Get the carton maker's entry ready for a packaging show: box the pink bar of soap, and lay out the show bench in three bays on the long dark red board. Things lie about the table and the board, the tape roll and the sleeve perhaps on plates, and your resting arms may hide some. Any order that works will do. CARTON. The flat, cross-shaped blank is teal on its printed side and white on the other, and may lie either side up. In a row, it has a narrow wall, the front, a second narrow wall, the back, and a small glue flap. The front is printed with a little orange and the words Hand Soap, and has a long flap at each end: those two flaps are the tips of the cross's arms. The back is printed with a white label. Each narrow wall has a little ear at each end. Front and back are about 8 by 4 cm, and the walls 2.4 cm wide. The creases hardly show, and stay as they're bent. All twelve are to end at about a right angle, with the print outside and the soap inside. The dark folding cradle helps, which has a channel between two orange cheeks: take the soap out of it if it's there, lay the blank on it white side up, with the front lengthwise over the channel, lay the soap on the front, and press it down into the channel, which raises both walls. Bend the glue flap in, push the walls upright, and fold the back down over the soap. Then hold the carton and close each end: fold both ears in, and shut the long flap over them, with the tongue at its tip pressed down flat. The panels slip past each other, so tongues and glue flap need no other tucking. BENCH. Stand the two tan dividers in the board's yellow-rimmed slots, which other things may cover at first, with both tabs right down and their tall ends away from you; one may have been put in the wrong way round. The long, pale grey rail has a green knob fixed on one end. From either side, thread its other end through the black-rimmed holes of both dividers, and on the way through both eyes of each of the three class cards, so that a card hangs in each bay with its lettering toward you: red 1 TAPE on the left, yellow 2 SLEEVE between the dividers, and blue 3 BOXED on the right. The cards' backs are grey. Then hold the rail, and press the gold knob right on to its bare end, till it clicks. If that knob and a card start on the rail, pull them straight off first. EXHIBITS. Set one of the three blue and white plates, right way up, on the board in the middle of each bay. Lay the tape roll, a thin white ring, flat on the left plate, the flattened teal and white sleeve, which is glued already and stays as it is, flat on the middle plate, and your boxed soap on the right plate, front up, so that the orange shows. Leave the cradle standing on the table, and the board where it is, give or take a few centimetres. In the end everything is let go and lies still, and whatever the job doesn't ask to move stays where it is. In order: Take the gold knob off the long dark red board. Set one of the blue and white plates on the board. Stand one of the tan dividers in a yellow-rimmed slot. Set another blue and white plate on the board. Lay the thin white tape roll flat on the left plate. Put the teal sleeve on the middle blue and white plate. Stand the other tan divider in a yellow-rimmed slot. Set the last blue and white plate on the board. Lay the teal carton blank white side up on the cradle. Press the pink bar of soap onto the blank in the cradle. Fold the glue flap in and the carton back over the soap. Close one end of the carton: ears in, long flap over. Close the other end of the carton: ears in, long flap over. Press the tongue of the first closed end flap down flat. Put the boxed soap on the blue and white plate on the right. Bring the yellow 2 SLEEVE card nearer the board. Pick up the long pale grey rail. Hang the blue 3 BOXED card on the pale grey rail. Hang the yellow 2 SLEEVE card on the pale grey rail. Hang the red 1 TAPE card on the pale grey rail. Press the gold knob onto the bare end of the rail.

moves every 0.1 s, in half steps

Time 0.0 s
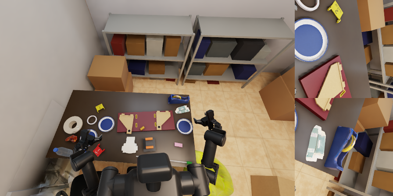C561 R609767356467560573591498542106e597759244 L396770321527559576594500467107e423760212

L506502503500502500460
L511504508500502500460
L512504509500502500460
L509502509500502500468
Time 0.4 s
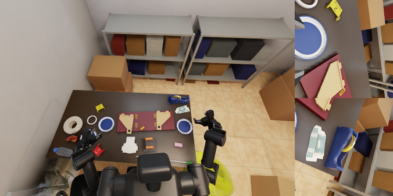C561 R609767356467560573591498542106e597759244 L398771322528559576594500465062e423761212

L508502507500502500481
L508504507500500500490
L507504505e488494495
L507502505499502498500e485492494
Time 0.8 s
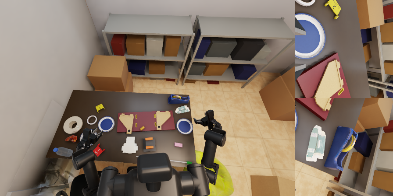C561 R609767356467560573591498542106e597759244 L399771323528559576594500465047e422760212

L503502501
hold
hold
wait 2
L509504504e501500502
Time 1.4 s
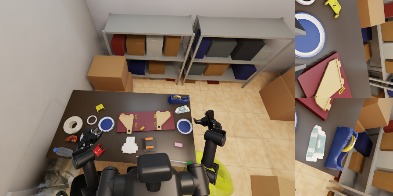C561 R609767356467560573591498542106e597759244 L400772323529559575593499464047e421760213

L530510518499504498500e500502509
L557518532499510498500e501504518
L584522545497516499500e499506528
L610530549496520497500e501508534
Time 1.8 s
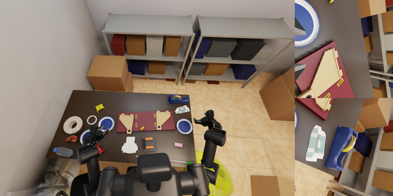C561 R609767356467560573591498542106e597759244 L413776330536560572590498457047e421761217

L630534549497522499500e502508536
L647540542494524501500e501506538
L657540532492528502500e501506543
L659540519495528503500e503506542
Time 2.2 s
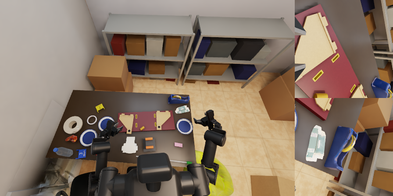C561 R609767356467560573591498542106e597759244 L443784338546563562582497442047e421762224

L654542506494528506500e502504537
L646542492493528508500e502502536
L629538486496524509500e501502531
L610536476496522509500e502500524
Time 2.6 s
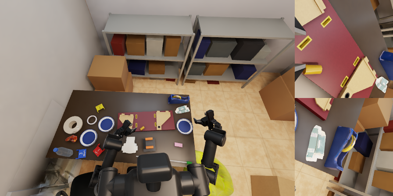C561 R609767356467560573591498542106e597759244 L471792337553568551570498429047e422763231

L588530474497520506500e502500520
L564522478498514505500e502500515
L536514487498508505500e500500509
L515506494e500500504
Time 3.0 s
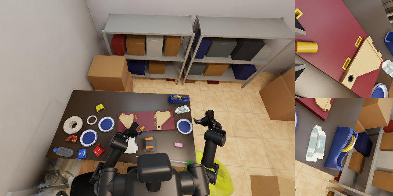C561 R609767356467560573591498542106e597759244 L482796333555571545564499423047e422763234

hold
hold
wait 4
L510514515
L523526529502502499500
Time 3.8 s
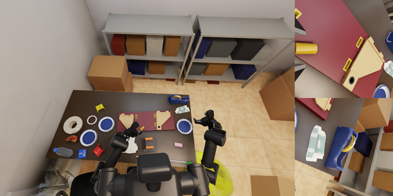C561 R609767356467560573591498542106e597759244 L482797334554571545564500423047e423763235

L526536527
L521544518500504500500
L515536510
L511522508
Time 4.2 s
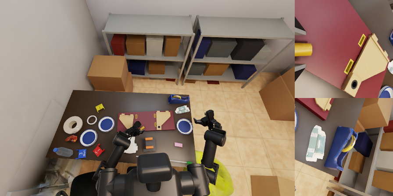C561 R609767356467560573591498542106e597759244 L486805338555571544562500421047e426764238

L507508505502500499460
L505500502502500499460
L503498501500500500467
L502498499499500498480
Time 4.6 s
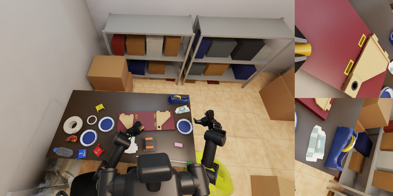C561 R609767356467560573591498542106e597759244 L487806339555571544562501421022e426764239

L502498499499500498480
L503498501500500500480
L504470500
L503444498
L502424503
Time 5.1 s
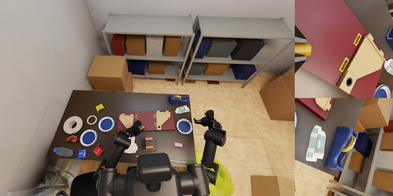C561 R609767356467560573591498542106e597759244 L488800338555571543562499421022e426764240

L498426505
L498426505
L498426505
L498454505
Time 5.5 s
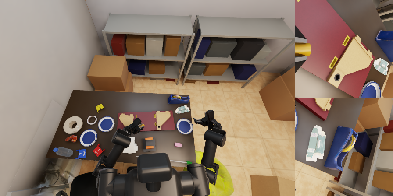C561 R609767356467560573591498542106e597759244 L488786338555571544562500422022e425762245

L500482504
hold
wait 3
L491502500499500498490e496500493
L470510503500498496490e491500480
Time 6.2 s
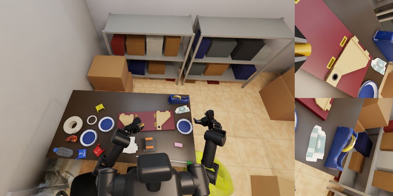C561 R609767356467560573591498542106e597759244 L487785338556571544562500421022e424762246

L438526504499496494490e483500461
L408542499496496493490e476498445
L381548491496494493490e470494434
L357552477497494495490e465488424
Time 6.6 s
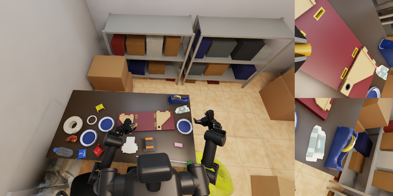C561 R609767356467560573591498542106e597759244 L468792338560567544562496422022e419761234

L341552460e464482419
L331546447497496504490e464476419
L334536436499498507490e465472425
L349526430499500507490e468468431
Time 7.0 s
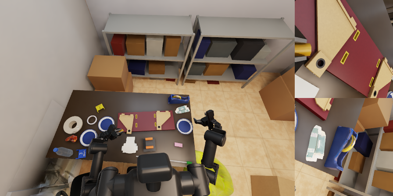C561 R609767356467560573591498542106e597759244 L436799327559568544562498421022e412756219

L371518432498500508490e473470444
L400508443499500507490e481476458
L438504463500500504490e490484474
L475504484e494492490
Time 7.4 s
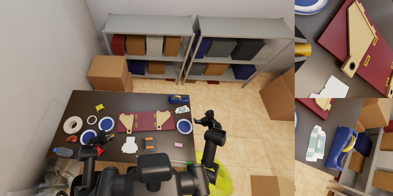C561 R609767356467560573591498542106e597759244 L419800318556570544561500421022e408752211

L495502496
hold
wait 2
L497518499
L497532499
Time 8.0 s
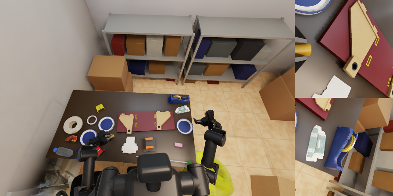C561 R609767356467560573591498542106e597759244 L418803317556570544561500421022e408752211

L500534500
L503518501
L503514501
L500516500
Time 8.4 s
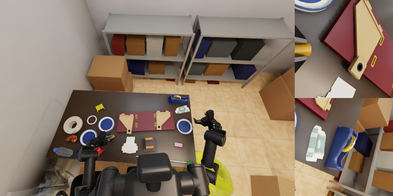C561 R609767356467560573591498542106e597759244 L418807317556571543561500421022e409753212

L500518500
L501514502
L501512502
L501510502
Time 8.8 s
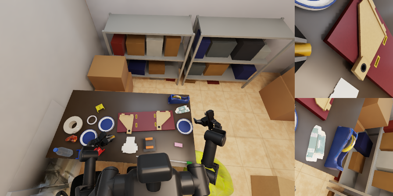C561 R609767356467560573591498542106e597759244 L418810317556571543561500421022e409753212

L501510502
L501510502
L500508500
L502504499
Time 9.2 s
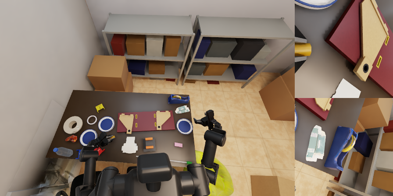C561 R609767356467560573591498542106e597759244 L418811317556571543561500421022e409753213

hold
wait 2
L501502502500502500516
L501500502500502500516
L500500500498500501513
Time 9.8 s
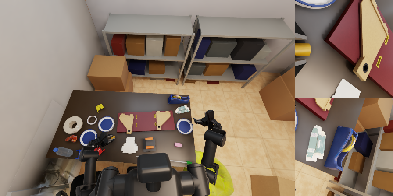C561 R609767356467560573591498542106e597759244 L418811317556570543561500421034e410754213

hold
hold
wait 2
L495484496
L489468492
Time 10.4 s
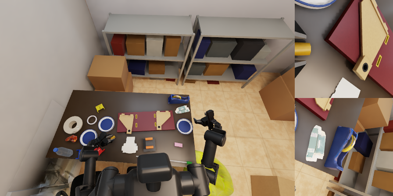C561 R609767356467560573591498542106e597759244 L418809317556571543561499421036e409753212

L486464492
L489468492
L493478495500500500490
L494486497502500499490
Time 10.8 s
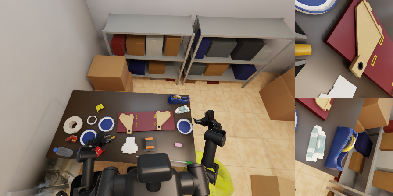C561 R609767356467560573591498542106e597759244 L416804316556571543561500421031e408751210

L496494497502500499493
hold
hold
hold
L504498507500506504500e496500509
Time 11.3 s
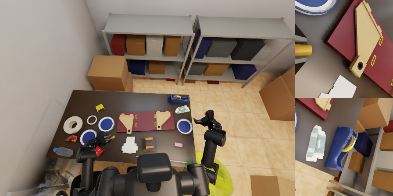C561 R609767356467560573591498542106e597759244 L415804315556571543561500421027e408751210

L508498527503522514500e486502537
L510496551506542527500e474500572
L498496563504556541500e464490600
L473492563501566555500e457476613
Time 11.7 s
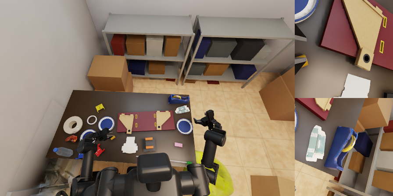C561 R609767356467560573591498542106e597759244 L416804324549584525528513405027e402750225

L440488556494566563500e456462614
L406480545488558569500e459450603
L387472531484546566500e464446584
L394466520486532553500e472452561
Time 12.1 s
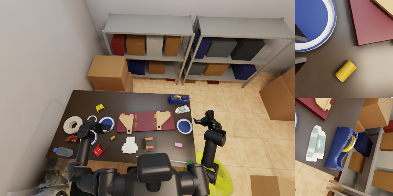C561 R609767356467560573591498542106e597759244 L399801330514599505486507401027e394742243

L427474513491516533500e483468535
L469488506496504514500e494488515
L494498501
hold
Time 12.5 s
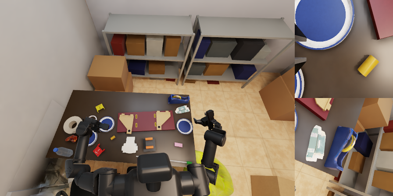C561 R609767356467560573591498542106e597759244 L390798332500600500479500402027e393738248

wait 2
L511522499
L523544496
L522560495
L511558496
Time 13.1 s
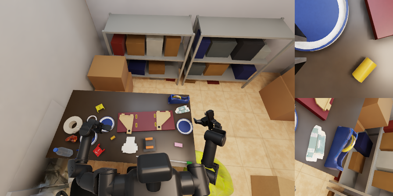C561 R609767356467560573591498542106e597759244 L393806331500600500479500402027e394740248

L504538495e498498501
L502522499e494492501
L496516500
L497510499500500500482
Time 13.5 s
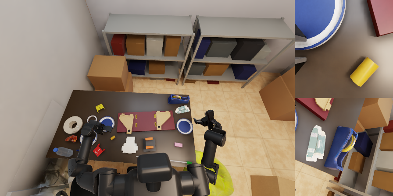C561 R609767356467560573591498542106e597759244 L393811331500600500479500402027e395740248

L498504501500500500482
L498500501502502499489
L501500502
hold
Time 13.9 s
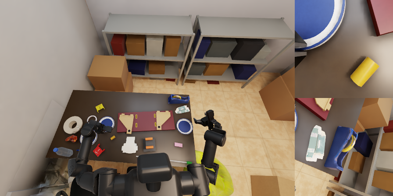C561 R609767356467560573591498542106e597759244 L393811331500600500478500402007e395740248

hold
hold
L500500500500500500493
L500500500500500500493
hold
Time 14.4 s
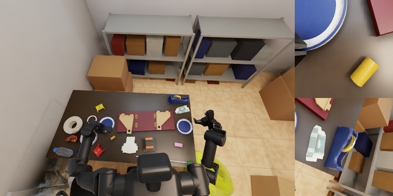C561 R609767356467560573591498542106e597759244 L393811331500600500478500402005e394740248

hold
hold
L500470500
L500440500
L497454504
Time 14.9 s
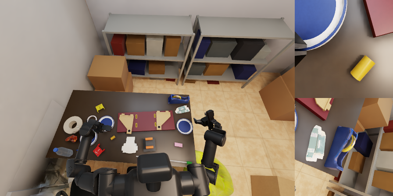C561 R609767356467560573591498542106e597759244 L393805331500600500478500402005e393739247

L498488501
hold
hold
hold
L533496514502508495497e510508510
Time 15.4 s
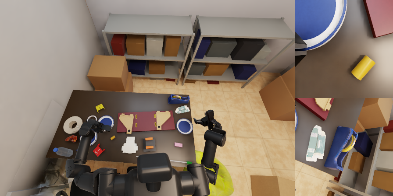C561 R609767356467560573591498542106e597759244 L393804331500600500478500402005e393738247

L612486545508528482497e531524535
L698464577518550470497e557538562
L738436587523562467497e572536581
L720418575526560472497e571524579
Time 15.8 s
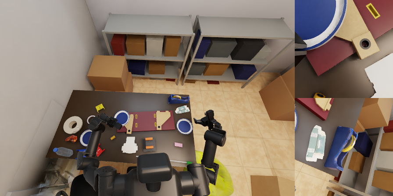C561 R609767356467560573591498542106e597759244 L433795345522597508447519418005e403745259

L648434548521542484497e550510557
L562468521510518492497e521502525
L512492505
hold
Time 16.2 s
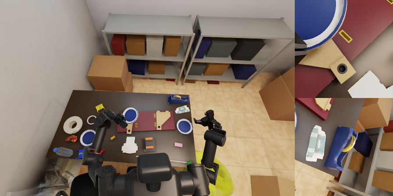C561 R609767356467560573591498542106e597759244 L446789349529595511437527427005e409746265

hold
hold
L521512504498508505497e515502515
L571538509496528514497e554506548
L629560511493552524497e597502581
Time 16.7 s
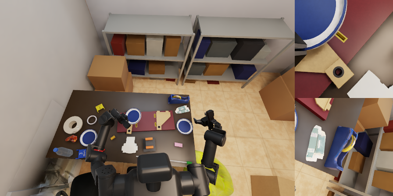C561 R609767356467560573591498542106e597759244 L455795350522597505426520436005e416746271

L652556510494566535497e622488597
L631532510499566539497e617474588
L583512509502546529497e580474558
L532502505502520512497e531486524
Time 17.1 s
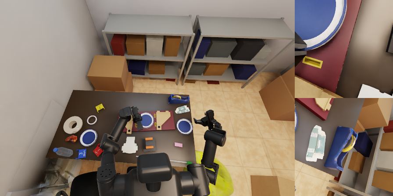C561 R609767356467560573591498542106e597759244 L477801351501600500405501469005e435743285

L504500503
hold
hold
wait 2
L498510501
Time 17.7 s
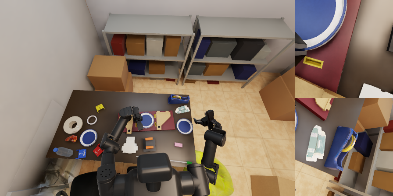C561 R609767356467560573591498542106e597759244 L477802351500600500405500470005e436742286

L497516502
L498514501
L499510503e487484510
L501510502e483482510
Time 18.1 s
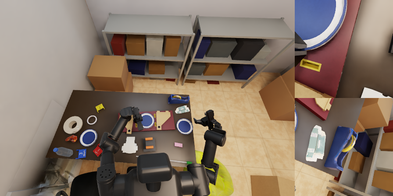C561 R609767356467560573591498542106e597759244 L478804352501600500405501470005e435741287

L490510503
L496510500498498501497
L497510502
L499506503
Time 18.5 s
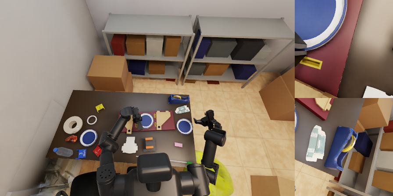C561 R609767356467560573591498542106e597759244 L476806352500600500405500469005e434740288

hold
Le490494503
L501504497e490494503
L499504498
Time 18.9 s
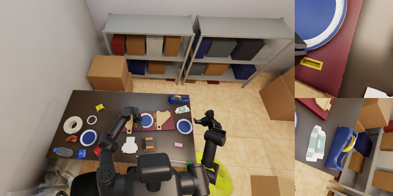C561 R609767356467560573591498542106e597759244 L476806352500600500405500469005e433739288

hold
hold
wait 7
L499502498500500500514
L499502498500500500514
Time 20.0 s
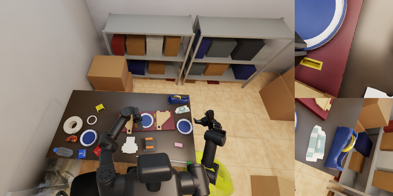C561 R609767356467560573591498542106e597759244 L476806352500600500405500469010e433739288

L499502498500500500511
hold
L501496502
hold
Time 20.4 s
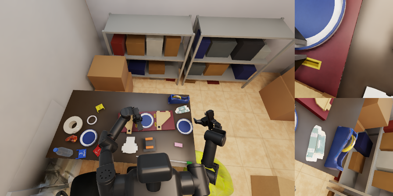C561 R609767356467560573591498542106e597759244 L476807352500600500405500469017e433739288

hold
L500480500
L500462500
L501468502500500500540
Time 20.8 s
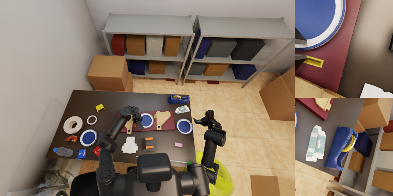C561 R609767356467560573591498542106e597759244 L476802352500600499405500469023e432738288

L501478502500500500540
L501488502502500499537e487488505
L499496503502500499519e487488505
L495500503501500502508
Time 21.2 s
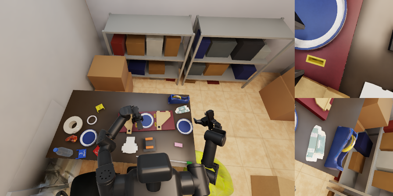C561 R609767356467560573591498542106e597759244 L476800352500600500405500469065e430737289

hold
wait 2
L498500497500502500500e496502497
L494502490505506497500e485512485
L484502479511512496500e466522468
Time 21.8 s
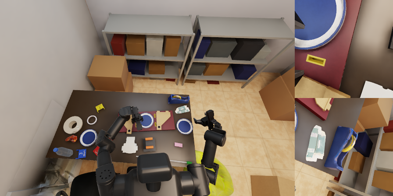C561 R609767356467560573591498542106e597759244 L475800351501600503404502472066e428738286

L473504467515518494500e453528453
L464498460518522495500e445530441
L457492455522522499500e440528433
L452486451524524503500e437524427
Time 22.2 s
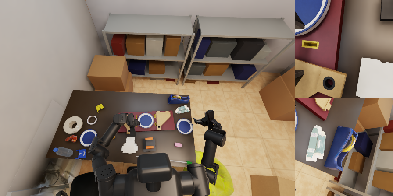C561 R609767356467560573591498542106e597759244 L467799343504598517401507489066e416743275

L450482448524526505500e440516426
L452478451522524506500e446508432
L457478455520520507500e453502439
L468482463516516507500e465500453
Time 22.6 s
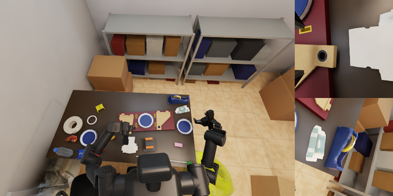C561 R609767356467560573591498542106e597759244 L459795335504595531400503504066e407745263

L481490474508510507500e480498472
L492496490e492500490
hold
hold
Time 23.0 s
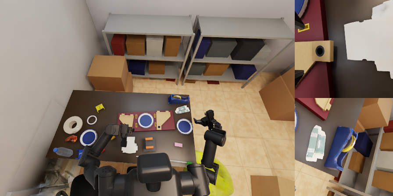C561 R609767356467560573591498542106e597759244 L457793332503594534400500509066e404745260

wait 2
L496526493
L494552485
L497564486
L498560497
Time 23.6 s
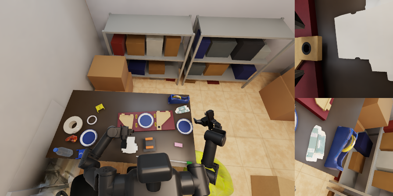C561 R609767356467560573591498542106e597759244 L455803331502594535400499509066e405747256

L500540500
L502524499
L504518503
L504514500499500498460
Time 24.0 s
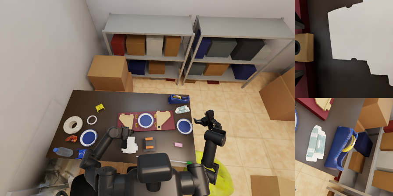C561 R609767356467560573591498542106e597759244 L455808332503594534400499509060e406748256

L503506498499500498460
L502502499500498500460
L500502500500498500460
L502502499499500498460
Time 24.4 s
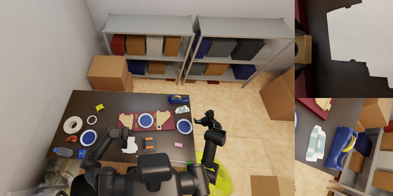C561 R609767356467560573591498542106e597759244 L455808332503594534400500508044e406748256

L502500499499500498460
L500468500
L500436500
L498452508
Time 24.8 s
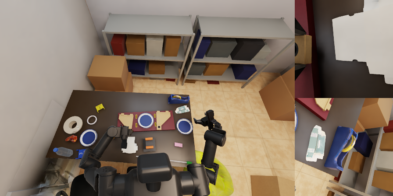C561 R609767356467560573591498542106e597759244 L456802331503594533400501508044e405747257

L497482506
L500498500
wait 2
L503494505501498497490e501500502
L510482522500488491490e505500509
L517464543498474480490e511498519
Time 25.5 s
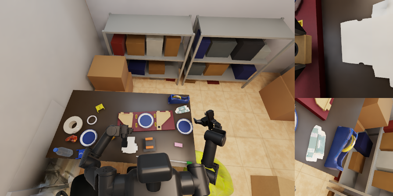C561 R609767356467560573591498542106e597759244 L457798334506594533400505502044e406747258

L522444561497464470490e516498528
L523430574493456463490e519496535
L524420580488452458490e523492542
L521410580483450452490e525490545
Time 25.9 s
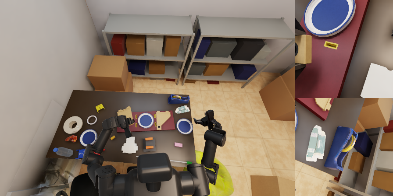C561 R609767356467560573591498542106e597759244 L462784348522593530410532469044e409746265

L519404576476450449490e526488547
L517402568472454449490e527484549
L520404557469460448490e526482547
L519410547468468451490e525482541
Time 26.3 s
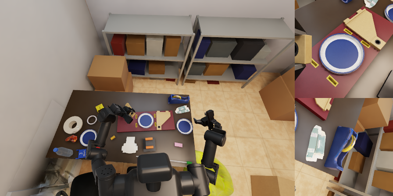C561 R609767356467560573591498542106e597759244 L467765360548585520442549435044e415743274

L517418534469476456490e523482538
L516428525471482461490e519484531
L512446518479488470490e514488522
L508466510489494483490e510492513
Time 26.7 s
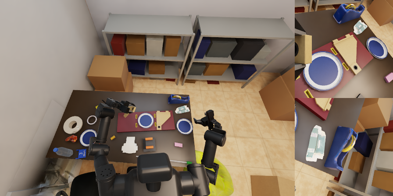C561 R609767356467560573591498542106e597759244 L470752364566574512462547420044e418740280

L503486505496498493490e503496505
L501494502
hold
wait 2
L503506505491494491490e505502502
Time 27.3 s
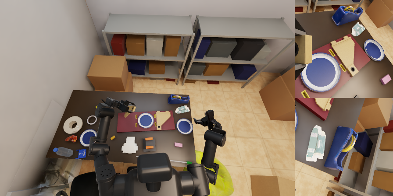C561 R609767356467560573591498542106e597759244 L470751364568572511465546419044e419740280

L505522513466482468490e515506503
L506544519442470445490e524514503
L504564520427462438490e530518501
L504566516430466443490e530516500
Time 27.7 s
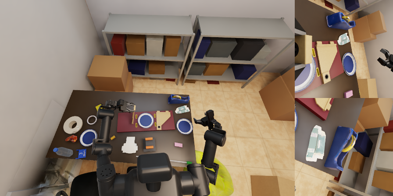C561 R609767356467560573591498542106e597759244 L471760368589544504497515401044e423742281

L502548508452478463490e521512500
L499522503481490486490e509506500
L501502502497498495490
hold
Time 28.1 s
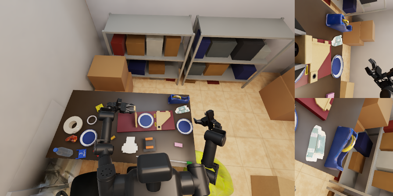C561 R609767356467560573591498542106e597759244 L471764369594534505505500400044e425743281

hold
hold
hold
L500504500
L498508501
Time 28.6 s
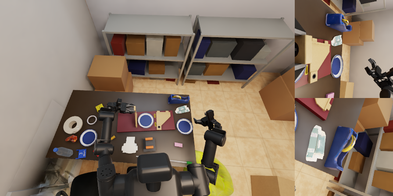C561 R609767356467560573591498542106e597759244 L471764369594534504505500400044e425743281

L497512502
L497510502
L498508501e484492500
L500506500e483492498
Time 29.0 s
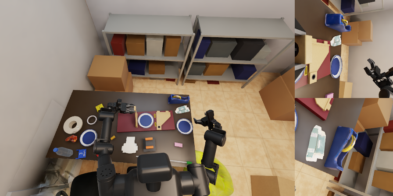C561 R609767356467560573591498542106e597759244 L471766369594533504504500400044e425742282

L495510498
L497508499
L497506499
L496506497
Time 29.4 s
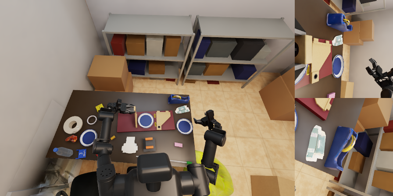C561 R609767356467560573591498542106e597759244 L471767369594534504504500400044e424742282

L496508497
L496510497
L499508498e487496498
L499506498e487494498
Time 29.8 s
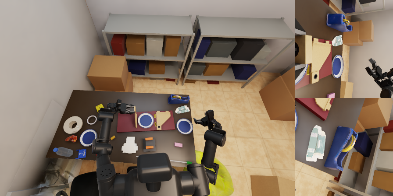C561 R609767356467560573591498542106e597759244 L471767369594533505505501400044e423741282

L499508498
L497506499
L497504499
L499504498
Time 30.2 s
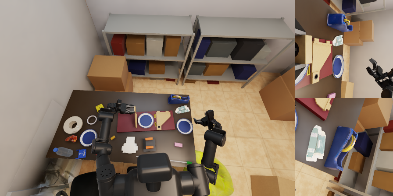C561 R609767356467560573591498542106e597759244 L471768369594533504505501400044e422741282

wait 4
L500506500
L500510500
L500512500
L503510501
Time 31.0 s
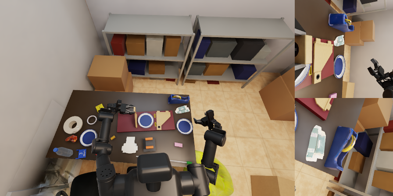C561 R609767356467560573591498542106e597759244 L470769369594534505505501400044e423741282

L503510501
L503510501
L504506500
L504504500
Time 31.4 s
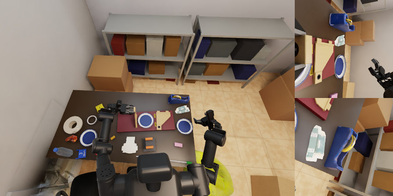C561 R609767356467560573591498542106e597759244 L470770369594534504505500400044e423741282

L504504500
L504504500
L504504500
L504504500
L504504500
L504502500
L504504500
L504504500
L504502500
L504502500
L504504500
L504502500499500498520
L502502499499500498520
L502502499499500498517
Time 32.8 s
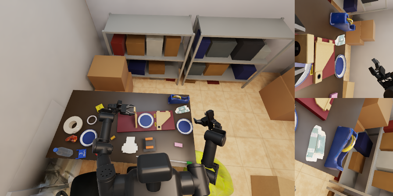C561 R609767356467560573591498542106e597759244 L471771369594534504504500400059e424741282

L501496502502500499505
L499496503
L499496503
hold
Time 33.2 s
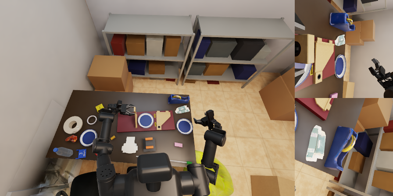C561 R609767356467560573591498542106e597759244 L471771369594533504504500400062e423741282

L479488500
L462482498
L454482500
L470490500
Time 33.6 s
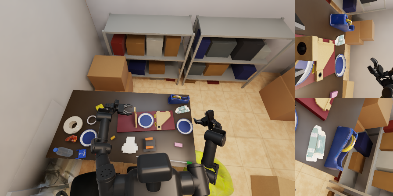C561 R609767356467560573591498542106e597759244 L465769368594533504504500400062e421740282

L482476501
L484458500
L486464499500500500465
L490478499500500500465e475486496
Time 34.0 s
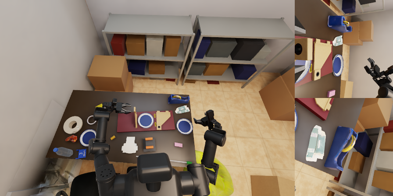C561 R609767356467560573591498542106e597759244 L463762368595532504505500400043e418739281

L496490500500500500476e480488497
L496500500502500503492
hold
hold
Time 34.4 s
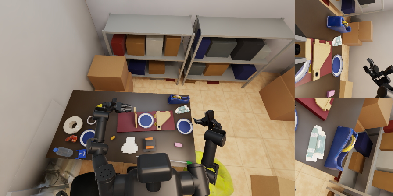C561 R609767356467560573591498542106e597759244 L462761369594533504505500400027e416737281

hold
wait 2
L494510494497500502500e498502497
L481532483492498507500e491510484
L462562468484492513500e483522466
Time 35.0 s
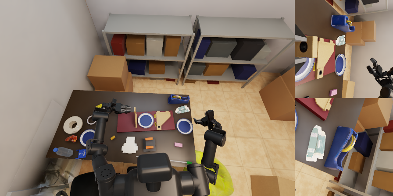C561 R609767356467560573591498542106e597759244 L460766366593537505506497400027e415739278

L441588451479488521500e475532447
L422604434474486528500e469536432
L402614417470482533500e464534419
L381614401468478538500e462530407
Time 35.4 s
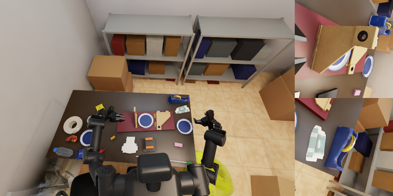C561 R609767356467560573591498542106e597759244 L445785355584554506518483403027e410745267

L364610388468474545500e459524397
L353592380468472550500e459514393
L346570375472472552500e460502394
L344544376475472555500e461490396
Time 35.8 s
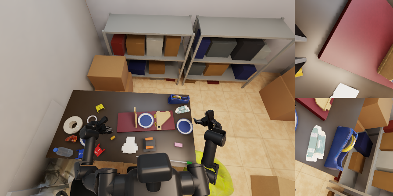C561 R609767356467560573591498542106e597759244 L410806328553585504549474416027e400747244

L350518382478472556500e463480404
L361492394483476553500e467472415
L379476409488480548500e469468428
L400466427494484542500e474466441
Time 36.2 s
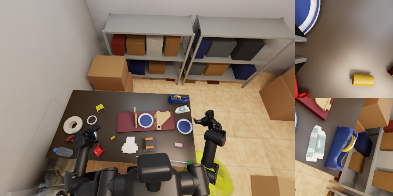C561 R609767356467560573591498542106e597759244 L382804308517599501569489429027e394742228

L424462446497488536500e479470454
L446466464498492526500e485476469
L470478480499496514500e493486483
L488492491499498507500e496494493
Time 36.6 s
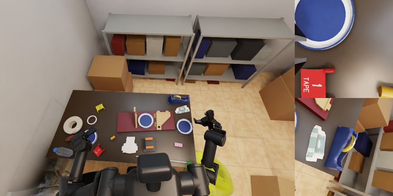C561 R609767356467560573591498542106e597759244 L373798301501600500574500432027e391738222

L498498497
hold
hold
hold
L506522510
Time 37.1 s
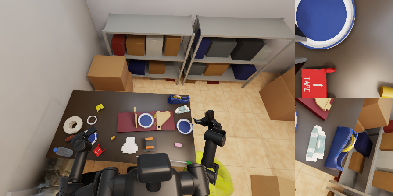C561 R609767356467560573591498542106e597759244 L373798301500600500574500432027e391737221

L514544522
L516558516
L509556509e508512514
L504536503e500502509
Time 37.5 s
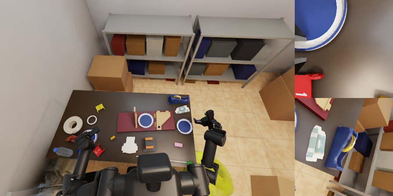C561 R609767356467560573591498542106e597759244 L375809304500600500574500432027e393741225

L500520500
L498518501
L502512499499498498482
L504506500499498498482
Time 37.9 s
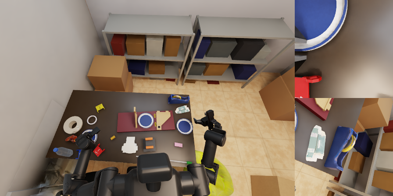C561 R609767356467560573591498542106e597759244 L374811304499600500574501433021e393741225

L503502501499500498489
hold
hold
hold
hold
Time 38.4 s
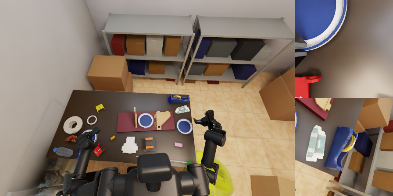C561 R609767356467560573591498542106e597759244 L374811304500600500574500433008e393741226

L500500500502500499493
L500500500502500499493
hold
hold
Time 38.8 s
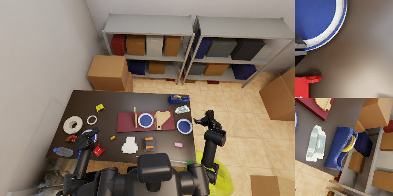C561 R609767356467560573591498542106e597759244 L374811304500600500574500433005e393741225

hold
L500470500
L500440500
L496454505
L497486502
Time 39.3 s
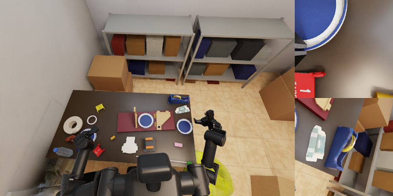C561 R609767356467560573591498542106e597759244 L375804304501600500574500433005e391739225

hold
hold
hold
L509498509500504500497e501502506
L536502528500516496497e503508519
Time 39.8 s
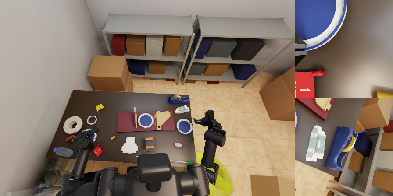C561 R609767356467560573591498542106e597759244 L377804305501600500572499431005e391739226

L573504553502536492497e509514534
L606500572503552489497e516520549
L632492585505564488497e519522563
L646482590506572490497e523518574
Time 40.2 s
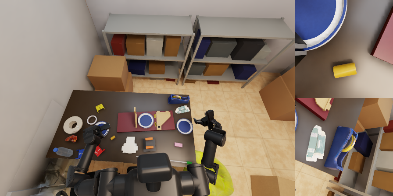C561 R609767356467560573591498542106e597759244 L400804320509600500538496408005e394743236

L650472584504578495497e523514583
L645464575505580502497e525506587
L632458564507578505497e523498583
L612458550508572510497e522490577
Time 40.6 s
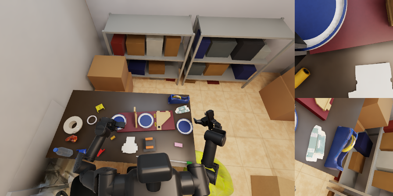C561 R609767356467560573591498542106e597759244 L429797333507600498481500402005e399744252

L585462538507560512497e518488565
L560470526504546511497e515488551
L532480517502528508497e509490532
L511492508502510503497e503496514
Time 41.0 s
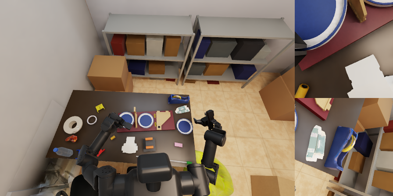C561 R609767356467560573591498542106e597759244 L439792338500600500455500411005e402742261

hold
hold
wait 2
L499520503
L497540504
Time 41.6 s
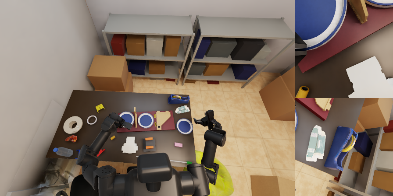C561 R609767356467560573591498542106e597759244 L439794339500600501454501411005e402742261

L499532498
L499528498e490486506
L498530501e489484509
L490530499
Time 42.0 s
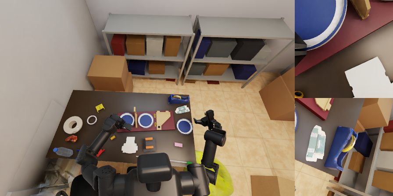C561 R609767356467560573591498542106e597759244 L439800338500600501454501411005e401741262

L497516499
L497514499
L500516500
L499516498e495488507
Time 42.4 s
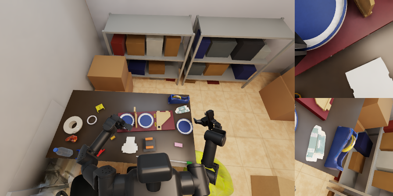C561 R609767356467560573591498542106e597759244 L440804338500600501454501411005e402741262

L500514500e493486508
L494510501
L497510499
L497510499
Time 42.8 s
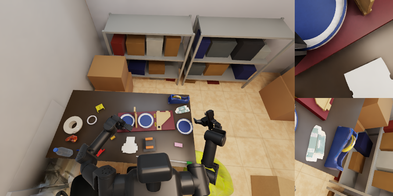C561 R609767356467560573591498542106e597759244 L439806339500600501454501411005e401740263

L497512499
L497508499
L499506498
L499506498e497492506
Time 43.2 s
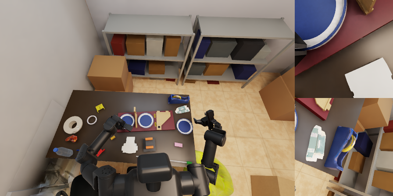C561 R609767356467560573591498542106e597759244 L439806339500600501454501411005e401740263

L500504500e497492506
L499506498
L499506498
L499506498
L499506498
L499504498
L499504498
L499506498
L499506498
L499506498
L499506498
L499504498498500501514
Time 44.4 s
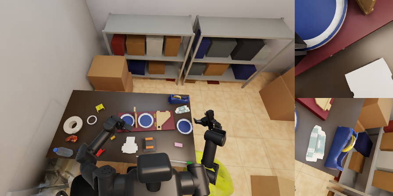C561 R609767356467560573591498542106e597759244 L439806339500600500454500411006e400739263

L499504498498500501514
L499504498500500500510
hold
hold
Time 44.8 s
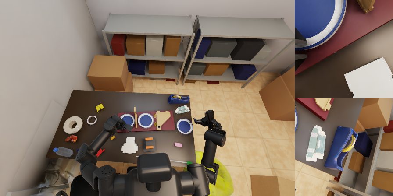C561 R609767356467560573591498542106e597759244 L439807338500600500454500411017e400739263

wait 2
L500480500
L500462500
L499466503500500500516
L499478503500500500516
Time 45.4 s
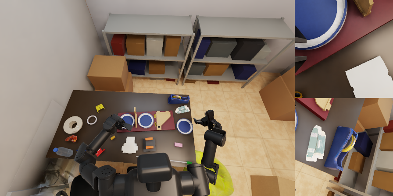C561 R609767356467560573591498542106e597759244 L439802338499600500454499411026e399738263

L501490502500498500510
L501496502e493490504
Le495490503
hold
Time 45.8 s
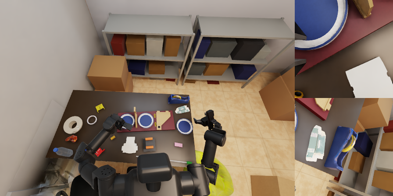C561 R609767356467560573591498542106e597759244 L439801338499600500455499411032e399736264

hold
L497498506501496497500e499498498
L485492522504486491500e498500497
L462486544507468484500e499504494
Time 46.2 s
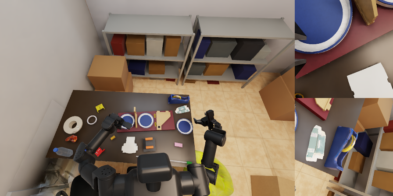C561 R609767356467560573591498542106e597759244 L438800341502600501458502409032e399736264

L441484558509452479500e500506491
L420482565510442472500e501508490
L397480566512432468500e501510486
L373482559513422465500e499512482
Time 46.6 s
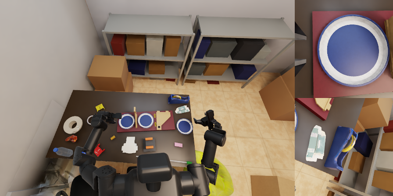C561 R609767356467560573591498542106e597759244 L419795356521596517507515401032e399738261

L356490541512420464500e500512479
L344500520510418465500e500512479
L342510500507420464500e499512478
L350520480506426465500e500510479
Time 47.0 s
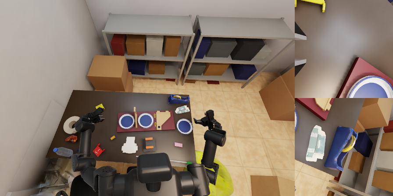C561 R609767356467560573591498542106e597759244 L391794360529589536558514420032e398740258

L365526467504432470500e500510479
L391528460503442476500e498508480
L422526463501458481500e498506485
L456518474499476487500e501504493
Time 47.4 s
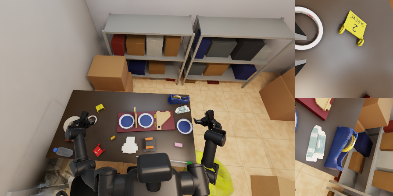C561 R609767356467560573591498542106e597759244 L367799353526582550588502452032e398742254

L485510490499490494500e502502499
L499504498
hold
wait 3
L510518515
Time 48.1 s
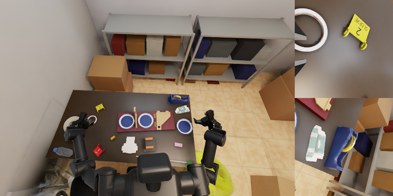C561 R609767356467560573591498542106e597759244 L366801352526582551589500455032e398742254

L516534530
L518544529
L512540521
L506528510
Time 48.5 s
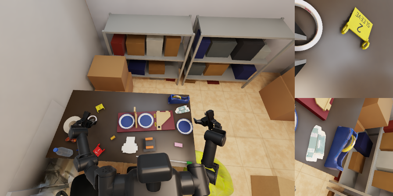C561 R609767356467560573591498542106e597759244 L369809357526582551589500454032e401742261

L504518507
L501516506
L502510503500502500469
L501502502500502500469
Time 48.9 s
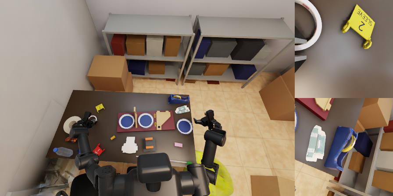C561 R609767356467560573591498542106e597759244 L369811358527582551589500454015e402741263

L498500501501500502481
L497500499500500500491
L500500500500500500491
L500500500500500500491
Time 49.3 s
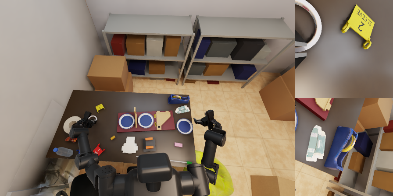C561 R609767356467560573591498542106e597759244 L369811358527582551589500454011e402741263

L500476500
L500450500
L496460500
L496486500
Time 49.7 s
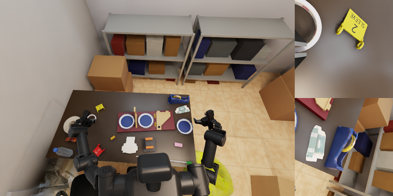C561 R609767356467560573591498542106e597759244 L369805358526582551589500454011e401741260

hold
hold
L516496505500506500491e502502499
L566488516503524501491e506508499
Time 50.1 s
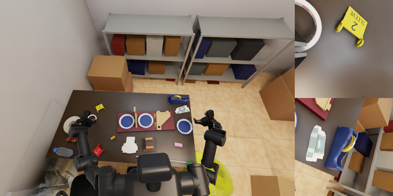C561 R609767356467560573591498542106e597759244 L372804358529582550587500450011e402742260

L630478524503548501491e514514497
L691476518501566502491e520520498
L726474498501578502491e525524495
L741476469500584500491e527526494
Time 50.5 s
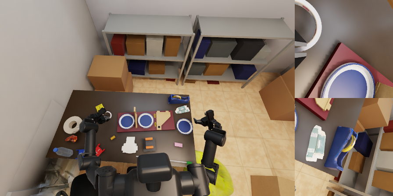C561 R609767356467560573591498542106e597759244 L412799359549582531553500415011e405746260

L729478444500582500491e526526493
L700478428500574500491e524522494
L652482432500558500491e519518494
L591490454500536500491e511510496
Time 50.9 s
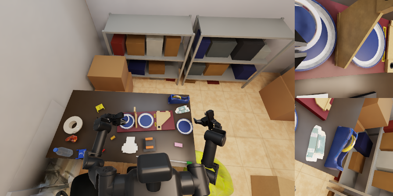C561 R609767356467560573591498542106e597759244 L448795346557582505508500400010e409750258

L535496481500514500491e503504498
L507498496
hold
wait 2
L500518500
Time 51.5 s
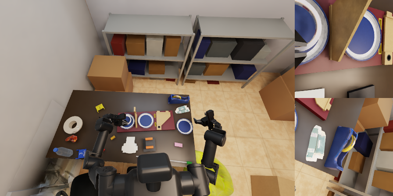C561 R609767356467560573591498542106e597759244 L451795345558582503505500400010e410750258

L500532500
L501536497
L502520499
L500516500
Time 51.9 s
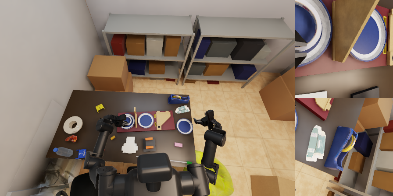C561 R609767356467560573591498542106e597759244 L451800345558582502504500400010e411751258

L500518500e492494502
L500518500e491494500
L496514500
L498510501
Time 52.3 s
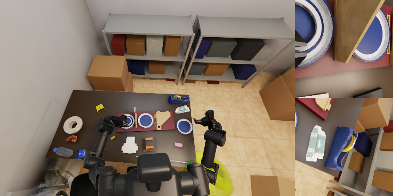C561 R609767356467560573591498542106e597759244 L451803345557582502504500400010e410750258

L498510501
L498510501
L501510502
L501508502
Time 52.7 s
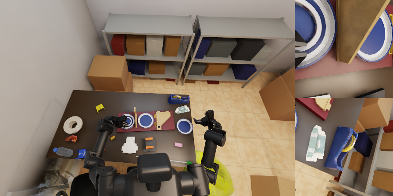C561 R609767356467560573591498542106e597759244 L451805345557582502504500400010e411750259

L501504502
hold
hold
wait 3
R500500500500500500484 L500502500501500502516
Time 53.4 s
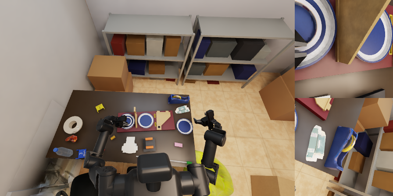C561 R609767356467560573591498542106e597759244 L451805345558582503504500400010e411750259

R500500500500500500484 L500500500501500502516
R500500500500500500488 L500500500500500500512
hold
hold
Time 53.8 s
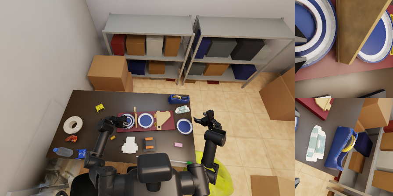C561 R609767356467560573591498542091e597759244 L451806345557582503505500400024e411750259

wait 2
L496486500
L493476499
L489474501
L493486499
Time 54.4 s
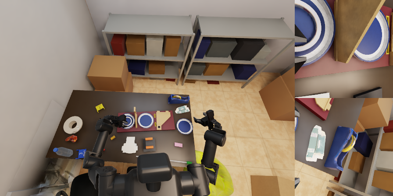C561 R609767356467560573591498542091e597759244 L450802345558582503504500400024e410750258

L493488499
L495488498
L493488499
L495490498
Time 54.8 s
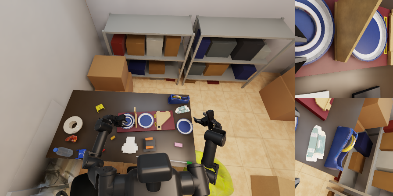C561 R609767356467560573591498542091e597759244 L449799345558582503504500400024e409749258

L493490499
L496490500e485488502
L494490501e484486500
L494492501
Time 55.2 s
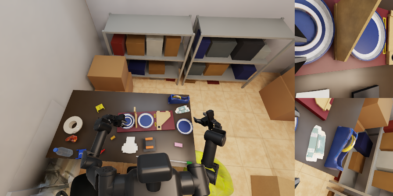C561 R609767356467560573591498542091e597759244 L449798345558582503504500400024e407748258

L498496501
hold
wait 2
R496502505e499500503
R484508516499494498500e498500513
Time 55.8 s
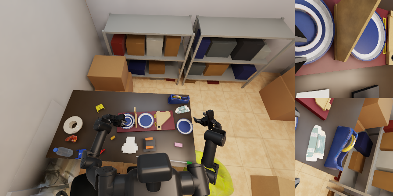C561 R609768357467560573590498543091e597758245 L448797345557582503504500400024e406748258

R464514534499486494500e497498527
R445520549499480489500e497494540
R429526558497474486500e496492550
R417532564495468482500e493488561
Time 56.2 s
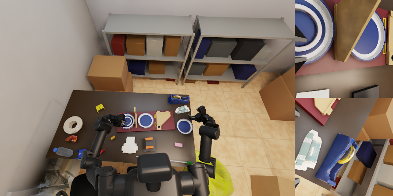C561 R597773367462564566582491556091e596757253 L448797345557582503504500400024e406748258

R406536566494464476500e492484568
R401540564495460471500e491478571
R402544559494456464500e491474574
R412550551491456459500e492468576
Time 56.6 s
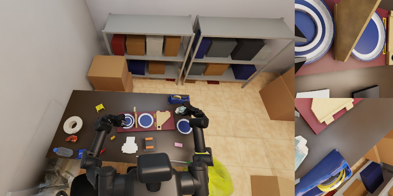C561 R577783379461577551558477578091e594753267 L448797345557582503504500400024e406747258

R426552543491454455500e492462576
R448552534491454448500e491458571
R473552526490456444500e493456566
R498548522489458442500e493452561
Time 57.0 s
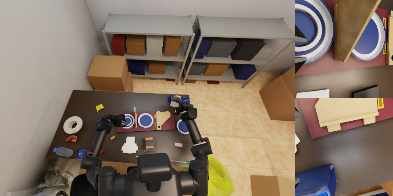C561 R568794385479592535518469593091e593745281 L448797345557582503504500400024e406747258

R526538518489462442500e494452556
R551528513489468442500e497452548
R569520512490474444500e498454542
R577510512488478449500e497458536
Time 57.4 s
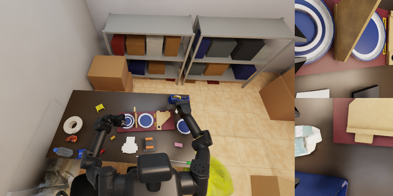C561 R578801388511596525485477596091e592736290 L448797345557582503504500400024e406747258

R578498509488482454500e496462530
R573490508490486462500e499470523
R557490505494492473500e502478515
R537492505497496483500e502486508
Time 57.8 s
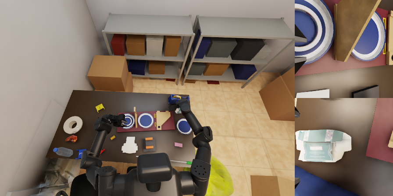C561 R591800389532592521472488595091e591730295 L448797345557582503504500400024e406747258

R517496502498498492500e500494504
R505498502
hold
hold
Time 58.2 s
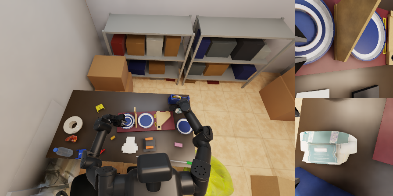C561 R593800389534592521471489595091e590730295 L448797345557582503504500400024e406747258

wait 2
R489522501
R480548502501500497500
R487564501499500494500
R500566500499500494500
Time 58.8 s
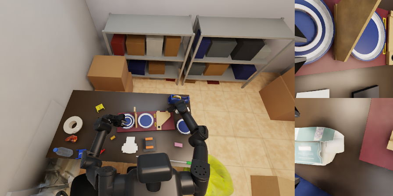C561 R590809390536591522471489595091e584731297 L448797345557582503504500400024e406747258

R507544501
R506524499
R504508503
R501504502
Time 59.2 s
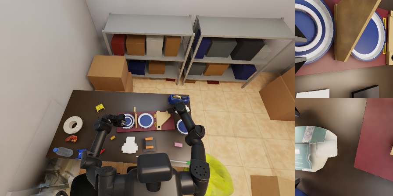C561 R591814390537591521471490595091e579731299 L448797345557582503504500400024e406747258

R498500501500500500460
R500500500500500500460
R500500500500500500460
R502500499500500500460e495498503
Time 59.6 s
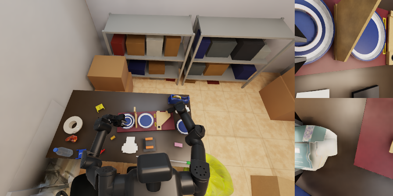C561 R591813390537591521471490595067e579731299 L448797345557582503504500400024e406747258

R501498497500500500460
R499500498500500500460
R503474489e536504487
R500444484e563504477
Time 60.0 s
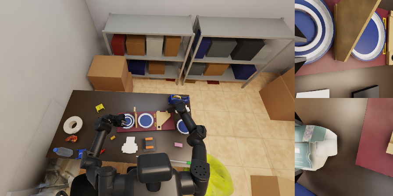C561 R590809389537591520472490595067e583731297 L448797345557582503504500400024e406747258

R499434487
R496436484
R498462492
R499490498
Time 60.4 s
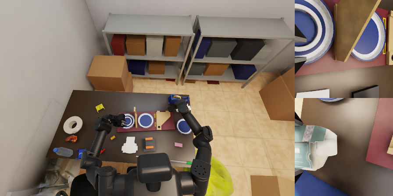C561 R590798387537591521471490595067e592731294 L448797345557582503504500400024e406747258

R501504497
R501504497
R503504496
R503502496
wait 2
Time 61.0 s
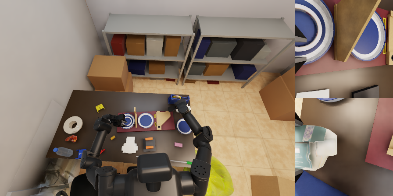C561 R590798387537591521471490595067e591731294 L448797345557582503504500400024e406747258

hold
R455504502500490500490e489502504
R336510497497462499490e456508515
R194512475496428500490e415512524
R275504478498448501490e437508519
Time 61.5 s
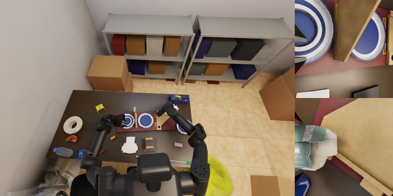C561 R553801384529591529444492583067e582733297 L448797345557582503504500400024e406747258

R262500442499442498490e431504515
R210498393499422494490e411502517
R271496412499440498490e428502510
R347494418501456497490e448498506
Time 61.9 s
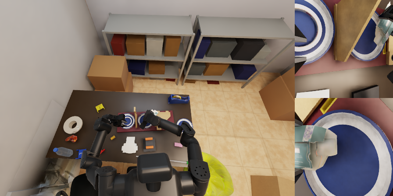C561 R508801367518591538416494553067e568734299 L448797345557582503504500400024e406747258

R388494430502464495490e460496506
R415494449500474500490e470498503
R487496493
R503496505
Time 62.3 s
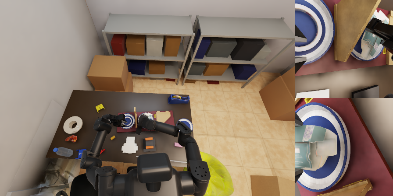C561 R496801359513591540409495542067e564733299 L448797345557582503504500400024e406747258

hold
hold
hold
R498506501
R500512500
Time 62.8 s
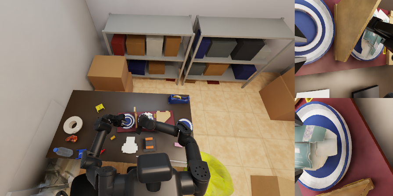C561 R496801360513591540409495541067e564733299 L448797345557582503504500400024e406747258

R500514500
R498516497
R498516497
R499516498
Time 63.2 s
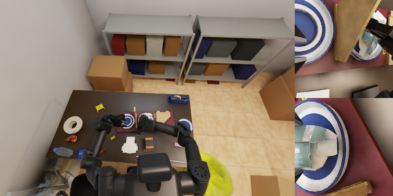C561 R496804360513591540409495542067e563734299 L448797345557582503504500400024e406747258

R499512498
R498508497
R498504497
hold
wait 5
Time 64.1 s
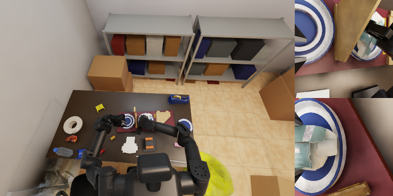C561 R496805359513591540409495541067e563734299 L448797345557582503504500400024e406747258

R500500500502500499516
R500500500502500499516
R499502498500500500514
R500500500
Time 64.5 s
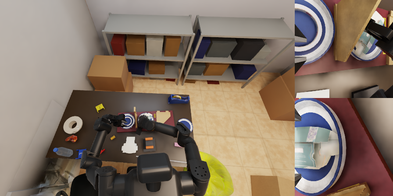C561 R496805359513590541409495541081e563734299 L448797345557582503504500400024e406747258

hold
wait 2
R501482497
R499466494
R498460497
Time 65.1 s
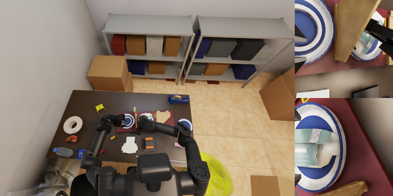C561 R495801358514590540409495541082e564734299 L448797345557582503504500400024e406747258

R499464498
R500474500500500500484
R501482502500500500484
R501490502500500500489
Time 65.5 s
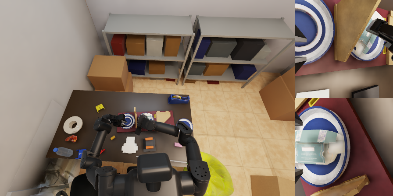C561 R495797357513591540409495541068e565733300 L448797345557582503504500400024e406747258

R502496503
R504498503
R502496503
R502496503
R502498503
hold
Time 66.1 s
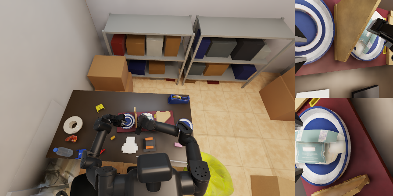C561 R495796357513591540409495541067e565733300 L448797345557582503504500400024e406747258

hold
R503500496501498502500e507504496
R500504484497492504500e518518488
R500510468497484506500e532534475
R508510457497478511500e548546459
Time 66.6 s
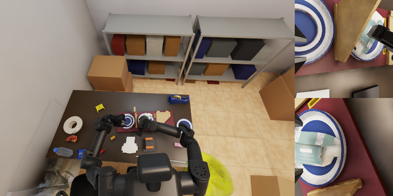C561 R495796355509591541407493535067e568735298 L448797345557582503504500400024e406747258

R524506452500474512500e562554447
R541500454504476507500e569556434
R560496460509476504500e571552426
R578492464513478499500e574544420
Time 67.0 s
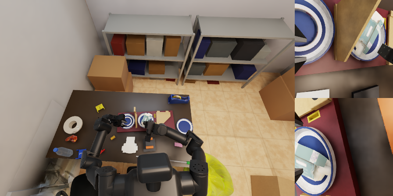C561 R505795346496589546402489513067e583746284 L448797345557582503504500400024e406747258

R595490470516482491500e573534421
R595488473516486487500e562524427
R586488478513488486500e554514436
R569492480511490487500e541508450
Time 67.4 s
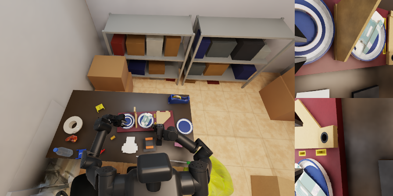C561 R524792342499583556400498501067e595751271 L448797345557582503504500400024e406747258

R543494487508496493500e525504468
R516500491e510502485
R503502496
hold
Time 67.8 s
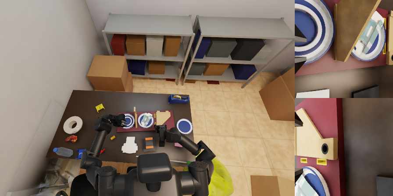C561 R528792341500582557400500500067e598751267 L448797345557582503504500400024e406747258

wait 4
R497528495
R497554490
R498570492
R497562502
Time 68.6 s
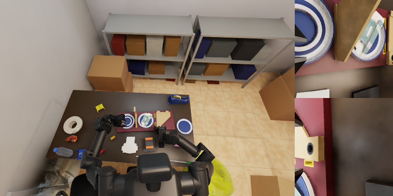C561 R528802340500581558400499500067e598753264 L448797345557582503504500400024e406747258

R497540502
R498524501
R497520504
R497514502499500498460
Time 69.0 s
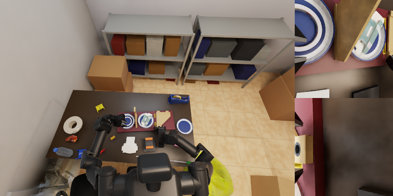C561 R528807341500582558400500500061e597753264 L448797345557582503504500400024e406747258

R496506497499498498460
R497500499500498500460
R498498501500500500460
R498498501500500500460
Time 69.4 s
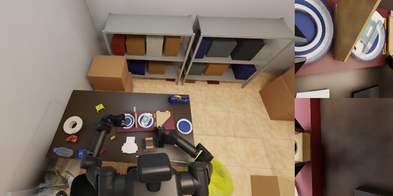C561 R527807341500582557400500500044e596753264 L448797345557582503504500400024e406747258

R498500501500500500460
R498468501
R498434501
R499448507
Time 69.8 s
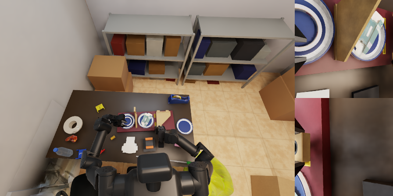C561 R527800341500582557400500499044e597753265 L448797345557582503504500400024e406747258

R502482508
hold
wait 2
R501496506499504503490e499500503
R498482522497514511490e496498509
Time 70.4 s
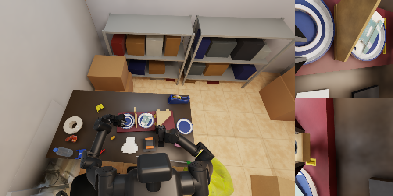C561 R527799342499583556400498502044e597752267 L448797345557582503504500400024e406747258

R497462545496526523490e491494521
R495444565493538533490e485492531
R497430577487548539490e478490539
R498418583482552546490e475486546
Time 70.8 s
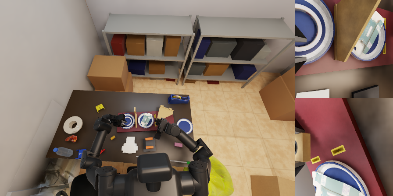C561 R526787354494587550409475532044e594750273 L448797345557582503504500400024e406747258

R500412582479556553490e476482548
R503410576473556554490e476478548
R499408564468552554490e474476549
R498408554467548555490e475474546
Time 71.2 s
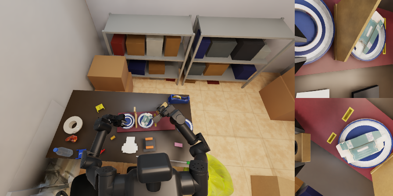C561 R526770367475590535444457571044e589746282 L448797345557582503504500400024e406747258

R492414539466540553490e477474540
R490424528464532547490e479474537
R487434518468524541490e481476531
R489446513476516531490e485482522
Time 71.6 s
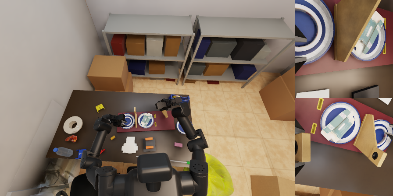C561 R524757372454586522473463589044e585741288 L448797345557582503504500400024e406747258

R492466507487508518490e492490514
R495486503497504506490e496496505
R496498500
hold
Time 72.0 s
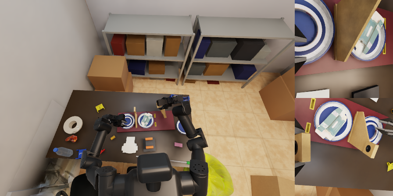C561 R523753372448583519480466592044e584740290 L448797345557582503504500400024e406747258

hold
hold
hold
R497508499492500507490e497500502
R492530498474504523490e488504500
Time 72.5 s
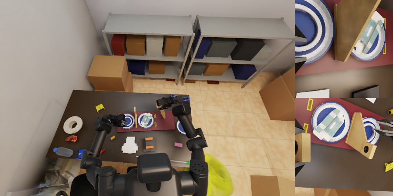C561 R522754372444581515481470594044e584741290 L448797345557582503504500400024e406747258

R487552498457508542490e481510499
R485560497450512550490e477512496
R486552496454514549490e479512496
R492534498468510534490e485508497
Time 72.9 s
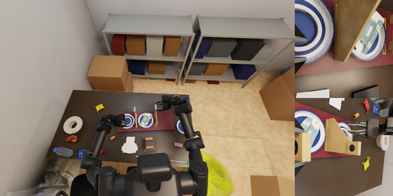C561 R518763371422562498493494600044e580742290 L448797345557582503504500400024e406747258

R500516500486504512490e493504499
hold
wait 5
R499504498
R497506499
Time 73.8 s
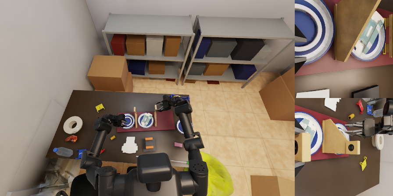C561 R518765371418558496495500600044e579743289 L448797345557582503504500400024e406747258

R497510499500502500490
R497512499e522494499
R499510498e526490502
R508510498
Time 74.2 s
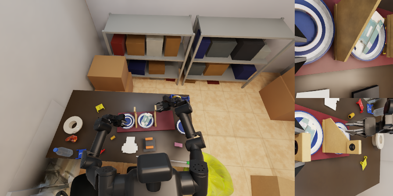C561 R518766371418557497496500600044e582742289 L448797345557582503504500400024e406747258

R502506499
R502508499
R503508498
R503510498e516494500
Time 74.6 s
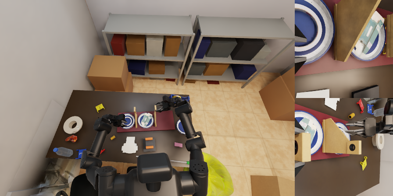C561 R518767371418557497496499600044e582742289 L448797345557582503504500400024e406747258

R503510498e518494499
R505512497
R502506499
R502504499
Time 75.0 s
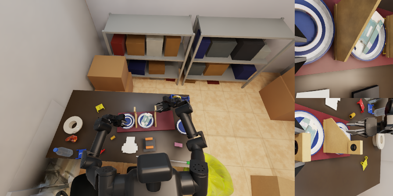C561 R518768371418557497496500600044e584741289 L448797345557582503504500400024e406747258

R502504499
R502504499
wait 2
R502508499
R500512500
R500512500
R500510500
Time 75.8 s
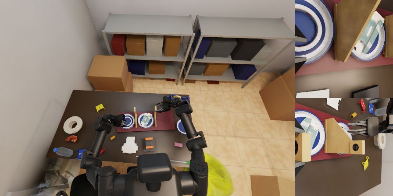C561 R518769371418558497496500600044e584741289 L448797345557582503504500400024e406747258

R497512499
R497512499
R497506499
R496502500
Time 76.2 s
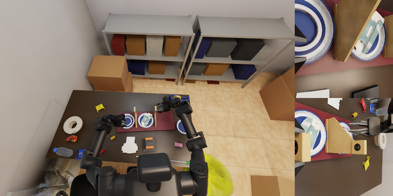C561 R518771371418558497496500600044e584741289 L448797345557582503504500400024e406747258

R496504500
R497502499
hold
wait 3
R497502499500502500520
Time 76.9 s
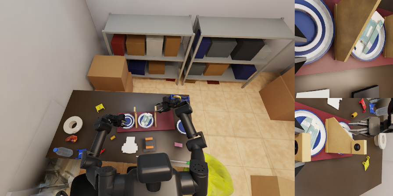C561 R518771371418558497496500600044e583741289 L448797345557582503504500400024e406747258

R497502499500502500520
R499502498500500500517
R501496502503500501505
R501496502
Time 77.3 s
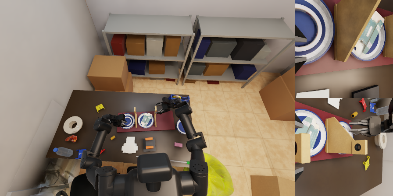C561 R518772371418558497496500600062e583742289 L448797345557582503504500400024e406747258

hold
hold
R517488502
R533478502
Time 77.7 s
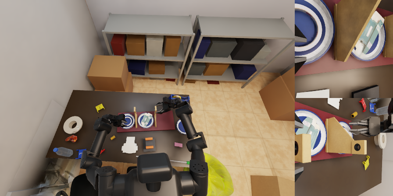C561 R520770371418558497496499600062e584742289 L448797345557582503504500400024e406747258

R536474503
R530476501
R520480503500500500464
R514486504500500500464
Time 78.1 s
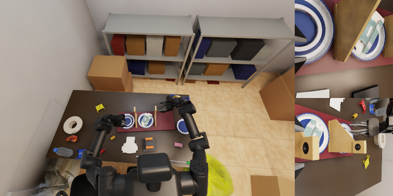C561 R525767371418558497497500600042e588741288 L448797345557582503504500400024e406747258

R505492502500500500475
R503496501500500500492
hold
hold
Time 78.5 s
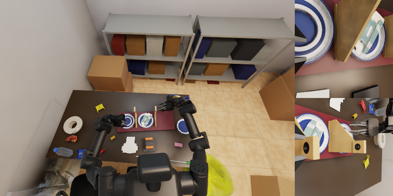C561 R526766371418558497497500600026e588741288 L448797345557582503504500400024e406747258

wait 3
R512506498503500498500e506504494
R548530487510498490500e523512476
R594564468514496476500e544524451
R633590447519494464500e559530429
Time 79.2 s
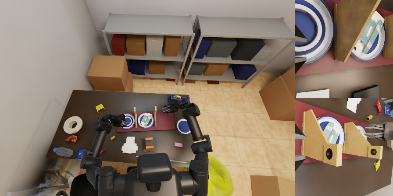C561 R535771369424565500494493600026e592742284 L448797345557582503504500400024e406747258

R661600427522488453500e571526410
R678600404519480444500e577516400
R684588391515474437500e577504396
R680572384511470432500e572490398
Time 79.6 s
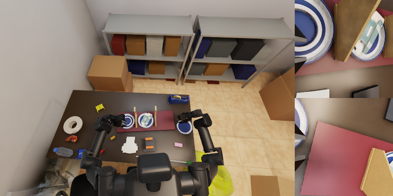C561 R571790351456589504474483595026e608746265 L448797345557582503504500400024e406747258

R666550387505466435500e564480410
R637530401500466443500e552474425
R604516424498474455500e539474446
R561508453497484474500e523484467
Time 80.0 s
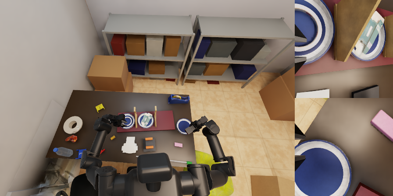C561 R602797331497600501447498585026e619741249 L448797345557582503504500400024e406747258

R524504477499494489500e508494486
R505502493
hold
hold
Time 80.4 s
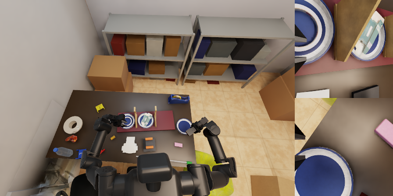C561 R604797329500600501446499584026e620740248 L448797345557582503504500400024e406747258

hold
R490524494
R478546489
R476562486
R486564492e500498504
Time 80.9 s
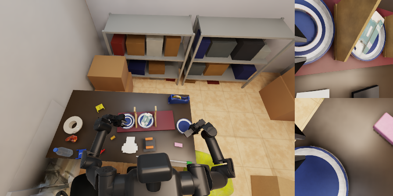C561 R601806328500600501446499584026e618742247 L448797345557582503504500400024e406747258

R494546494e507490508
R500526496
R498512501498500501482
R498504501498500501482
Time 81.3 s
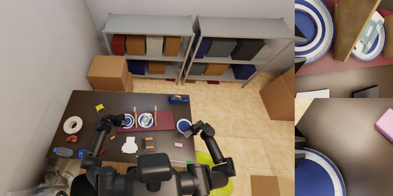C561 R601811328500600500446500584015e619741247 L448797345557582503504500400024e406747258

R497500502500500500489
R496502500
R496502500
R496502500
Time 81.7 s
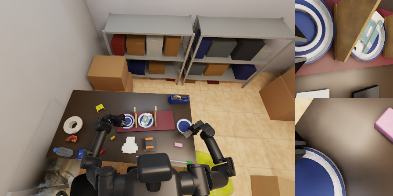C561 R601811328500600500446500584007e619741247 L448797345557582503504500400024e406747258

hold
R500500500500500500492
R500500500500500500492
hold
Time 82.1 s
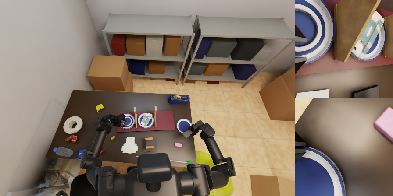C561 R601811328500600500446500584004e619741247 L448797345557582503504500400024e406747258

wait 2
R500472500
R500444500
R504432503
R503434501e532460500
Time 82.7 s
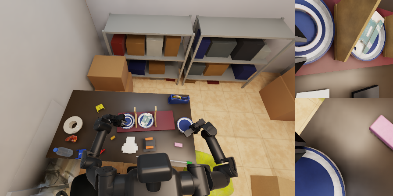C561 R600803328500600500446500584004e620740247 L448797345557582503504500400024e406747258

R503460501e526466502
R504488500
hold
hold
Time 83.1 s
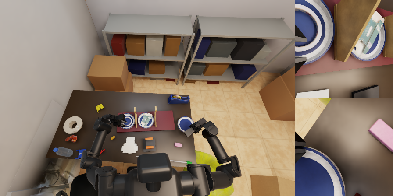C561 R601798328501600500446500584004e623736248 L448797345557582503504500400024e406747258

hold
R489504504499498503496e497504506
R459516516497496504496e483516523
R418526534497492506496e464530547
R382526547498484505496e447536570
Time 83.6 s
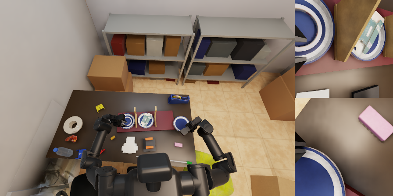C561 R589802332498600498442500582004e618739254 L448797345557582503504500400024e406747258

R362516560500478504496e437530585
R355502564503474501496e432520595
R367490562504474495496e434506591
R395484549506478494496e446496576
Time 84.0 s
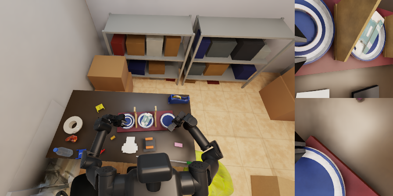C561 R561802343498600499429499570004e606743270 L448797345557582503504500400024e406747258

R436486533504486495496e465494549
R476492515501494497496e485496522
R497498506
hold
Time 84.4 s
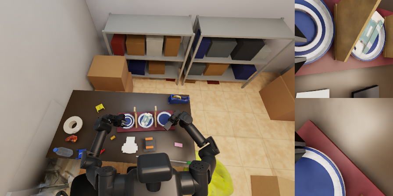C561 R556801346500600500426500567004e603742276 L448797345557582503504500400024e406747258

hold
hold
R501508502
R501516502
R499516503
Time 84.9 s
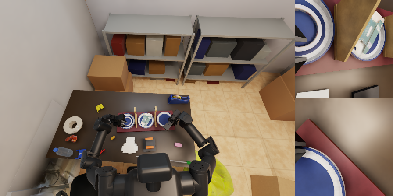C561 R556803347500600500426500567004e602742276 L448797345557582503504500400024e406747258

R498514501
R498514501e509488509
R499514503e510484510
R506510503
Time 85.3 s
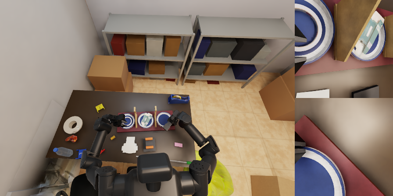C561 R555806347500600500426500567004e603741277 L448797345557582503504500400024e406747258

R504508503
R503504501
hold
hold
hold
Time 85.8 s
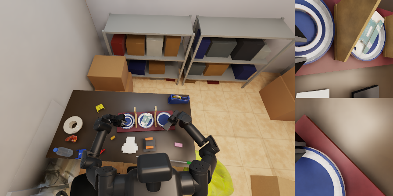C561 R556806347500600500426500567004e603741277 L448797345557582503504500400024e406747258

R500502500500500500514 L500500500500500500540
R500500500500500500514 L500500500500500500540
R502500499500500500511 L500500500500500500540
L500500500500500500540
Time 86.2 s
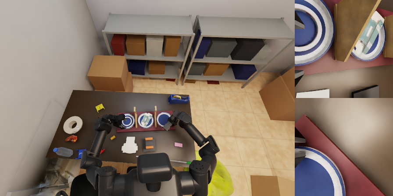C561 R556807347500600500426500567017e603741277 L448797345557582503504500400073e406747258

L500500500500500500531
L500500500500500500517
L500500500500500500505
hold
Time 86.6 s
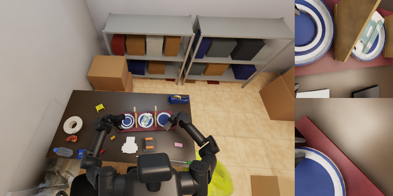C561 R556807347500600500426500567017e603741277 L448797345557582503504500400098e406747258

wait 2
R500490500
R500482500
R501480502
R499484503
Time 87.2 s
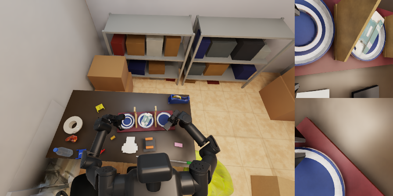C561 R556804347500600500426500567017e604740277 L448797345557582503504500400098e406747258

R499486503
R499486503e512480509
R501486502e515478510
R504486503
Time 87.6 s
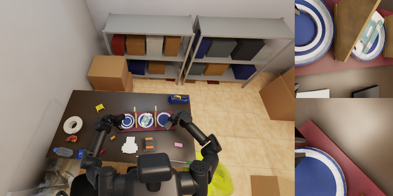C561 R556802347500600500426500567017e605738278 L448797345557582503504500400098e406747258

R498488501
R499492503 Le491492500
R501496502 Le491492500
hold
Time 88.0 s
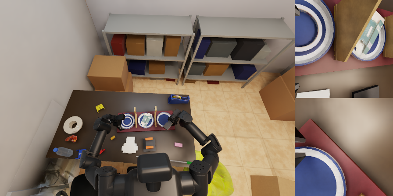C561 R556801347500600500426500567017e606737279 L448797345557582503505500400098e405747258

hold
L503500498501502502500e497498499
L512496493504510503500e498498501
L522494486509522504500e500500500
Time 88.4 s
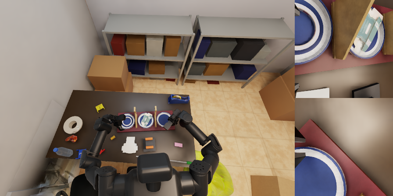C561 R556801347500600500426500567017e606737279 L449797344557582502502501400098e405747258

L531490478513534507500e501500502
L537490468514544508500e501500502
L540492462517550511500e504502503
L541494454520556512500e504502503
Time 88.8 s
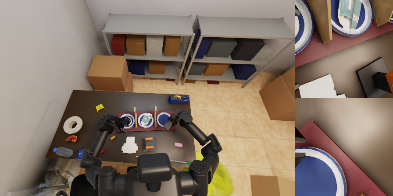C561 R556800347500600500426500567017e606737279 L457795337549587494466513407098e406747259

L542496447519562514500e504502503
L534500442519566517500e505502504
L526500444521568518500e505502504
L516504446522566520500e504502503
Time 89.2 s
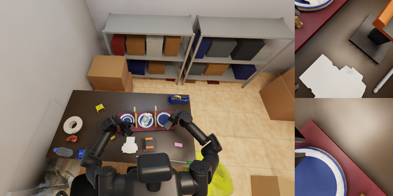C561 R556800347500600500426500567017e606737279 L462795325532594487425517436098e407747259

L509508449521564521500e504502503
L504508454519562522500e505502504
L499508462519558522500e505502504
L495506471519554517500e504502503
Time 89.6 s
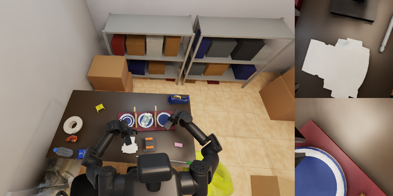C561 R556800347500600500426500567017e606737279 L462797316511599492403509478098e408748260

L493504479516546516500e504500503
L494504485512536514500e502500503
L496502489509528509500e501500502
L499500494506516506500e500500500
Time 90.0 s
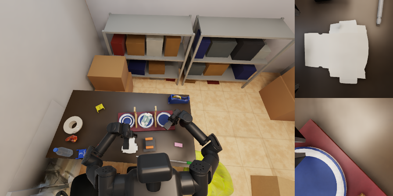C561 R556800347500600500426500567017e606737279 L460797314501600499400501501098e408748260

L501500497502506503500e500500500
hold
hold
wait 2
L501524493
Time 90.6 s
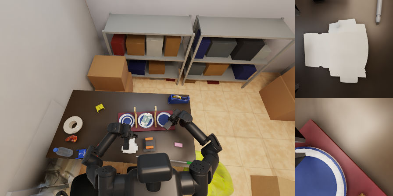C561 R556800347500600500426500567017e606737279 L460798314499600500400499503098e408748260

L499548487
L499562482499498498500e487496489
L500562484e484490493
L492560490
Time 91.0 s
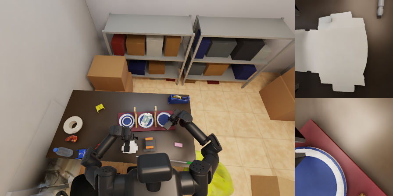C561 R556800347500600500426500567017e606737279 L460810312500600501400500503098e407748258

L496560493
L501544493
L502528495
L503514496
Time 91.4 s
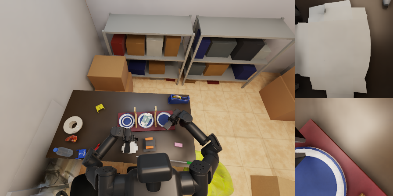C561 R556800347500600500426500567017e606737279 L459817311500600501400500503098e408749258

L502506495e493492504
L501504497499500498460e492492507
L498500501500500500460
L500500500500500500460
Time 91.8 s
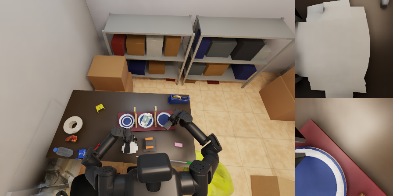C561 R556800347500600500426500567017e606737279 L460817311500600501400500503080e407748258

L499500498498498501460
L501498497497498499460
L502498499499500498460
L500470500
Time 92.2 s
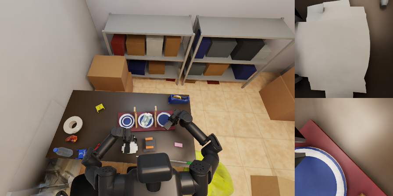C561 R556800347500600500426500567017e606737279 L460816310500600500400500503080e407748258

L500438500
L498424505
L500426504
L499426503e465454519
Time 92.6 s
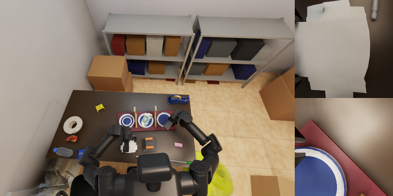C561 R556800347500600500426500567017e606737279 L460801310501600499400501502080e403744260

L499426503e461446524
L495424503
L501426502
L499426503
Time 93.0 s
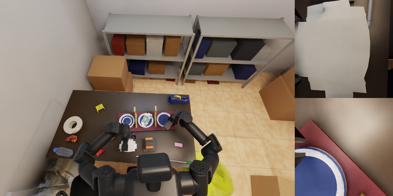C561 R556800347500600500426500567017e606737279 L460786310500600499400500503080e398736263

L499424503e473446522
L499456503e477454517
L496486505
hold
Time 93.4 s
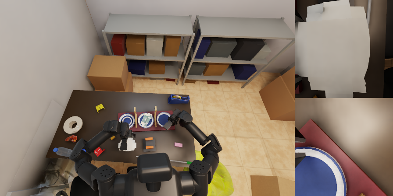C561 R556800347500600500426500567017e606737279 L459778311500600500400500503080e395730266

hold
hold
L506502499e501500502
L524504494e507504508
L547508485497498499490e516508516
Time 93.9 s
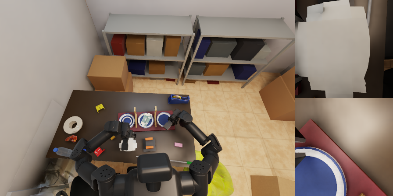C561 R556800347500600500426500567017e606737279 L462779310500600499400500501080e396730267

L570510477496496497490e525510525
L585512471e532510533
L593514462497498499490e537510539
L597512456e542508543
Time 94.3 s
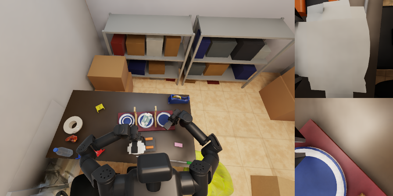C561 R556800347500600500426500567017e606737279 L479782304501600497400501497080e402732274

L594510448500498500490e545504544
L590510443e547500543
L578510438500500500490e547498543
L566508441501498502490e545496539
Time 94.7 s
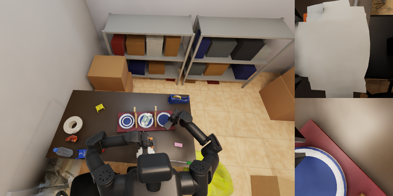C561 R556800347500600500426500567017e606737279 L497784293501600498400501494080e412732282

L553508443e543494536
L542508447503500501490e537492530
L529506457e530492525
L518504467503502501490e524492519
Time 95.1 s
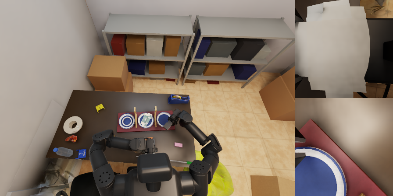C561 R556800347500600500426500567017e606737279 L504785283500600499400500492080e419731288

L511504483e515496510
L505502493e507498505
hold
hold
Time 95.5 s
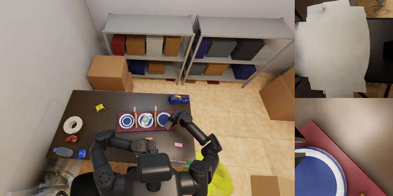C561 R556800347500600500426500567017e606737279 L505786282500600500400500493080e420730289

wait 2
L502506499502498499490
L500514500
L499518498503498501490e505484513
L498520501504498503490e507478517
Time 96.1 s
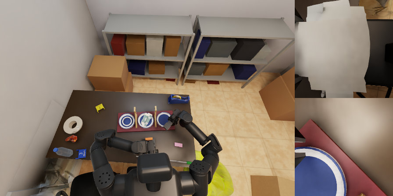C561 R556800347500600500426500567017e606737279 L506788282501600501400501491080e420729290

L496518505
L497522506
L499520514
L498516517e501482511
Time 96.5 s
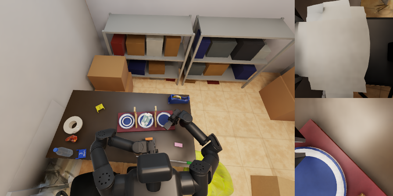C561 R556800347500600500426500567017e606737279 L505792283500600502400500492080e421727291

L498482508e501468518
L497450499
L502436495
L502434499
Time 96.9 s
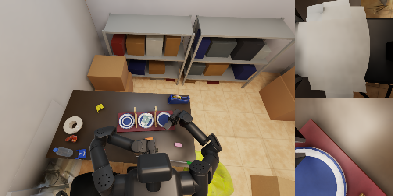C561 R556800347500600500426500567017e606737279 L505783283499600502400499491080e421722294

L502460503e502466515
L502486503e502474512
hold
hold
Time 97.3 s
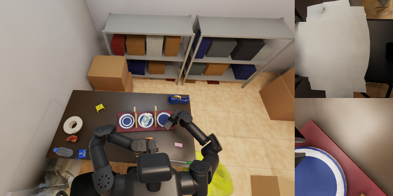C561 R556800347500600500426500567017e606737279 L505779283500600503400500491080e422719296

hold
L504502507e499502498
L509504529502502499490e501508497
L512506559e501516493
L512506583503498498490e501524490
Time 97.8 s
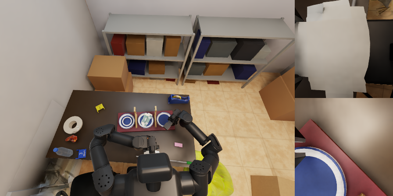C561 R556800347500600500426500567017e606737279 L507780291500600504400501494080e422721295

L504508598e500528488
L493510602e501530486
L481512598e501528486
L473514584497496502490e500526488
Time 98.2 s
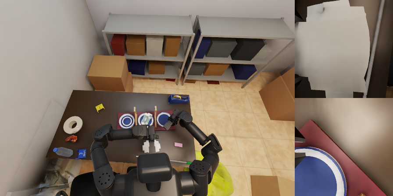C561 R556800347500600500426500567017e606737279 L507781308501600505400501494080e422725293

L472514566497496502490e501520490
L483510539e501512493
L492504514e501506497
L496502505
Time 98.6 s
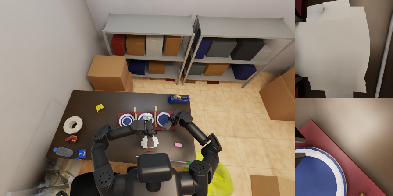C561 R556800347500600500426500567017e606737279 L503783317500600503400501492080e422728291

L497502502
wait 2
L497510502
L498518501
L497520499
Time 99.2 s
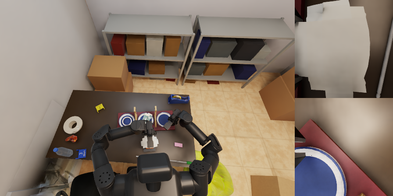C561 R556800347500600500426500567017e606737279 L503785317500600504400501492080e422728291

L497516499e497478511
L498512501e499472514
L494508506
L497512502
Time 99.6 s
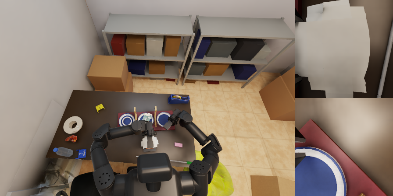C561 R556800347500600500426500567017e606737279 L503788317500600504400501492080e422725293

L498512501498498501490
L497510499e502486508
L499506498e500484509
hold
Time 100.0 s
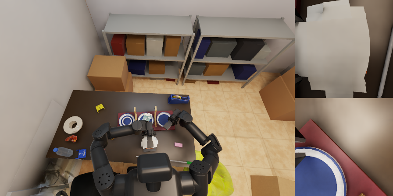C561 R556800347500600500426500567017e606737279 L502789317500600503400500491080e422724293

hold
hold
hold
R500500500500500500540 L499500503
R500500500500500500540 L496502505
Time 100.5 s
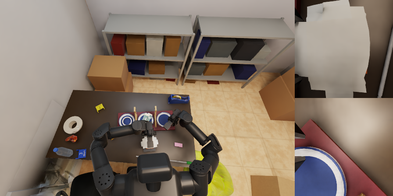C561 R556800347500600500426500567039e606737279 L502789318500600503400500491080e422724293

R500500500500500500540 L496502505500500500516
R500500500500500500540 L497502502500500500516
R500500500500500500530 L498500501500500500513
R500500500500500500516 L498500501501500502505
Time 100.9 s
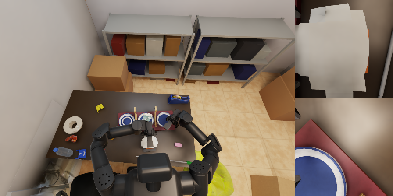C561 R556800347500600500426500567087e606737279 L502789318500600503400500491094e421724293

R500500500500500500505
hold
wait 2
L498482501
L500468500
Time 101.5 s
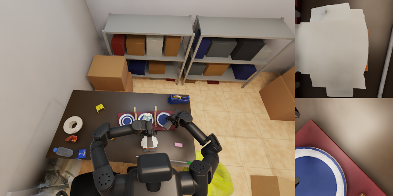C561 R556800347500600500426500567090e606737279 L502787318499600503400499492095e421723294

Re507486508 L501464502e495470512
Re509484509 L501480502e497470511
L499484503
L499484498
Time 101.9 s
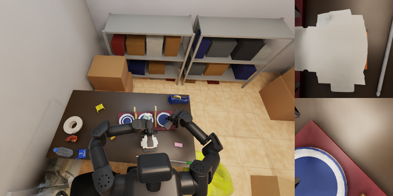C561 R556800347500600500426500567090e607736279 L502783318499600503400500492095e421718295

L500482500
L498484501
L500488500e497476506
Re507484508 L500488500e498474508
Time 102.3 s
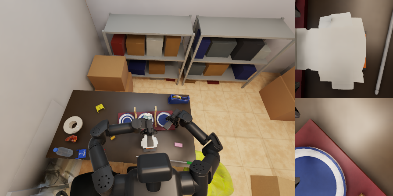C561 R556800347499600500426500567090e607735280 L502780318500600503400500491095e420716296

Re508484510 L498488501
L500490500
L500492500
L500496500
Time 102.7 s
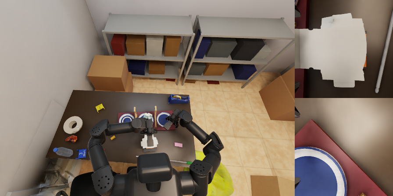C561 R556800347500600500426500567090e608734280 L502778318499600503400500492095e420714297

Le499488503
Le499488503
hold
hold
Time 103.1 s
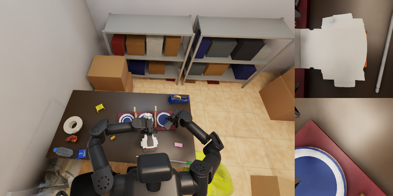C561 R556800347500600500426500567090e608734280 L502778318499600504400500492095e420712297

R500502496502498499500e501502497
R500508484503494501500e507508484
R504518466504492503500e516518466
R510522449505488504500e521524447
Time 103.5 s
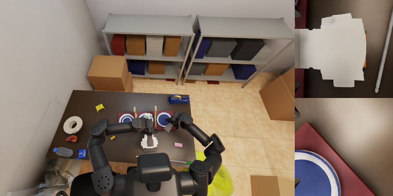C561 R556802343498600503422497563090e610735275 L502778318499600503400500492095e420713297

R514524435506484503500e528526432
R521522427510482501500e532522421
R525516417511480499500e536514412
R532510414510478497500e536506409
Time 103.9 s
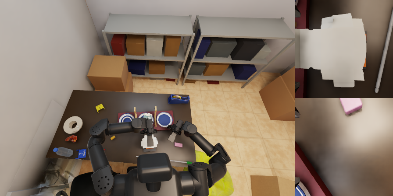C561 R560805328497599511414492551090e617739260 L502778318499600503400500492095e420712297

R535502414510476494500e536496409
R538496415513476490500e536486412
R532490418512474489500e535478419
R528486423509474488500e530472431
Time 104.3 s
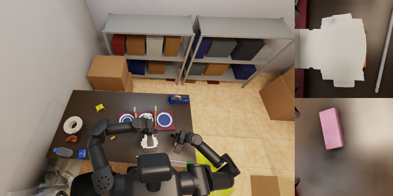C561 R567803313501598521406494533090e624736243 L502778318499600503400500492095e420712297

R525484434508476489500e525470443
R520486445506478490500e520472454
R514490460504482491500e514478467
R507494476502490495500e508486482
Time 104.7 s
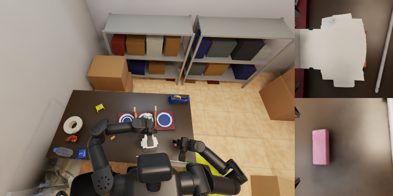C561 R570800303504597525402500519090e627731235 L502778318499600503400500492095e420712297

R503498489e504494491
hold
hold
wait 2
R499524494
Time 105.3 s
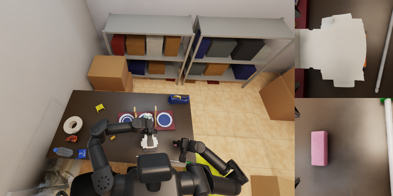C561 R571800302505597525402500518090e628731235 L502778318499600503400500492095e420712297

R498542488
R495538482
R497532490
R498530497
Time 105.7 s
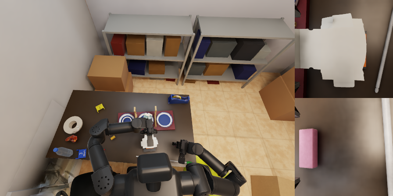C561 R570807301505597526402500517090e626733233 L502778318499600503400500492095e420712297

R499528498
R498522501
R498516501
R498514501
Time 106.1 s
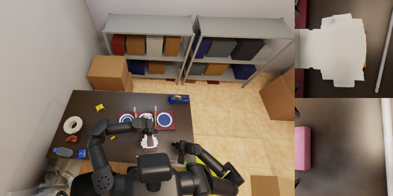C561 R570811301505597525402500518090e625735232 L502778318499600503400500492095e420712297

R499510503
R499510503
R499512503
R498512501
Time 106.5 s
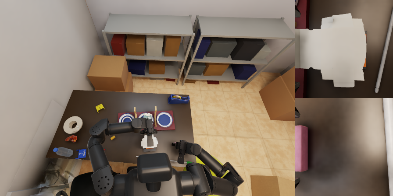C561 R570813301505597525402500518090e624736232 L502778318499600503400500492095e420712297

R498508501
R499504503501500502460
R501502502501500502460
R502502499500500500460
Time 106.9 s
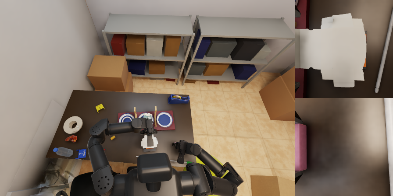C561 R570814301504597526402499517072e624736232 L502778318499600503400500492095e420712297

R502502499499500498460
R502502499499500498460
R500502500500500500460
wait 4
L503500496496500497500e499504498
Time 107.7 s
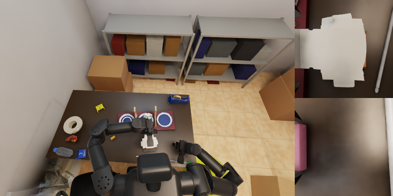C561 R570814301504596526401500517072e624736232 L502778318499600503400500492095e420712297

L514498488493498492500e500514496
L529498477488494486500e500528491
L542496465481492478500e501544486
L552492457476490472500e502556478
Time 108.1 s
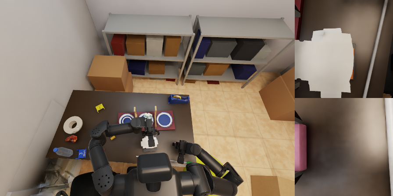C561 R570814301504596526401500517072e624736232 L509777312512599493401511487095e420719294

L555486456471486468500e500566470
L555478456468482463500e499574462
L553472459464478460500e498580451
L543468467462474460500e498582439
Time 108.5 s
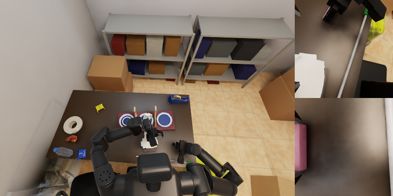C561 R570814301504596526401500517072e624736232 L520772304539588473410531469095e420734286

L532464475459470459500e497582429
L517466486456468458500e494580419
L499470498456464458500e493574410
L480478509456460462500e490568400
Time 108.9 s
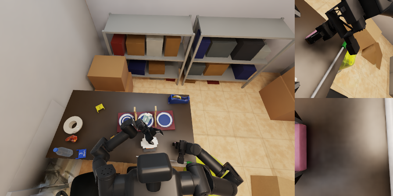C561 R570814301504596526401500517072e624736232 L523765301567565463429541442095e419748272

L461490517457458467500e491558393
L446498518457456469500e491548388
L431510520459456472500e490538387
L418522518462458477500e489526389
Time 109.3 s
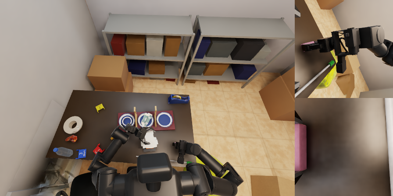C561 R570814301504596526401500517072e624736232 L513763305589536472460532414095e417758251

L412528514464458481500e488516392
L408534508469460485500e488506397
L409536500472464490500e491500405
L413536496476468493500e492494415
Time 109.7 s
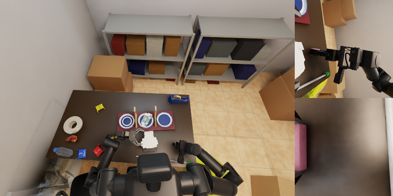C561 R570814301504596526401500517072e624736232 L493769307598520494492511401095e415759229

L423530493478472494500e492490427
L435526490482478496500e493490442
L451522490488484500500e495490457
L471512493493490499500e497494474
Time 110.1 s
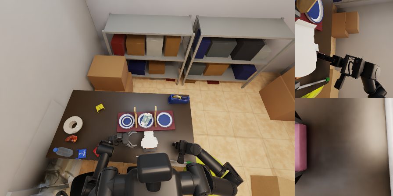C561 R570814301504596526401500517072e624736232 L481774306598517506506501400095e414758219

L489506497e500498488
hold
hold
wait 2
R502470499
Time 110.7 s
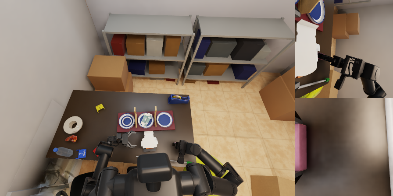C561 R570813301504597525402500517072e624736232 L481774306598517507507500400095e414757218

R502440499
R500424504
R499424503
R499424503
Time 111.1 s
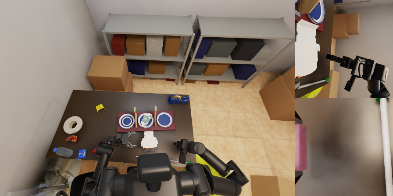C561 R570799301504597525402500518072e628730234 L481774306598517507507500400095e414757218

R499424503
R499454503
R499486503
hold
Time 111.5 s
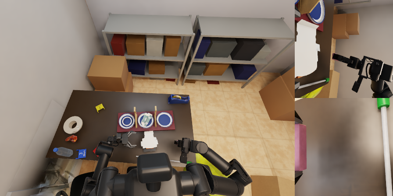C561 R570792301504597526402500517072e630727235 L481774306598517507507500400095e414757218

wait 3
R494498501e499502503
R484496504500502504490e497508506
R467494511500504509490e491516512
R449494515501504513490e486528519
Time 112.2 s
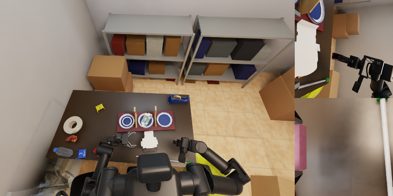C561 R566792302501597525402496519072e629729237 L481774306598517507507500400095e414757218

R433492519502504515490e479534528
R419486522501504518490e475538537
R405480523500502521490e470540549
R394476522500500521490e464538559
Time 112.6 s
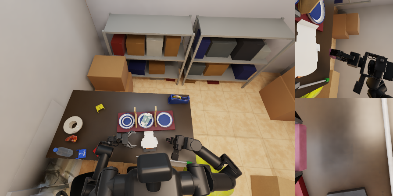C561 R549789306489596525404484522072e623736245 L481774306598517507507500400095e414757218

R385470520499496519490e459536571
R380464514498492517490e454530583
R380458510499490514490e451520589
R385458502499486510490e449508594
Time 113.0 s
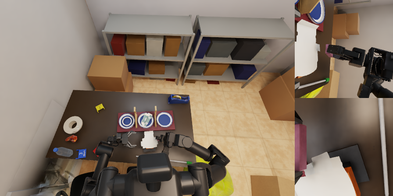C561 R525782307478595522405473518072e614741261 L481774306598517507507500400095e414757218

R393460493501484506490e447496598
R406462488502482499490e448482600
R420468480502480495490e447470598
R436476483503480489490e447460594
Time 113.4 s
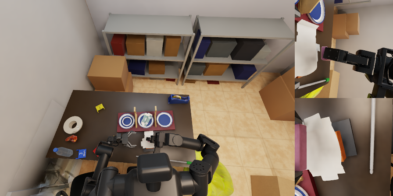C561 R507776304476595519404475507072e603738280 L481774306598517507507500400095e414757218

R455486484506482483490e449452585
R470490487508484482490e454446578
R485496490509486479490e459442566
R498500497511490478490e463444557
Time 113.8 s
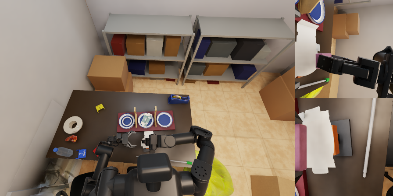C561 R502775301488597521401488497072e594728294 L481774306598517507507500400095e414757218

R504502500510492481490e468448545
R509502504506494483490e475456534
R510500506506496485490e481466524
R506500506505498493490e487478514
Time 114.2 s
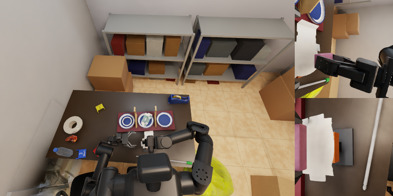C561 R503775301498597525400499493072e590720301 L481774306598517507507500400095e414757218

Re495490507
hold
hold
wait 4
R503522501
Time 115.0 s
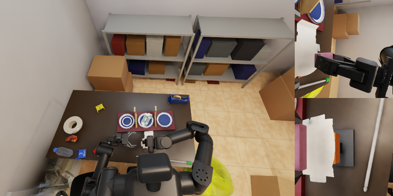C561 R503776301498596526400499493072e590719301 L481774306598517507507500400095e414757218

R505542502500498500490
R509534500
R509528500e501484506
R505530502500498500490e499482507
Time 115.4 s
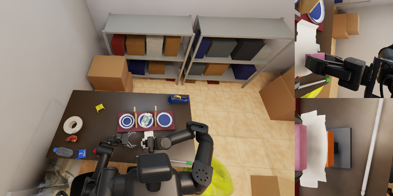C561 R504783301497597525400499492072e590719301 L481774306598517507507500400095e414757218

R507528505
R504522503
R503518501500502500490
R502516499500504500490
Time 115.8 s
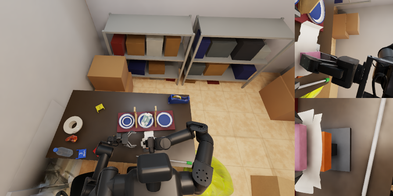C561 R504786302497596526400499492072e590719301 L481774306598517507507500400095e414757218

R502516499e494494506
R503518496e492490507
R503516498
R503516498
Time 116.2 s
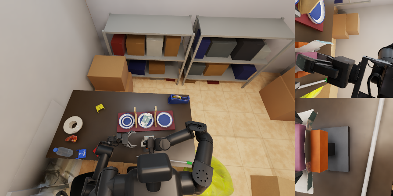C561 R504789302497596526400499493072e589718302 L481774306598517507507500400095e414757218

R503512501
R502508499
R502508499
R502508499
R502508499
R502508499
R502508499
R502508499
R502508499
R502508499
R502508499
R502508499
R502508499
R502508499
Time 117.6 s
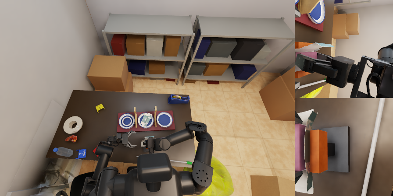C561 R504789302497596526400499492072e589718302 L481774306598517507507500400095e414757218

R502504499499500498514
R502502499499500498510
R502474499499502498508
R502444499
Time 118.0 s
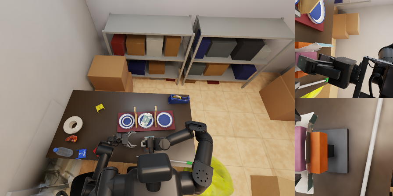C561 R505786301499597525400501493081e589717303 L481774306598517507507500400095e414757218

R497428504
R500430504e504448516
R500430504e503442517
R499428507
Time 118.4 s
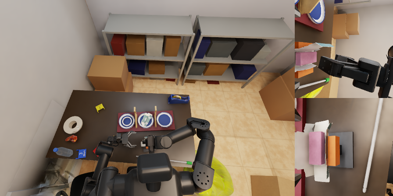C561 R505772301499597525400501493081e589708305 L481774306598517507507500400095e414757218

R498428505
R500430504
R500436504e502438508
R500444504e501432506
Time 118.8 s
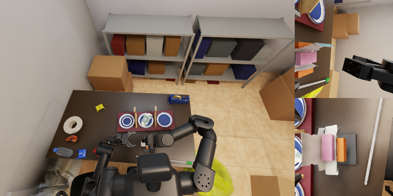C561 R505759301499597524400500494081e589700307 L481774306598517507507500400095e414757218

R500458509504498500489
R497474504503498501489
R500488500501500502492
R500496500e502480499
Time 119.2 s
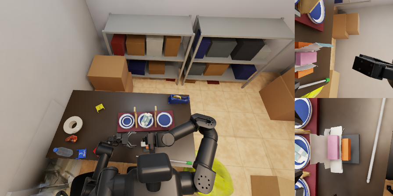C561 R504755301498597526400500493071e589694307 L481774306598517507507500400095e414757218

Re500480500
R504498503
hold
R499500498e500502500
R492502493495500503500e500512500
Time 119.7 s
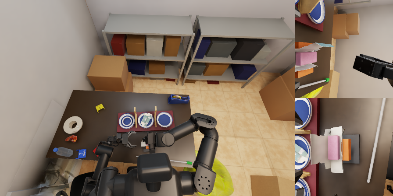C561 R504755301498597525400499493070e589693307 L481774306598517507507500400095e414757218

R483502486489502509500e502524499
R475504480483502511500e503538496
R470504475478504514500e502550495
R463502470473506517500e502562492
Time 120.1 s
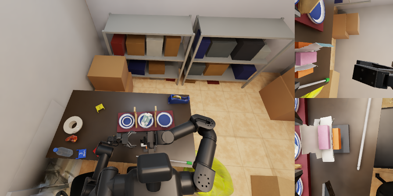C561 R500755297491598515401492494070e589699307 L481774306598517507507500400095e414757218

R460500469470506521500e504572486
R459496468465508524500e506580478
R461494471462512526500e507584471
R462490477458514528500e507588464
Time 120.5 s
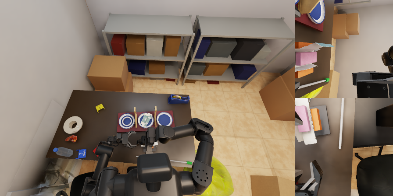C561 R490754290472595489404473506070e590717301 L481774306598517507507500400095e414757218

R467488482455516527500e509592454
R473488492455520530500e510592444
R479488500453524531500e513590433
R491492509450526530500e516586425
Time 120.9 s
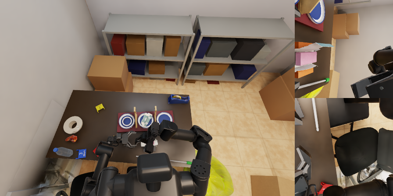C561 R485750288450579465414459530070e592735290 L481774306598517507507500400095e414757218

R503498517450528530500e515580416
R515506526451532527500e518574408
R526514531452534524500e516566402
R538524536454536523500e519556398
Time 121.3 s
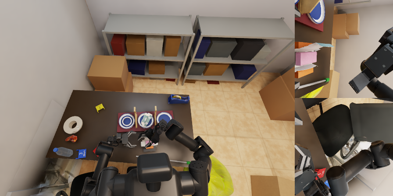C561 R488751293427553456433459561070e595750272 L481774306598517507507500400095e414757218

R548532537454538521500e520544395
R561542535457538517500e520534395
R569548530460538515500e520524395
R575554525464538513500e519514398
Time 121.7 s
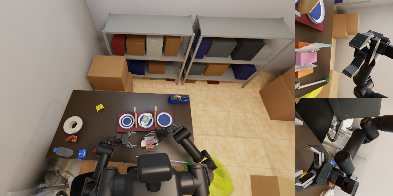C561 R501758300411530465457473586070e599756251 L481774306598517507507500400095e414757218

R579556518466536509500e518506405
R580556513469534506500e516500413
R577554507473530506500e515494423
R573550503477526504500e513490433
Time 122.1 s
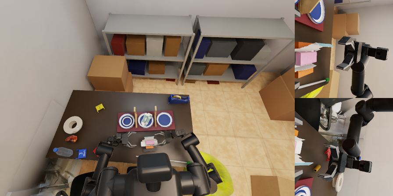C561 R516769303404519481479490597070e602756234 L481774306598517507507500400095e414757218

R564544501480524502500e512488443
R554534498487520501500e511488453
R541524496490514499500e507490467
R524514498493508499500e504494482
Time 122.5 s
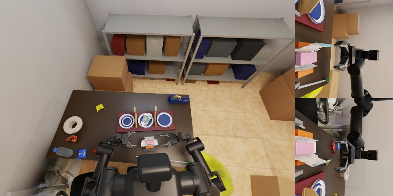C561 R526775302402518492491499600070e604754225 L481774306598517507507500400095e414757218

R509506500e502498495
R503502501
hold
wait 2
R491516500498500505500 L526500502500500500476
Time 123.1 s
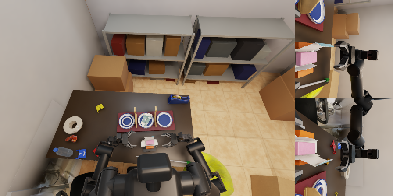C561 R526776302402517492492500600070e603755225 L481775306598518507508499400092e414758218

R479530500500500512500 L550500504502500499476
R470534500499498514500 L564496504502500499483
R470534500499498514500 L565496505
R482520501500498509500 L564496504
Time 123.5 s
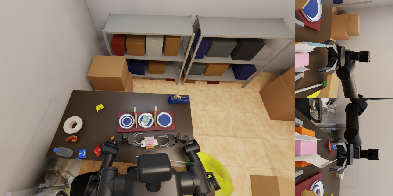C561 R522781302401508492492500600070e597758226 L492775307598518508508499400072e418760219

R491506500 L564496504
R497498504 L556494490
L547490474
L527490453500500500500
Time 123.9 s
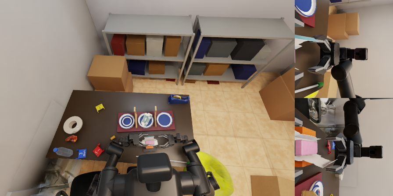C561 R521782302401507492492500600070e596759227 L503774304598517508508500400072e422761218

L513488440
L501506444517500502489
L497520454531500503489
L492532470533500502475
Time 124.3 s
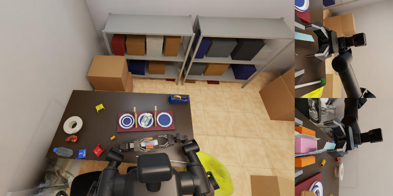C561 R521782302401507491491500600070e596759227 L504775294598516511509517402059e421759209

L492536486534500504480
L494526497518498504488
L497518504507500501486
L496516509510500501488
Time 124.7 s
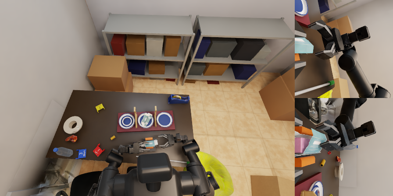C561 R521782302401507491491500600070e596759227 L503780293598516514508530405037e422759208

L497514511508500502492
L498508513503500501489
L498504513502500499491
L499504510500500500493
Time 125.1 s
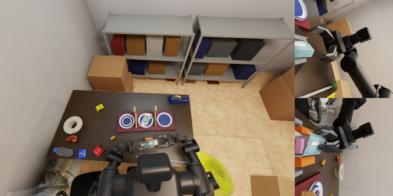C561 R521782302401507491491500600070e596759227 L502780296598516515509534406029e422760210

L498506505497500502494
L499508503494500501494
L500514500496500500494
L500518500497500502504
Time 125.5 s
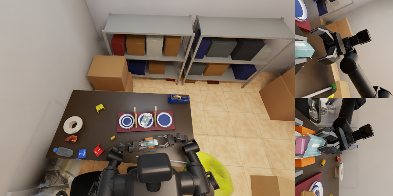C561 R521782302401507491491500600070e596759227 L502780297598515515509533406028e423760211

L499522498
L500520496
L500520496
L500520496
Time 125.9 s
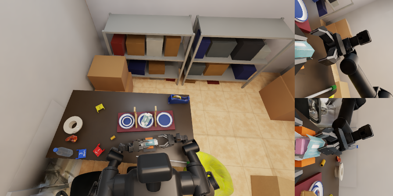C561 R521782302401507491491500600070e596759227 L502780297598514515510533406028e423760211

L501518493
L501518493
L501518493
L501518493
L501518493
L501518493
L501518493
L501518493
L501518493
L501518493
L501518493
L501510490495502503514
L502500487
L501502490
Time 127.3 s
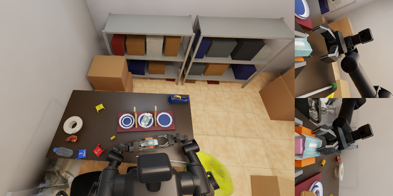C561 R521782302401507491491500600070e596759227 L503781296598516514509531405040e423760210

L501504493501500502493
L498504501501500502481
L497500506500500500484
L497498506500500500492
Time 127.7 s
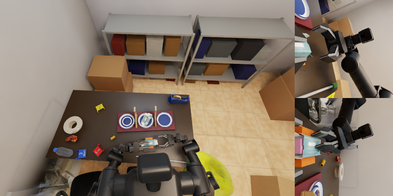C561 R521782302401507491491500600070e596759227 L503781296598516514509531405024e423760210

L499504503
L499508503
L498512501
L498510501
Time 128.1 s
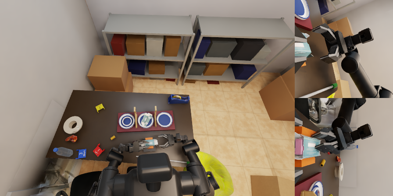C561 R521782302401507491491500600070e596759227 L502782296598516514509532406023e423760211

L498510501
L500508500
L499508498
L499508498
L499508498
L499508498
L499506498
L499506498
L499506498
L499506498
L499506498
L499506498
L499506498
R488506502 L499506498
R474512503499500503500 L499506498
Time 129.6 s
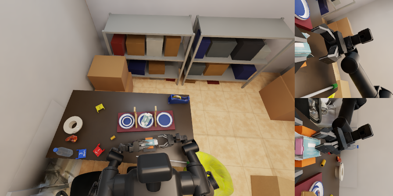C561 R519783303401507491491500600070e595760228 L502782297598516515509532406023e423760211

R468514504498500505500 L499506498
R467516507498500505500 L499506498
R485510506498500505479 L499506498
R502502503498500505479 L499506498
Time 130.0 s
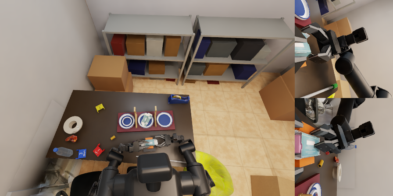C561 R515786303401503490490500600064e591762229 L502782297598516515509532406023e423760211

R511500503500500504466 L499506498
R512498505500500504477 L499506498
R500498504499502503476 L499506498
R487498501501502502486 L499506498
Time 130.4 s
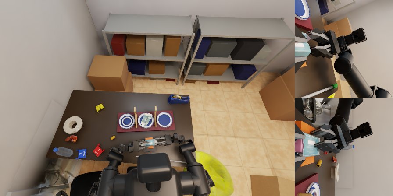C561 R516786304400501491491500600025e591761230 L502782297598516515509532406023e423760211

R517498502502500487481 L499506498
R555498504502500471487 L499506498
R553500505503500476492 L499506498
R523524501501500486500 L499506498
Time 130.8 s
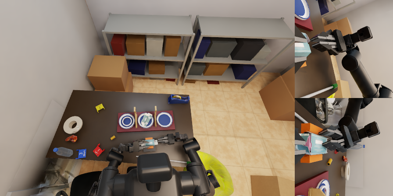C561 R523786305402515491490500600008e597759230 L502782297598516515509532406023e423760211

R505552497499500487500 L499506498
R504562500501500486492 L499506498
R504558503502500487492 L499506498
R482530501501502493500 L499506498
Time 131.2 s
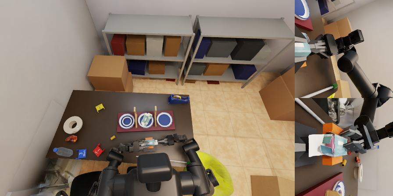C561 R523798304403524491490500600000e596759231 L502782297598516515509532406023e423760211

R461504496 L499506498
R469472494500500504500 L499506498
R486454496498500508500 L499506498
R490454499498500517500 L499506498
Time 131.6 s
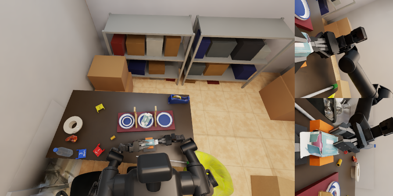C561 R518793304403521491491500600000e595760230 L502782297598515515509532406023e423760211

R487462498498500522500 L499506498
R479466500498500529500 L501508497
R477464499499500535500 L503510496
R487450501502500515500 L503512494
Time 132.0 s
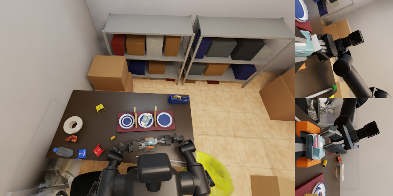C561 R516788303401505491491502600000e591761230 L502781298598514516510533406023e423760211

R497434502503500494500 L503514494
R488444500508498493500 L505516493
R476468497507498501500 L502522492496502505500
R473486497 L505528493494502506500
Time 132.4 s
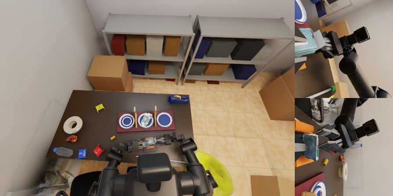C561 R515783304401512491492501600000e594760229 L501779298598514516510534406024e422760211

R472490495 L507526492494502506500
R462484489501498506500 L510524492496502505500
R451476482 L511524491495502503500
R443478476501498506500 L511524491495502503500
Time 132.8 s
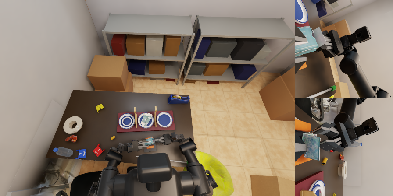C561 R514783304401512493493501600000e594760228 L500779298598514516510534406025e422760211

R435486474501496506500 L514526492496502505500
R441496476500496504500 L516526496496502505500
R443502476500494504500 L519526497495502503500
R443502476498494505500 L520510496495502503526
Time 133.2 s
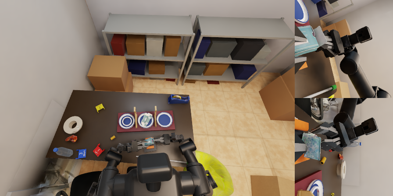C561 R513782304401511493493499600000e593760228 L500779297598515515510533406028e421759211

R443502476497496504500 L520494496495502503526
R443500475497496504500 L506496506486500499525
R450496473498494505500 L489498513476500495512
R486492492 L483496511476502493511
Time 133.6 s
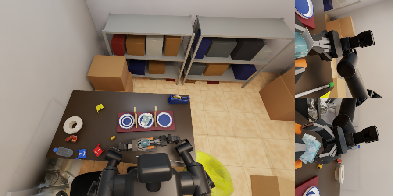C561 R506782301401509491491500600000e590762228 L500780298598516513510521403057e421760211

R497496499 L477496517476500495507
L473494522476500495512
L472494520476500493509
L483494514486500496505
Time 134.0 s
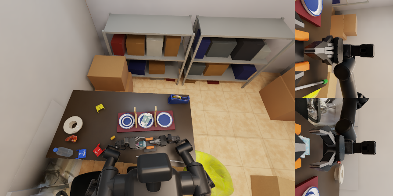C561 R505782301401509491491500600000e590762227 L495781301598514510510500400070e419759214

L485498506500500496500
L485498502503500494500
L485500502503500494500
L488498502503500494500
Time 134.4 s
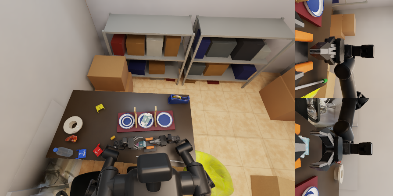C561 R505782301401509491491500600000e590762227 L492782301599512509509500400070e419759214

L490498503502498495500
L492496502502500495500
L491496500502500495500
L490496503
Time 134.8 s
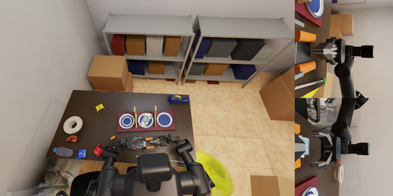C561 R505782301401509491491500600000e590762227 L490783301599509509510499400070e419760214

L492494502504500495500
L497494502
L500492504
L500490504
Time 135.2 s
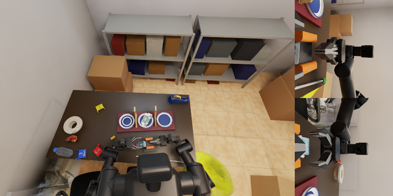C561 R505782301401509491491500600000e590762227 L489784301599508509509499400070e420760215

L499490503
L501490502
L501492502
L501494502
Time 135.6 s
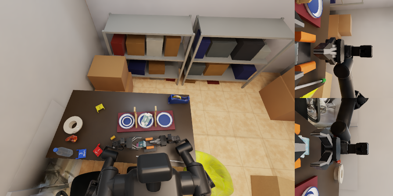C561 R505782301401509491491500600000e590762227 L489783301599508509509500400070e420760215

L501496502
hold
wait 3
R517500502500498500540 L472500499499502507500
R534500504500498500540 L444502499499506514500
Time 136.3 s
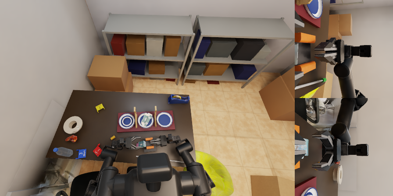C561 R507781301401508490490500599019e591761228 L486782301599510508508501400070e418759215

R545504507501500497540 L436518499499506519500
R546504504501500497531 L443530500499506519500
R545504503499498498519 L454548500498506517500
R546504504499498498509 L463560502499506519500
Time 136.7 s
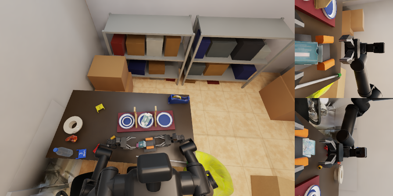C561 R515781301401508489489500599058e595760228 L475789301597522504503501400070e412756218

R541504505 L474562503498506517500
R535504506 L481552503499506514500
R529504502 L487542501497504511500
R519504501 L493524499498502505500
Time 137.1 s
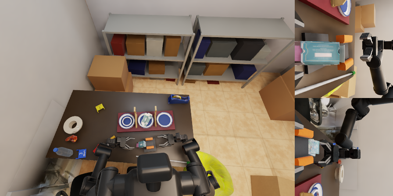C561 R521781302401508489489500599059e597759228 L472798302595530500500501400070e412757221

R509504500 L493520499498502505500
R504504500 L492524498499502507500
R504502500 L492524498499502507500
R504502500 L493520499498502505500
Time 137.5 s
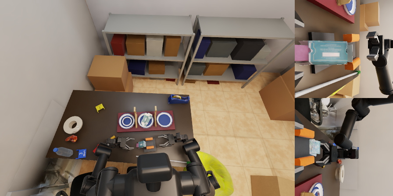C561 R522781302401508489489500599059e597759228 L471802302594534499499501400070e412757223

L493516499
L495514498500502504500
L496516497
L495514498497502504500
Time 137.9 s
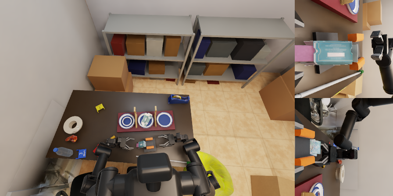C561 R522782302401509489489500599059e597758228 L470804302593536498498501400070e412757224

L495514498
L497510499
L497508499
L499506498
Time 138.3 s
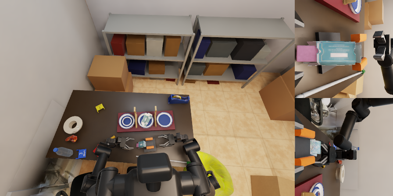C561 R522782302401509489489500599059e597758228 L469805302593536498498500400070e412757224

L499504498
L500504496
L500504496
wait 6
L508504498500500496500
L515510494501500490500
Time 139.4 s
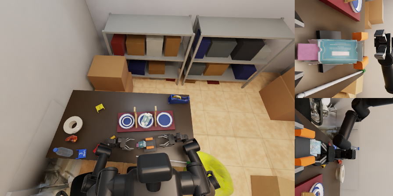C561 R522782302401509489489500599059e597758228 L470807301594535498497500400070e413758225

L519510494499500487500
L518510495498500485500
L519508497500500484500
L519510497498500485500
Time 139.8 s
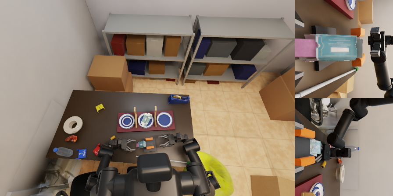C561 R522782302401509489489500599059e597758228 L474809299597525497497500400070e418761226

L518508499500500491500
L519504501
L517502502
L515502503
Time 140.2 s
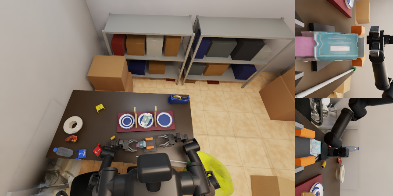C561 R522782302401509489489500599059e597758228 L477810298597522497497500400070e420762227

L514500504
L506500503
L506500503
L509500504
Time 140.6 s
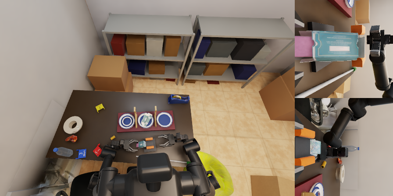C561 R522782302401509489489500599059e597758228 L479811298597522497497500400070e421762227

L511500503
L508500502
L506500503500498500484
L504500503500498500484
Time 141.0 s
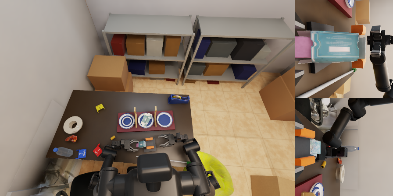C561 R522782302401509489489500599059e597758228 L480811299597523497497500400062e421762227

L501498502500500500490
hold
L502498503
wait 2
L501498502500500500490
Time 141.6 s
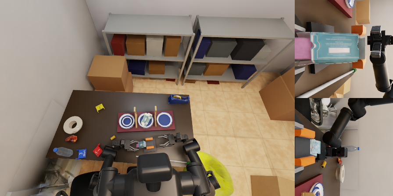C561 R522782302401509489489500599059e597758228 L480811299597523497497500400056e422762227

L500498500500500500490
L500500500500500500493
hold
hold
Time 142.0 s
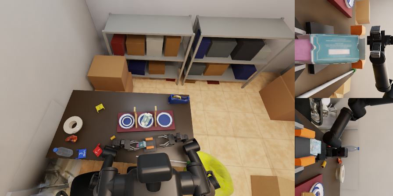C561 R522782302401509489489500599059e597758228 L480811299597523497497500400047e422762227

hold
hold
L500500500500500500491
L500500500500500500491
L500500500500500500493
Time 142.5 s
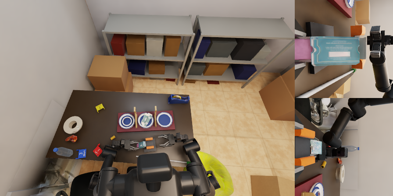C561 R522782302401509489489500599059e597758228 L480811299597523497497500400041e422762227

hold
hold
hold
L500500500500500500489
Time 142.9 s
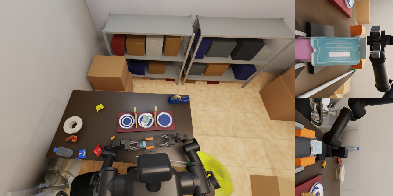C561 R522782302401509489489500599059e597758228 L480811299597523497497500400041e422762227

hold
L500500500500500500491
L500500500500500500491
L500500500500500500491
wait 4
L497486499500498504490
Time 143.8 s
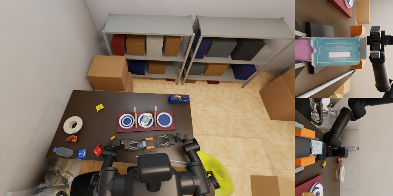C561 R522782302401509489489500599059e597758228 L480811299597523497497500400040e421762226

L493474499500496509490
L490460499503496517490
L490452499501496527490
L496450497502498529490
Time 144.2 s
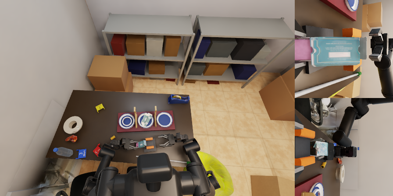C561 R522782302401509489489500599059e597758228 L479803299593538501501499400039e414758220

L503454496502498529490
L507456496501498531490
L508456498501498531490
L516460500502498529490
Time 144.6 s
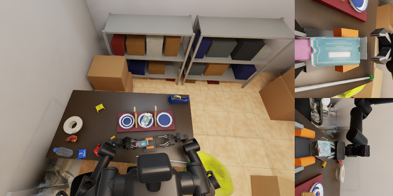C561 R522782302401509489489500599059e597758228 L480796299581558503504499400039e408753218

L522468499501498527490
L527468499501498527490
L528468501499498528490
L530468500500498525490
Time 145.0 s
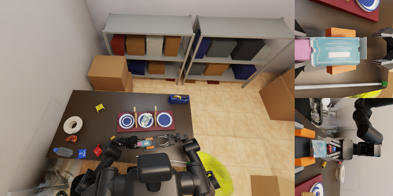C561 R522782302401509489489500599059e597758228 L484791299567574505508499400039e407754224

L530470500501498522490
L531474499500500521490
L532476500500500521490
L532478500501500522490
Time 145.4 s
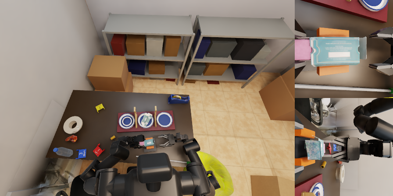C561 R522782302401509489489500599059e597758228 L488788299554584505511499401039e408755236

L534476499500500521490
L525484500500502512490
L514492501
hold
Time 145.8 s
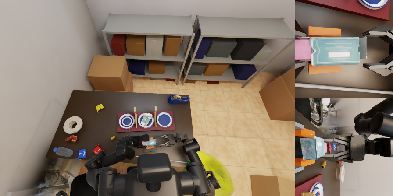C561 R522782302401509489489500599059e598758228 L492785299546589505511500401039e410753251

hold
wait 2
R487494498501500486507 L500502500493502504490
R475486496502498471507 L500506500486502508490
R468476492506496469500 L500510504485502510490
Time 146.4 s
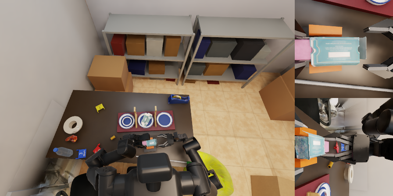C561 R519781302403522489489501599065e601757228 L492786299543590498510493401039e411752256

R467476493506498469500 L502512503487502510490
R479482496504498482500 L502512503493502508490
R492488498 L501510502495500507490
R481506499502500492500 L500506500
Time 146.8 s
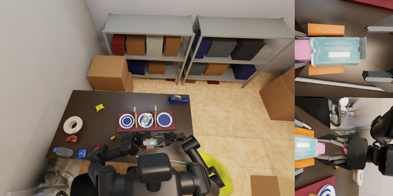C561 R515779301407534489489501599065e604755230 L492788299538592493510488401039e413750262

R469510497503500485500
R468502495504498486500
R474502498503498489500
R477504499504500491500
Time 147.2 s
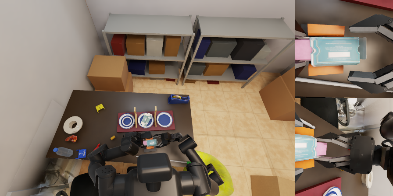C561 R510781301410543489489501599065e603756232 L492788299538592493510488401039e413750262

R481502499503500494500
R483500498502498495500
R485500502502500495500
R487498501503500496500
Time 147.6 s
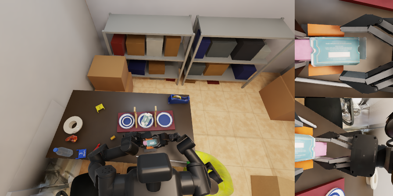C561 R508782300413547489488501599065e602756234 L492788299538592493510488401039e413750262

R487498501503500496500
R491502500502500499492
R494502501503500501492
R497504502500500500485
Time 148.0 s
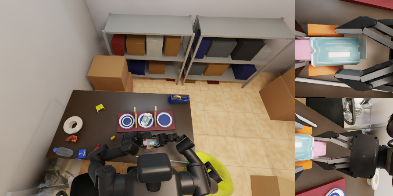C561 R507783300413549490488500599057e602756234 L492788299538592493510488401039e413750262

R498502501500500500489
R497498502500500500493
R497498502
hold
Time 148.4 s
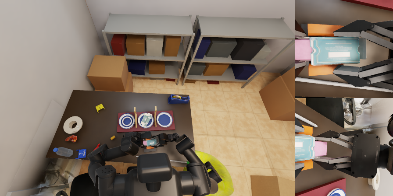C561 R507783300413549490489501599050e602756234 L492788299538592493510488401039e413750262

R497496499
R497498499501500502488
R497498499501500502488
R497498499500500500491
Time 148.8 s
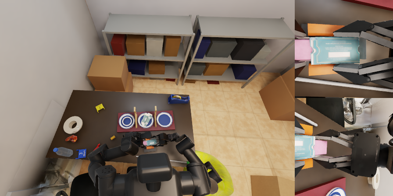C561 R507783301413549490489500599045e602756234 L492788299538592493510488401039e413750262

R496498497500498500494
R498498497500498500494
R498498497500500500494
R498498497501500502504
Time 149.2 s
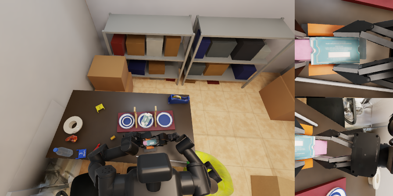C561 R507783301414549490489500599045e602756235 L492788299538592493510488401039e413750262

hold
hold
hold
hold
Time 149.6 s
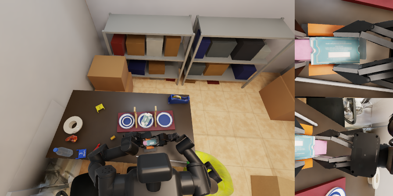C561 R507783301413549491489499599045e602756234 L492788299538592493510488401039e413750262

R499500498498498501490 L500500500502500499514
L500500500502500499514
L500498500500500500510
hold
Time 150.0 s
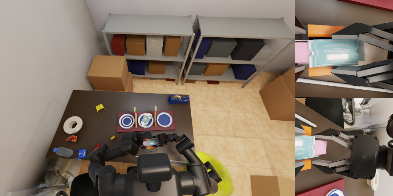C561 R506783300413548489488500599044e602756234 L492788300538592493510489401051e413751262

hold
hold
hold
R503502501499502503490 L486494496503500485500
R503504501499502507490 L472486495503500469500
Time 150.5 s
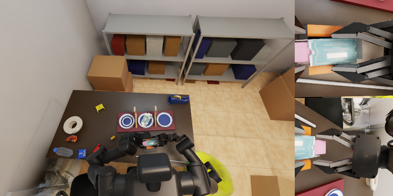C561 R506783300412547489488500599044e602757234 L492786299545589494508489401052e411752255

R504506503498500508490 L453486494501498465500
R504506503498500508490 L450486496502496471500
R504504503 L455490497503494480500
L465494499502496478500
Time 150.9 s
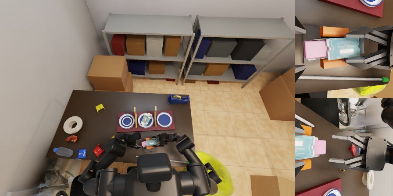C561 R506783300410543489488500599044e601757233 L484783298563578496506490401052e407754234

L471496498501498477500
L472502499501496481500
L479502500502498487500
L491502500514506492481
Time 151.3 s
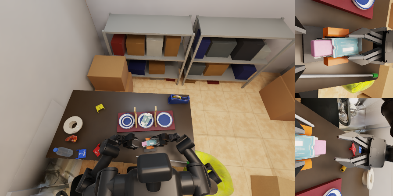C561 R507783300410543489488500599044e601757233 L480783298572570498504493400049e406753223

L499502503527514494481
L501504497529516495487
L499504498529516495500
L499504498529516495500
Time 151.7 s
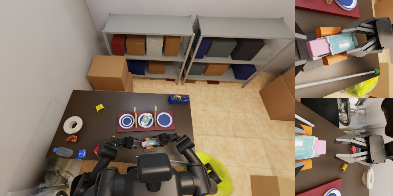C561 R507783301410543489488500599044e601757233 L481782298575566505492516402033e405752218

L497506499531516494500
L497506499531516494500
L497506499529516495500
L498504501530518497500
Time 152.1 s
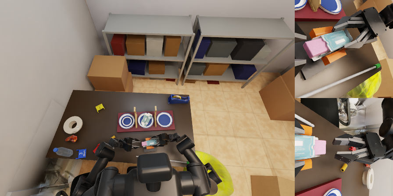C561 R507783301410543489488500599044e601757233 L482782298579561510481540410033e403750215

L498504501530518497500
L498504501529516495500
L498504501531516494500
L499504503532516496500
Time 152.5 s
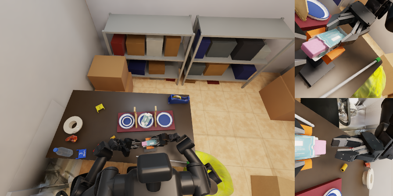C561 R507783301410543489488500599044e601757233 L482782298583554514472561425033e402749216

L499504503530516497500
L499502503531518494500
L499502503531518494500
L500502504531516494500
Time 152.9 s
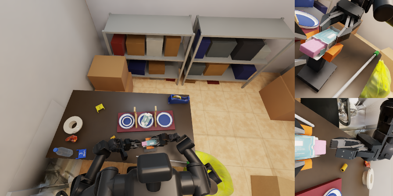C561 R507783301410543489488500599044e601757233 L482783298587548514466577446033e403750219

L502500503531516494500
L502500503531516494500
L501498506532516496500
L499498507532516496500
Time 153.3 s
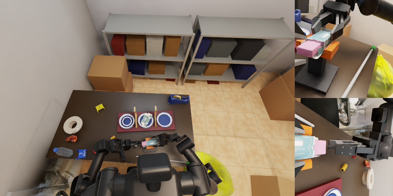C561 R507783301410543489488500599044e601757233 L483783297590541513464588471033e406753223

L499496507533516493500
L501496506533516493500
L501496506531516494500
L500494509518508495500e504504516
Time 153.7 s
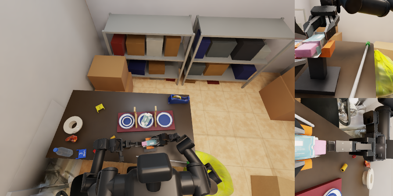C561 R507783301410543489488500599044e601757233 L484783298593534511466594495033e411757227

L499494510e488494507
hold
hold
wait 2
L518504499
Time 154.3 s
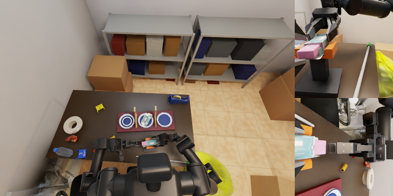C561 R507783301410543489488500599044e601757233 L484783298593534511466594496033e410757228

L536508498
R497500499 L537504500e496498500
R493500499 L527500503e486490503
R490500499 L521502500
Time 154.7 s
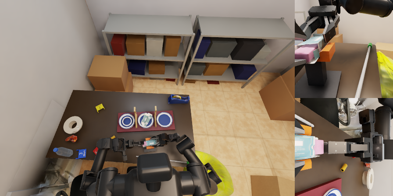C561 R506784300410543489488501599044e601757233 L490784299593534511466594496033e410757229

R490500499 L523500501
R490502499 L523500504
R488502500 L523498504e497498504
R488500500 L524498503e496498505
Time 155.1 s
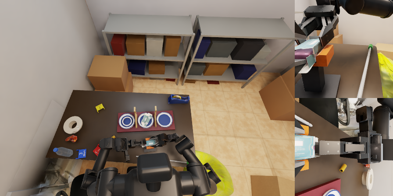C561 R504784300410543489488501599044e600758233 L495784299593534511467594496033e411757230

R490500499 L522500499
R494500501 L513502499
R496500500 L505500502
L486498499
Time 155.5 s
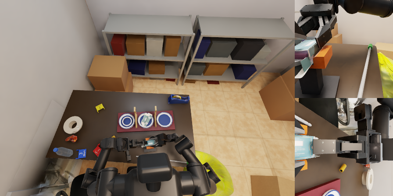C561 R503784300410543489488501599044e599758234 L497784299593534511466594496033e411757230

L473496497
L469496497
L476498497
L480500497
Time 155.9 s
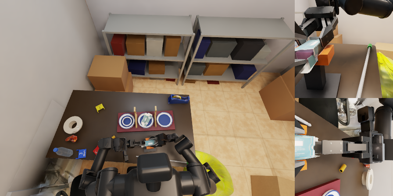C561 R503784300410543489488501599044e599758234 L492783299593534511466594497033e409756230

L483500498e477484496
L486500499e476484497
L489500497
L492498498
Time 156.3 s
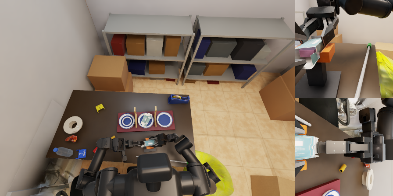C561 R503784300410543489488500599044e599758234 L489783298593534511466594496033e405753229

L490498499
L489498497
L492500498
hold
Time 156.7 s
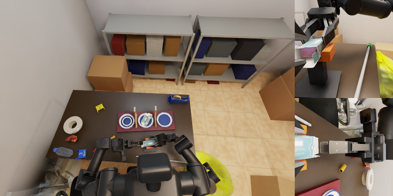C561 R503784300410543489488500599044e599758234 L488783298593534511466594496033e404752229

hold
hold
R500500500501500502514 L500500500484496495500
R500500500501500502510 L499500498468492492500
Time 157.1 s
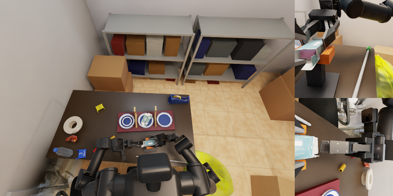C561 R503784300410543489488500599046e599758234 L488782298594532511468594491033e404752229

R502486499500500496507 L497506499467492493500
R502474499500498491500 L499506498471494493500
R502470499504496491500 L500506500476494495500
R503484498503496496483 L500506500474494494500
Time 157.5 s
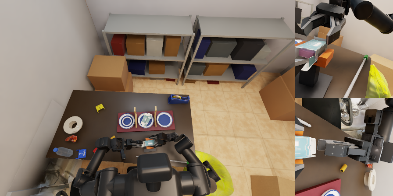C561 R503780300413547488487501599051e600757236 L488782298595529509475591467033e402750230

R506494494502498499483 L500504500466492492500
R507498496500500500472 L500506500463492491500
R509500495500500500480 L499508498463492491500
R507504496500500500468 L499508498463492491500
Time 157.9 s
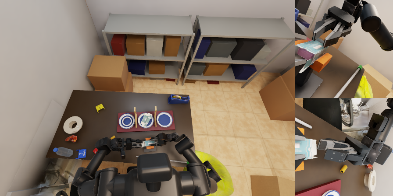C561 R504780299413547488487500599016e601757235 L487782298597523508485581443033e400749231

R503508494501498502477 L499506498463494491500
R503510496501500502490 L499506498464494493500
R503512498 L499506498464492493500
R503512498 L501506497466492492500
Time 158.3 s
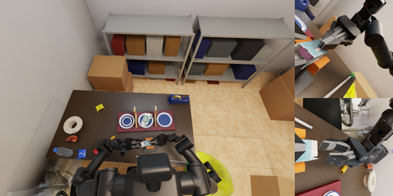C561 R504781299412547489487500599000e601757234 L487782299598519508494563423033e398747231

R503512498 L503504494466494492500
R502510499 L502504495478496494500
R502506499 L502504495476496495528
R502506499 L501502497466494492528
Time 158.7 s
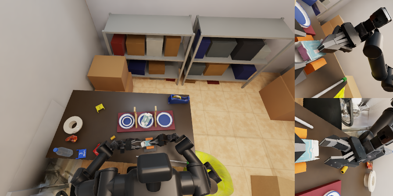C561 R504782299412547489487499599000e601757234 L487783299599515509501546411049e398746229

R502506499 L502502495465494490518
R502506499 L502504495465492490505
R502506499 L502504495463492491500
R502504499 L503502494463494491500
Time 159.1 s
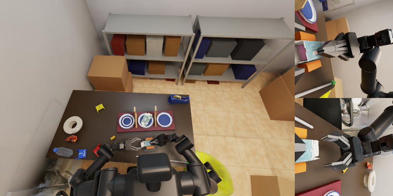C561 R504782299412546489487499599000e601757234 L487783299599510512509523403060e396745228

R502504499 L503502494463494491500
R502504499 L502502495465492490500
R502504499 L502502495480496493500e500500488
R502504499 L502502495495500498500
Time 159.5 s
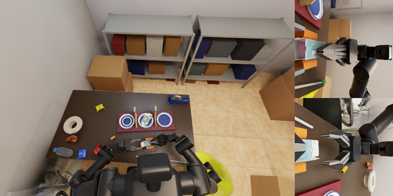C561 R504782299412546489487499599000e601757234 L487783298599507514514501401060e395744226

R502504499
R502504499
R502504499
R502504499
R502504499
R502504499
R502504499
R502504499
R502504499
R502504499
R502504499
R502506499 L512504500499500498505
R502508499 L523510504500500496505
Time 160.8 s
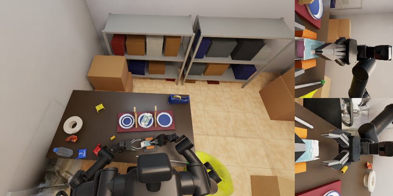C561 R504782299412546489487499599000e601757234 L489784298599506514514500401063e397745226

R502508499 L528512505500500496509
R502508499 L528512505502500495507
R502508499 L511508503502500495484
R502508499 L496504500500500496481
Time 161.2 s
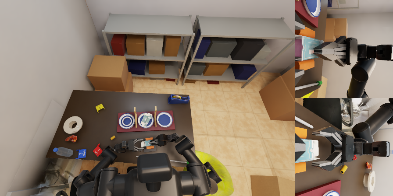C561 R504782299412546489486499599000e601757234 L492785298599502514514500401060e401749226

R502508499 L488500500501500497467
R502508499 L488500500503500496476
R502508499 L501502502501500497476
R502508499 L517502502499500498486
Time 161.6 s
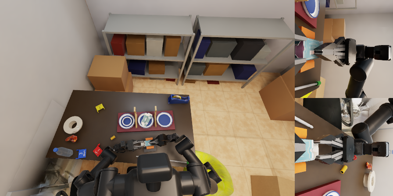C561 R504782299412546489486499599000e601757234 L492785299599500514514500401026e400749226

R502508499 L485502497498500513481
R502508499 L447500491497500527486
R502508499 L445500492497502524492
R502508499 L476528495497502520490
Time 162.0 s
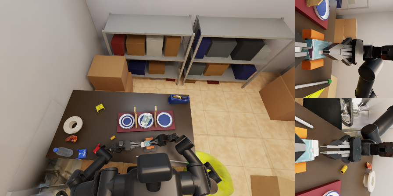C561 R504782299412546489486499599000e601757234 L485787298598515514514500401006e394742226

R502508499 L492560498497500520492
R502508499 L495560498498500517500
R502508499 L516530505498500508500
R502508499 L538504506
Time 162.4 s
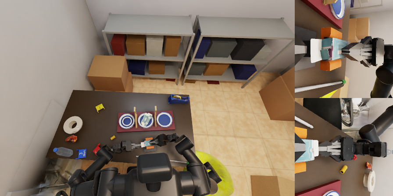C561 R504782299412546489486499599000e601757234 L486796298596524513514499401000e395743227

R502508499 L531482506503500496500
R502508499 L514472504502500492500
R502508499 L511468503503500485500
R502508499 L515466503504500477500
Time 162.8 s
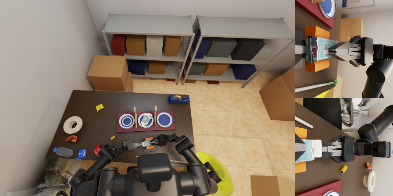C561 R504782299412546489486499599000e601757234 L490790298598516513514500401000e397745227

R502508499 L520472503503500473500e538536490
R502508499 L520478503504498470500
R502508499 L509470504502498487500
R502508499 L497468502498500505500
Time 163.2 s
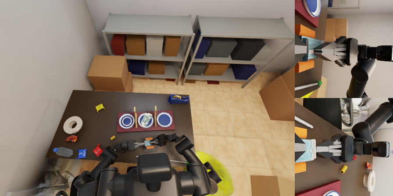C561 R504782299412546489486499599000e601757234 L493784299599503514514499401000e401749225

R502508499 L494460501500500509500
R502508499 L496478497499500507500
R502508499 L508492498
R502508499 L514500501
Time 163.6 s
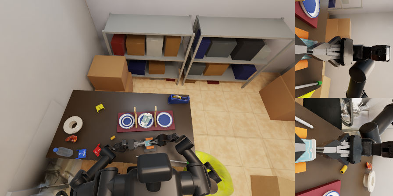C561 R504782299412546489486499599000e601757234 L493780299599507514514500401000e397746225

R502508499 L517500502499500503500
R502508499 L515500503
R502508499 L513498502
R502508499 L510502501
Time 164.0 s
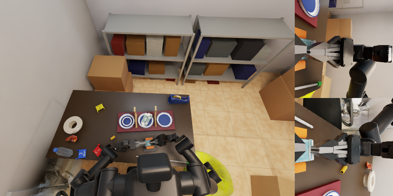C561 R504782299412546489486499599000e601757234 L496780299599508514514499401000e398747226

R502508499 L507506501
R502508499 L507510501
R502508499 L505510502
R502508499 L503506501
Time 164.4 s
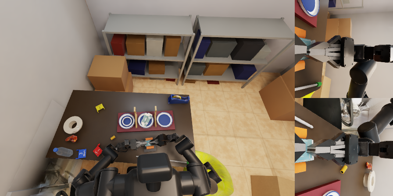C561 R504782299412546489486499599000e601757234 L497781299599508514514500401000e399747226

R502508499 L500506500
R502508499 L500506500
R502508499 L500506500
R502508499 L500506500
R502508499 L499504498
R502508499 L499504498
R502508499 L500504500
R502508499
R502508499
R502508499
R502508499
R502508499
R510488501497500502500 L505498497500500512500
R518470504497500506500 L511492496498500522500
R528470510498500517514 L517494493496502523500
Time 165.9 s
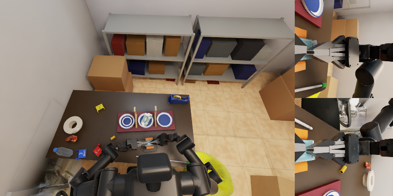C561 R507779299410543487486501599001e602756233 L499781299597518515515500401000e397745227

R534476511498500526508 L521498493497502520500
R539490513497502527507 L516506496499502510500
R536490512497502527500 L507512496
R521492509498500517500 L503512496
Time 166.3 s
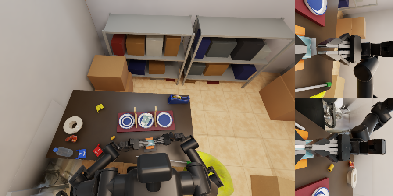C561 R514777301404526487486501599008e601756230 L502781299596523514514501401000e396745229

R518500508499500514507 L501510497
R517500506501500518507 L500510496
R518504508499502514505 L498510497
R509500504500502509500 L498510497
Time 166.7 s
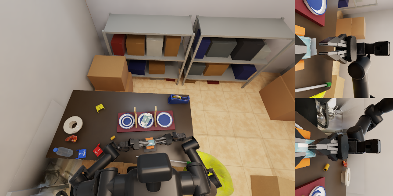C561 R517778302403518486486501599015e600757229 L502781299596523514514501401000e396745229

R506498503502500508507 L498510497
R508496502500500509506 L498510497
R509498504500500509500 L498510497
R509496504500500509500 L498510497
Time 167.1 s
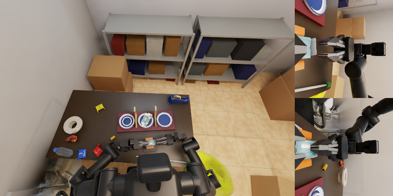C561 R519780301402512486486501599021e598758229 L502781299596523514514501401000e396745229

R508496507500500509500 L498510497
R508496507501500511500 L498510497
R506494506502502508500 L498510497
R503492505 L498510497
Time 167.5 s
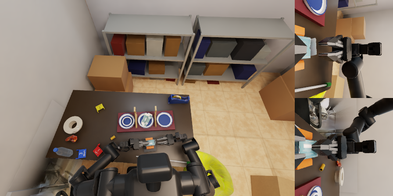C561 R520781302401508486486501599021e597759229 L502781299596523514514501401000e396745229

R500490504 L498510497
R499492503 L498510497
R499492503 L498510497
R499494503 L498510497
R501494502 L498510497
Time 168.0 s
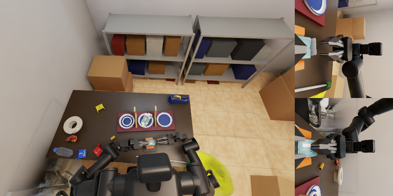C561 R520780302401507487487500599021e597759229 L502781299596523514514501401000e396745229

R500496500 L498510497
L498510497
L498510497
L498510497
L498510497
L498510497
L498510497
R496514500498500505500 L498510497
R491524500499500510500 L498510497
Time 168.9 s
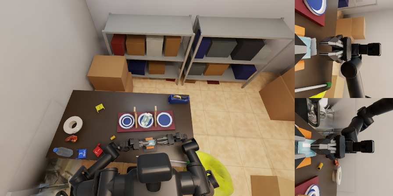C561 R520781302401505487487500599021e596759229 L502781299596523514514501401000e396745229

R488524500497500511500 L498510497
R491516500498500508500 L498510497
R491512500 L498510497
R491510500 L498510497
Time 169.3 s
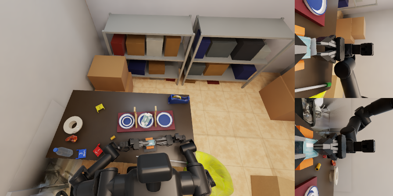C561 R518784302401500487487500599021e592761230 L502781299596523514514501401000e396745229

R491508500 L498510497
R488506500 L498510497
R487502501 L498510497
R487502501 L498510497
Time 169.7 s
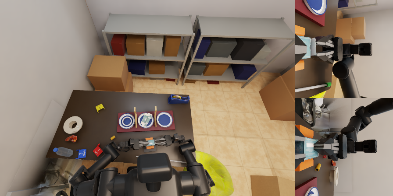C561 R516785301401500487487500599021e591762230 L502781299596523514514501401000e396745229

R491502500 L498510497
L498510497
L498510497
L498510497
L498510497
L498510497
L498510497
L498510497
L498510497
L498510497
L498510497
L498510497
L498510497
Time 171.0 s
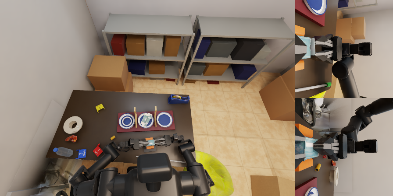C561 R515786301401500487487500599021e590762230 L502781299596523514514501401000e396745229

R504478500502500492479 L498510497
R507456501502500483479 L498510497
R501468497504498486489 L498510497
R492492493503498494500 L498510497
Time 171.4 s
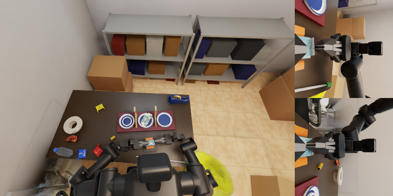C561 R515780302401508487487500599000e595760229 L502781299596523514514501401000e396745229

R488502495 L498510497
R493500495 L498510497
R494502497 L498510497
R492506498 L498510497
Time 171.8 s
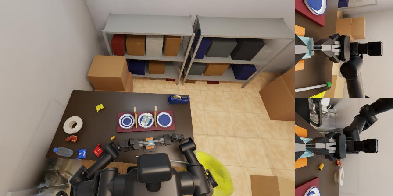C561 R513781302401509487487500599000e594760229 L502781299596523514514501401000e396745229

R489508497 L498510497
R491508496 L498510497
R495506496 L498510497
L498510497
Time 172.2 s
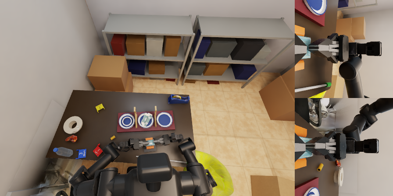C561 R512781301401508487487500599000e594760229 L502781299596523514514501401000e396745229

L498510497
L498510497
L498510497
L498510497
L498510497
L498510497
L498510497
L498510497
L498510497
L498510497
L498510497
R500486500501500497520 L495504498499500494515
R502470499500500496520 L488496500499500487515
R513472502502500495531 L485492502500498484527
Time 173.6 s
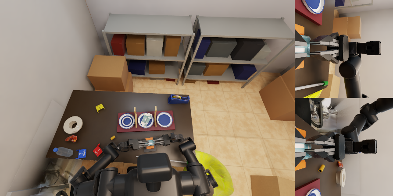C561 R512780301402512486486501599020e595760229 L501781299598517513513500401015e397746228

R524480507503500496519 L483486507502498483519
R528488510503502496526 L498490505500500491527
R527488508503500496518 L510496506499498503519
R527486508503500496526 L515494503501500506527
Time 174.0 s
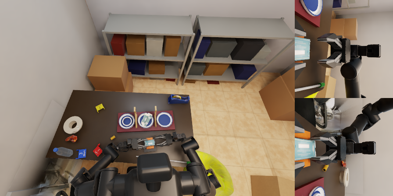C561 R517779302402516486486501599051e599758229 L500781300598515514514499401047e398747227

R524486507503500496518 L514492501501502506519
R516488505503500498511 L508492502500500504511
R508488502 L505498502
R504488503 L505506502
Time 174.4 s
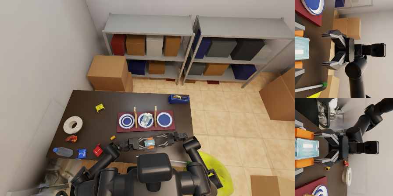C561 R520779302403519486486501599065e601757229 L502781300597518514514499401062e398747228

R502488503 L505506502
R500488504 L505502502
R500488504 L505502502
R501490502 L503500501
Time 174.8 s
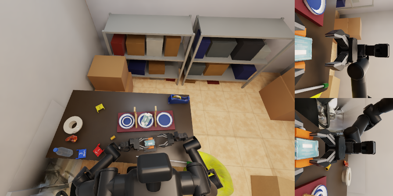C561 R520778302403518486486501599065e601757229 L503783300597518514514499401062e399748228

R501492502 L498496501502500499483
R501494502 L494494501502500499483
L496494500502500499460
L496496500501500497460
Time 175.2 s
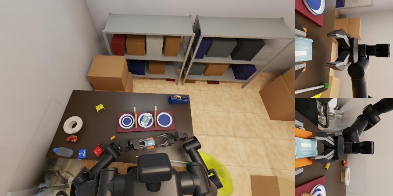C561 R520777302403518486486500599065e601757229 L502783300597518514514500401044e399748228

L497496499499500498460
L498498501500500500460
L500496500500500500460
L500496500
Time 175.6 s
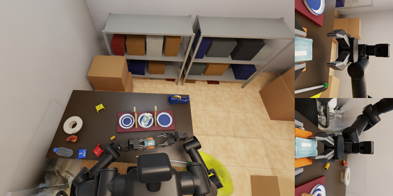C561 R520777302403518486486500599065e601757229 L502783300597518514514500401044e399748228

hold
hold
hold
R497508499498502505484
R496514500498502508484
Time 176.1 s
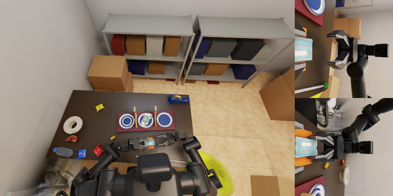C561 R520777302402517487487499599060e601757229 L502783300597518514514500401044e399748228

R493520499498502508473
R492518498499500510481
R492518498497500511472
R490518499497502511480
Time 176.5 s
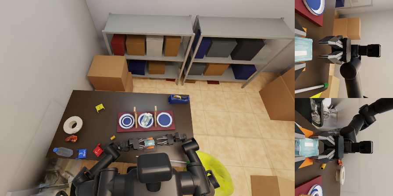C561 R519781302401509487487500599024e596759229 L502783300597518514514500401044e399748228

R490518499499502510472
R492518498498502508481
R489514497497502506492
R486510496498500505500
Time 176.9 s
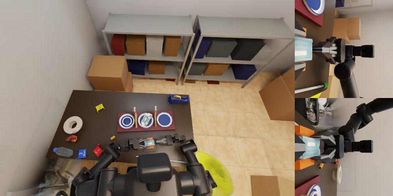C561 R518784302401504488488500599000e593761229 L502783300597518514514500401044e399748228

R485506497
R486506499497500504500
R486506499
R486506499500500504500
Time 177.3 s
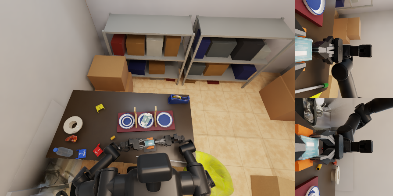C561 R515785301401501488488500599000e591762229 L502783300597518514514500401044e399748228

R490504499
R495504498
hold
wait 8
R510498501 L500482500
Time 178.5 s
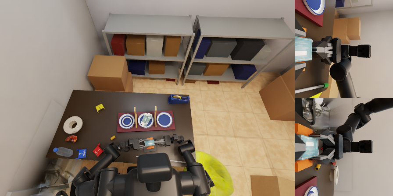C561 R515785301401500488488500599000e590762229 L502782300597518514514500401044e399747228

R517496502 L500468500
R520494503 L500464500
R517496502 L500472500
R514498501 L500480500
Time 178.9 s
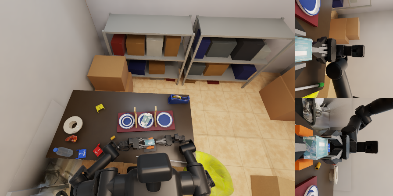C561 R517785302401500488488499599000e591761230 L502776300597517514514500401044e396745229

R514498501 L500490500
R516496500
R516496500
R514498501
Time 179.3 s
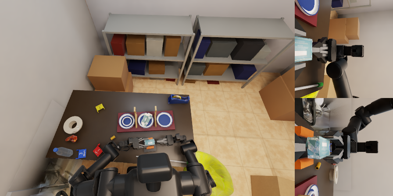C561 R519784302401500488488499599000e592761229 L502775300598517514514500401044e396744229

R513498502
R513498502
R513498502
R509498500
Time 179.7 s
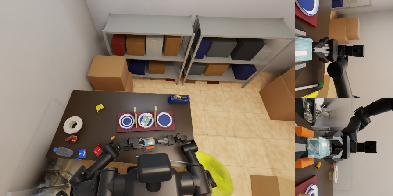C561 R521783302401500488488499599000e593761230 L502775300597517514514500401044e396744229

R506500499
hold
hold
hold
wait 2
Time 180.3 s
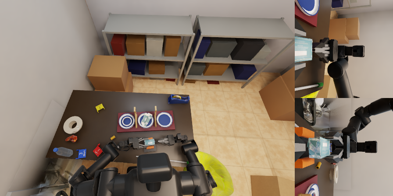C561 R522784302401500488488500599000e593761229 L502775300597517514514500401044e396745229

L502492512501500497490e506508503
L508464544503502494490e527528512
L513426582506502485490e552550528
L512386608508502477490e574562543
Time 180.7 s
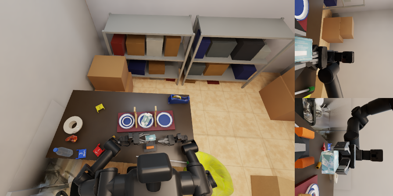C561 R522784302401500488488500599000e593760229 L504768307599512512512500401044e401750231

L505362607509504470490e590562555
L493346595508506466490e596554561
L485354572506508465490e592540559
L482378549504508470490e576526551
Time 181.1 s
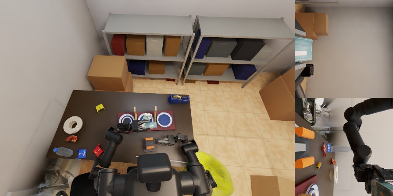C561 R522784302401500488488500599000e593760229 L503737326599487504505501400044e421761243

L486424528503504480490e550514532
L492468514502500492490e521504513
L497494504
hold
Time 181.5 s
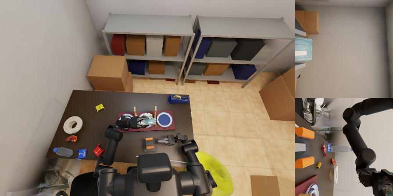C561 R522784302401500488488500599000e593761229 L502730328598481503504502400044e426763246

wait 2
R491486509499500507540
R485474518499502514540
R487482514501502511540
R494494506500500504535
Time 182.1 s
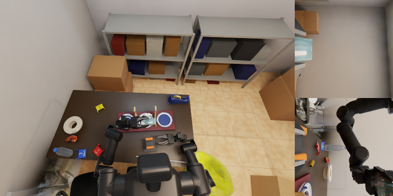C561 R521780304401494489489499599046e591761230 L502730328598481503504502400044e426763246

R497498502500500500523
R497500502500500500511
hold
hold
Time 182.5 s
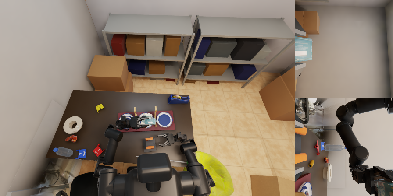C561 R520780304401494489489500599063e591761231 L502730328598481503504502400044e426763246

hold
hold
R494492506500500504500e496502505
R484468520501502518500e486506519
R473438538499502535500e472512536
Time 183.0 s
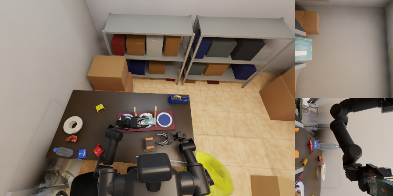C561 R518775307402484490490499599063e589762234 L502730328598481503504502400044e426763246

R466418553498504547500e461514554
R465406565500504553500e455512564
R471406571499504556500e450508571
R477410570499504551500e452504570
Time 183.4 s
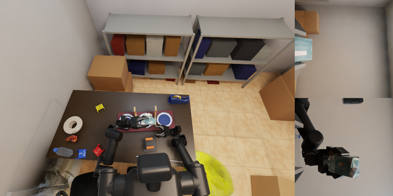C561 R513756321416447494495497600063e580765245 L502730328598481503504502400044e426763246

R481424561496502543500e456500561
R488442548498502533500e465496549
R491468530499500519500e478496530
R495488512499500507500e492498514
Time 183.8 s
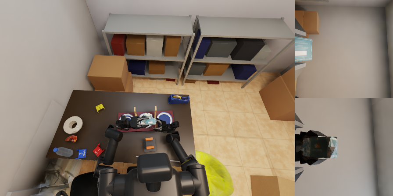C561 R510746329428431496496498600063e574764254 L502730328598481503504502400044e426763246

R499498503
hold
hold
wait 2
R493478499
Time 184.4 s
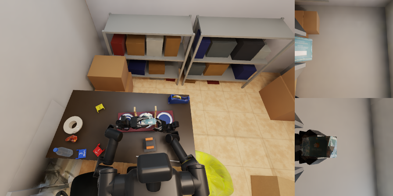C561 R510745329429430496497498600063e574764254 L502730328598481503504502400044e426763246

R485456497
R472452490
R463460491e517494511
R477478492500498500460e516494512
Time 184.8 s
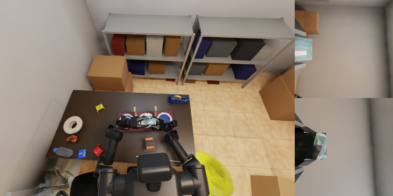C561 R505737329429430497497498600057e576764254 L502730328598481503504502400044e426763246

R493492495502496499460
R500498500500498500460
R500498500500498500460
R499500498500500500460
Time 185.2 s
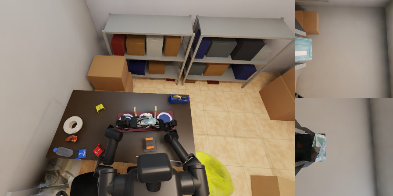C561 R504736328429430496496498600041e577764255 L502730328598481503504502400044e426763247

R499500498502500499460
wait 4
L500502500500500500516
L500500500500500500516
L501500502500500500513
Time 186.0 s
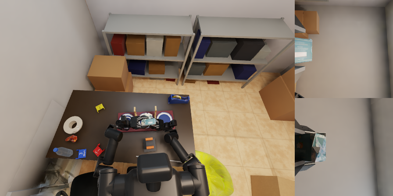C561 R504736328428431496496498600041e577763255 L502730328598481503504502400056e426763247

L500500500500500500505
hold
hold
hold
L484502500
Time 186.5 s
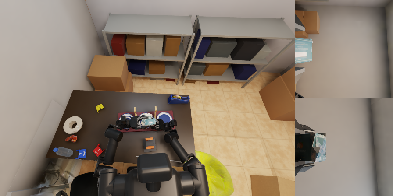C561 R504736328428431496496498600041e577763255 L501730328598481503504502400059e426762246

L472506499
L469508501
L482504501
L484504500
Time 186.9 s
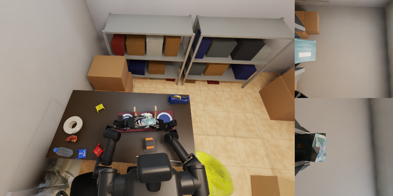C561 R504736328428431496496498600041e577763255 L497731328598481503504502400059e424762245

L483504498
L484504500
L487502501
L488502500
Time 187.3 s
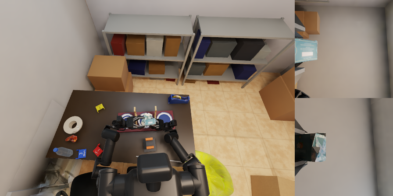C561 R504736328428431496496498600041e577763255 L494732328598481503504502400059e423762245

L488504500
L488504500
L488502500
L493502499
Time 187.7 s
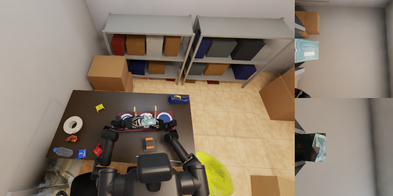C561 R504736328428431496496498600041e577763255 L492732328598481503504502400059e422762244

L496502500
hold
hold
L481506506e495496503
L433516523498500501500e482488512
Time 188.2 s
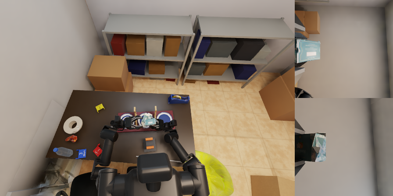C561 R504736328428431496496498600041e577763255 L491733328598481503503502400059e422761244

L379524542e467480523
L347518546e459472529
L353508536e463472528
L398500522e474480519
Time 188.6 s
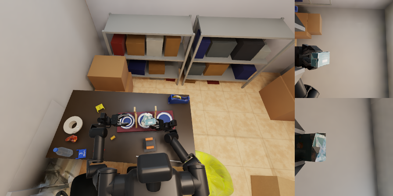C561 R504736328428431496496498600041e577763255 L461737335598482503503501400059e414757249

L457498513e490492510
L491498505
hold
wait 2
R499500498501498497490e503498501
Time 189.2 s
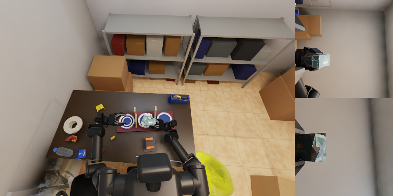C561 R504736328428431496496498600041e577763256 L458737336598482503504501400059e413756250

R496500493509496491490e508496507
R490500487521496479490e516492516
R487502484529494470490e523488526
R489510483536490462490e529482532
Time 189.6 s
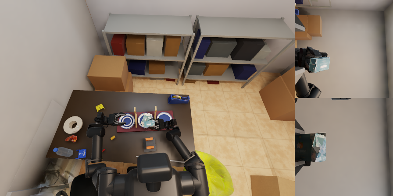C561 R501738325418446482490483598041e581761259 L458736336598482503504501400059e413756250

R492520486540490453490e534478536
R500528496542492447490e539474538
R512538505544494444490e541468541
R524544519547496440490e541466541
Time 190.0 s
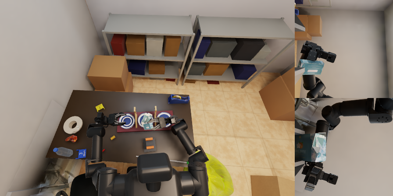C561 R502746324406491467473461588041e588756267 L458736336598482503504501400059e413756250

R539546533546498438490e540462539
R554542548544502439490e541460537
R564538558539506439490e541460532
R573528565537510443490e536460528
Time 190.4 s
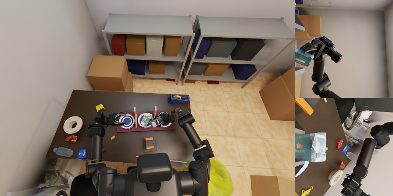C561 R513756334413543474454452575041e596748274 L458736336598482503504501400059e413756250

R577516565534510449490e533462523
R575506561529512457490e529466518
R566500553524512464490e524472514
R551496538517508472490e517478511
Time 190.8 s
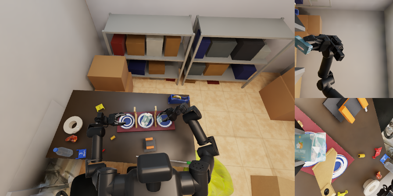C561 R528758346429570492445453570041e602742277 L458736336598482503504501400059e413756250

R531496524509504483490e509486509
R512498509503502494490e504494503
R504500503
R503502501
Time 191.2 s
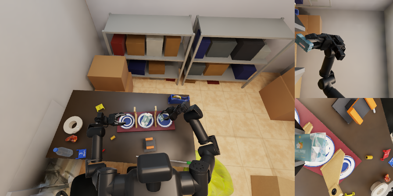C561 R530757348433574494444454569041e602740278 L458736336598482503504501400059e413756250

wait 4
R503506501e500500500
R502520503502500492490e497502499
R501538506506500483490e493506499
R499552507508500477490e489508501
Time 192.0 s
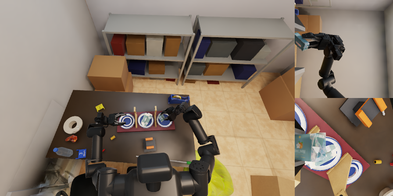C561 R532763350440580498441457568041e602741278 L458736336598482503504501400059e413756250

R499564507511498474490e485510502
R502572508514496467490e482512501
R505576509515494464490e480512502
R508578510515494462490e479514503
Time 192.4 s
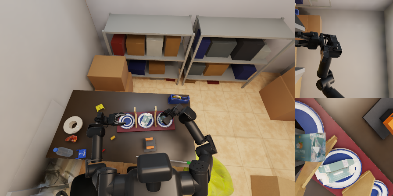C561 R534778353463593507429467562041e598743279 L458736336598482503504501400059e413756250

R514574513519494460490e478514501
R514566513519492460490e478514501
R514560513519492460490e476514502
R512552514519490460490e478512501
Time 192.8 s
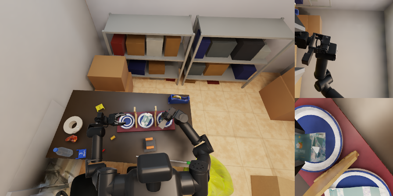C561 R539791357493597522418482554041e594745279 L458736336598482503504501400059e413756250

R511544512518490463490e478512501
R510532513517490468490e479510500
R507522512515492473490e484508500
R505518509512494477490e486508499
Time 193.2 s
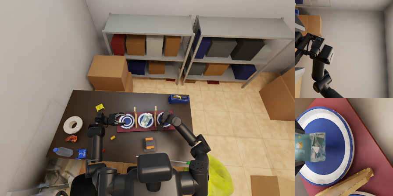C561 R542796361514593534412496548041e591747280 L458736336598482503504501400059e413756250

R500514504509494483490e488506500
R498510501504496491490e493504499
R499506498e496502500
R496504497
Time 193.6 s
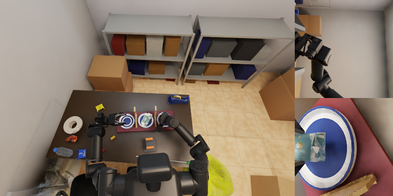C561 R542797362519590538411500546041e589748280 L458736336598482503504501400059e413756250

R496504497
R498504497
R499504498
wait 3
R499508498
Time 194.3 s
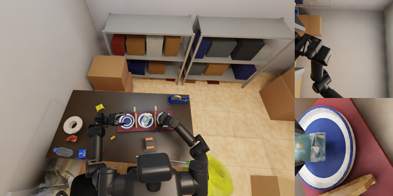C561 R542798361519591538411500546041e589748279 L458736336598482503504501400059e413756250

R499514498
R499518498
R500516500
R500514500
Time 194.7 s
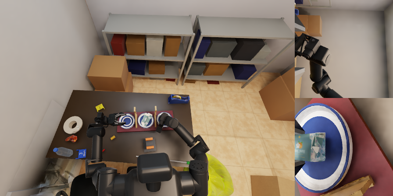C561 R542801361519591538411500546041e589748279 L458736336598482503504501400059e413756250

R499514498
R499514498
R499510498
hold
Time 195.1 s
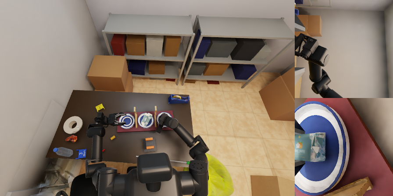C561 R542803361519591538411500546041e589749279 L458736336598482503504501400059e413756250

hold
hold
hold
R500500500500500500516 L500500500502500499538
R500500500500500500516 L500500500502500499538
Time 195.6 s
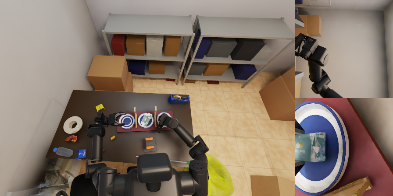C561 R542803361519591538411500546047e589749279 L458736336598481503504502400079e413756250

R500500500500500500514 L500500500500500500526
L500500500500500500508
hold
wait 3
R499486498
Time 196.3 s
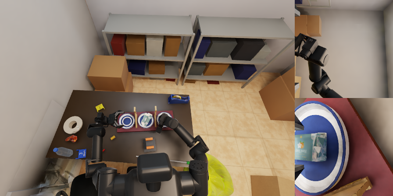C561 R542803361519591538411500546056e589749279 L458736336598481503504502400097e414756250

R497476495
R498472497
R502482499
R503484501 Le482490496
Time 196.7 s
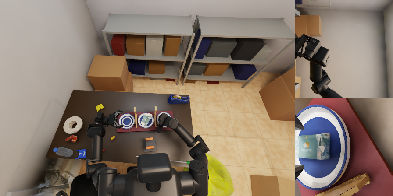C561 R541799360519591537411500546056e589748279 L458736336598481503504502400097e413756250

R502484499 Le477488496
R502484499 L499504498
R503484501
R503484501e511488508
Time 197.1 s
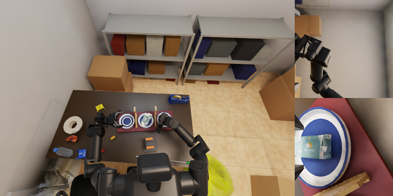C561 R541797359519591537411500546056e589748279 L458736336598482503504502400097e411754250

R503484501e514486508
R503486501
R500490500 Le481488499
R501494502 Le483490498
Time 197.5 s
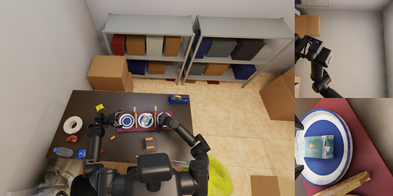C561 R541795359519591538411500546056e591747280 L458736336598481503504502400097e410753250

R503496501
R503496501
R503496501
R503496501
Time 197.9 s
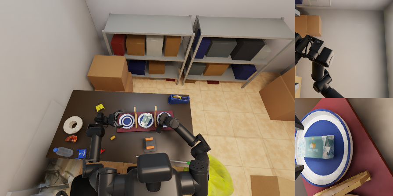C561 R541795359519591538411500546056e591747280 L458736336598481503504502400097e409753249

hold
hold
L498500505500498500500e500500500
L498502517497492499500e502500503
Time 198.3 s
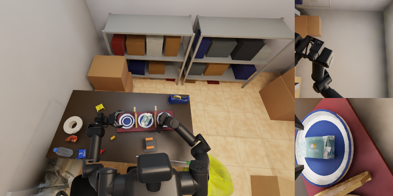C561 R541794359519591538411500546056e591747280 L458737337598481505505501400097e409753250

L496504534496486500500e505502504
L493508550491478500500e507502508
L488512566488472500500e509504509
L480518575487468501500e511504512
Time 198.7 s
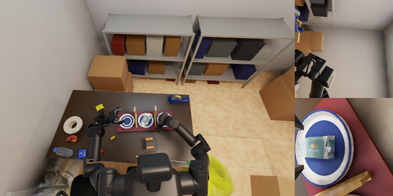C561 R541794359519591538411500546056e591747280 L456739349596483524523494403097e410754251

L472522586484462500500e513504511
L463528594482456501500e514504513
L454538599480452502500e515504515
L443544600480450502500e516504516
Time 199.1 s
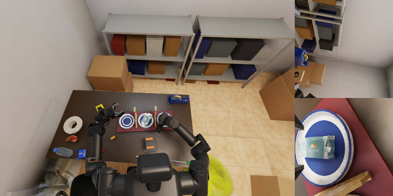C561 R541794359519591538411500546056e591747280 L447747370582490557555482418097e413754253

L434552596479448503500e519504517
L426560589474446503500e519504517
L417566581472446504500e519504517
L408572569473446506500e520502519
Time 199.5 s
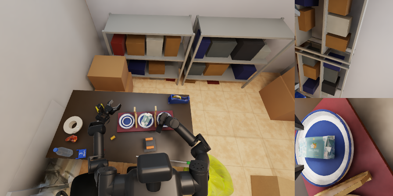C561 R541794359519591538411500546056e591747280 L429761388551507585583472452097e417755257

L406576557474446507500e520502519
L406580541473446508500e521502518
L405580527471448509500e521502518
L409578514471450509500e520500519
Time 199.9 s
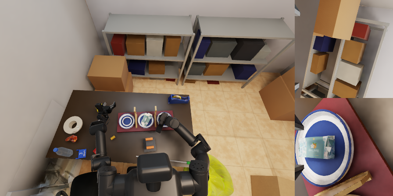C561 R541794359519591538411500546056e591747280 L408779396512529595596473496097e421756260

L413574500474452510500e519500517
L423570488474456510500e518500515
L431564479474460510500e518500515
L438554475476464511500e518500515
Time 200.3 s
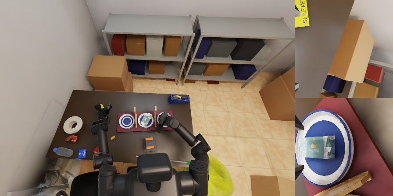C561 R541794359519591538411500546056e591747280 L393792393482545587594483528097e424756263

L448548472478468510500e515498515
L458540470480472509500e513498511
L467532473484478509500e510498510
L476524477488482507500e509500509
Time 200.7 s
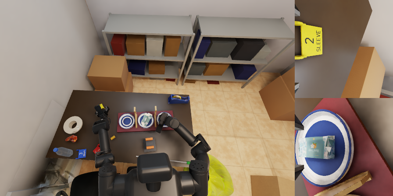C561 R541794359519591538411500546056e591747280 L382802386459555573586497551097e426756265

L483518482489486504500e507498508
L492508490494494501500e506498506
Le504500503
hold
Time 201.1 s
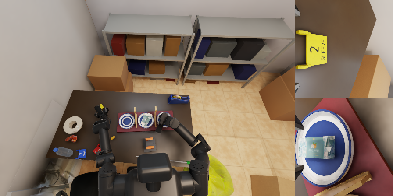C561 R541794359519591538411500546056e591747280 L380804384455558568583500555097e427755266

L502498503
L502498503
hold
hold
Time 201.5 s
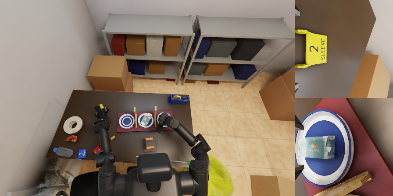C561 R541794359519591538411500546056e591747280 L380803384455557568584500555097e427755267

hold
L490512515
L478524530
L478534530
L480534522
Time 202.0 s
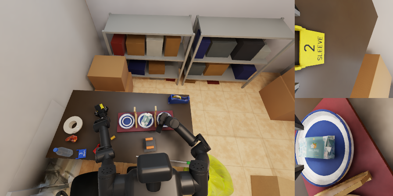C561 R541794359519591538411500546056e591747280 L377809389456557569584499555097e427750274

L488526511
L491514509
L493512508
L496508505501500502460
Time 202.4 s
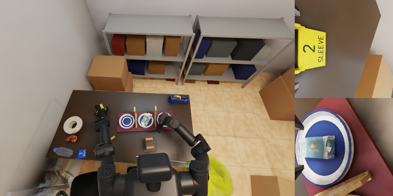C561 R541794359519591538411500546056e591747280 L375813391455557569584500555092e427746279

L498502501501500502460
L498500501500500500460
L500500500500500500460
L500500500500500500460
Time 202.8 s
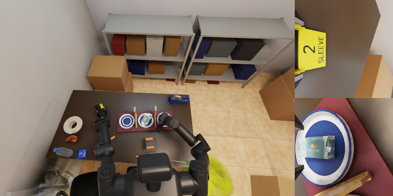C561 R541794359519591538411500546056e591747280 L375813391455557569584500555075e427746279

L499500498500500500460
L505478488
L512456477
L506466483e485528456
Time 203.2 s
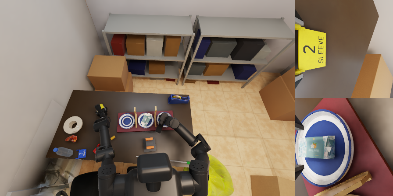C561 R541794359519591538411500546056e591747280 L377809389456558568584500555075e427750274

L498490492e483506482
L494500497
hold
L497498499
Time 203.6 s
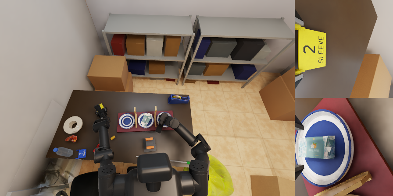C561 R541794359519591538411500546056e591747280 L377807388455557569584500555075e425751272

hold
L500500496501498502490e500504496
L510500485500492504490e506514483
L526502469500486504490e516528466
L546504456504482503490e525540450
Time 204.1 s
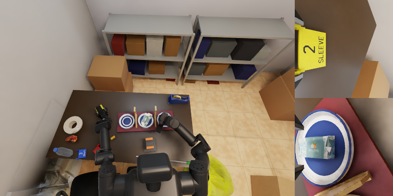C561 R541794359519591538411500546056e591747280 L379807384448555565578502562075e427755267

L559508437504478503490e530544438
L565510423502476499490e530542431
L568508417500476496490e529536429
L563506419497480495490e526530435
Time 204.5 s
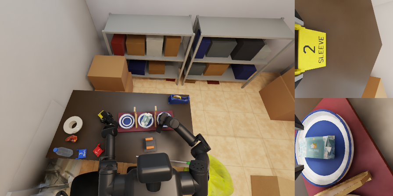C561 R541794359519591538411500546056e591747280 L391808367437556554565501576075e432762254

L552504432497484495490e521522447
L533502457500490496490e514512467
L516502484e506506485
L505502497
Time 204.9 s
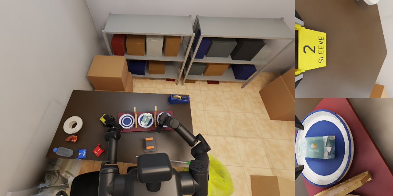C561 R541794359519591538411500546056e591747280 L396808360435557550561500580075e435765248

hold
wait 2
L503506501
L503512501
L503514501
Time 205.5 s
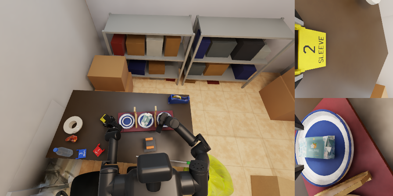C561 R541794359519591538411500546056e591747280 L397810360435557550561500580075e434765248

L503512501e479494503
L501510502e472492504
L496508500
L500508500
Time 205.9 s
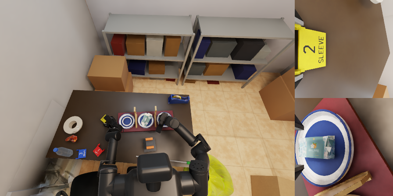C561 R541794359519591538411500546056e591747280 L397812360435558550561500580075e432764248

L500506500
hold
Le488496502
Le488496502
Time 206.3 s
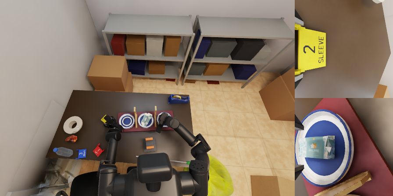C561 R541794359519591538411500546056e591747280 L397813360435558550561500580075e431764248

L497498502
hold
hold
hold
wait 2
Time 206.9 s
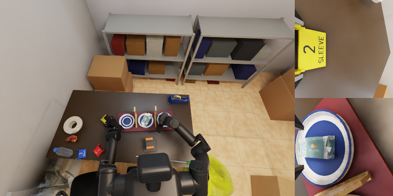C561 R541794359519591538411500546056e591747280 L397813360435557550561500579075e430763249

hold
hold
hold
R500474500 L500500500500500500516
R500454500 L500500500500500500516
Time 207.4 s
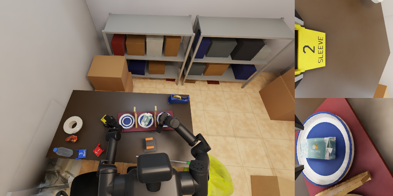C561 R541791359520591537411500546056e591746280 L397813360435557550561500579081e430763249

R498458505 L500500500500500500513
R499462503 L506486494500500500505
R500456500e514478517 L513470490e480496488
R499466503502498499490e516476516 L514472492e478496489
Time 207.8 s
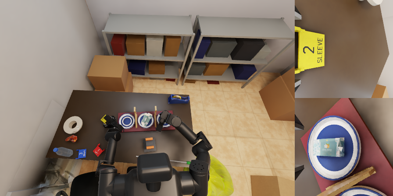C561 R541783359519591537411500546055e593743283 L398809359435558549560500580090e428763248

R500484504502498499490 L509482495
R497496499500500500493 L509490495
R500496500 L505492497
R500496500e512484509 L505492497
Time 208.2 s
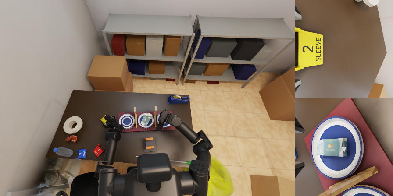C561 R541781359519591538411500546047e594742284 L399806358435557550560500580090e427763247

R500496500e515480510 L504490495
R500494500 L504492495
L503494496
Le488496500
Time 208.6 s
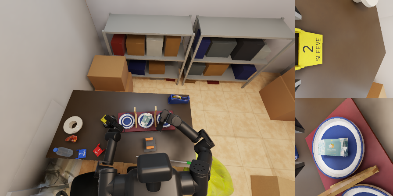C561 R541780360519590538411500546047e596739285 L400805358435557550560500580090e427763246

Re505492504 Le488496500
Re505492504
hold
hold
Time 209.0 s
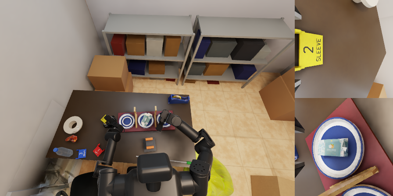C561 R541781359520590538411500546047e596739285 L400805358435557550561500580090e425762246

R498504497e502500499
R497510490498502505500e502506492
R495522478494504510500e505516481
R494532464492508514500e506524469
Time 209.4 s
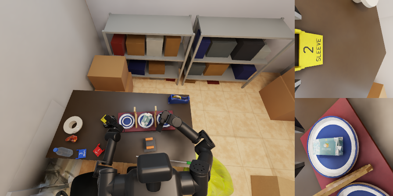C561 R540782358517592537412497547047e596740284 L400805358435557550561500580090e425762246

R493540454490510519500e509532458
R494546444488512523500e509536447
R500550434486516524500e511540437
R503552427484520525500e512540427
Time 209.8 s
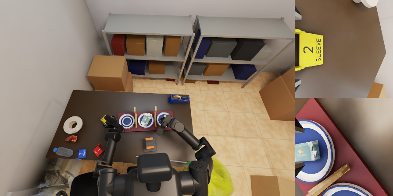C561 R539791345503596527419486557047e598748271 L400805358435557550561500580090e425762246

R508554420482524526500e513538417
R515552416482528526500e517534406
R521550410484530525500e519528398
R531546407483532523500e520520391
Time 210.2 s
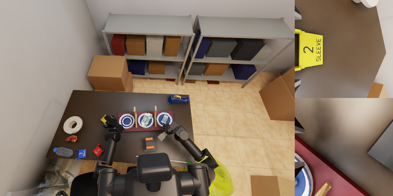C561 R542801329489598518436479574047e601754252 L400805358435557550561500580090e425762246

R540542403483534519500e519510386
R551536403484536516500e519498382
R558532399484536513500e521488381
R566528400484538509500e521476381
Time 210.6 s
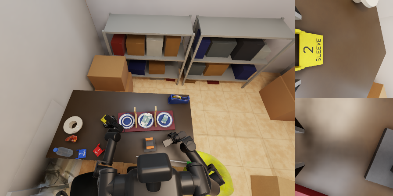C561 R553807310482598512460482590047e605754229 L400805358435557550561500580090e425762246

R569520398485538506500e519464386
R573512400487536501500e520454391
R576506398487534498500e519444398
R575498404488530495500e518436405
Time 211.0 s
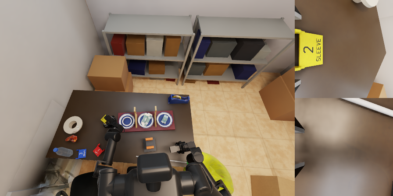C561 R568809291484598508484489598047e608744208 L400805358435557550561500580090e425762246

R574492406487528493500e516432418
R569488414491524491500e515430428
R566484420491522489500e513428438
R558480427490518490500e513430449
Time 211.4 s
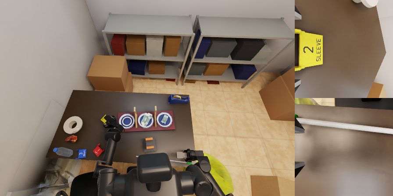C561 R582806275491600505501495600047e611731193 L400805358435557550561500580090e425762246

R550478438492514490500e512434459
R544478448494512490500e509440467
R534480454493510492500e507448476
R525482466494508494500e506458483
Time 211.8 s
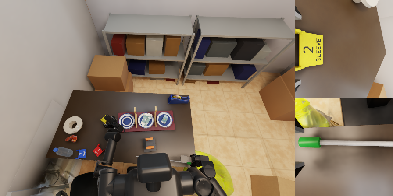C561 R591801265498600501510499600047e613719187 L400805358435557550561500580090e425762246

R519488476497506495500e505470488
R510494485e503480494
R502498492e502492499
hold
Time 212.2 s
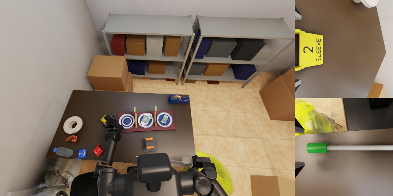C561 R593800263500600501511499599047e613716185 L400805358435557550561500580090e425762246

hold
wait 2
R483520503
R472536504
R475532505
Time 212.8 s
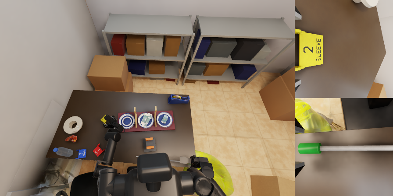C561 R590804263500600500512500599047e613719187 L400805358435557550561500580090e425762246

R487528505
R496528505
R498526501
R498522501
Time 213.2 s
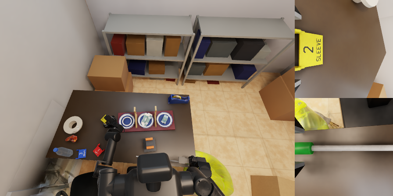C561 R588809263500600500512500599047e613722188 L400805358435557550561500580090e425762246

R499518503
R497514504
R499508503
R501510502
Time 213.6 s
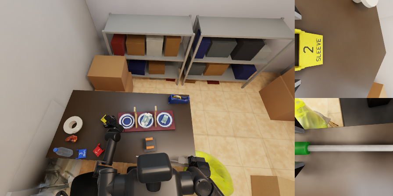C561 R588812263500600500512500599047e613723189 L400805358435557550561500580090e425762246

R501512502
R498514501
R499510503
R501504502500500500460
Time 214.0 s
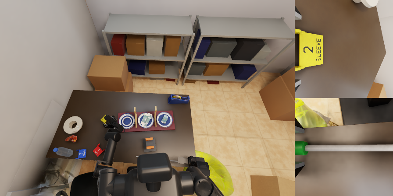C561 R588813263500600500512500599040e613724190 L400805358435557550561500580090e425762246

R501500502500500500460
R501500502500500500466
R501500502500500500479
R500500500500500500479
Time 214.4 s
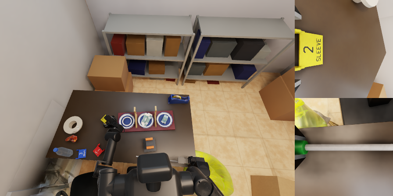C561 R588813263500600500512500599022e613724189 L400805358435557550561500580090e425762246

R500500500500500500479
hold
R500500500
R500500500
hold
R499480503
R500460504
R508454523510490506490
R514456538519480514490
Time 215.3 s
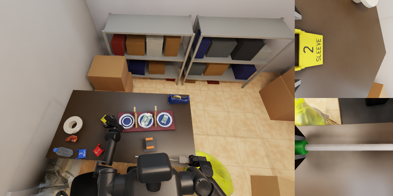C561 R588806267495600505506495600022e614720189 L400805358435557550561500580090e425762246

R527460549523478512490
R533464555523478512490
R534468557522480511490
R536470560521482509490
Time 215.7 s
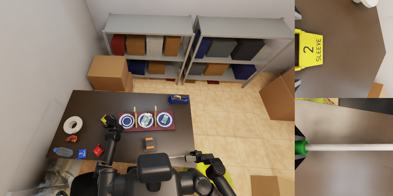C561 R592799279482596520492479597022e618714189 L400805358435557550561500580090e425762246

R523480542513486507490
R525478545515488506490
R522472556519486510490
R528474558517488506490
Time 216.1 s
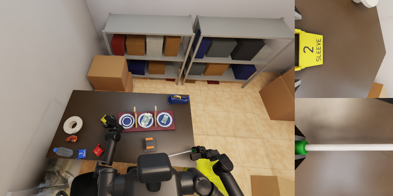C561 R597794288473592528484467593022e621714194 L400805358435557550561500580090e425762246

R528474558516490505490
R526470563517490506490
R527470565517492506490
R527470565516494505490
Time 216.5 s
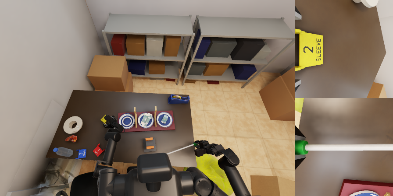C561 R601788301467587537479455587022e626715201 L400805358435557550561500580090e425762246

R527468565517498502490
R525468566517498502490
R524468564517500502490
R527468565518504499490
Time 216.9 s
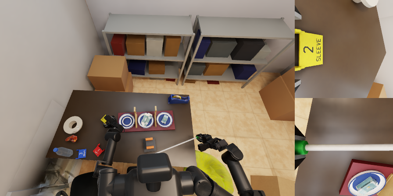C561 R607782314466581547479445581022e629716207 L400805358435557550561500580090e425762246

R524468564518506499490
R524468564520510498490
R524470564520512498490
R522472561520512498490
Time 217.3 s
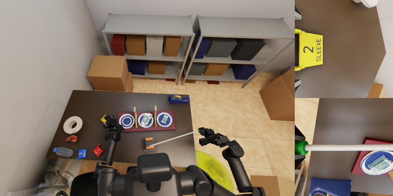C561 R612775327470574560485434574022e629718211 L400805358435557550561500580090e425762246

R522470561520514496490
R522470561523516496490
R512476546518512499490
R511480540515512498490
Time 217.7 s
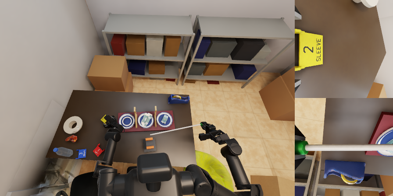C561 R616771337478567571490426566022e629720214 L400805358435557550561500580090e425762246

R512480542517514497490
R508482535517514497490
R504488520511508499490
R503490517509506500490
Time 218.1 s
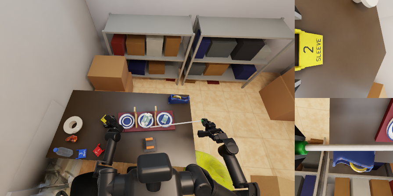C561 R619767344487558580494419558022e628723215 L400805358435557550561500580090e425762246

R506490519511508499490
R503492517509506500490
R501494513506506499490
R502494512506506499490
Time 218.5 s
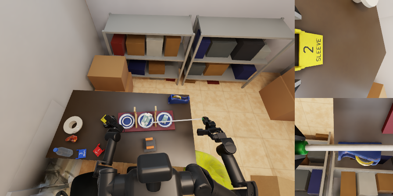C561 R621765347491554583496416554022e628724216 L400805358435557550561500580090e425762246

R500494512507504501490
R501494511506504499490
R503494510506504499490
R499494507
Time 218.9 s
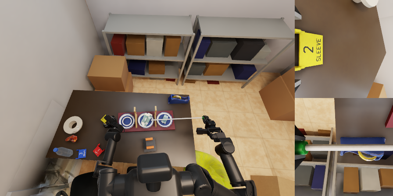C561 R621764350494551586498414551022e628726216 L400805358435557550561500580090e425762246

hold
hold
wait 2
L500482500
L500462500
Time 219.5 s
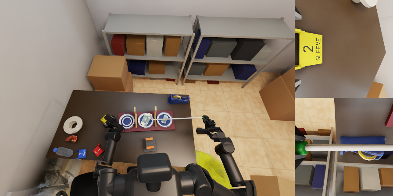C561 R621764350494550586498414550022e628726217 L401803358435558550561500579090e425762246

L496464500
L496478500
L497492499
hold
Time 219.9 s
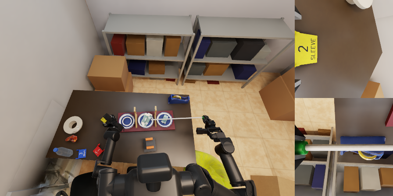C561 R621764350494550586498413550022e627726216 L400799358435557550561500579090e424762245

hold
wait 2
L488504486500494500500e502502492
L457512448503478496500e512510468
L419526392504458495500e523518435
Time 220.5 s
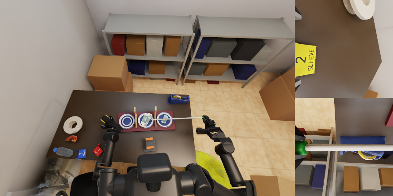C561 R621764350494550586498413550022e627726216 L394800350430557543551498586090e425763241

L385536330503442496500e533520406
L365538282500432500500e538514387
L361526250498430508500e537504381
L378510247495434512500e535494387
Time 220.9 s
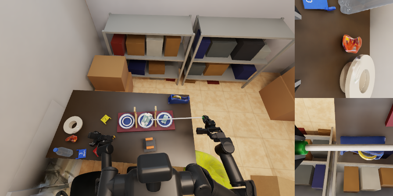C561 R621764350494550586498413550022e627726216 L367804306417555507506498600090e432765221

L408496281493446513500e529490408
L446492358494466510500e520490441
L480498440497488504500e509496475
L498500488
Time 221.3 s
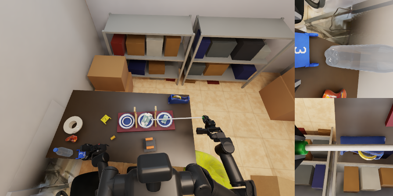C561 R621764350494550586498413550022e627726216 L357803282414550488486500599090e435764210

hold
hold
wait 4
L483512498
L467524498500498500500
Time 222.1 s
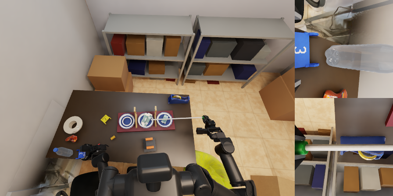C561 R621764350494550586498413550022e627726216 L355805282414550488486500599090e435764210

L463534495
L470534499501496502500
L483524498e475496509
L488514500e473494501
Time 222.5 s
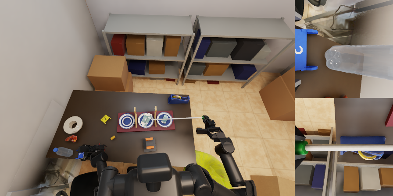C561 R621764350494550586498413550022e627726216 L351811281415550486484499599090e433764213

L490514499
L496512497499500498460
L497504499499500498460
L497500502500500500460
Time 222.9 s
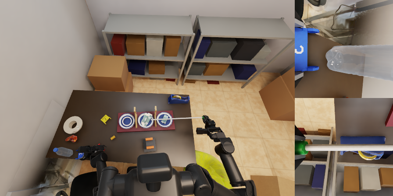C561 R621764350494550586498413550022e627726216 L350813281415550486484500599071e431764213

L498500501500500500460
L498500501500500500460
L498498501500500500460
L498474501
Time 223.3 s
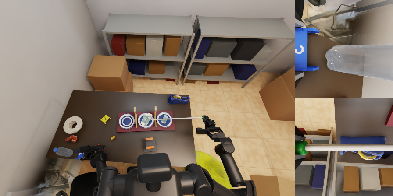C561 R621764350494550586498413550022e627726216 L350812281415550486484500599071e431764213

L498450501
L497460502
L498486501
hold
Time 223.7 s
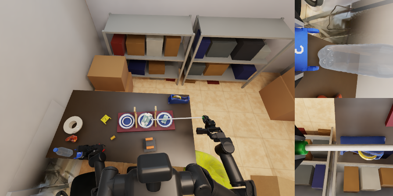C561 R621764350494550586498413550022e627726216 L349806281414550487484500599071e429763212

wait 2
L512500514500506500490e503502501
L541496557499520498490e506504506
L586492614499542498490e510508515
L639482663503560496490e515510524
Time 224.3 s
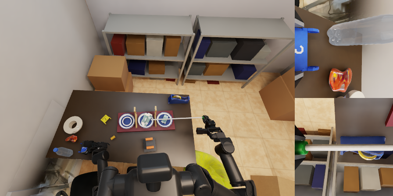C561 R621764350494550586498413550022e627726216 L362805297414551504506501600071e431764213

L690470685503574496490e520512528
L733450689503584498490e522512531
L770434670506590499490e526512534
L794416639509592500490e527512533
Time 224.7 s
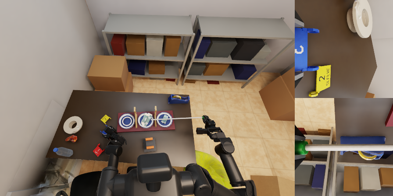C561 R621764350494550586498413550022e627726216 L411794333433551554563500578071e435766219

L802406595510588501490e527510533
L791398554511584503490e526508531
L767400515512578505490e523506526
L725404485514566504490e519504522
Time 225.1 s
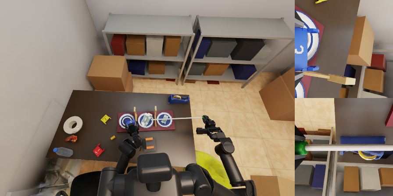C561 R621764350494550586498413550022e627726216 L468775342474544586596500529072e440767225

L680420469511554503490e517504518
L629438469508540502490e513502516
L575462479504522500490e508502510
L528482493503508501490e505500504
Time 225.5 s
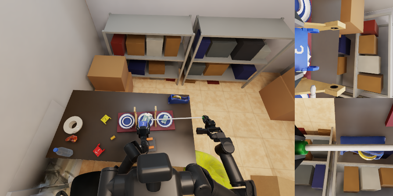C561 R621764350494550586498413550022e627726216 L490765337495540591600500505071e442768227

L506494499
L501496502
L501496502
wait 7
L507500501
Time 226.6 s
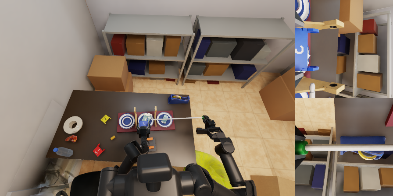C561 R621764350494550586498413550022e627726216 L491764337495540592600501505071e442768228

L513500499501500497490
L518500499
L518502499e489500525
L518502499e484498529
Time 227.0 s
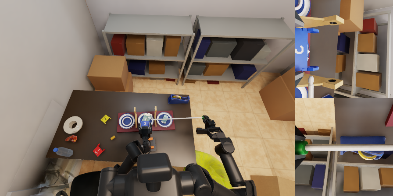C561 R621764350494550586498413550022e627726216 L494764337496540592600499505072e443768230

L517502502
R493500499 L521502500
R484500500 L521502500
R478502498 L521502500e492498527
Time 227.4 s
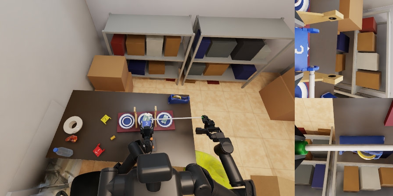C561 R619764350495550587498413550022e627726216 L498764337496540592600499505072e443768233

R478502498 L521504500e488498532
R478502498 L520502503
R474502498 L527502499
R479502500 L521502500
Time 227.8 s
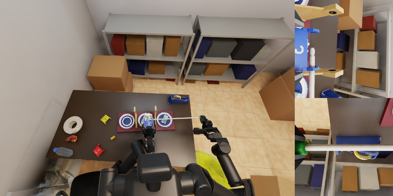C561 R615764350495550587498413550022e627727216 L502764337496540592600499505072e443768237

R484500500 L516502500e496498523
R487500498 L513502499e490496524
R492500498 L507502501
R492502498 L506504499
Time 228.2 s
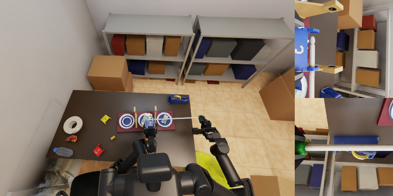C561 R613764350494550587498413550022e627727216 L504763337496539592600499505071e443768240

R490502499 L507504501
R488502500 L509504500
R488502500 L509502500
R493502499 L506504499e496498514
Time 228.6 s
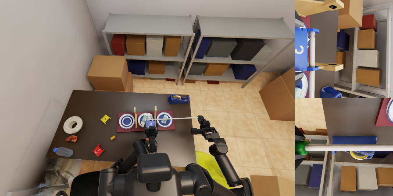C561 R611764350494550587498413550022e626728217 L506764337496540592600499505071e444768240

Le493498513
hold
hold
hold
R490500499 L510502501
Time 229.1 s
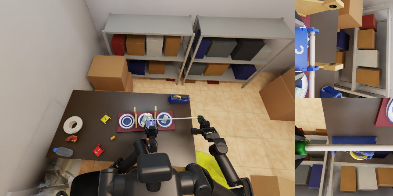C561 R611764349495550586498413550022e626728217 L507764337496540592600499505071e444767242

R479500500 L522502502
R475500500 L526500502
R478498498 L521498500
R484498500 L516498500
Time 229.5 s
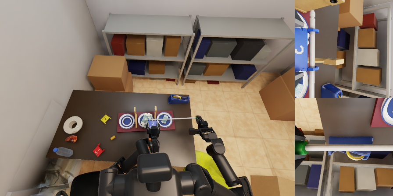C561 R607764349495550586498414550022e626729217 L510764337496540592600499505071e447767243

R491500500 L510498501
R491500500 L507500501
R491498500 L510500501e500498516
R488498500 L512498500e501498518
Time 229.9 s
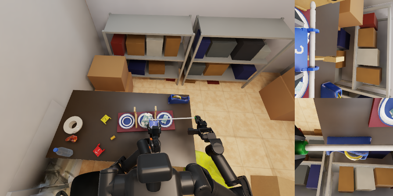C561 R605764349494550586498414550022e626729217 L512764338496540592600499505072e448767244

R491498500 L512498500
R488500500 L512500500
R493500499 L509500500
hold
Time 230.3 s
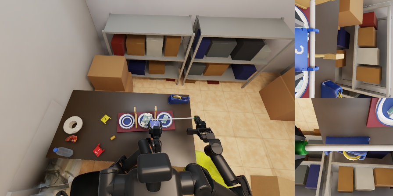C561 R603764349494550586498413550022e626729218 L514764338496540592600499505072e448767245

hold
hold
hold
L500500500500498500516
L500500500500498500516
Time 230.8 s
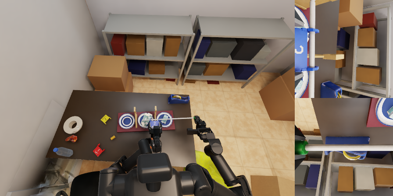C561 R603764349494550586498413550022e626729218 L514764338495540592600499505077e449767245

L500500500499500498513
hold
hold
hold
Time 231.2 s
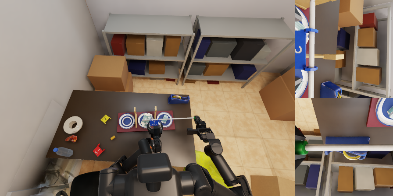C561 R603764349494550586498413550022e626729218 L514764338495540592600499506086e449767245

hold
L502492483
L501486470
L503488469
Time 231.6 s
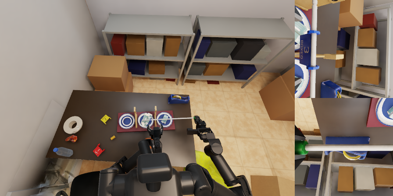C561 R603764349494550586498413550022e626729218 L514762334495540592600498506086e449767244

L502494483
L501496486
L499496482
L501496481
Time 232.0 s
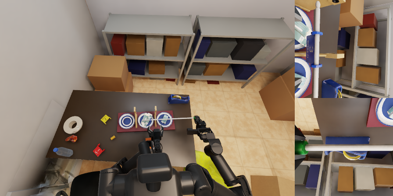C561 R603764349494550586498413550022e626729218 L515761331496540592600498506086e449768242

L499496487
L500496488
L499498489e508502482
L499498489e510502481
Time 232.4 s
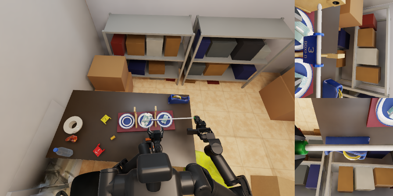C561 R603764349494550586498413550022e626729218 L515760329495540592600499505086e449768240

L501496490
L501496493
L500498496
hold
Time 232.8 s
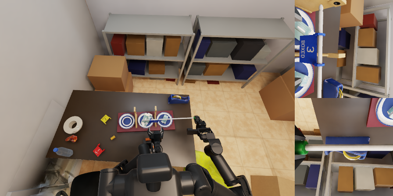C561 R603764349494550586498413550022e626729218 L515760327496540591600498505086e450768239

hold
hold
R530498509
R557496516
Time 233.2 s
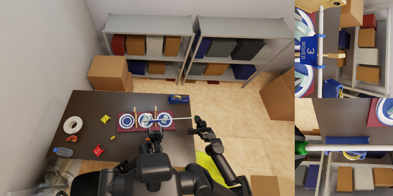C561 R606764350493550586498414550022e626729218 L515760327496540592600499505086e450768239

R551496513
R549496514
R558498518
R577496524
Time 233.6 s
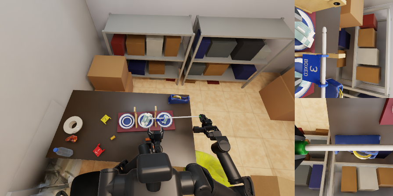C561 R617764353494550586498414550022e628727220 L515760327496540592600499505086e450768239

R548494517
R547500522
R554506532
R568510536
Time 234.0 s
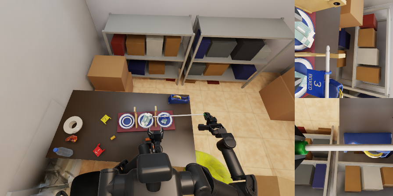C561 R628765358494550586498413550022e630724225 L515760327495540592600499505086e450768239

R540506523
R536510528
R541518541
R550518545
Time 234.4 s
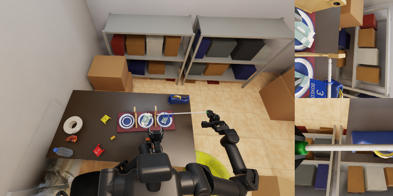C561 R635767364494550586498413550022e632722232 L515760327495540592600499505086e450768239

R534512532
R515508531
R501506534
R498502533
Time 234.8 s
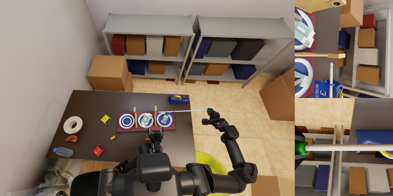C561 R638771371494550586498414550022e632721241 L515760327495540592600499505086e450768239

R499500528
R500500521
R500502516
R501502513
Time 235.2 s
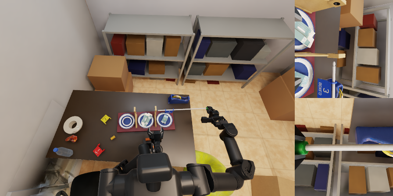C561 R638771375494550586498413550022e631723245 L515760327495540592600499505086e450768239

R501502513
R501502513
R501502513
R500500509
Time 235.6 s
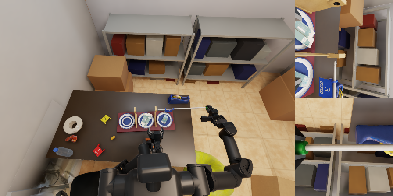C561 R638772377494550586498413550022e630724247 L515760327495540592600499505086e450768239

hold
hold
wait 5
R496500500
R490500499
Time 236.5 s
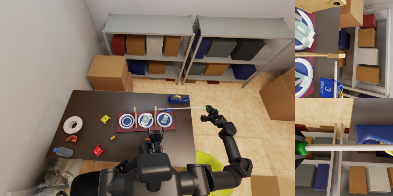C561 R637771378495550586498413550022e630724247 L515760327495540592600499505086e450768239

R487500498
R487500498
R478500498
R469500497
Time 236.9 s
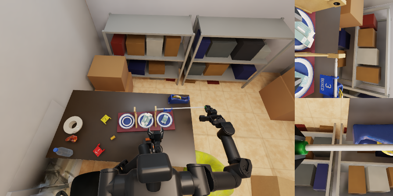C561 R635771378495550586498413550022e630725247 L515760327495540592600499505086e450768239

R467502498
R473502497
R478500498
R487500498
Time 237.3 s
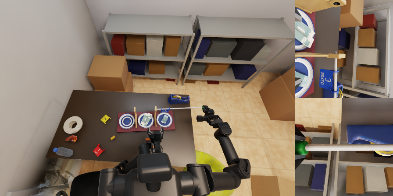C561 R629771377494550586498413550022e630726245 L515760327495540592600499505086e450768239

R490500499
R490500499
R486500499
R486500499
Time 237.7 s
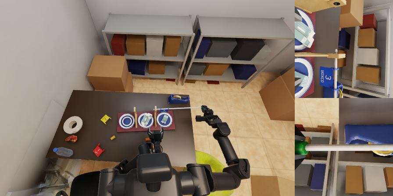C561 R627771377495550586498413550022e630726245 L515760327495540592600499505086e450768239

R486500499
R490502499
R495502498
hold
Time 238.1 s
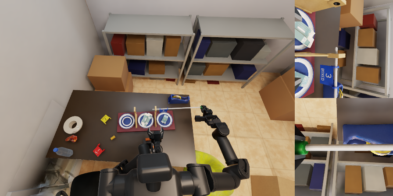C561 R625771377494550586498413550022e629727245 L515760327495540592600499505086e450768239

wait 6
L498500505501500502500e497500504
L496502518505502504500e491498509
L493502536510506506500e482498517
L483504553514506508500e472496524
L475502566517508514500e466492533
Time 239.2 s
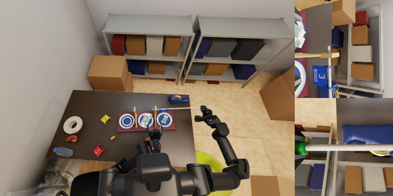C561 R625771377494550586498413550022e629727245 L513760335499533595600503500086e446767242

L469500581519510517500e460490538
L462496592522512520500e455486543
L456490598524514523500e450482546
L447486603522514527500e447478548
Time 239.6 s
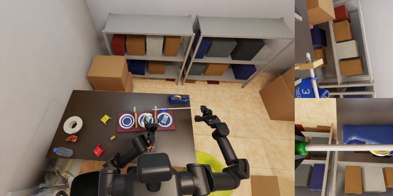C561 R625771377494550586498413550022e629727245 L507759353506518598598519491086e437764251

L439480605523514529500e448472550
L430474605522514531500e444468547
L426474601518514533500e446464546
L421466596517512534500e448462543
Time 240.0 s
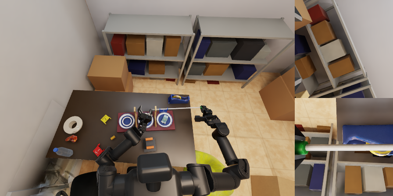C561 R625771377494550586498413550022e629727245 L494754374516506599589542483086e426758260

L415466590513512536500e451460539
L413464582510510535500e452460533
L412466572508506535500e456460529
L419466561504504532500e462464526
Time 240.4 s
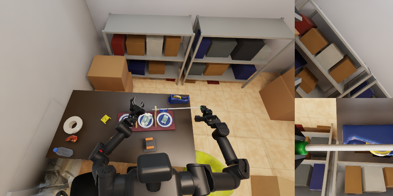C561 R625771377494550586498413550022e629727245 L478748389522505597574564480086e417751266

L425470551503504526500e468466520
L435474540503502521500e474472515
L448482529500500516500e481480511
L470486516500500509500e488488507
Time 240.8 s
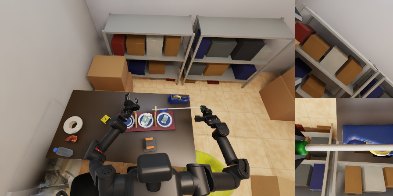C561 R625771377494550586498413550022e629727245 L467744396523508597564574479086e412746269

L484492509e495494503
L495498503
L497498502
L497498502
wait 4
L497500504501502502500e498498501
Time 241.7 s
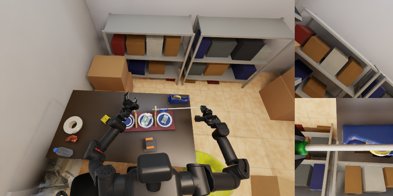C561 R625771377494550586498413550022e629727245 L466743397523508597563575479086e412745269

L496500509501506506500e497496504
L492502518502510515500e496492509
L486504524502514524500e495486512
L481514527500518532500e494484515
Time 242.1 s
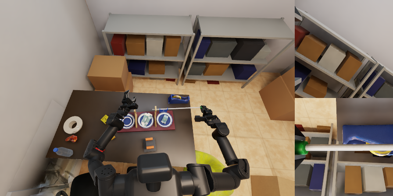C561 R625771377494550586498413550022e629727245 L465745400532511594549583474086e411743271

L472532527495522541500e494480517
L460552522489524550500e493476520
L442574516481524556500e491474521
L424592503475522562500e493472520
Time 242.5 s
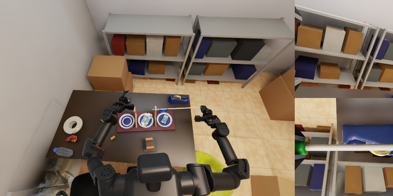C561 R625771377494550586498413550022e629727245 L457758403541536584507591458086e409738275

L397612488466520567500e492472518
L375622469457518567500e492472518
L351620450453514567500e492470518
L338610430449510565500e490472515
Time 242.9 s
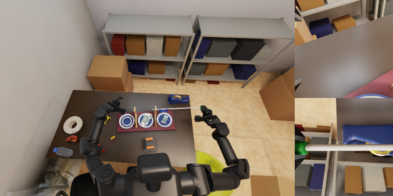C561 R625771377494550586498413550022e629727245 L430785394521577560458562434086e408732279

L333594414446506560500e492474514
L340572406449504553500e492476511
L356548406455502546500e493480508
L380530416460500536500e495482507
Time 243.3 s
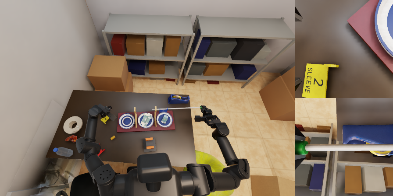C561 R625771377494550586498413550022e629727245 L397799374489596527440515421086e406728281

L414516436471500525500e498486508
L451506461483500514500e498492505
L483502486493500504500e499496503
hold
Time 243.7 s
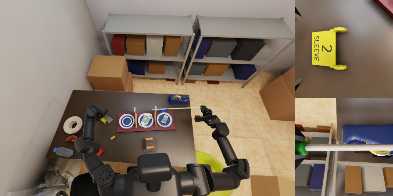C561 R625771377494550586498413550022e629727245 L388801366479597516439500420086e406726282

hold
L505502502
L505502502
L504502500
hold
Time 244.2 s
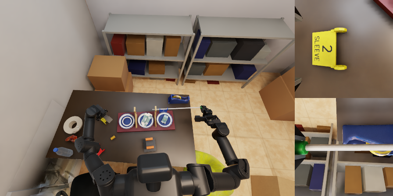C561 R625771377494550586498413550022e629727245 L388801366479597516439500420086e406726282

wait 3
L509524495500500500507
L518548488500500500507
L514562488498500501505
L504556495
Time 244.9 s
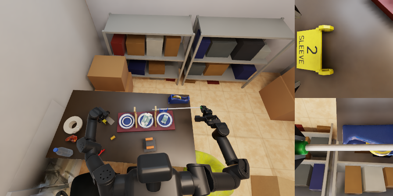C561 R625771377494550586498413550022e629727245 L391810365480597516439500421092e408729281

L499538498
L497522502
L495518503
L497510502500500500460
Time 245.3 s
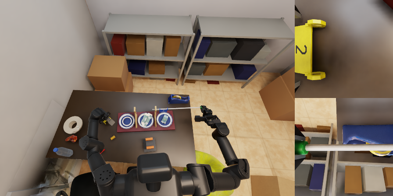C561 R625771377494550586498413550022e629727245 L390815365480597516439500420088e411729284

L500502500500500500460
L500498500501500502460
L500500500501500502460
L495500498500498500460
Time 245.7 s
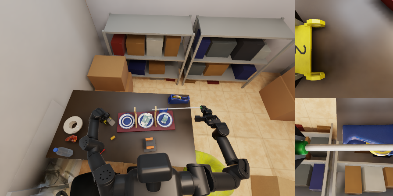C561 R625771377494550586498413550022e629727245 L390815365479597516439500421072e411729284

L496500500500498500460
L498474501
L503450501
L498464501
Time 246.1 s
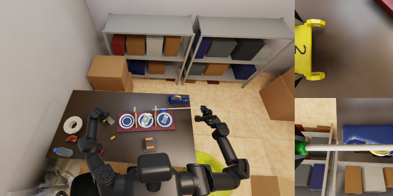C561 R625771377494550586498413550022e629727245 L390810365479597515440500420072e409729282

L498490501
hold
hold
L508500507503500496490e501500502
L534496525510500490490e503502501
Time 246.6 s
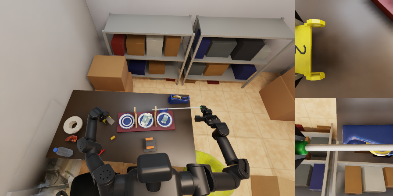C561 R625771377494550586498413550022e629727245 L392809367481597518440503420072e408729281

L568488549521500479490e504506500
L603478571531502469490e508512498
L632462585537500459490e512516498
L657442594543498449490e514518497
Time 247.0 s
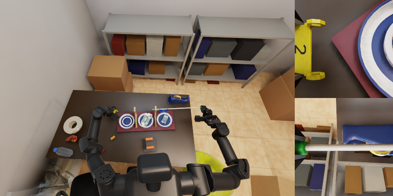C561 R625771377494550586498413550022e629727245 L415802383506591541446538425072e410732281

L672418592548496442490e512522493
L676400583547492437490e513524490
L673382569545490429490e516526491
L662368552542488427490e517526490
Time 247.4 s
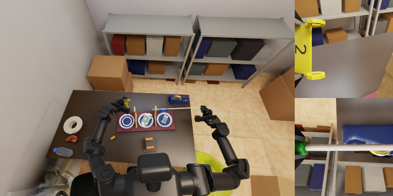C561 R625771377494550586498413550022e629727245 L450778400540558571483581444072e412736279

L638364535534482426490e517528489
L618368519528478423490e518528488
L596384504520478425490e519528485
L575408491510476431490e519528485
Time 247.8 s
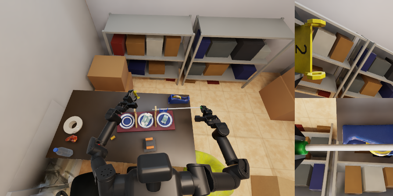C561 R625771377494550586498413550022e629727245 L472751405546516587541583463072e416742277

L558430481501474436490e518526483
L551456472495476441490e516526484
L546478463488480449490e516524484
L545498457484482459490e516522484
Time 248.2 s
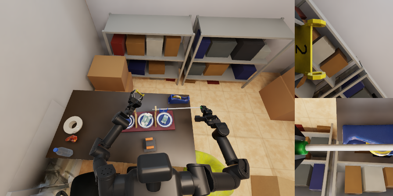C561 R625771377494550586498413550022e629727245 L480742400533504594577557471072e419747273

L543506453482484464490e515520485
L543514449480490472490e513518486
L537516452482492480490e511516487
L532514459486494487490e510512490
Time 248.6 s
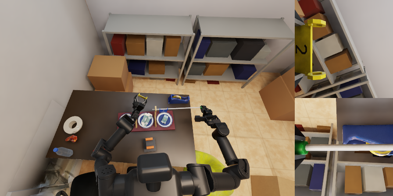C561 R625771377494550586498413550022e629727245 L488745390525511596588537472072e422750271

L525512468488498491490e508508493
L516508480494500494490e504506495
L507502492e501502497
L503500498
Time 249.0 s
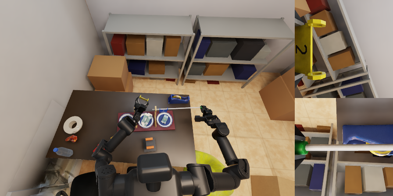C561 R625771377494550586498413550022e629727245 L490747387525514596590533472072e422751270

hold
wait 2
L503506494498498497490e505504497
L510530481494490490490e516518484
L517560461487482480490e533534465
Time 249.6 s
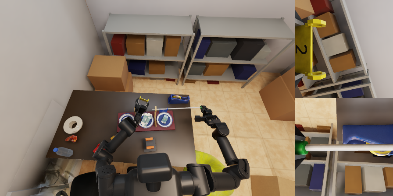C561 R625771377494550586498413550022e629727245 L491751384520516597593528476072e425753267

L523588439479476475490e545546450
L521600427476470472490e550548438
L518604417471468473490e552544432
L513596417470470475490e548538434
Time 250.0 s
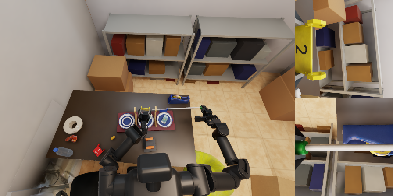C561 R625771377494550586498413550022e629727245 L494770370502531595600507496072e434762257

L509576429476476481490e540526444
L505548451483486491490e525516463
L502520478494494497490e509506483
L501504497
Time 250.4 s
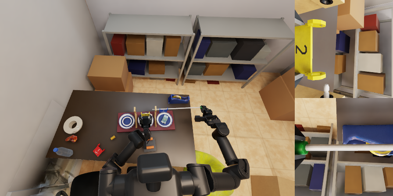C561 R625771377494550586498413550022e629727245 L495778362496540592600500504072e439765250

hold
hold
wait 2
L500508521
L497516540
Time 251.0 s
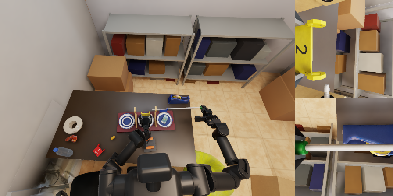C561 R625771377494550586498413550022e629727245 L495780364496540592600500504072e439765251

L494516551
L493516554e496484546
R496500500 L495508532e485484536
R490500499 L495500512
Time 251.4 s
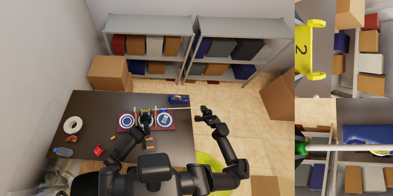C561 R625771377494550586498413550022e629727245 L494782372496539592600500505072e439762258

R487500498
R487502498
R478500498 Le483492511
R468500500 Le480490513
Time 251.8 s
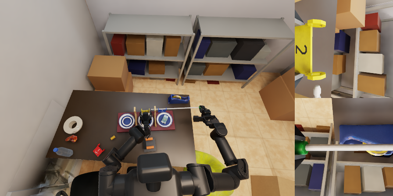C561 R621771377495550586498413550022e629728244 L494782372496540592600500505072e438762259

R462502498
R462502498
R461500499
R461500499
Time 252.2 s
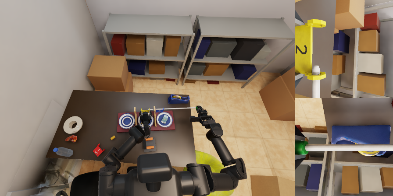C561 R614772377495550586498414550022e627731244 L494782372496539592600500505072e437761260

R461500499 Le483492511
R461500499 Le482490512
R461498499
R459498500
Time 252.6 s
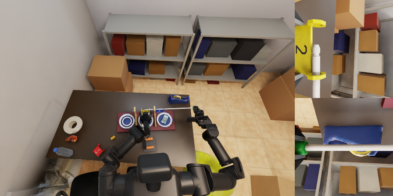C561 R607772376495550586498414550022e626733244 L494782372496539592600500504072e436760261

R459498500
R461498499
R463498500
R468498500 Le485492510
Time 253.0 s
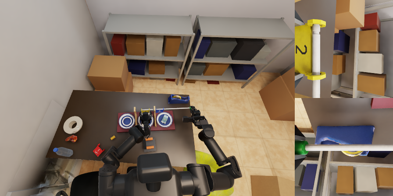C561 R600772376495550586498414550022e624736245 L494782372496540592600500505072e435760262

R473498501 Le485492510
R485498502
R487498501
R487498501
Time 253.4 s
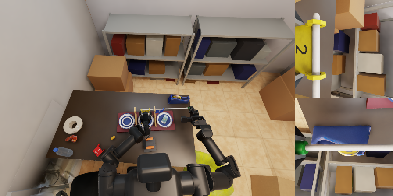C561 R597772376495550586498414550022e623737245 L494782372496539592600500504072e434759263

R484500500
R487498501
R487498501
R487498501 Le489492509
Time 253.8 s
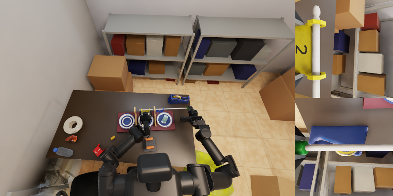C561 R595772376495550586498414550022e622738246 L494782372496540592600500505072e434759263

R489498501 Le489492509
R494498501
R496498500
hold
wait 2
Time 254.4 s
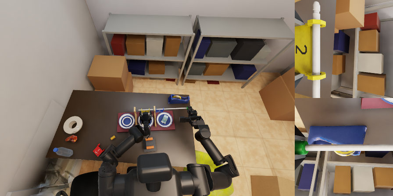C561 R594772376495550586498413550022e622738246 L494782372496539592600500504072e433758264

hold
hold
L497500499500500500516
L500500500500500500516
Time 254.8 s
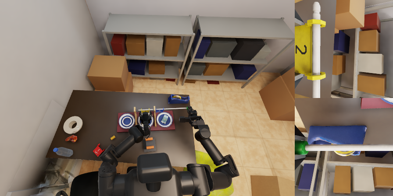C561 R593772376495550586498413550022e622738246 L494782372496539592600500505077e433758264

L500500500500500500513
L502500499499500498505
hold
hold
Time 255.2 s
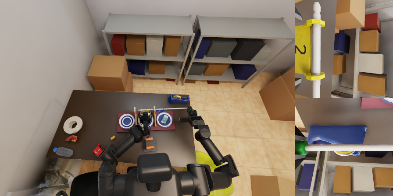C561 R593771376495550586498413550022e622738246 L494782372496540592600500505087e432758264

hold
R496500500 L502490478
R491500500 L502482458
R488500500 L501482449
R488500500 L503482448
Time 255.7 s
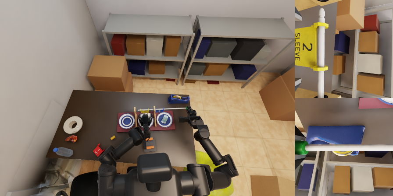C561 R592772376494550586498413550022e621739246 L494778364495539592600500505087e430759261

R482500501 L503490469
R477500499 L503500489
R474500498 L501504497
R475500500 L501504497
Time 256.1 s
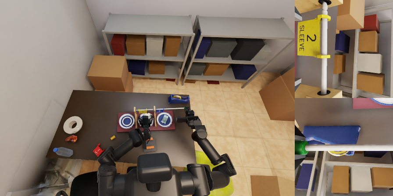C561 R588772375495550586498413550022e619741247 L494777362496539592600499505087e429759260

R475500500
R474500498
R478500498
R481500499
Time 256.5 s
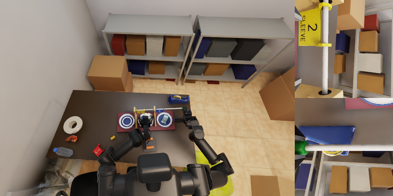C561 R582772375495550586498413550022e617743248 L495778362496540592600499505087e429759259

R465500499
R449500499
R439500497
R439500497
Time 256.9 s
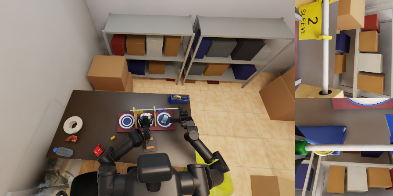C561 R573771375495550586498413550022e612747251 L495778362496540592600500505087e429759259

R437500498
R440500499
R440500499
R439500497
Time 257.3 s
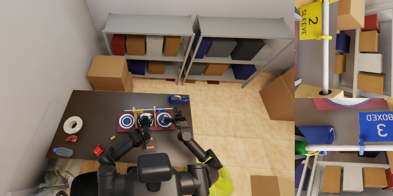C561 R562771374495550586498413550022e606751254 L495778362496540592600500505087e429759259

R444500499
R453500498
R465500499
R479502500
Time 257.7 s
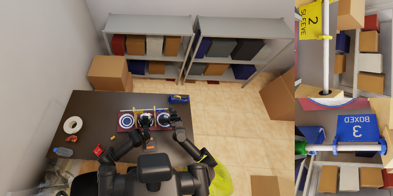C561 R551771374494550586498413550022e600754257 L495778362496540592600500505087e429759259

R485502502
R485502502
R484502500
R488502500
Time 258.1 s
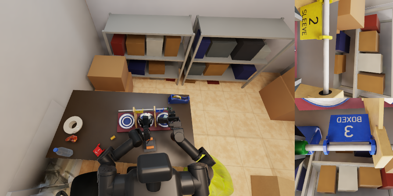C561 R548771374494550586498413550022e598755258 L495778362496540592600500505087e429759259

R491502500
R491502500
R491502500
R491502500
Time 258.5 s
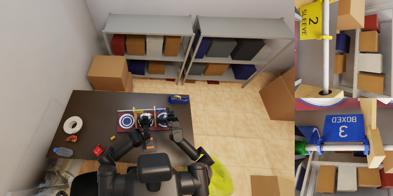C561 R546771374494550586498413550022e596756258 L495778362496540592600500505087e429759259

R494500501
hold
hold
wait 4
L500498500501502502500e497500499
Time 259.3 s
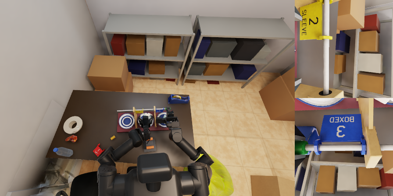C561 R545771374494550586498413550022e595756259 L495778361496540592600500504087e429759259

L498498501503506501500e493502492
L498494501504510500500e491504484
L493494499506512503500e489506476
L490492499509516504500e485506469
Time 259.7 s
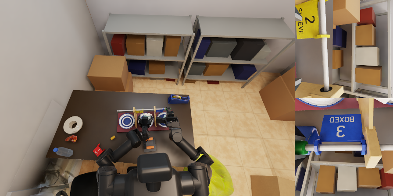C561 R545771374494550586498413550022e595756259 L495777362504536593600501495087e427760256

L487496493509518504500e481506462
L481498490507520508500e478506457
L478500485506522510500e477504454
L471502482505522513500e475502450
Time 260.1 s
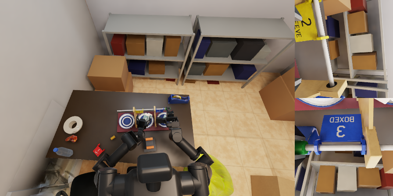C561 R545771374494550586498413550022e595756259 L492776359517531593597509479087e422761247

L468510475503524517500e474500446
L462514468501524518500e473496444
L456520465497524520500e472494445
L451524461494522522500e473492447
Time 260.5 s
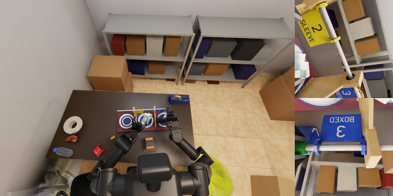C561 R545771374494550586498413550022e595756259 L485780352531535588589522460087e417760236

L447526458492520523500e474488448
L447526454490520524500e475486450
L445526455488516523500e477486454
L446524457488514520500e479486459
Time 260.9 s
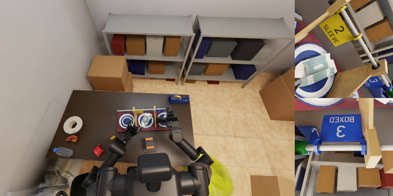C561 R545771374494550586498413550022e595756259 L474785343536548580578532446087e412758227

L450520459489512517500e480484463
L452518463489508517500e484486470
L460512469490506515500e487488477
L471508477491506509500e490492483
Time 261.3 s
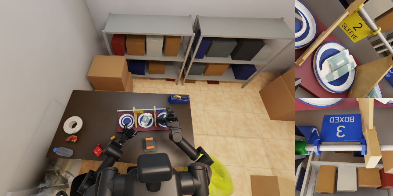C561 R545771374494550586498413550022e595756259 L466789336536558573570536438087e409755221

L482502487496504505500e494494490
L491500496e497498495
hold
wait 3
L495502498e501500497
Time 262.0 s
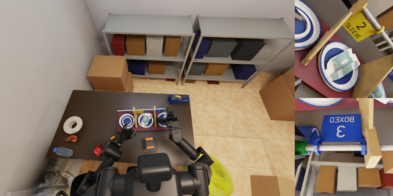C561 R545771374494550586498413550022e595756259 L464789334536559572569536437087e408754220

L481512495496500505500e497498495
L459526488490500510500e496496493
L437538482484500513500e491492489
L418546472479500516500e487488484
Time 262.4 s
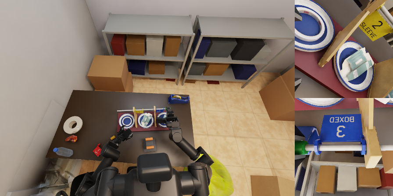C561 R545771374494550586498413550022e595756259 L455795331532568566565535433087e407753217

L401550461474498519500e485484481
L387550453469496519500e484484479
L377546443467496518500e484482479
L369538433465492519500e483478477
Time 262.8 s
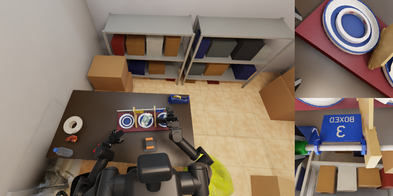C561 R545771374494550586498413550022e595756259 L432804320521585549562527426087e404749213

L364530424462490519500e483478477
L370520419463488516500e481476478
L374508417464484513500e482476480
L384498415466484512500e483476482
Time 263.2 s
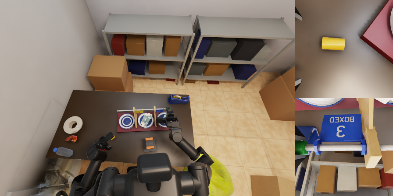C561 R545771374494550586498413550022e595756259 L409808305510596527565515425087e401745209

L396490420467484511500e484478484
L414484427471484509500e486480487
L428482437476484506500e489482488
L444482449481486503500e491484489
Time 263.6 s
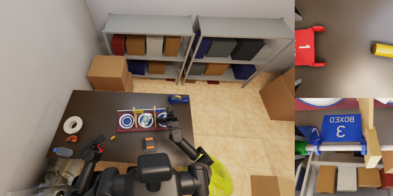C561 R545771374494550586498413550022e595756259 L391805289502600506572503431087e398741206

L458486462488488502500e493488492
L474492478493494504500e495492496
L488498491e497496499
hold
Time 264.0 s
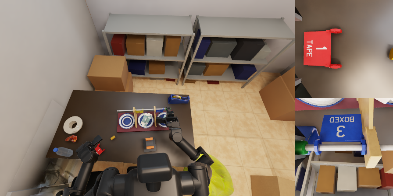C561 R545771374494550586498413550022e595756259 L385802284500600500575500434087e397739205

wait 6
L509522511499500498506
L515542524499500498506
L516552521
L510550510
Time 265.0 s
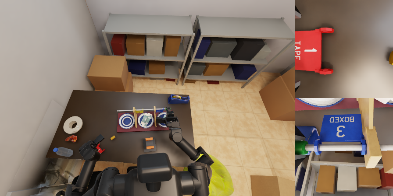C561 R545771374494550586498413550022e595756259 L387811287499600499576500435092e398742209

L507540505
L505526504
L504520503
L504512503502500499460
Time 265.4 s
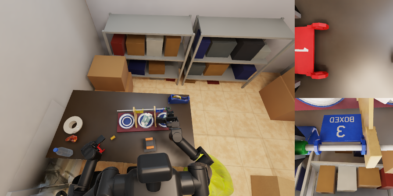C561 R545771374494550586498413550022e595756259 L387816287500600499576500435087e400744210

L504504503502500499460
L504500503502500499460e494494501
L504500503502500499460e494494501
L504500500500502500460
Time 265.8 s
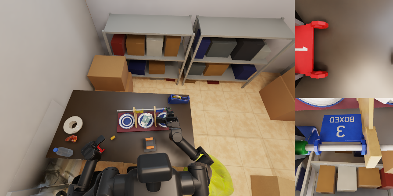C561 R545771374494550586498413550022e595756259 L387816287500600500576500435071e399744209

L504500500500502500460
L503474501
L500450500
L495462503
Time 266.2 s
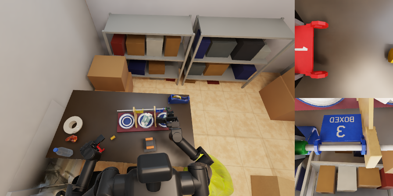C561 R545771374494550586498413550022e595756259 L388811287500600500575500434071e398742209

L497488502
hold
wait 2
L504500511503500498490e499502503
L515500540516506496490e506510503
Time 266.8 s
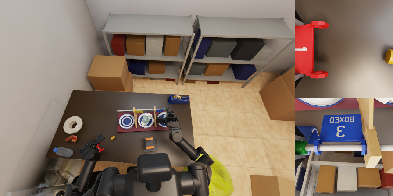C561 R545771374494550586498413550022e595756259 L388810289501600503575501434071e398742209

L529494578532510491490e518520504
L544480608547512485490e525528504
L552460631558510484490e529532507
L554440635561506482490e531532510
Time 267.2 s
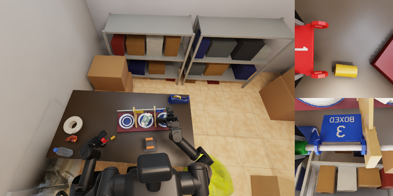C561 R545771374494550586498413550022e595756259 L398805312512592537570518431071e403747210

L550428623559502483490e529528511
L535428597550498486490e524522510
L520450557531498490490e516514507
L506478524513498495490e506506503
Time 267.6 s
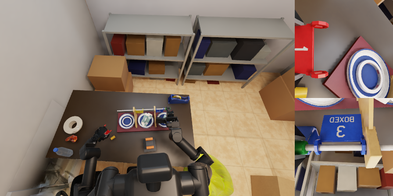C561 R545771374494550586498413550022e595756259 L404794329519576562573531439072e407751211

L501494506
hold
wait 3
L504498507503500498490e501502502
L514498522510498494490e508506502
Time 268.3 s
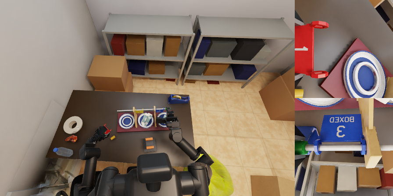C561 R545771374494550586498413550022e595756259 L405793331520574565573532440072e408752211

L529498539520494487490e519516505
L543494554528488480490e529522507
L548486562534482474490e535526510
L549476567538478470490e541528512
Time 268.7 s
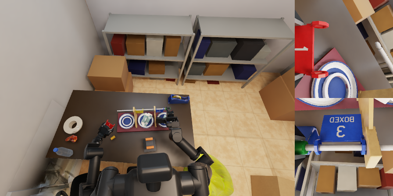C561 R545771374494550586498413550022e595756259 L413789343521553582584532457072e414756213

L540470567541472466490e545530516
L529466561537468464490e546528518
L516470550532464462490e545526519
L504472541528464464490e542522518
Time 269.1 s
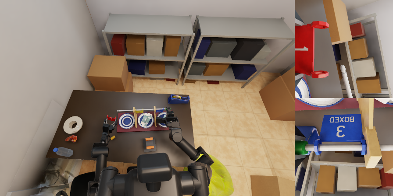C561 R545771374494550586498413550022e595756259 L417781355508524597598515488072e423761216

L499482528521468468490e537518516
L496490518513476474490e527512512
L499496510507486484490e517508509
L498500505504494495490e506502503
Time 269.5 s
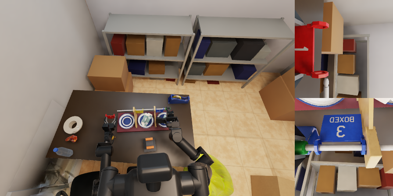C561 R545771374494550586498413550022e595756259 L417779358496515599600501504072e428764218

hold
hold
hold
hold
L501506518
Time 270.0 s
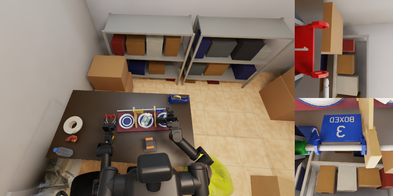C561 R545771374494550586498413550022e595756259 L417780359496514599600500505072e428764219

L500508532
L499504535
L499502523e480496522
L503502519e479494516
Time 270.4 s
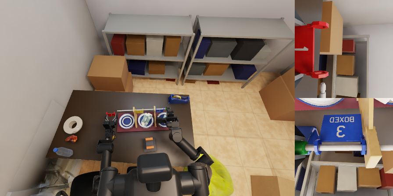C561 R545771374494550586498413550022e595756259 L416780364495514599600500505072e427764224

L507504517
L508504514
L504502511
L503502510
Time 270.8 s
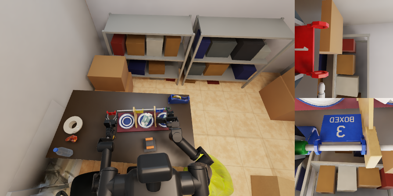C561 R545771374494550586498413550022e595756259 L417781367496514599600500504072e426764227

L503502510
L503502510e488496511
L504502511e487496510
L504502507
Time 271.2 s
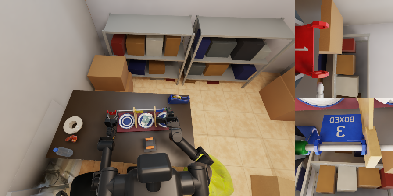C561 R545771374494550586498413550022e595756259 L418782369495514599600500505072e424764229

hold
hold
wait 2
L504498500
L512498498499500498490
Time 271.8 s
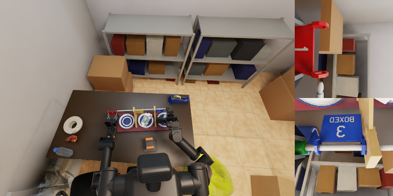C561 R545771374494550586498413550022e595756259 L419782369495514599600500505072e425764229

L527498499
L538502499
L546504500
L546500500
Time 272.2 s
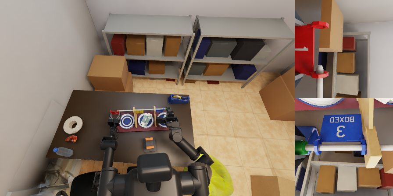C561 R545771374494550586498413550022e595756259 L425782369495515599600500505072e427765229

L544500501e499500503
L545500503e497500504
L542498502
L535498501
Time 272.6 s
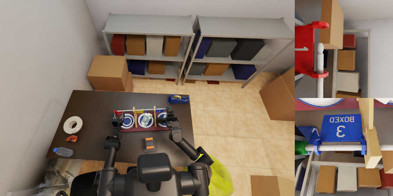C561 R545771374494550586498414550022e595756259 L432782370495515599600500505072e427765230

L529498502
L519498501
L514498501e489496504
L514500501e487496505
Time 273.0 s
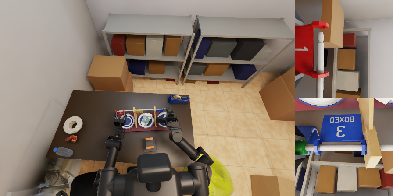C561 R545771374494550586498414550022e595756259 L437782370495515599600499505072e428765230

L516498500
L513500499
L512500500
L514498501
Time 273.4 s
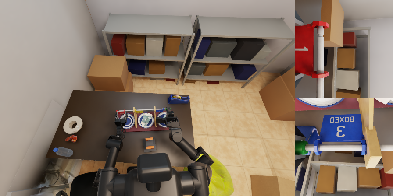C561 R545771374494550586498414550022e595756259 L439782370495515599600500505072e427765231

L514498501
L509498500e490496503
L504498500e489496504
hold
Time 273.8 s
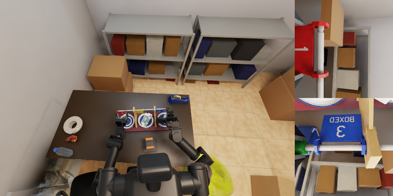C561 R545771374494550586498414550022e595756259 L440782370495515599600500505072e427764231

hold
hold
L516500500
L529500502
L533500502
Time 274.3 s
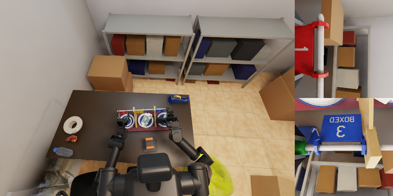C561 R545771374494550586498414550022e595756259 L444782370495515599600500505072e428765232

L519500501
L516498500
L516498500
L519500501e490498508
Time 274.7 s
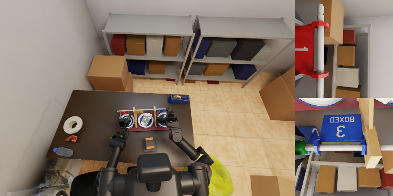C561 R545771374494550586498414550022e595756259 L447782370495515599600499505072e429765232

L514500501e489496509
L512500500
L512500500
L510500501
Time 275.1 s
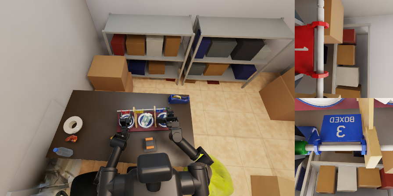C561 R545771374494550586498414550022e595756259 L449782370496515599600499505072e428765233

L510500501
L507502501
L504502500
hold
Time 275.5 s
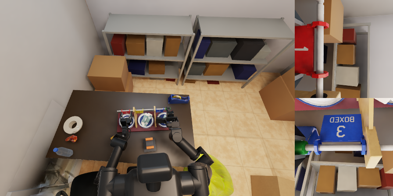C561 R545771374494550586498413550022e595756259 L450782370496515599600499504072e429765234

hold
hold
R504500500 L500502500500500500516
R511498499 L500500500500500500516
R513498499 L502498483500500500513
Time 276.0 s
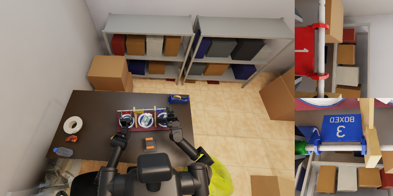C561 R546771374494550586498414550022e596756258 L450781370496514599600499505084e428765233

R512500500 L503496469500500500505
R509500500 L501498465
R506500499 L497500479
L497500483
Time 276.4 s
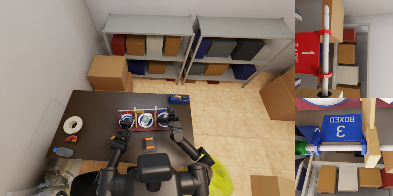C561 R548771374495550586498413550022e597756258 L451781365496515599600499504087e427765229

L497498483
L499498482e483494486
L498498485e485494490
L501498486
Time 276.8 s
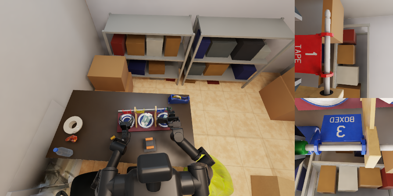C561 R548771374494550586498413550022e597756258 L451780362495515599600500505087e425764226

L500498488
L499498489500500500460
L499498489500500500460
L499500489500500500471
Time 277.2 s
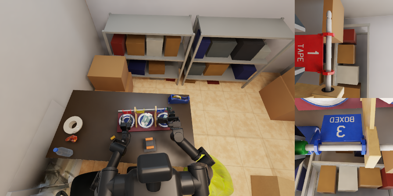C561 R548771374494550586498413550022e597756258 L451780360496515599600499504057e425764225

L497500495500500500490
hold
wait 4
Le499500498
L497500499501504502500e498498497
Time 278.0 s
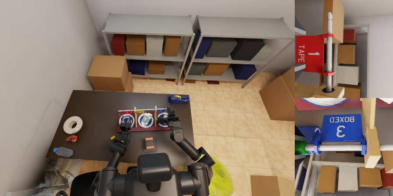C561 R548771374494550586498413550022e597756258 L451780359496515599600499504048e424763224

L493504499500510504500e494498494
L486508499498512508500e491496491
L482512496497516511500e488494491
L480516493495520512500e486492487
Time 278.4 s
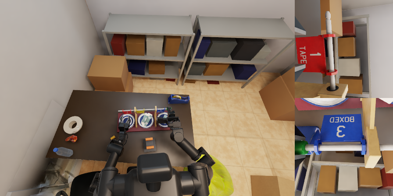C561 R548771374494550586498413550022e597756258 L449781359507515599600505493048e423762222

L475520491493522513500e485492485
L469524485492522514500e484490484
L465528478490524515500e481490483
L463534470488528516500e480488481
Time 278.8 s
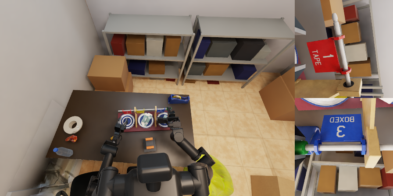C561 R548771374494550586498413550022e597756258 L444785355524522595595513473048e419760219

L457536464484528516500e480486481
L453538457482528517500e480486481
L450536450481528515500e480484481
L446538443478526514500e479484479
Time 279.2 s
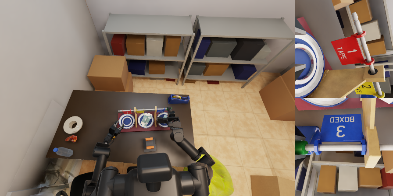C561 R548771374494550586498413550022e597756258 L436793346541538583585518450048e415757215

L441536439476524514500e480484481
L441534434475524512500e480484481
L441528430475522512500e481482483
L442524429474518510500e483482482
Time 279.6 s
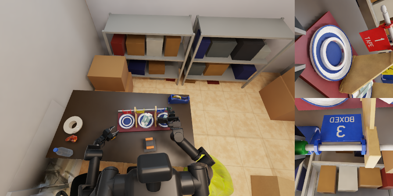C561 R548771374494550586498413550022e597756258 L426799332551555566573514433048e411754212

L445518430474516507500e484484484
L450512434478516505500e485486485
L453508439480514504500e487486489
L461506446481510503500e490488490
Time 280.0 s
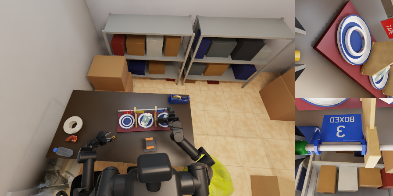C561 R548771374494550586498413550022e597756258 L417801319555566550564505423048e408751209

L467502457484508504500e491490491
L476502465488506502500e494492494
L485502481494502501500e496496497
L492504490e499498498
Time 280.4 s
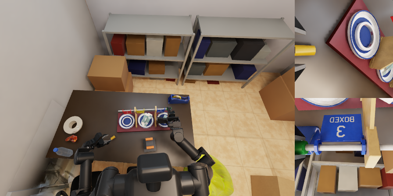C561 R548771374494550586498413550022e597756258 L413801313556570544561501421048e407750208

L497502495
L497502495
L498502497
L498502497
hold
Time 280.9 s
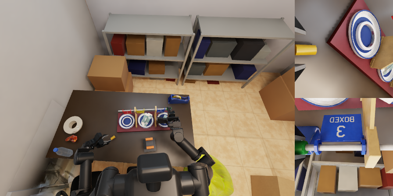C561 R548771374494550586498413550022e597756258 L413801313556570544561500421048e407750208

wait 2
L514514508
L530528520
L532540521499502498500
L528546517
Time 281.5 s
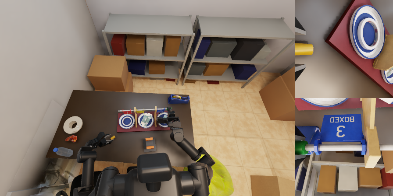C561 R548771374494550586498413550022e597756258 L416807316556571543561500421048e408752211

L518534513
L514522508
L506510506500500500460
L504502503500500500460
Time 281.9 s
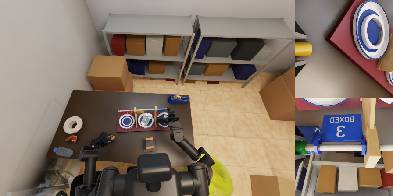C561 R548771374494550586498413550022e597756258 L418812317556571542561499421028e409753213

L504500503502500499466
L504500503502500499480
L504498503502500499480
L503500501500500500480
L503474501
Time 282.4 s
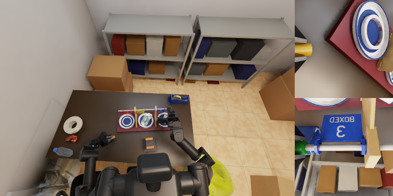C561 R548771374494550586498413550022e597756258 L418811317556571542561499421022e409753213

L503450501
L499436503
L498436501
L498460501
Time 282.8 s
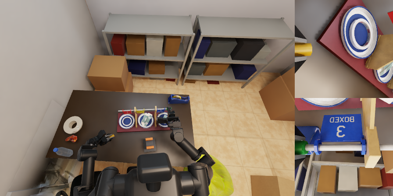C561 R548771374494550586498413550022e597756258 L419800317556571543561499421022e408752211

L500486500
hold
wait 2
L501496506502502499490e498502505
L503492526506506499490e498506522
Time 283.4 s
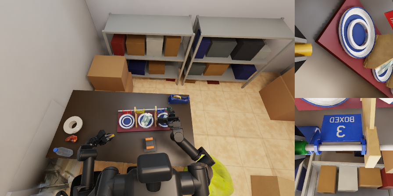C561 R548771374494550586498413550022e597756258 L419799318557570543560500420022e407752213

L506486552513512499490e497512545
L509478575521518500490e497514565
L512470592524522503490e496512584
L514462600527526503490e497508598
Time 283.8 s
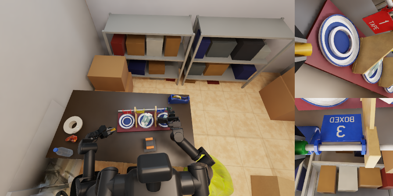C561 R548771374494550586498413550022e597756258 L421794333563564544548513413022e407754226

L515452606529530507490e497500607
L514444604528530510490e496488612
L511436599529530511490e496478612
L508436589527530512490e497470607
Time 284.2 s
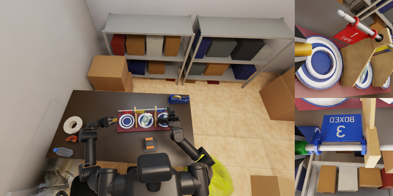C561 R548771374494550586498413550022e597756258 L425783353568560542526534409022e406751247

L504436578524528514490e497462598
L500438566522524515490e496460584
L497446552518518513490e496462566
L497460536512512509490e497468548
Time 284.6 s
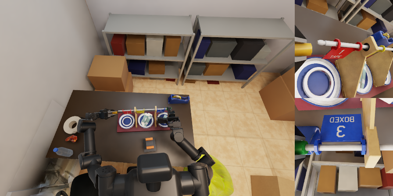C561 R548771374494550586498413550022e597756258 L425772365569560539507548413022e406745263

L496476521507508508490e498480529
L498490508e501490513
L499496503
hold
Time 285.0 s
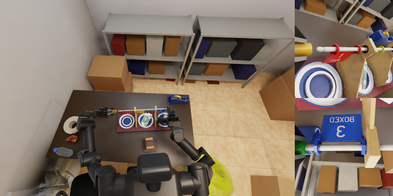C561 R548771374494550586498413550022e597756258 L425770366569561538504550413022e406743266

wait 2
L507500501501498502490
L513498499500496504490
L518498499
L519498501
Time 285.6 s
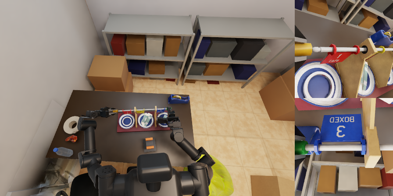C561 R548771374494550586498413550022e597756258 L427770366567563540504550413022e406744264

L519500501
L521502500
L518502499
R497500499 L516500500
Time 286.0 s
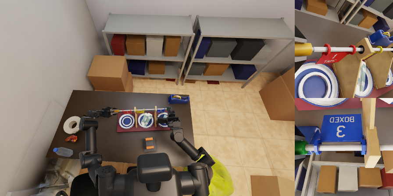C561 R548771374494550586498413550022e597756258 L430770366567563540504550414022e407745263

R496500500 L514500501
R495500498 L516500500
R493500499 L518500499
R490500499 L520500498502504499490
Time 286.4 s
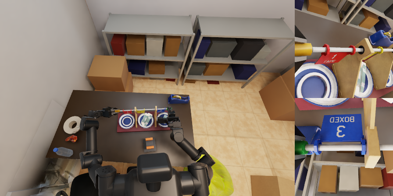C561 R548771374496550586498413550022e597756258 L431770367566564540505550413022e407746263

R487500498 L522500499
R485500497 L522500499
R485500497 L518498499
R487500498 L512500500
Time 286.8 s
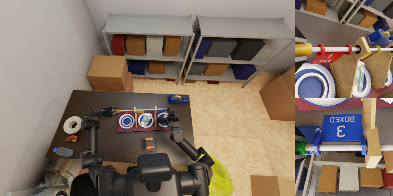C561 R548771374496550586498413550022e596756258 L433770367566563540504550414022e408746263

R488498500 L509500500
R493500499 L506500499
R498500501 L504502500
R501500502 L503502501500500500490
R503500501
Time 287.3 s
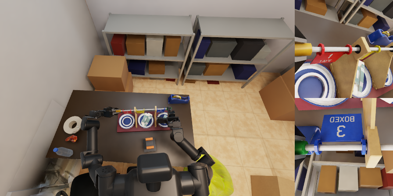C561 R548771374495550586498413550022e597756258 L433770367567563540504550414022e408746263

hold
hold
hold
hold
R500500500500500500518 L502500499500500500518
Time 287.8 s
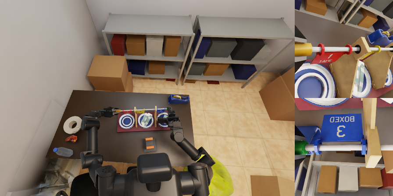C561 R548771374495550586498413550022e597756258 L434770367567563540504550414022e408746263

R498500501500500500518 L500500500500500500518
R500500500500500500515 L500500500500500500515
L497500499500498500505
hold
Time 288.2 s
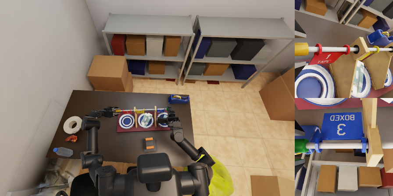C561 R548771374494550587498413550038e597756258 L434770367567563540504550414039e408746263

hold
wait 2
R502490478 L483484489
R504478457 L466470480
R502474451 L459464479
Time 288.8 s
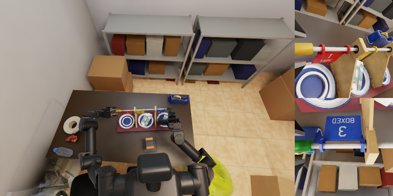C561 R548768369494550586498413550038e599755255 L430766364567563540504550414039e406745261

R502478458 L467470482
R502482467 L473478485
R503492480 L486488492
R503492485 L489490492
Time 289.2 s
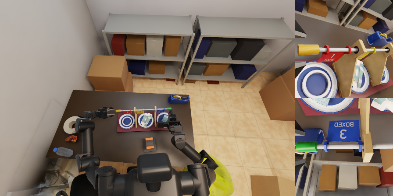C561 R548765363494550586498413550038e601755252 L426762362566563540504550414039e403744259

R504490482 L488488491
R502490483 L484488493
R502494487 L488490495
R503496489 L491492496e484488495
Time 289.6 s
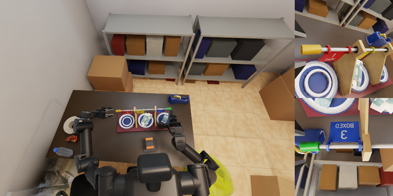C561 R548763360494550586498413550038e602755251 L423759361567563540505551414039e402743258

R503496489 L493492495e483486494
R501496490 L492496493
R501494490 L494496494
R501496490 L493494495
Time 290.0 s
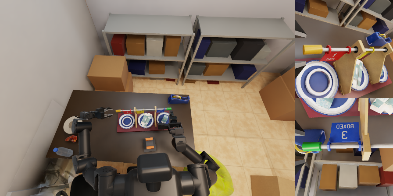C561 R549762358494550586498413550038e602755250 L422758360566563540504550414039e400742257

R502498495 L496496497
hold
hold
hold
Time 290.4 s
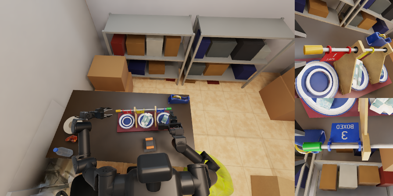C561 R549762358494550586498413550038e603755249 L422758359566563540504551414039e399742257

hold
hold
hold
hold
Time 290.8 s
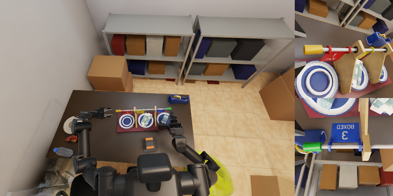C561 R549762358494550586498413550038e603755249 L422758359566563540504550414039e399742257

hold
hold
hold
hold
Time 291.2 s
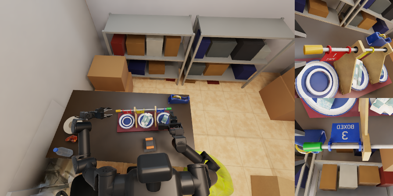C561 R549762358494550586498413550038e603755249 L422758359566563540504550414039e399742257

done
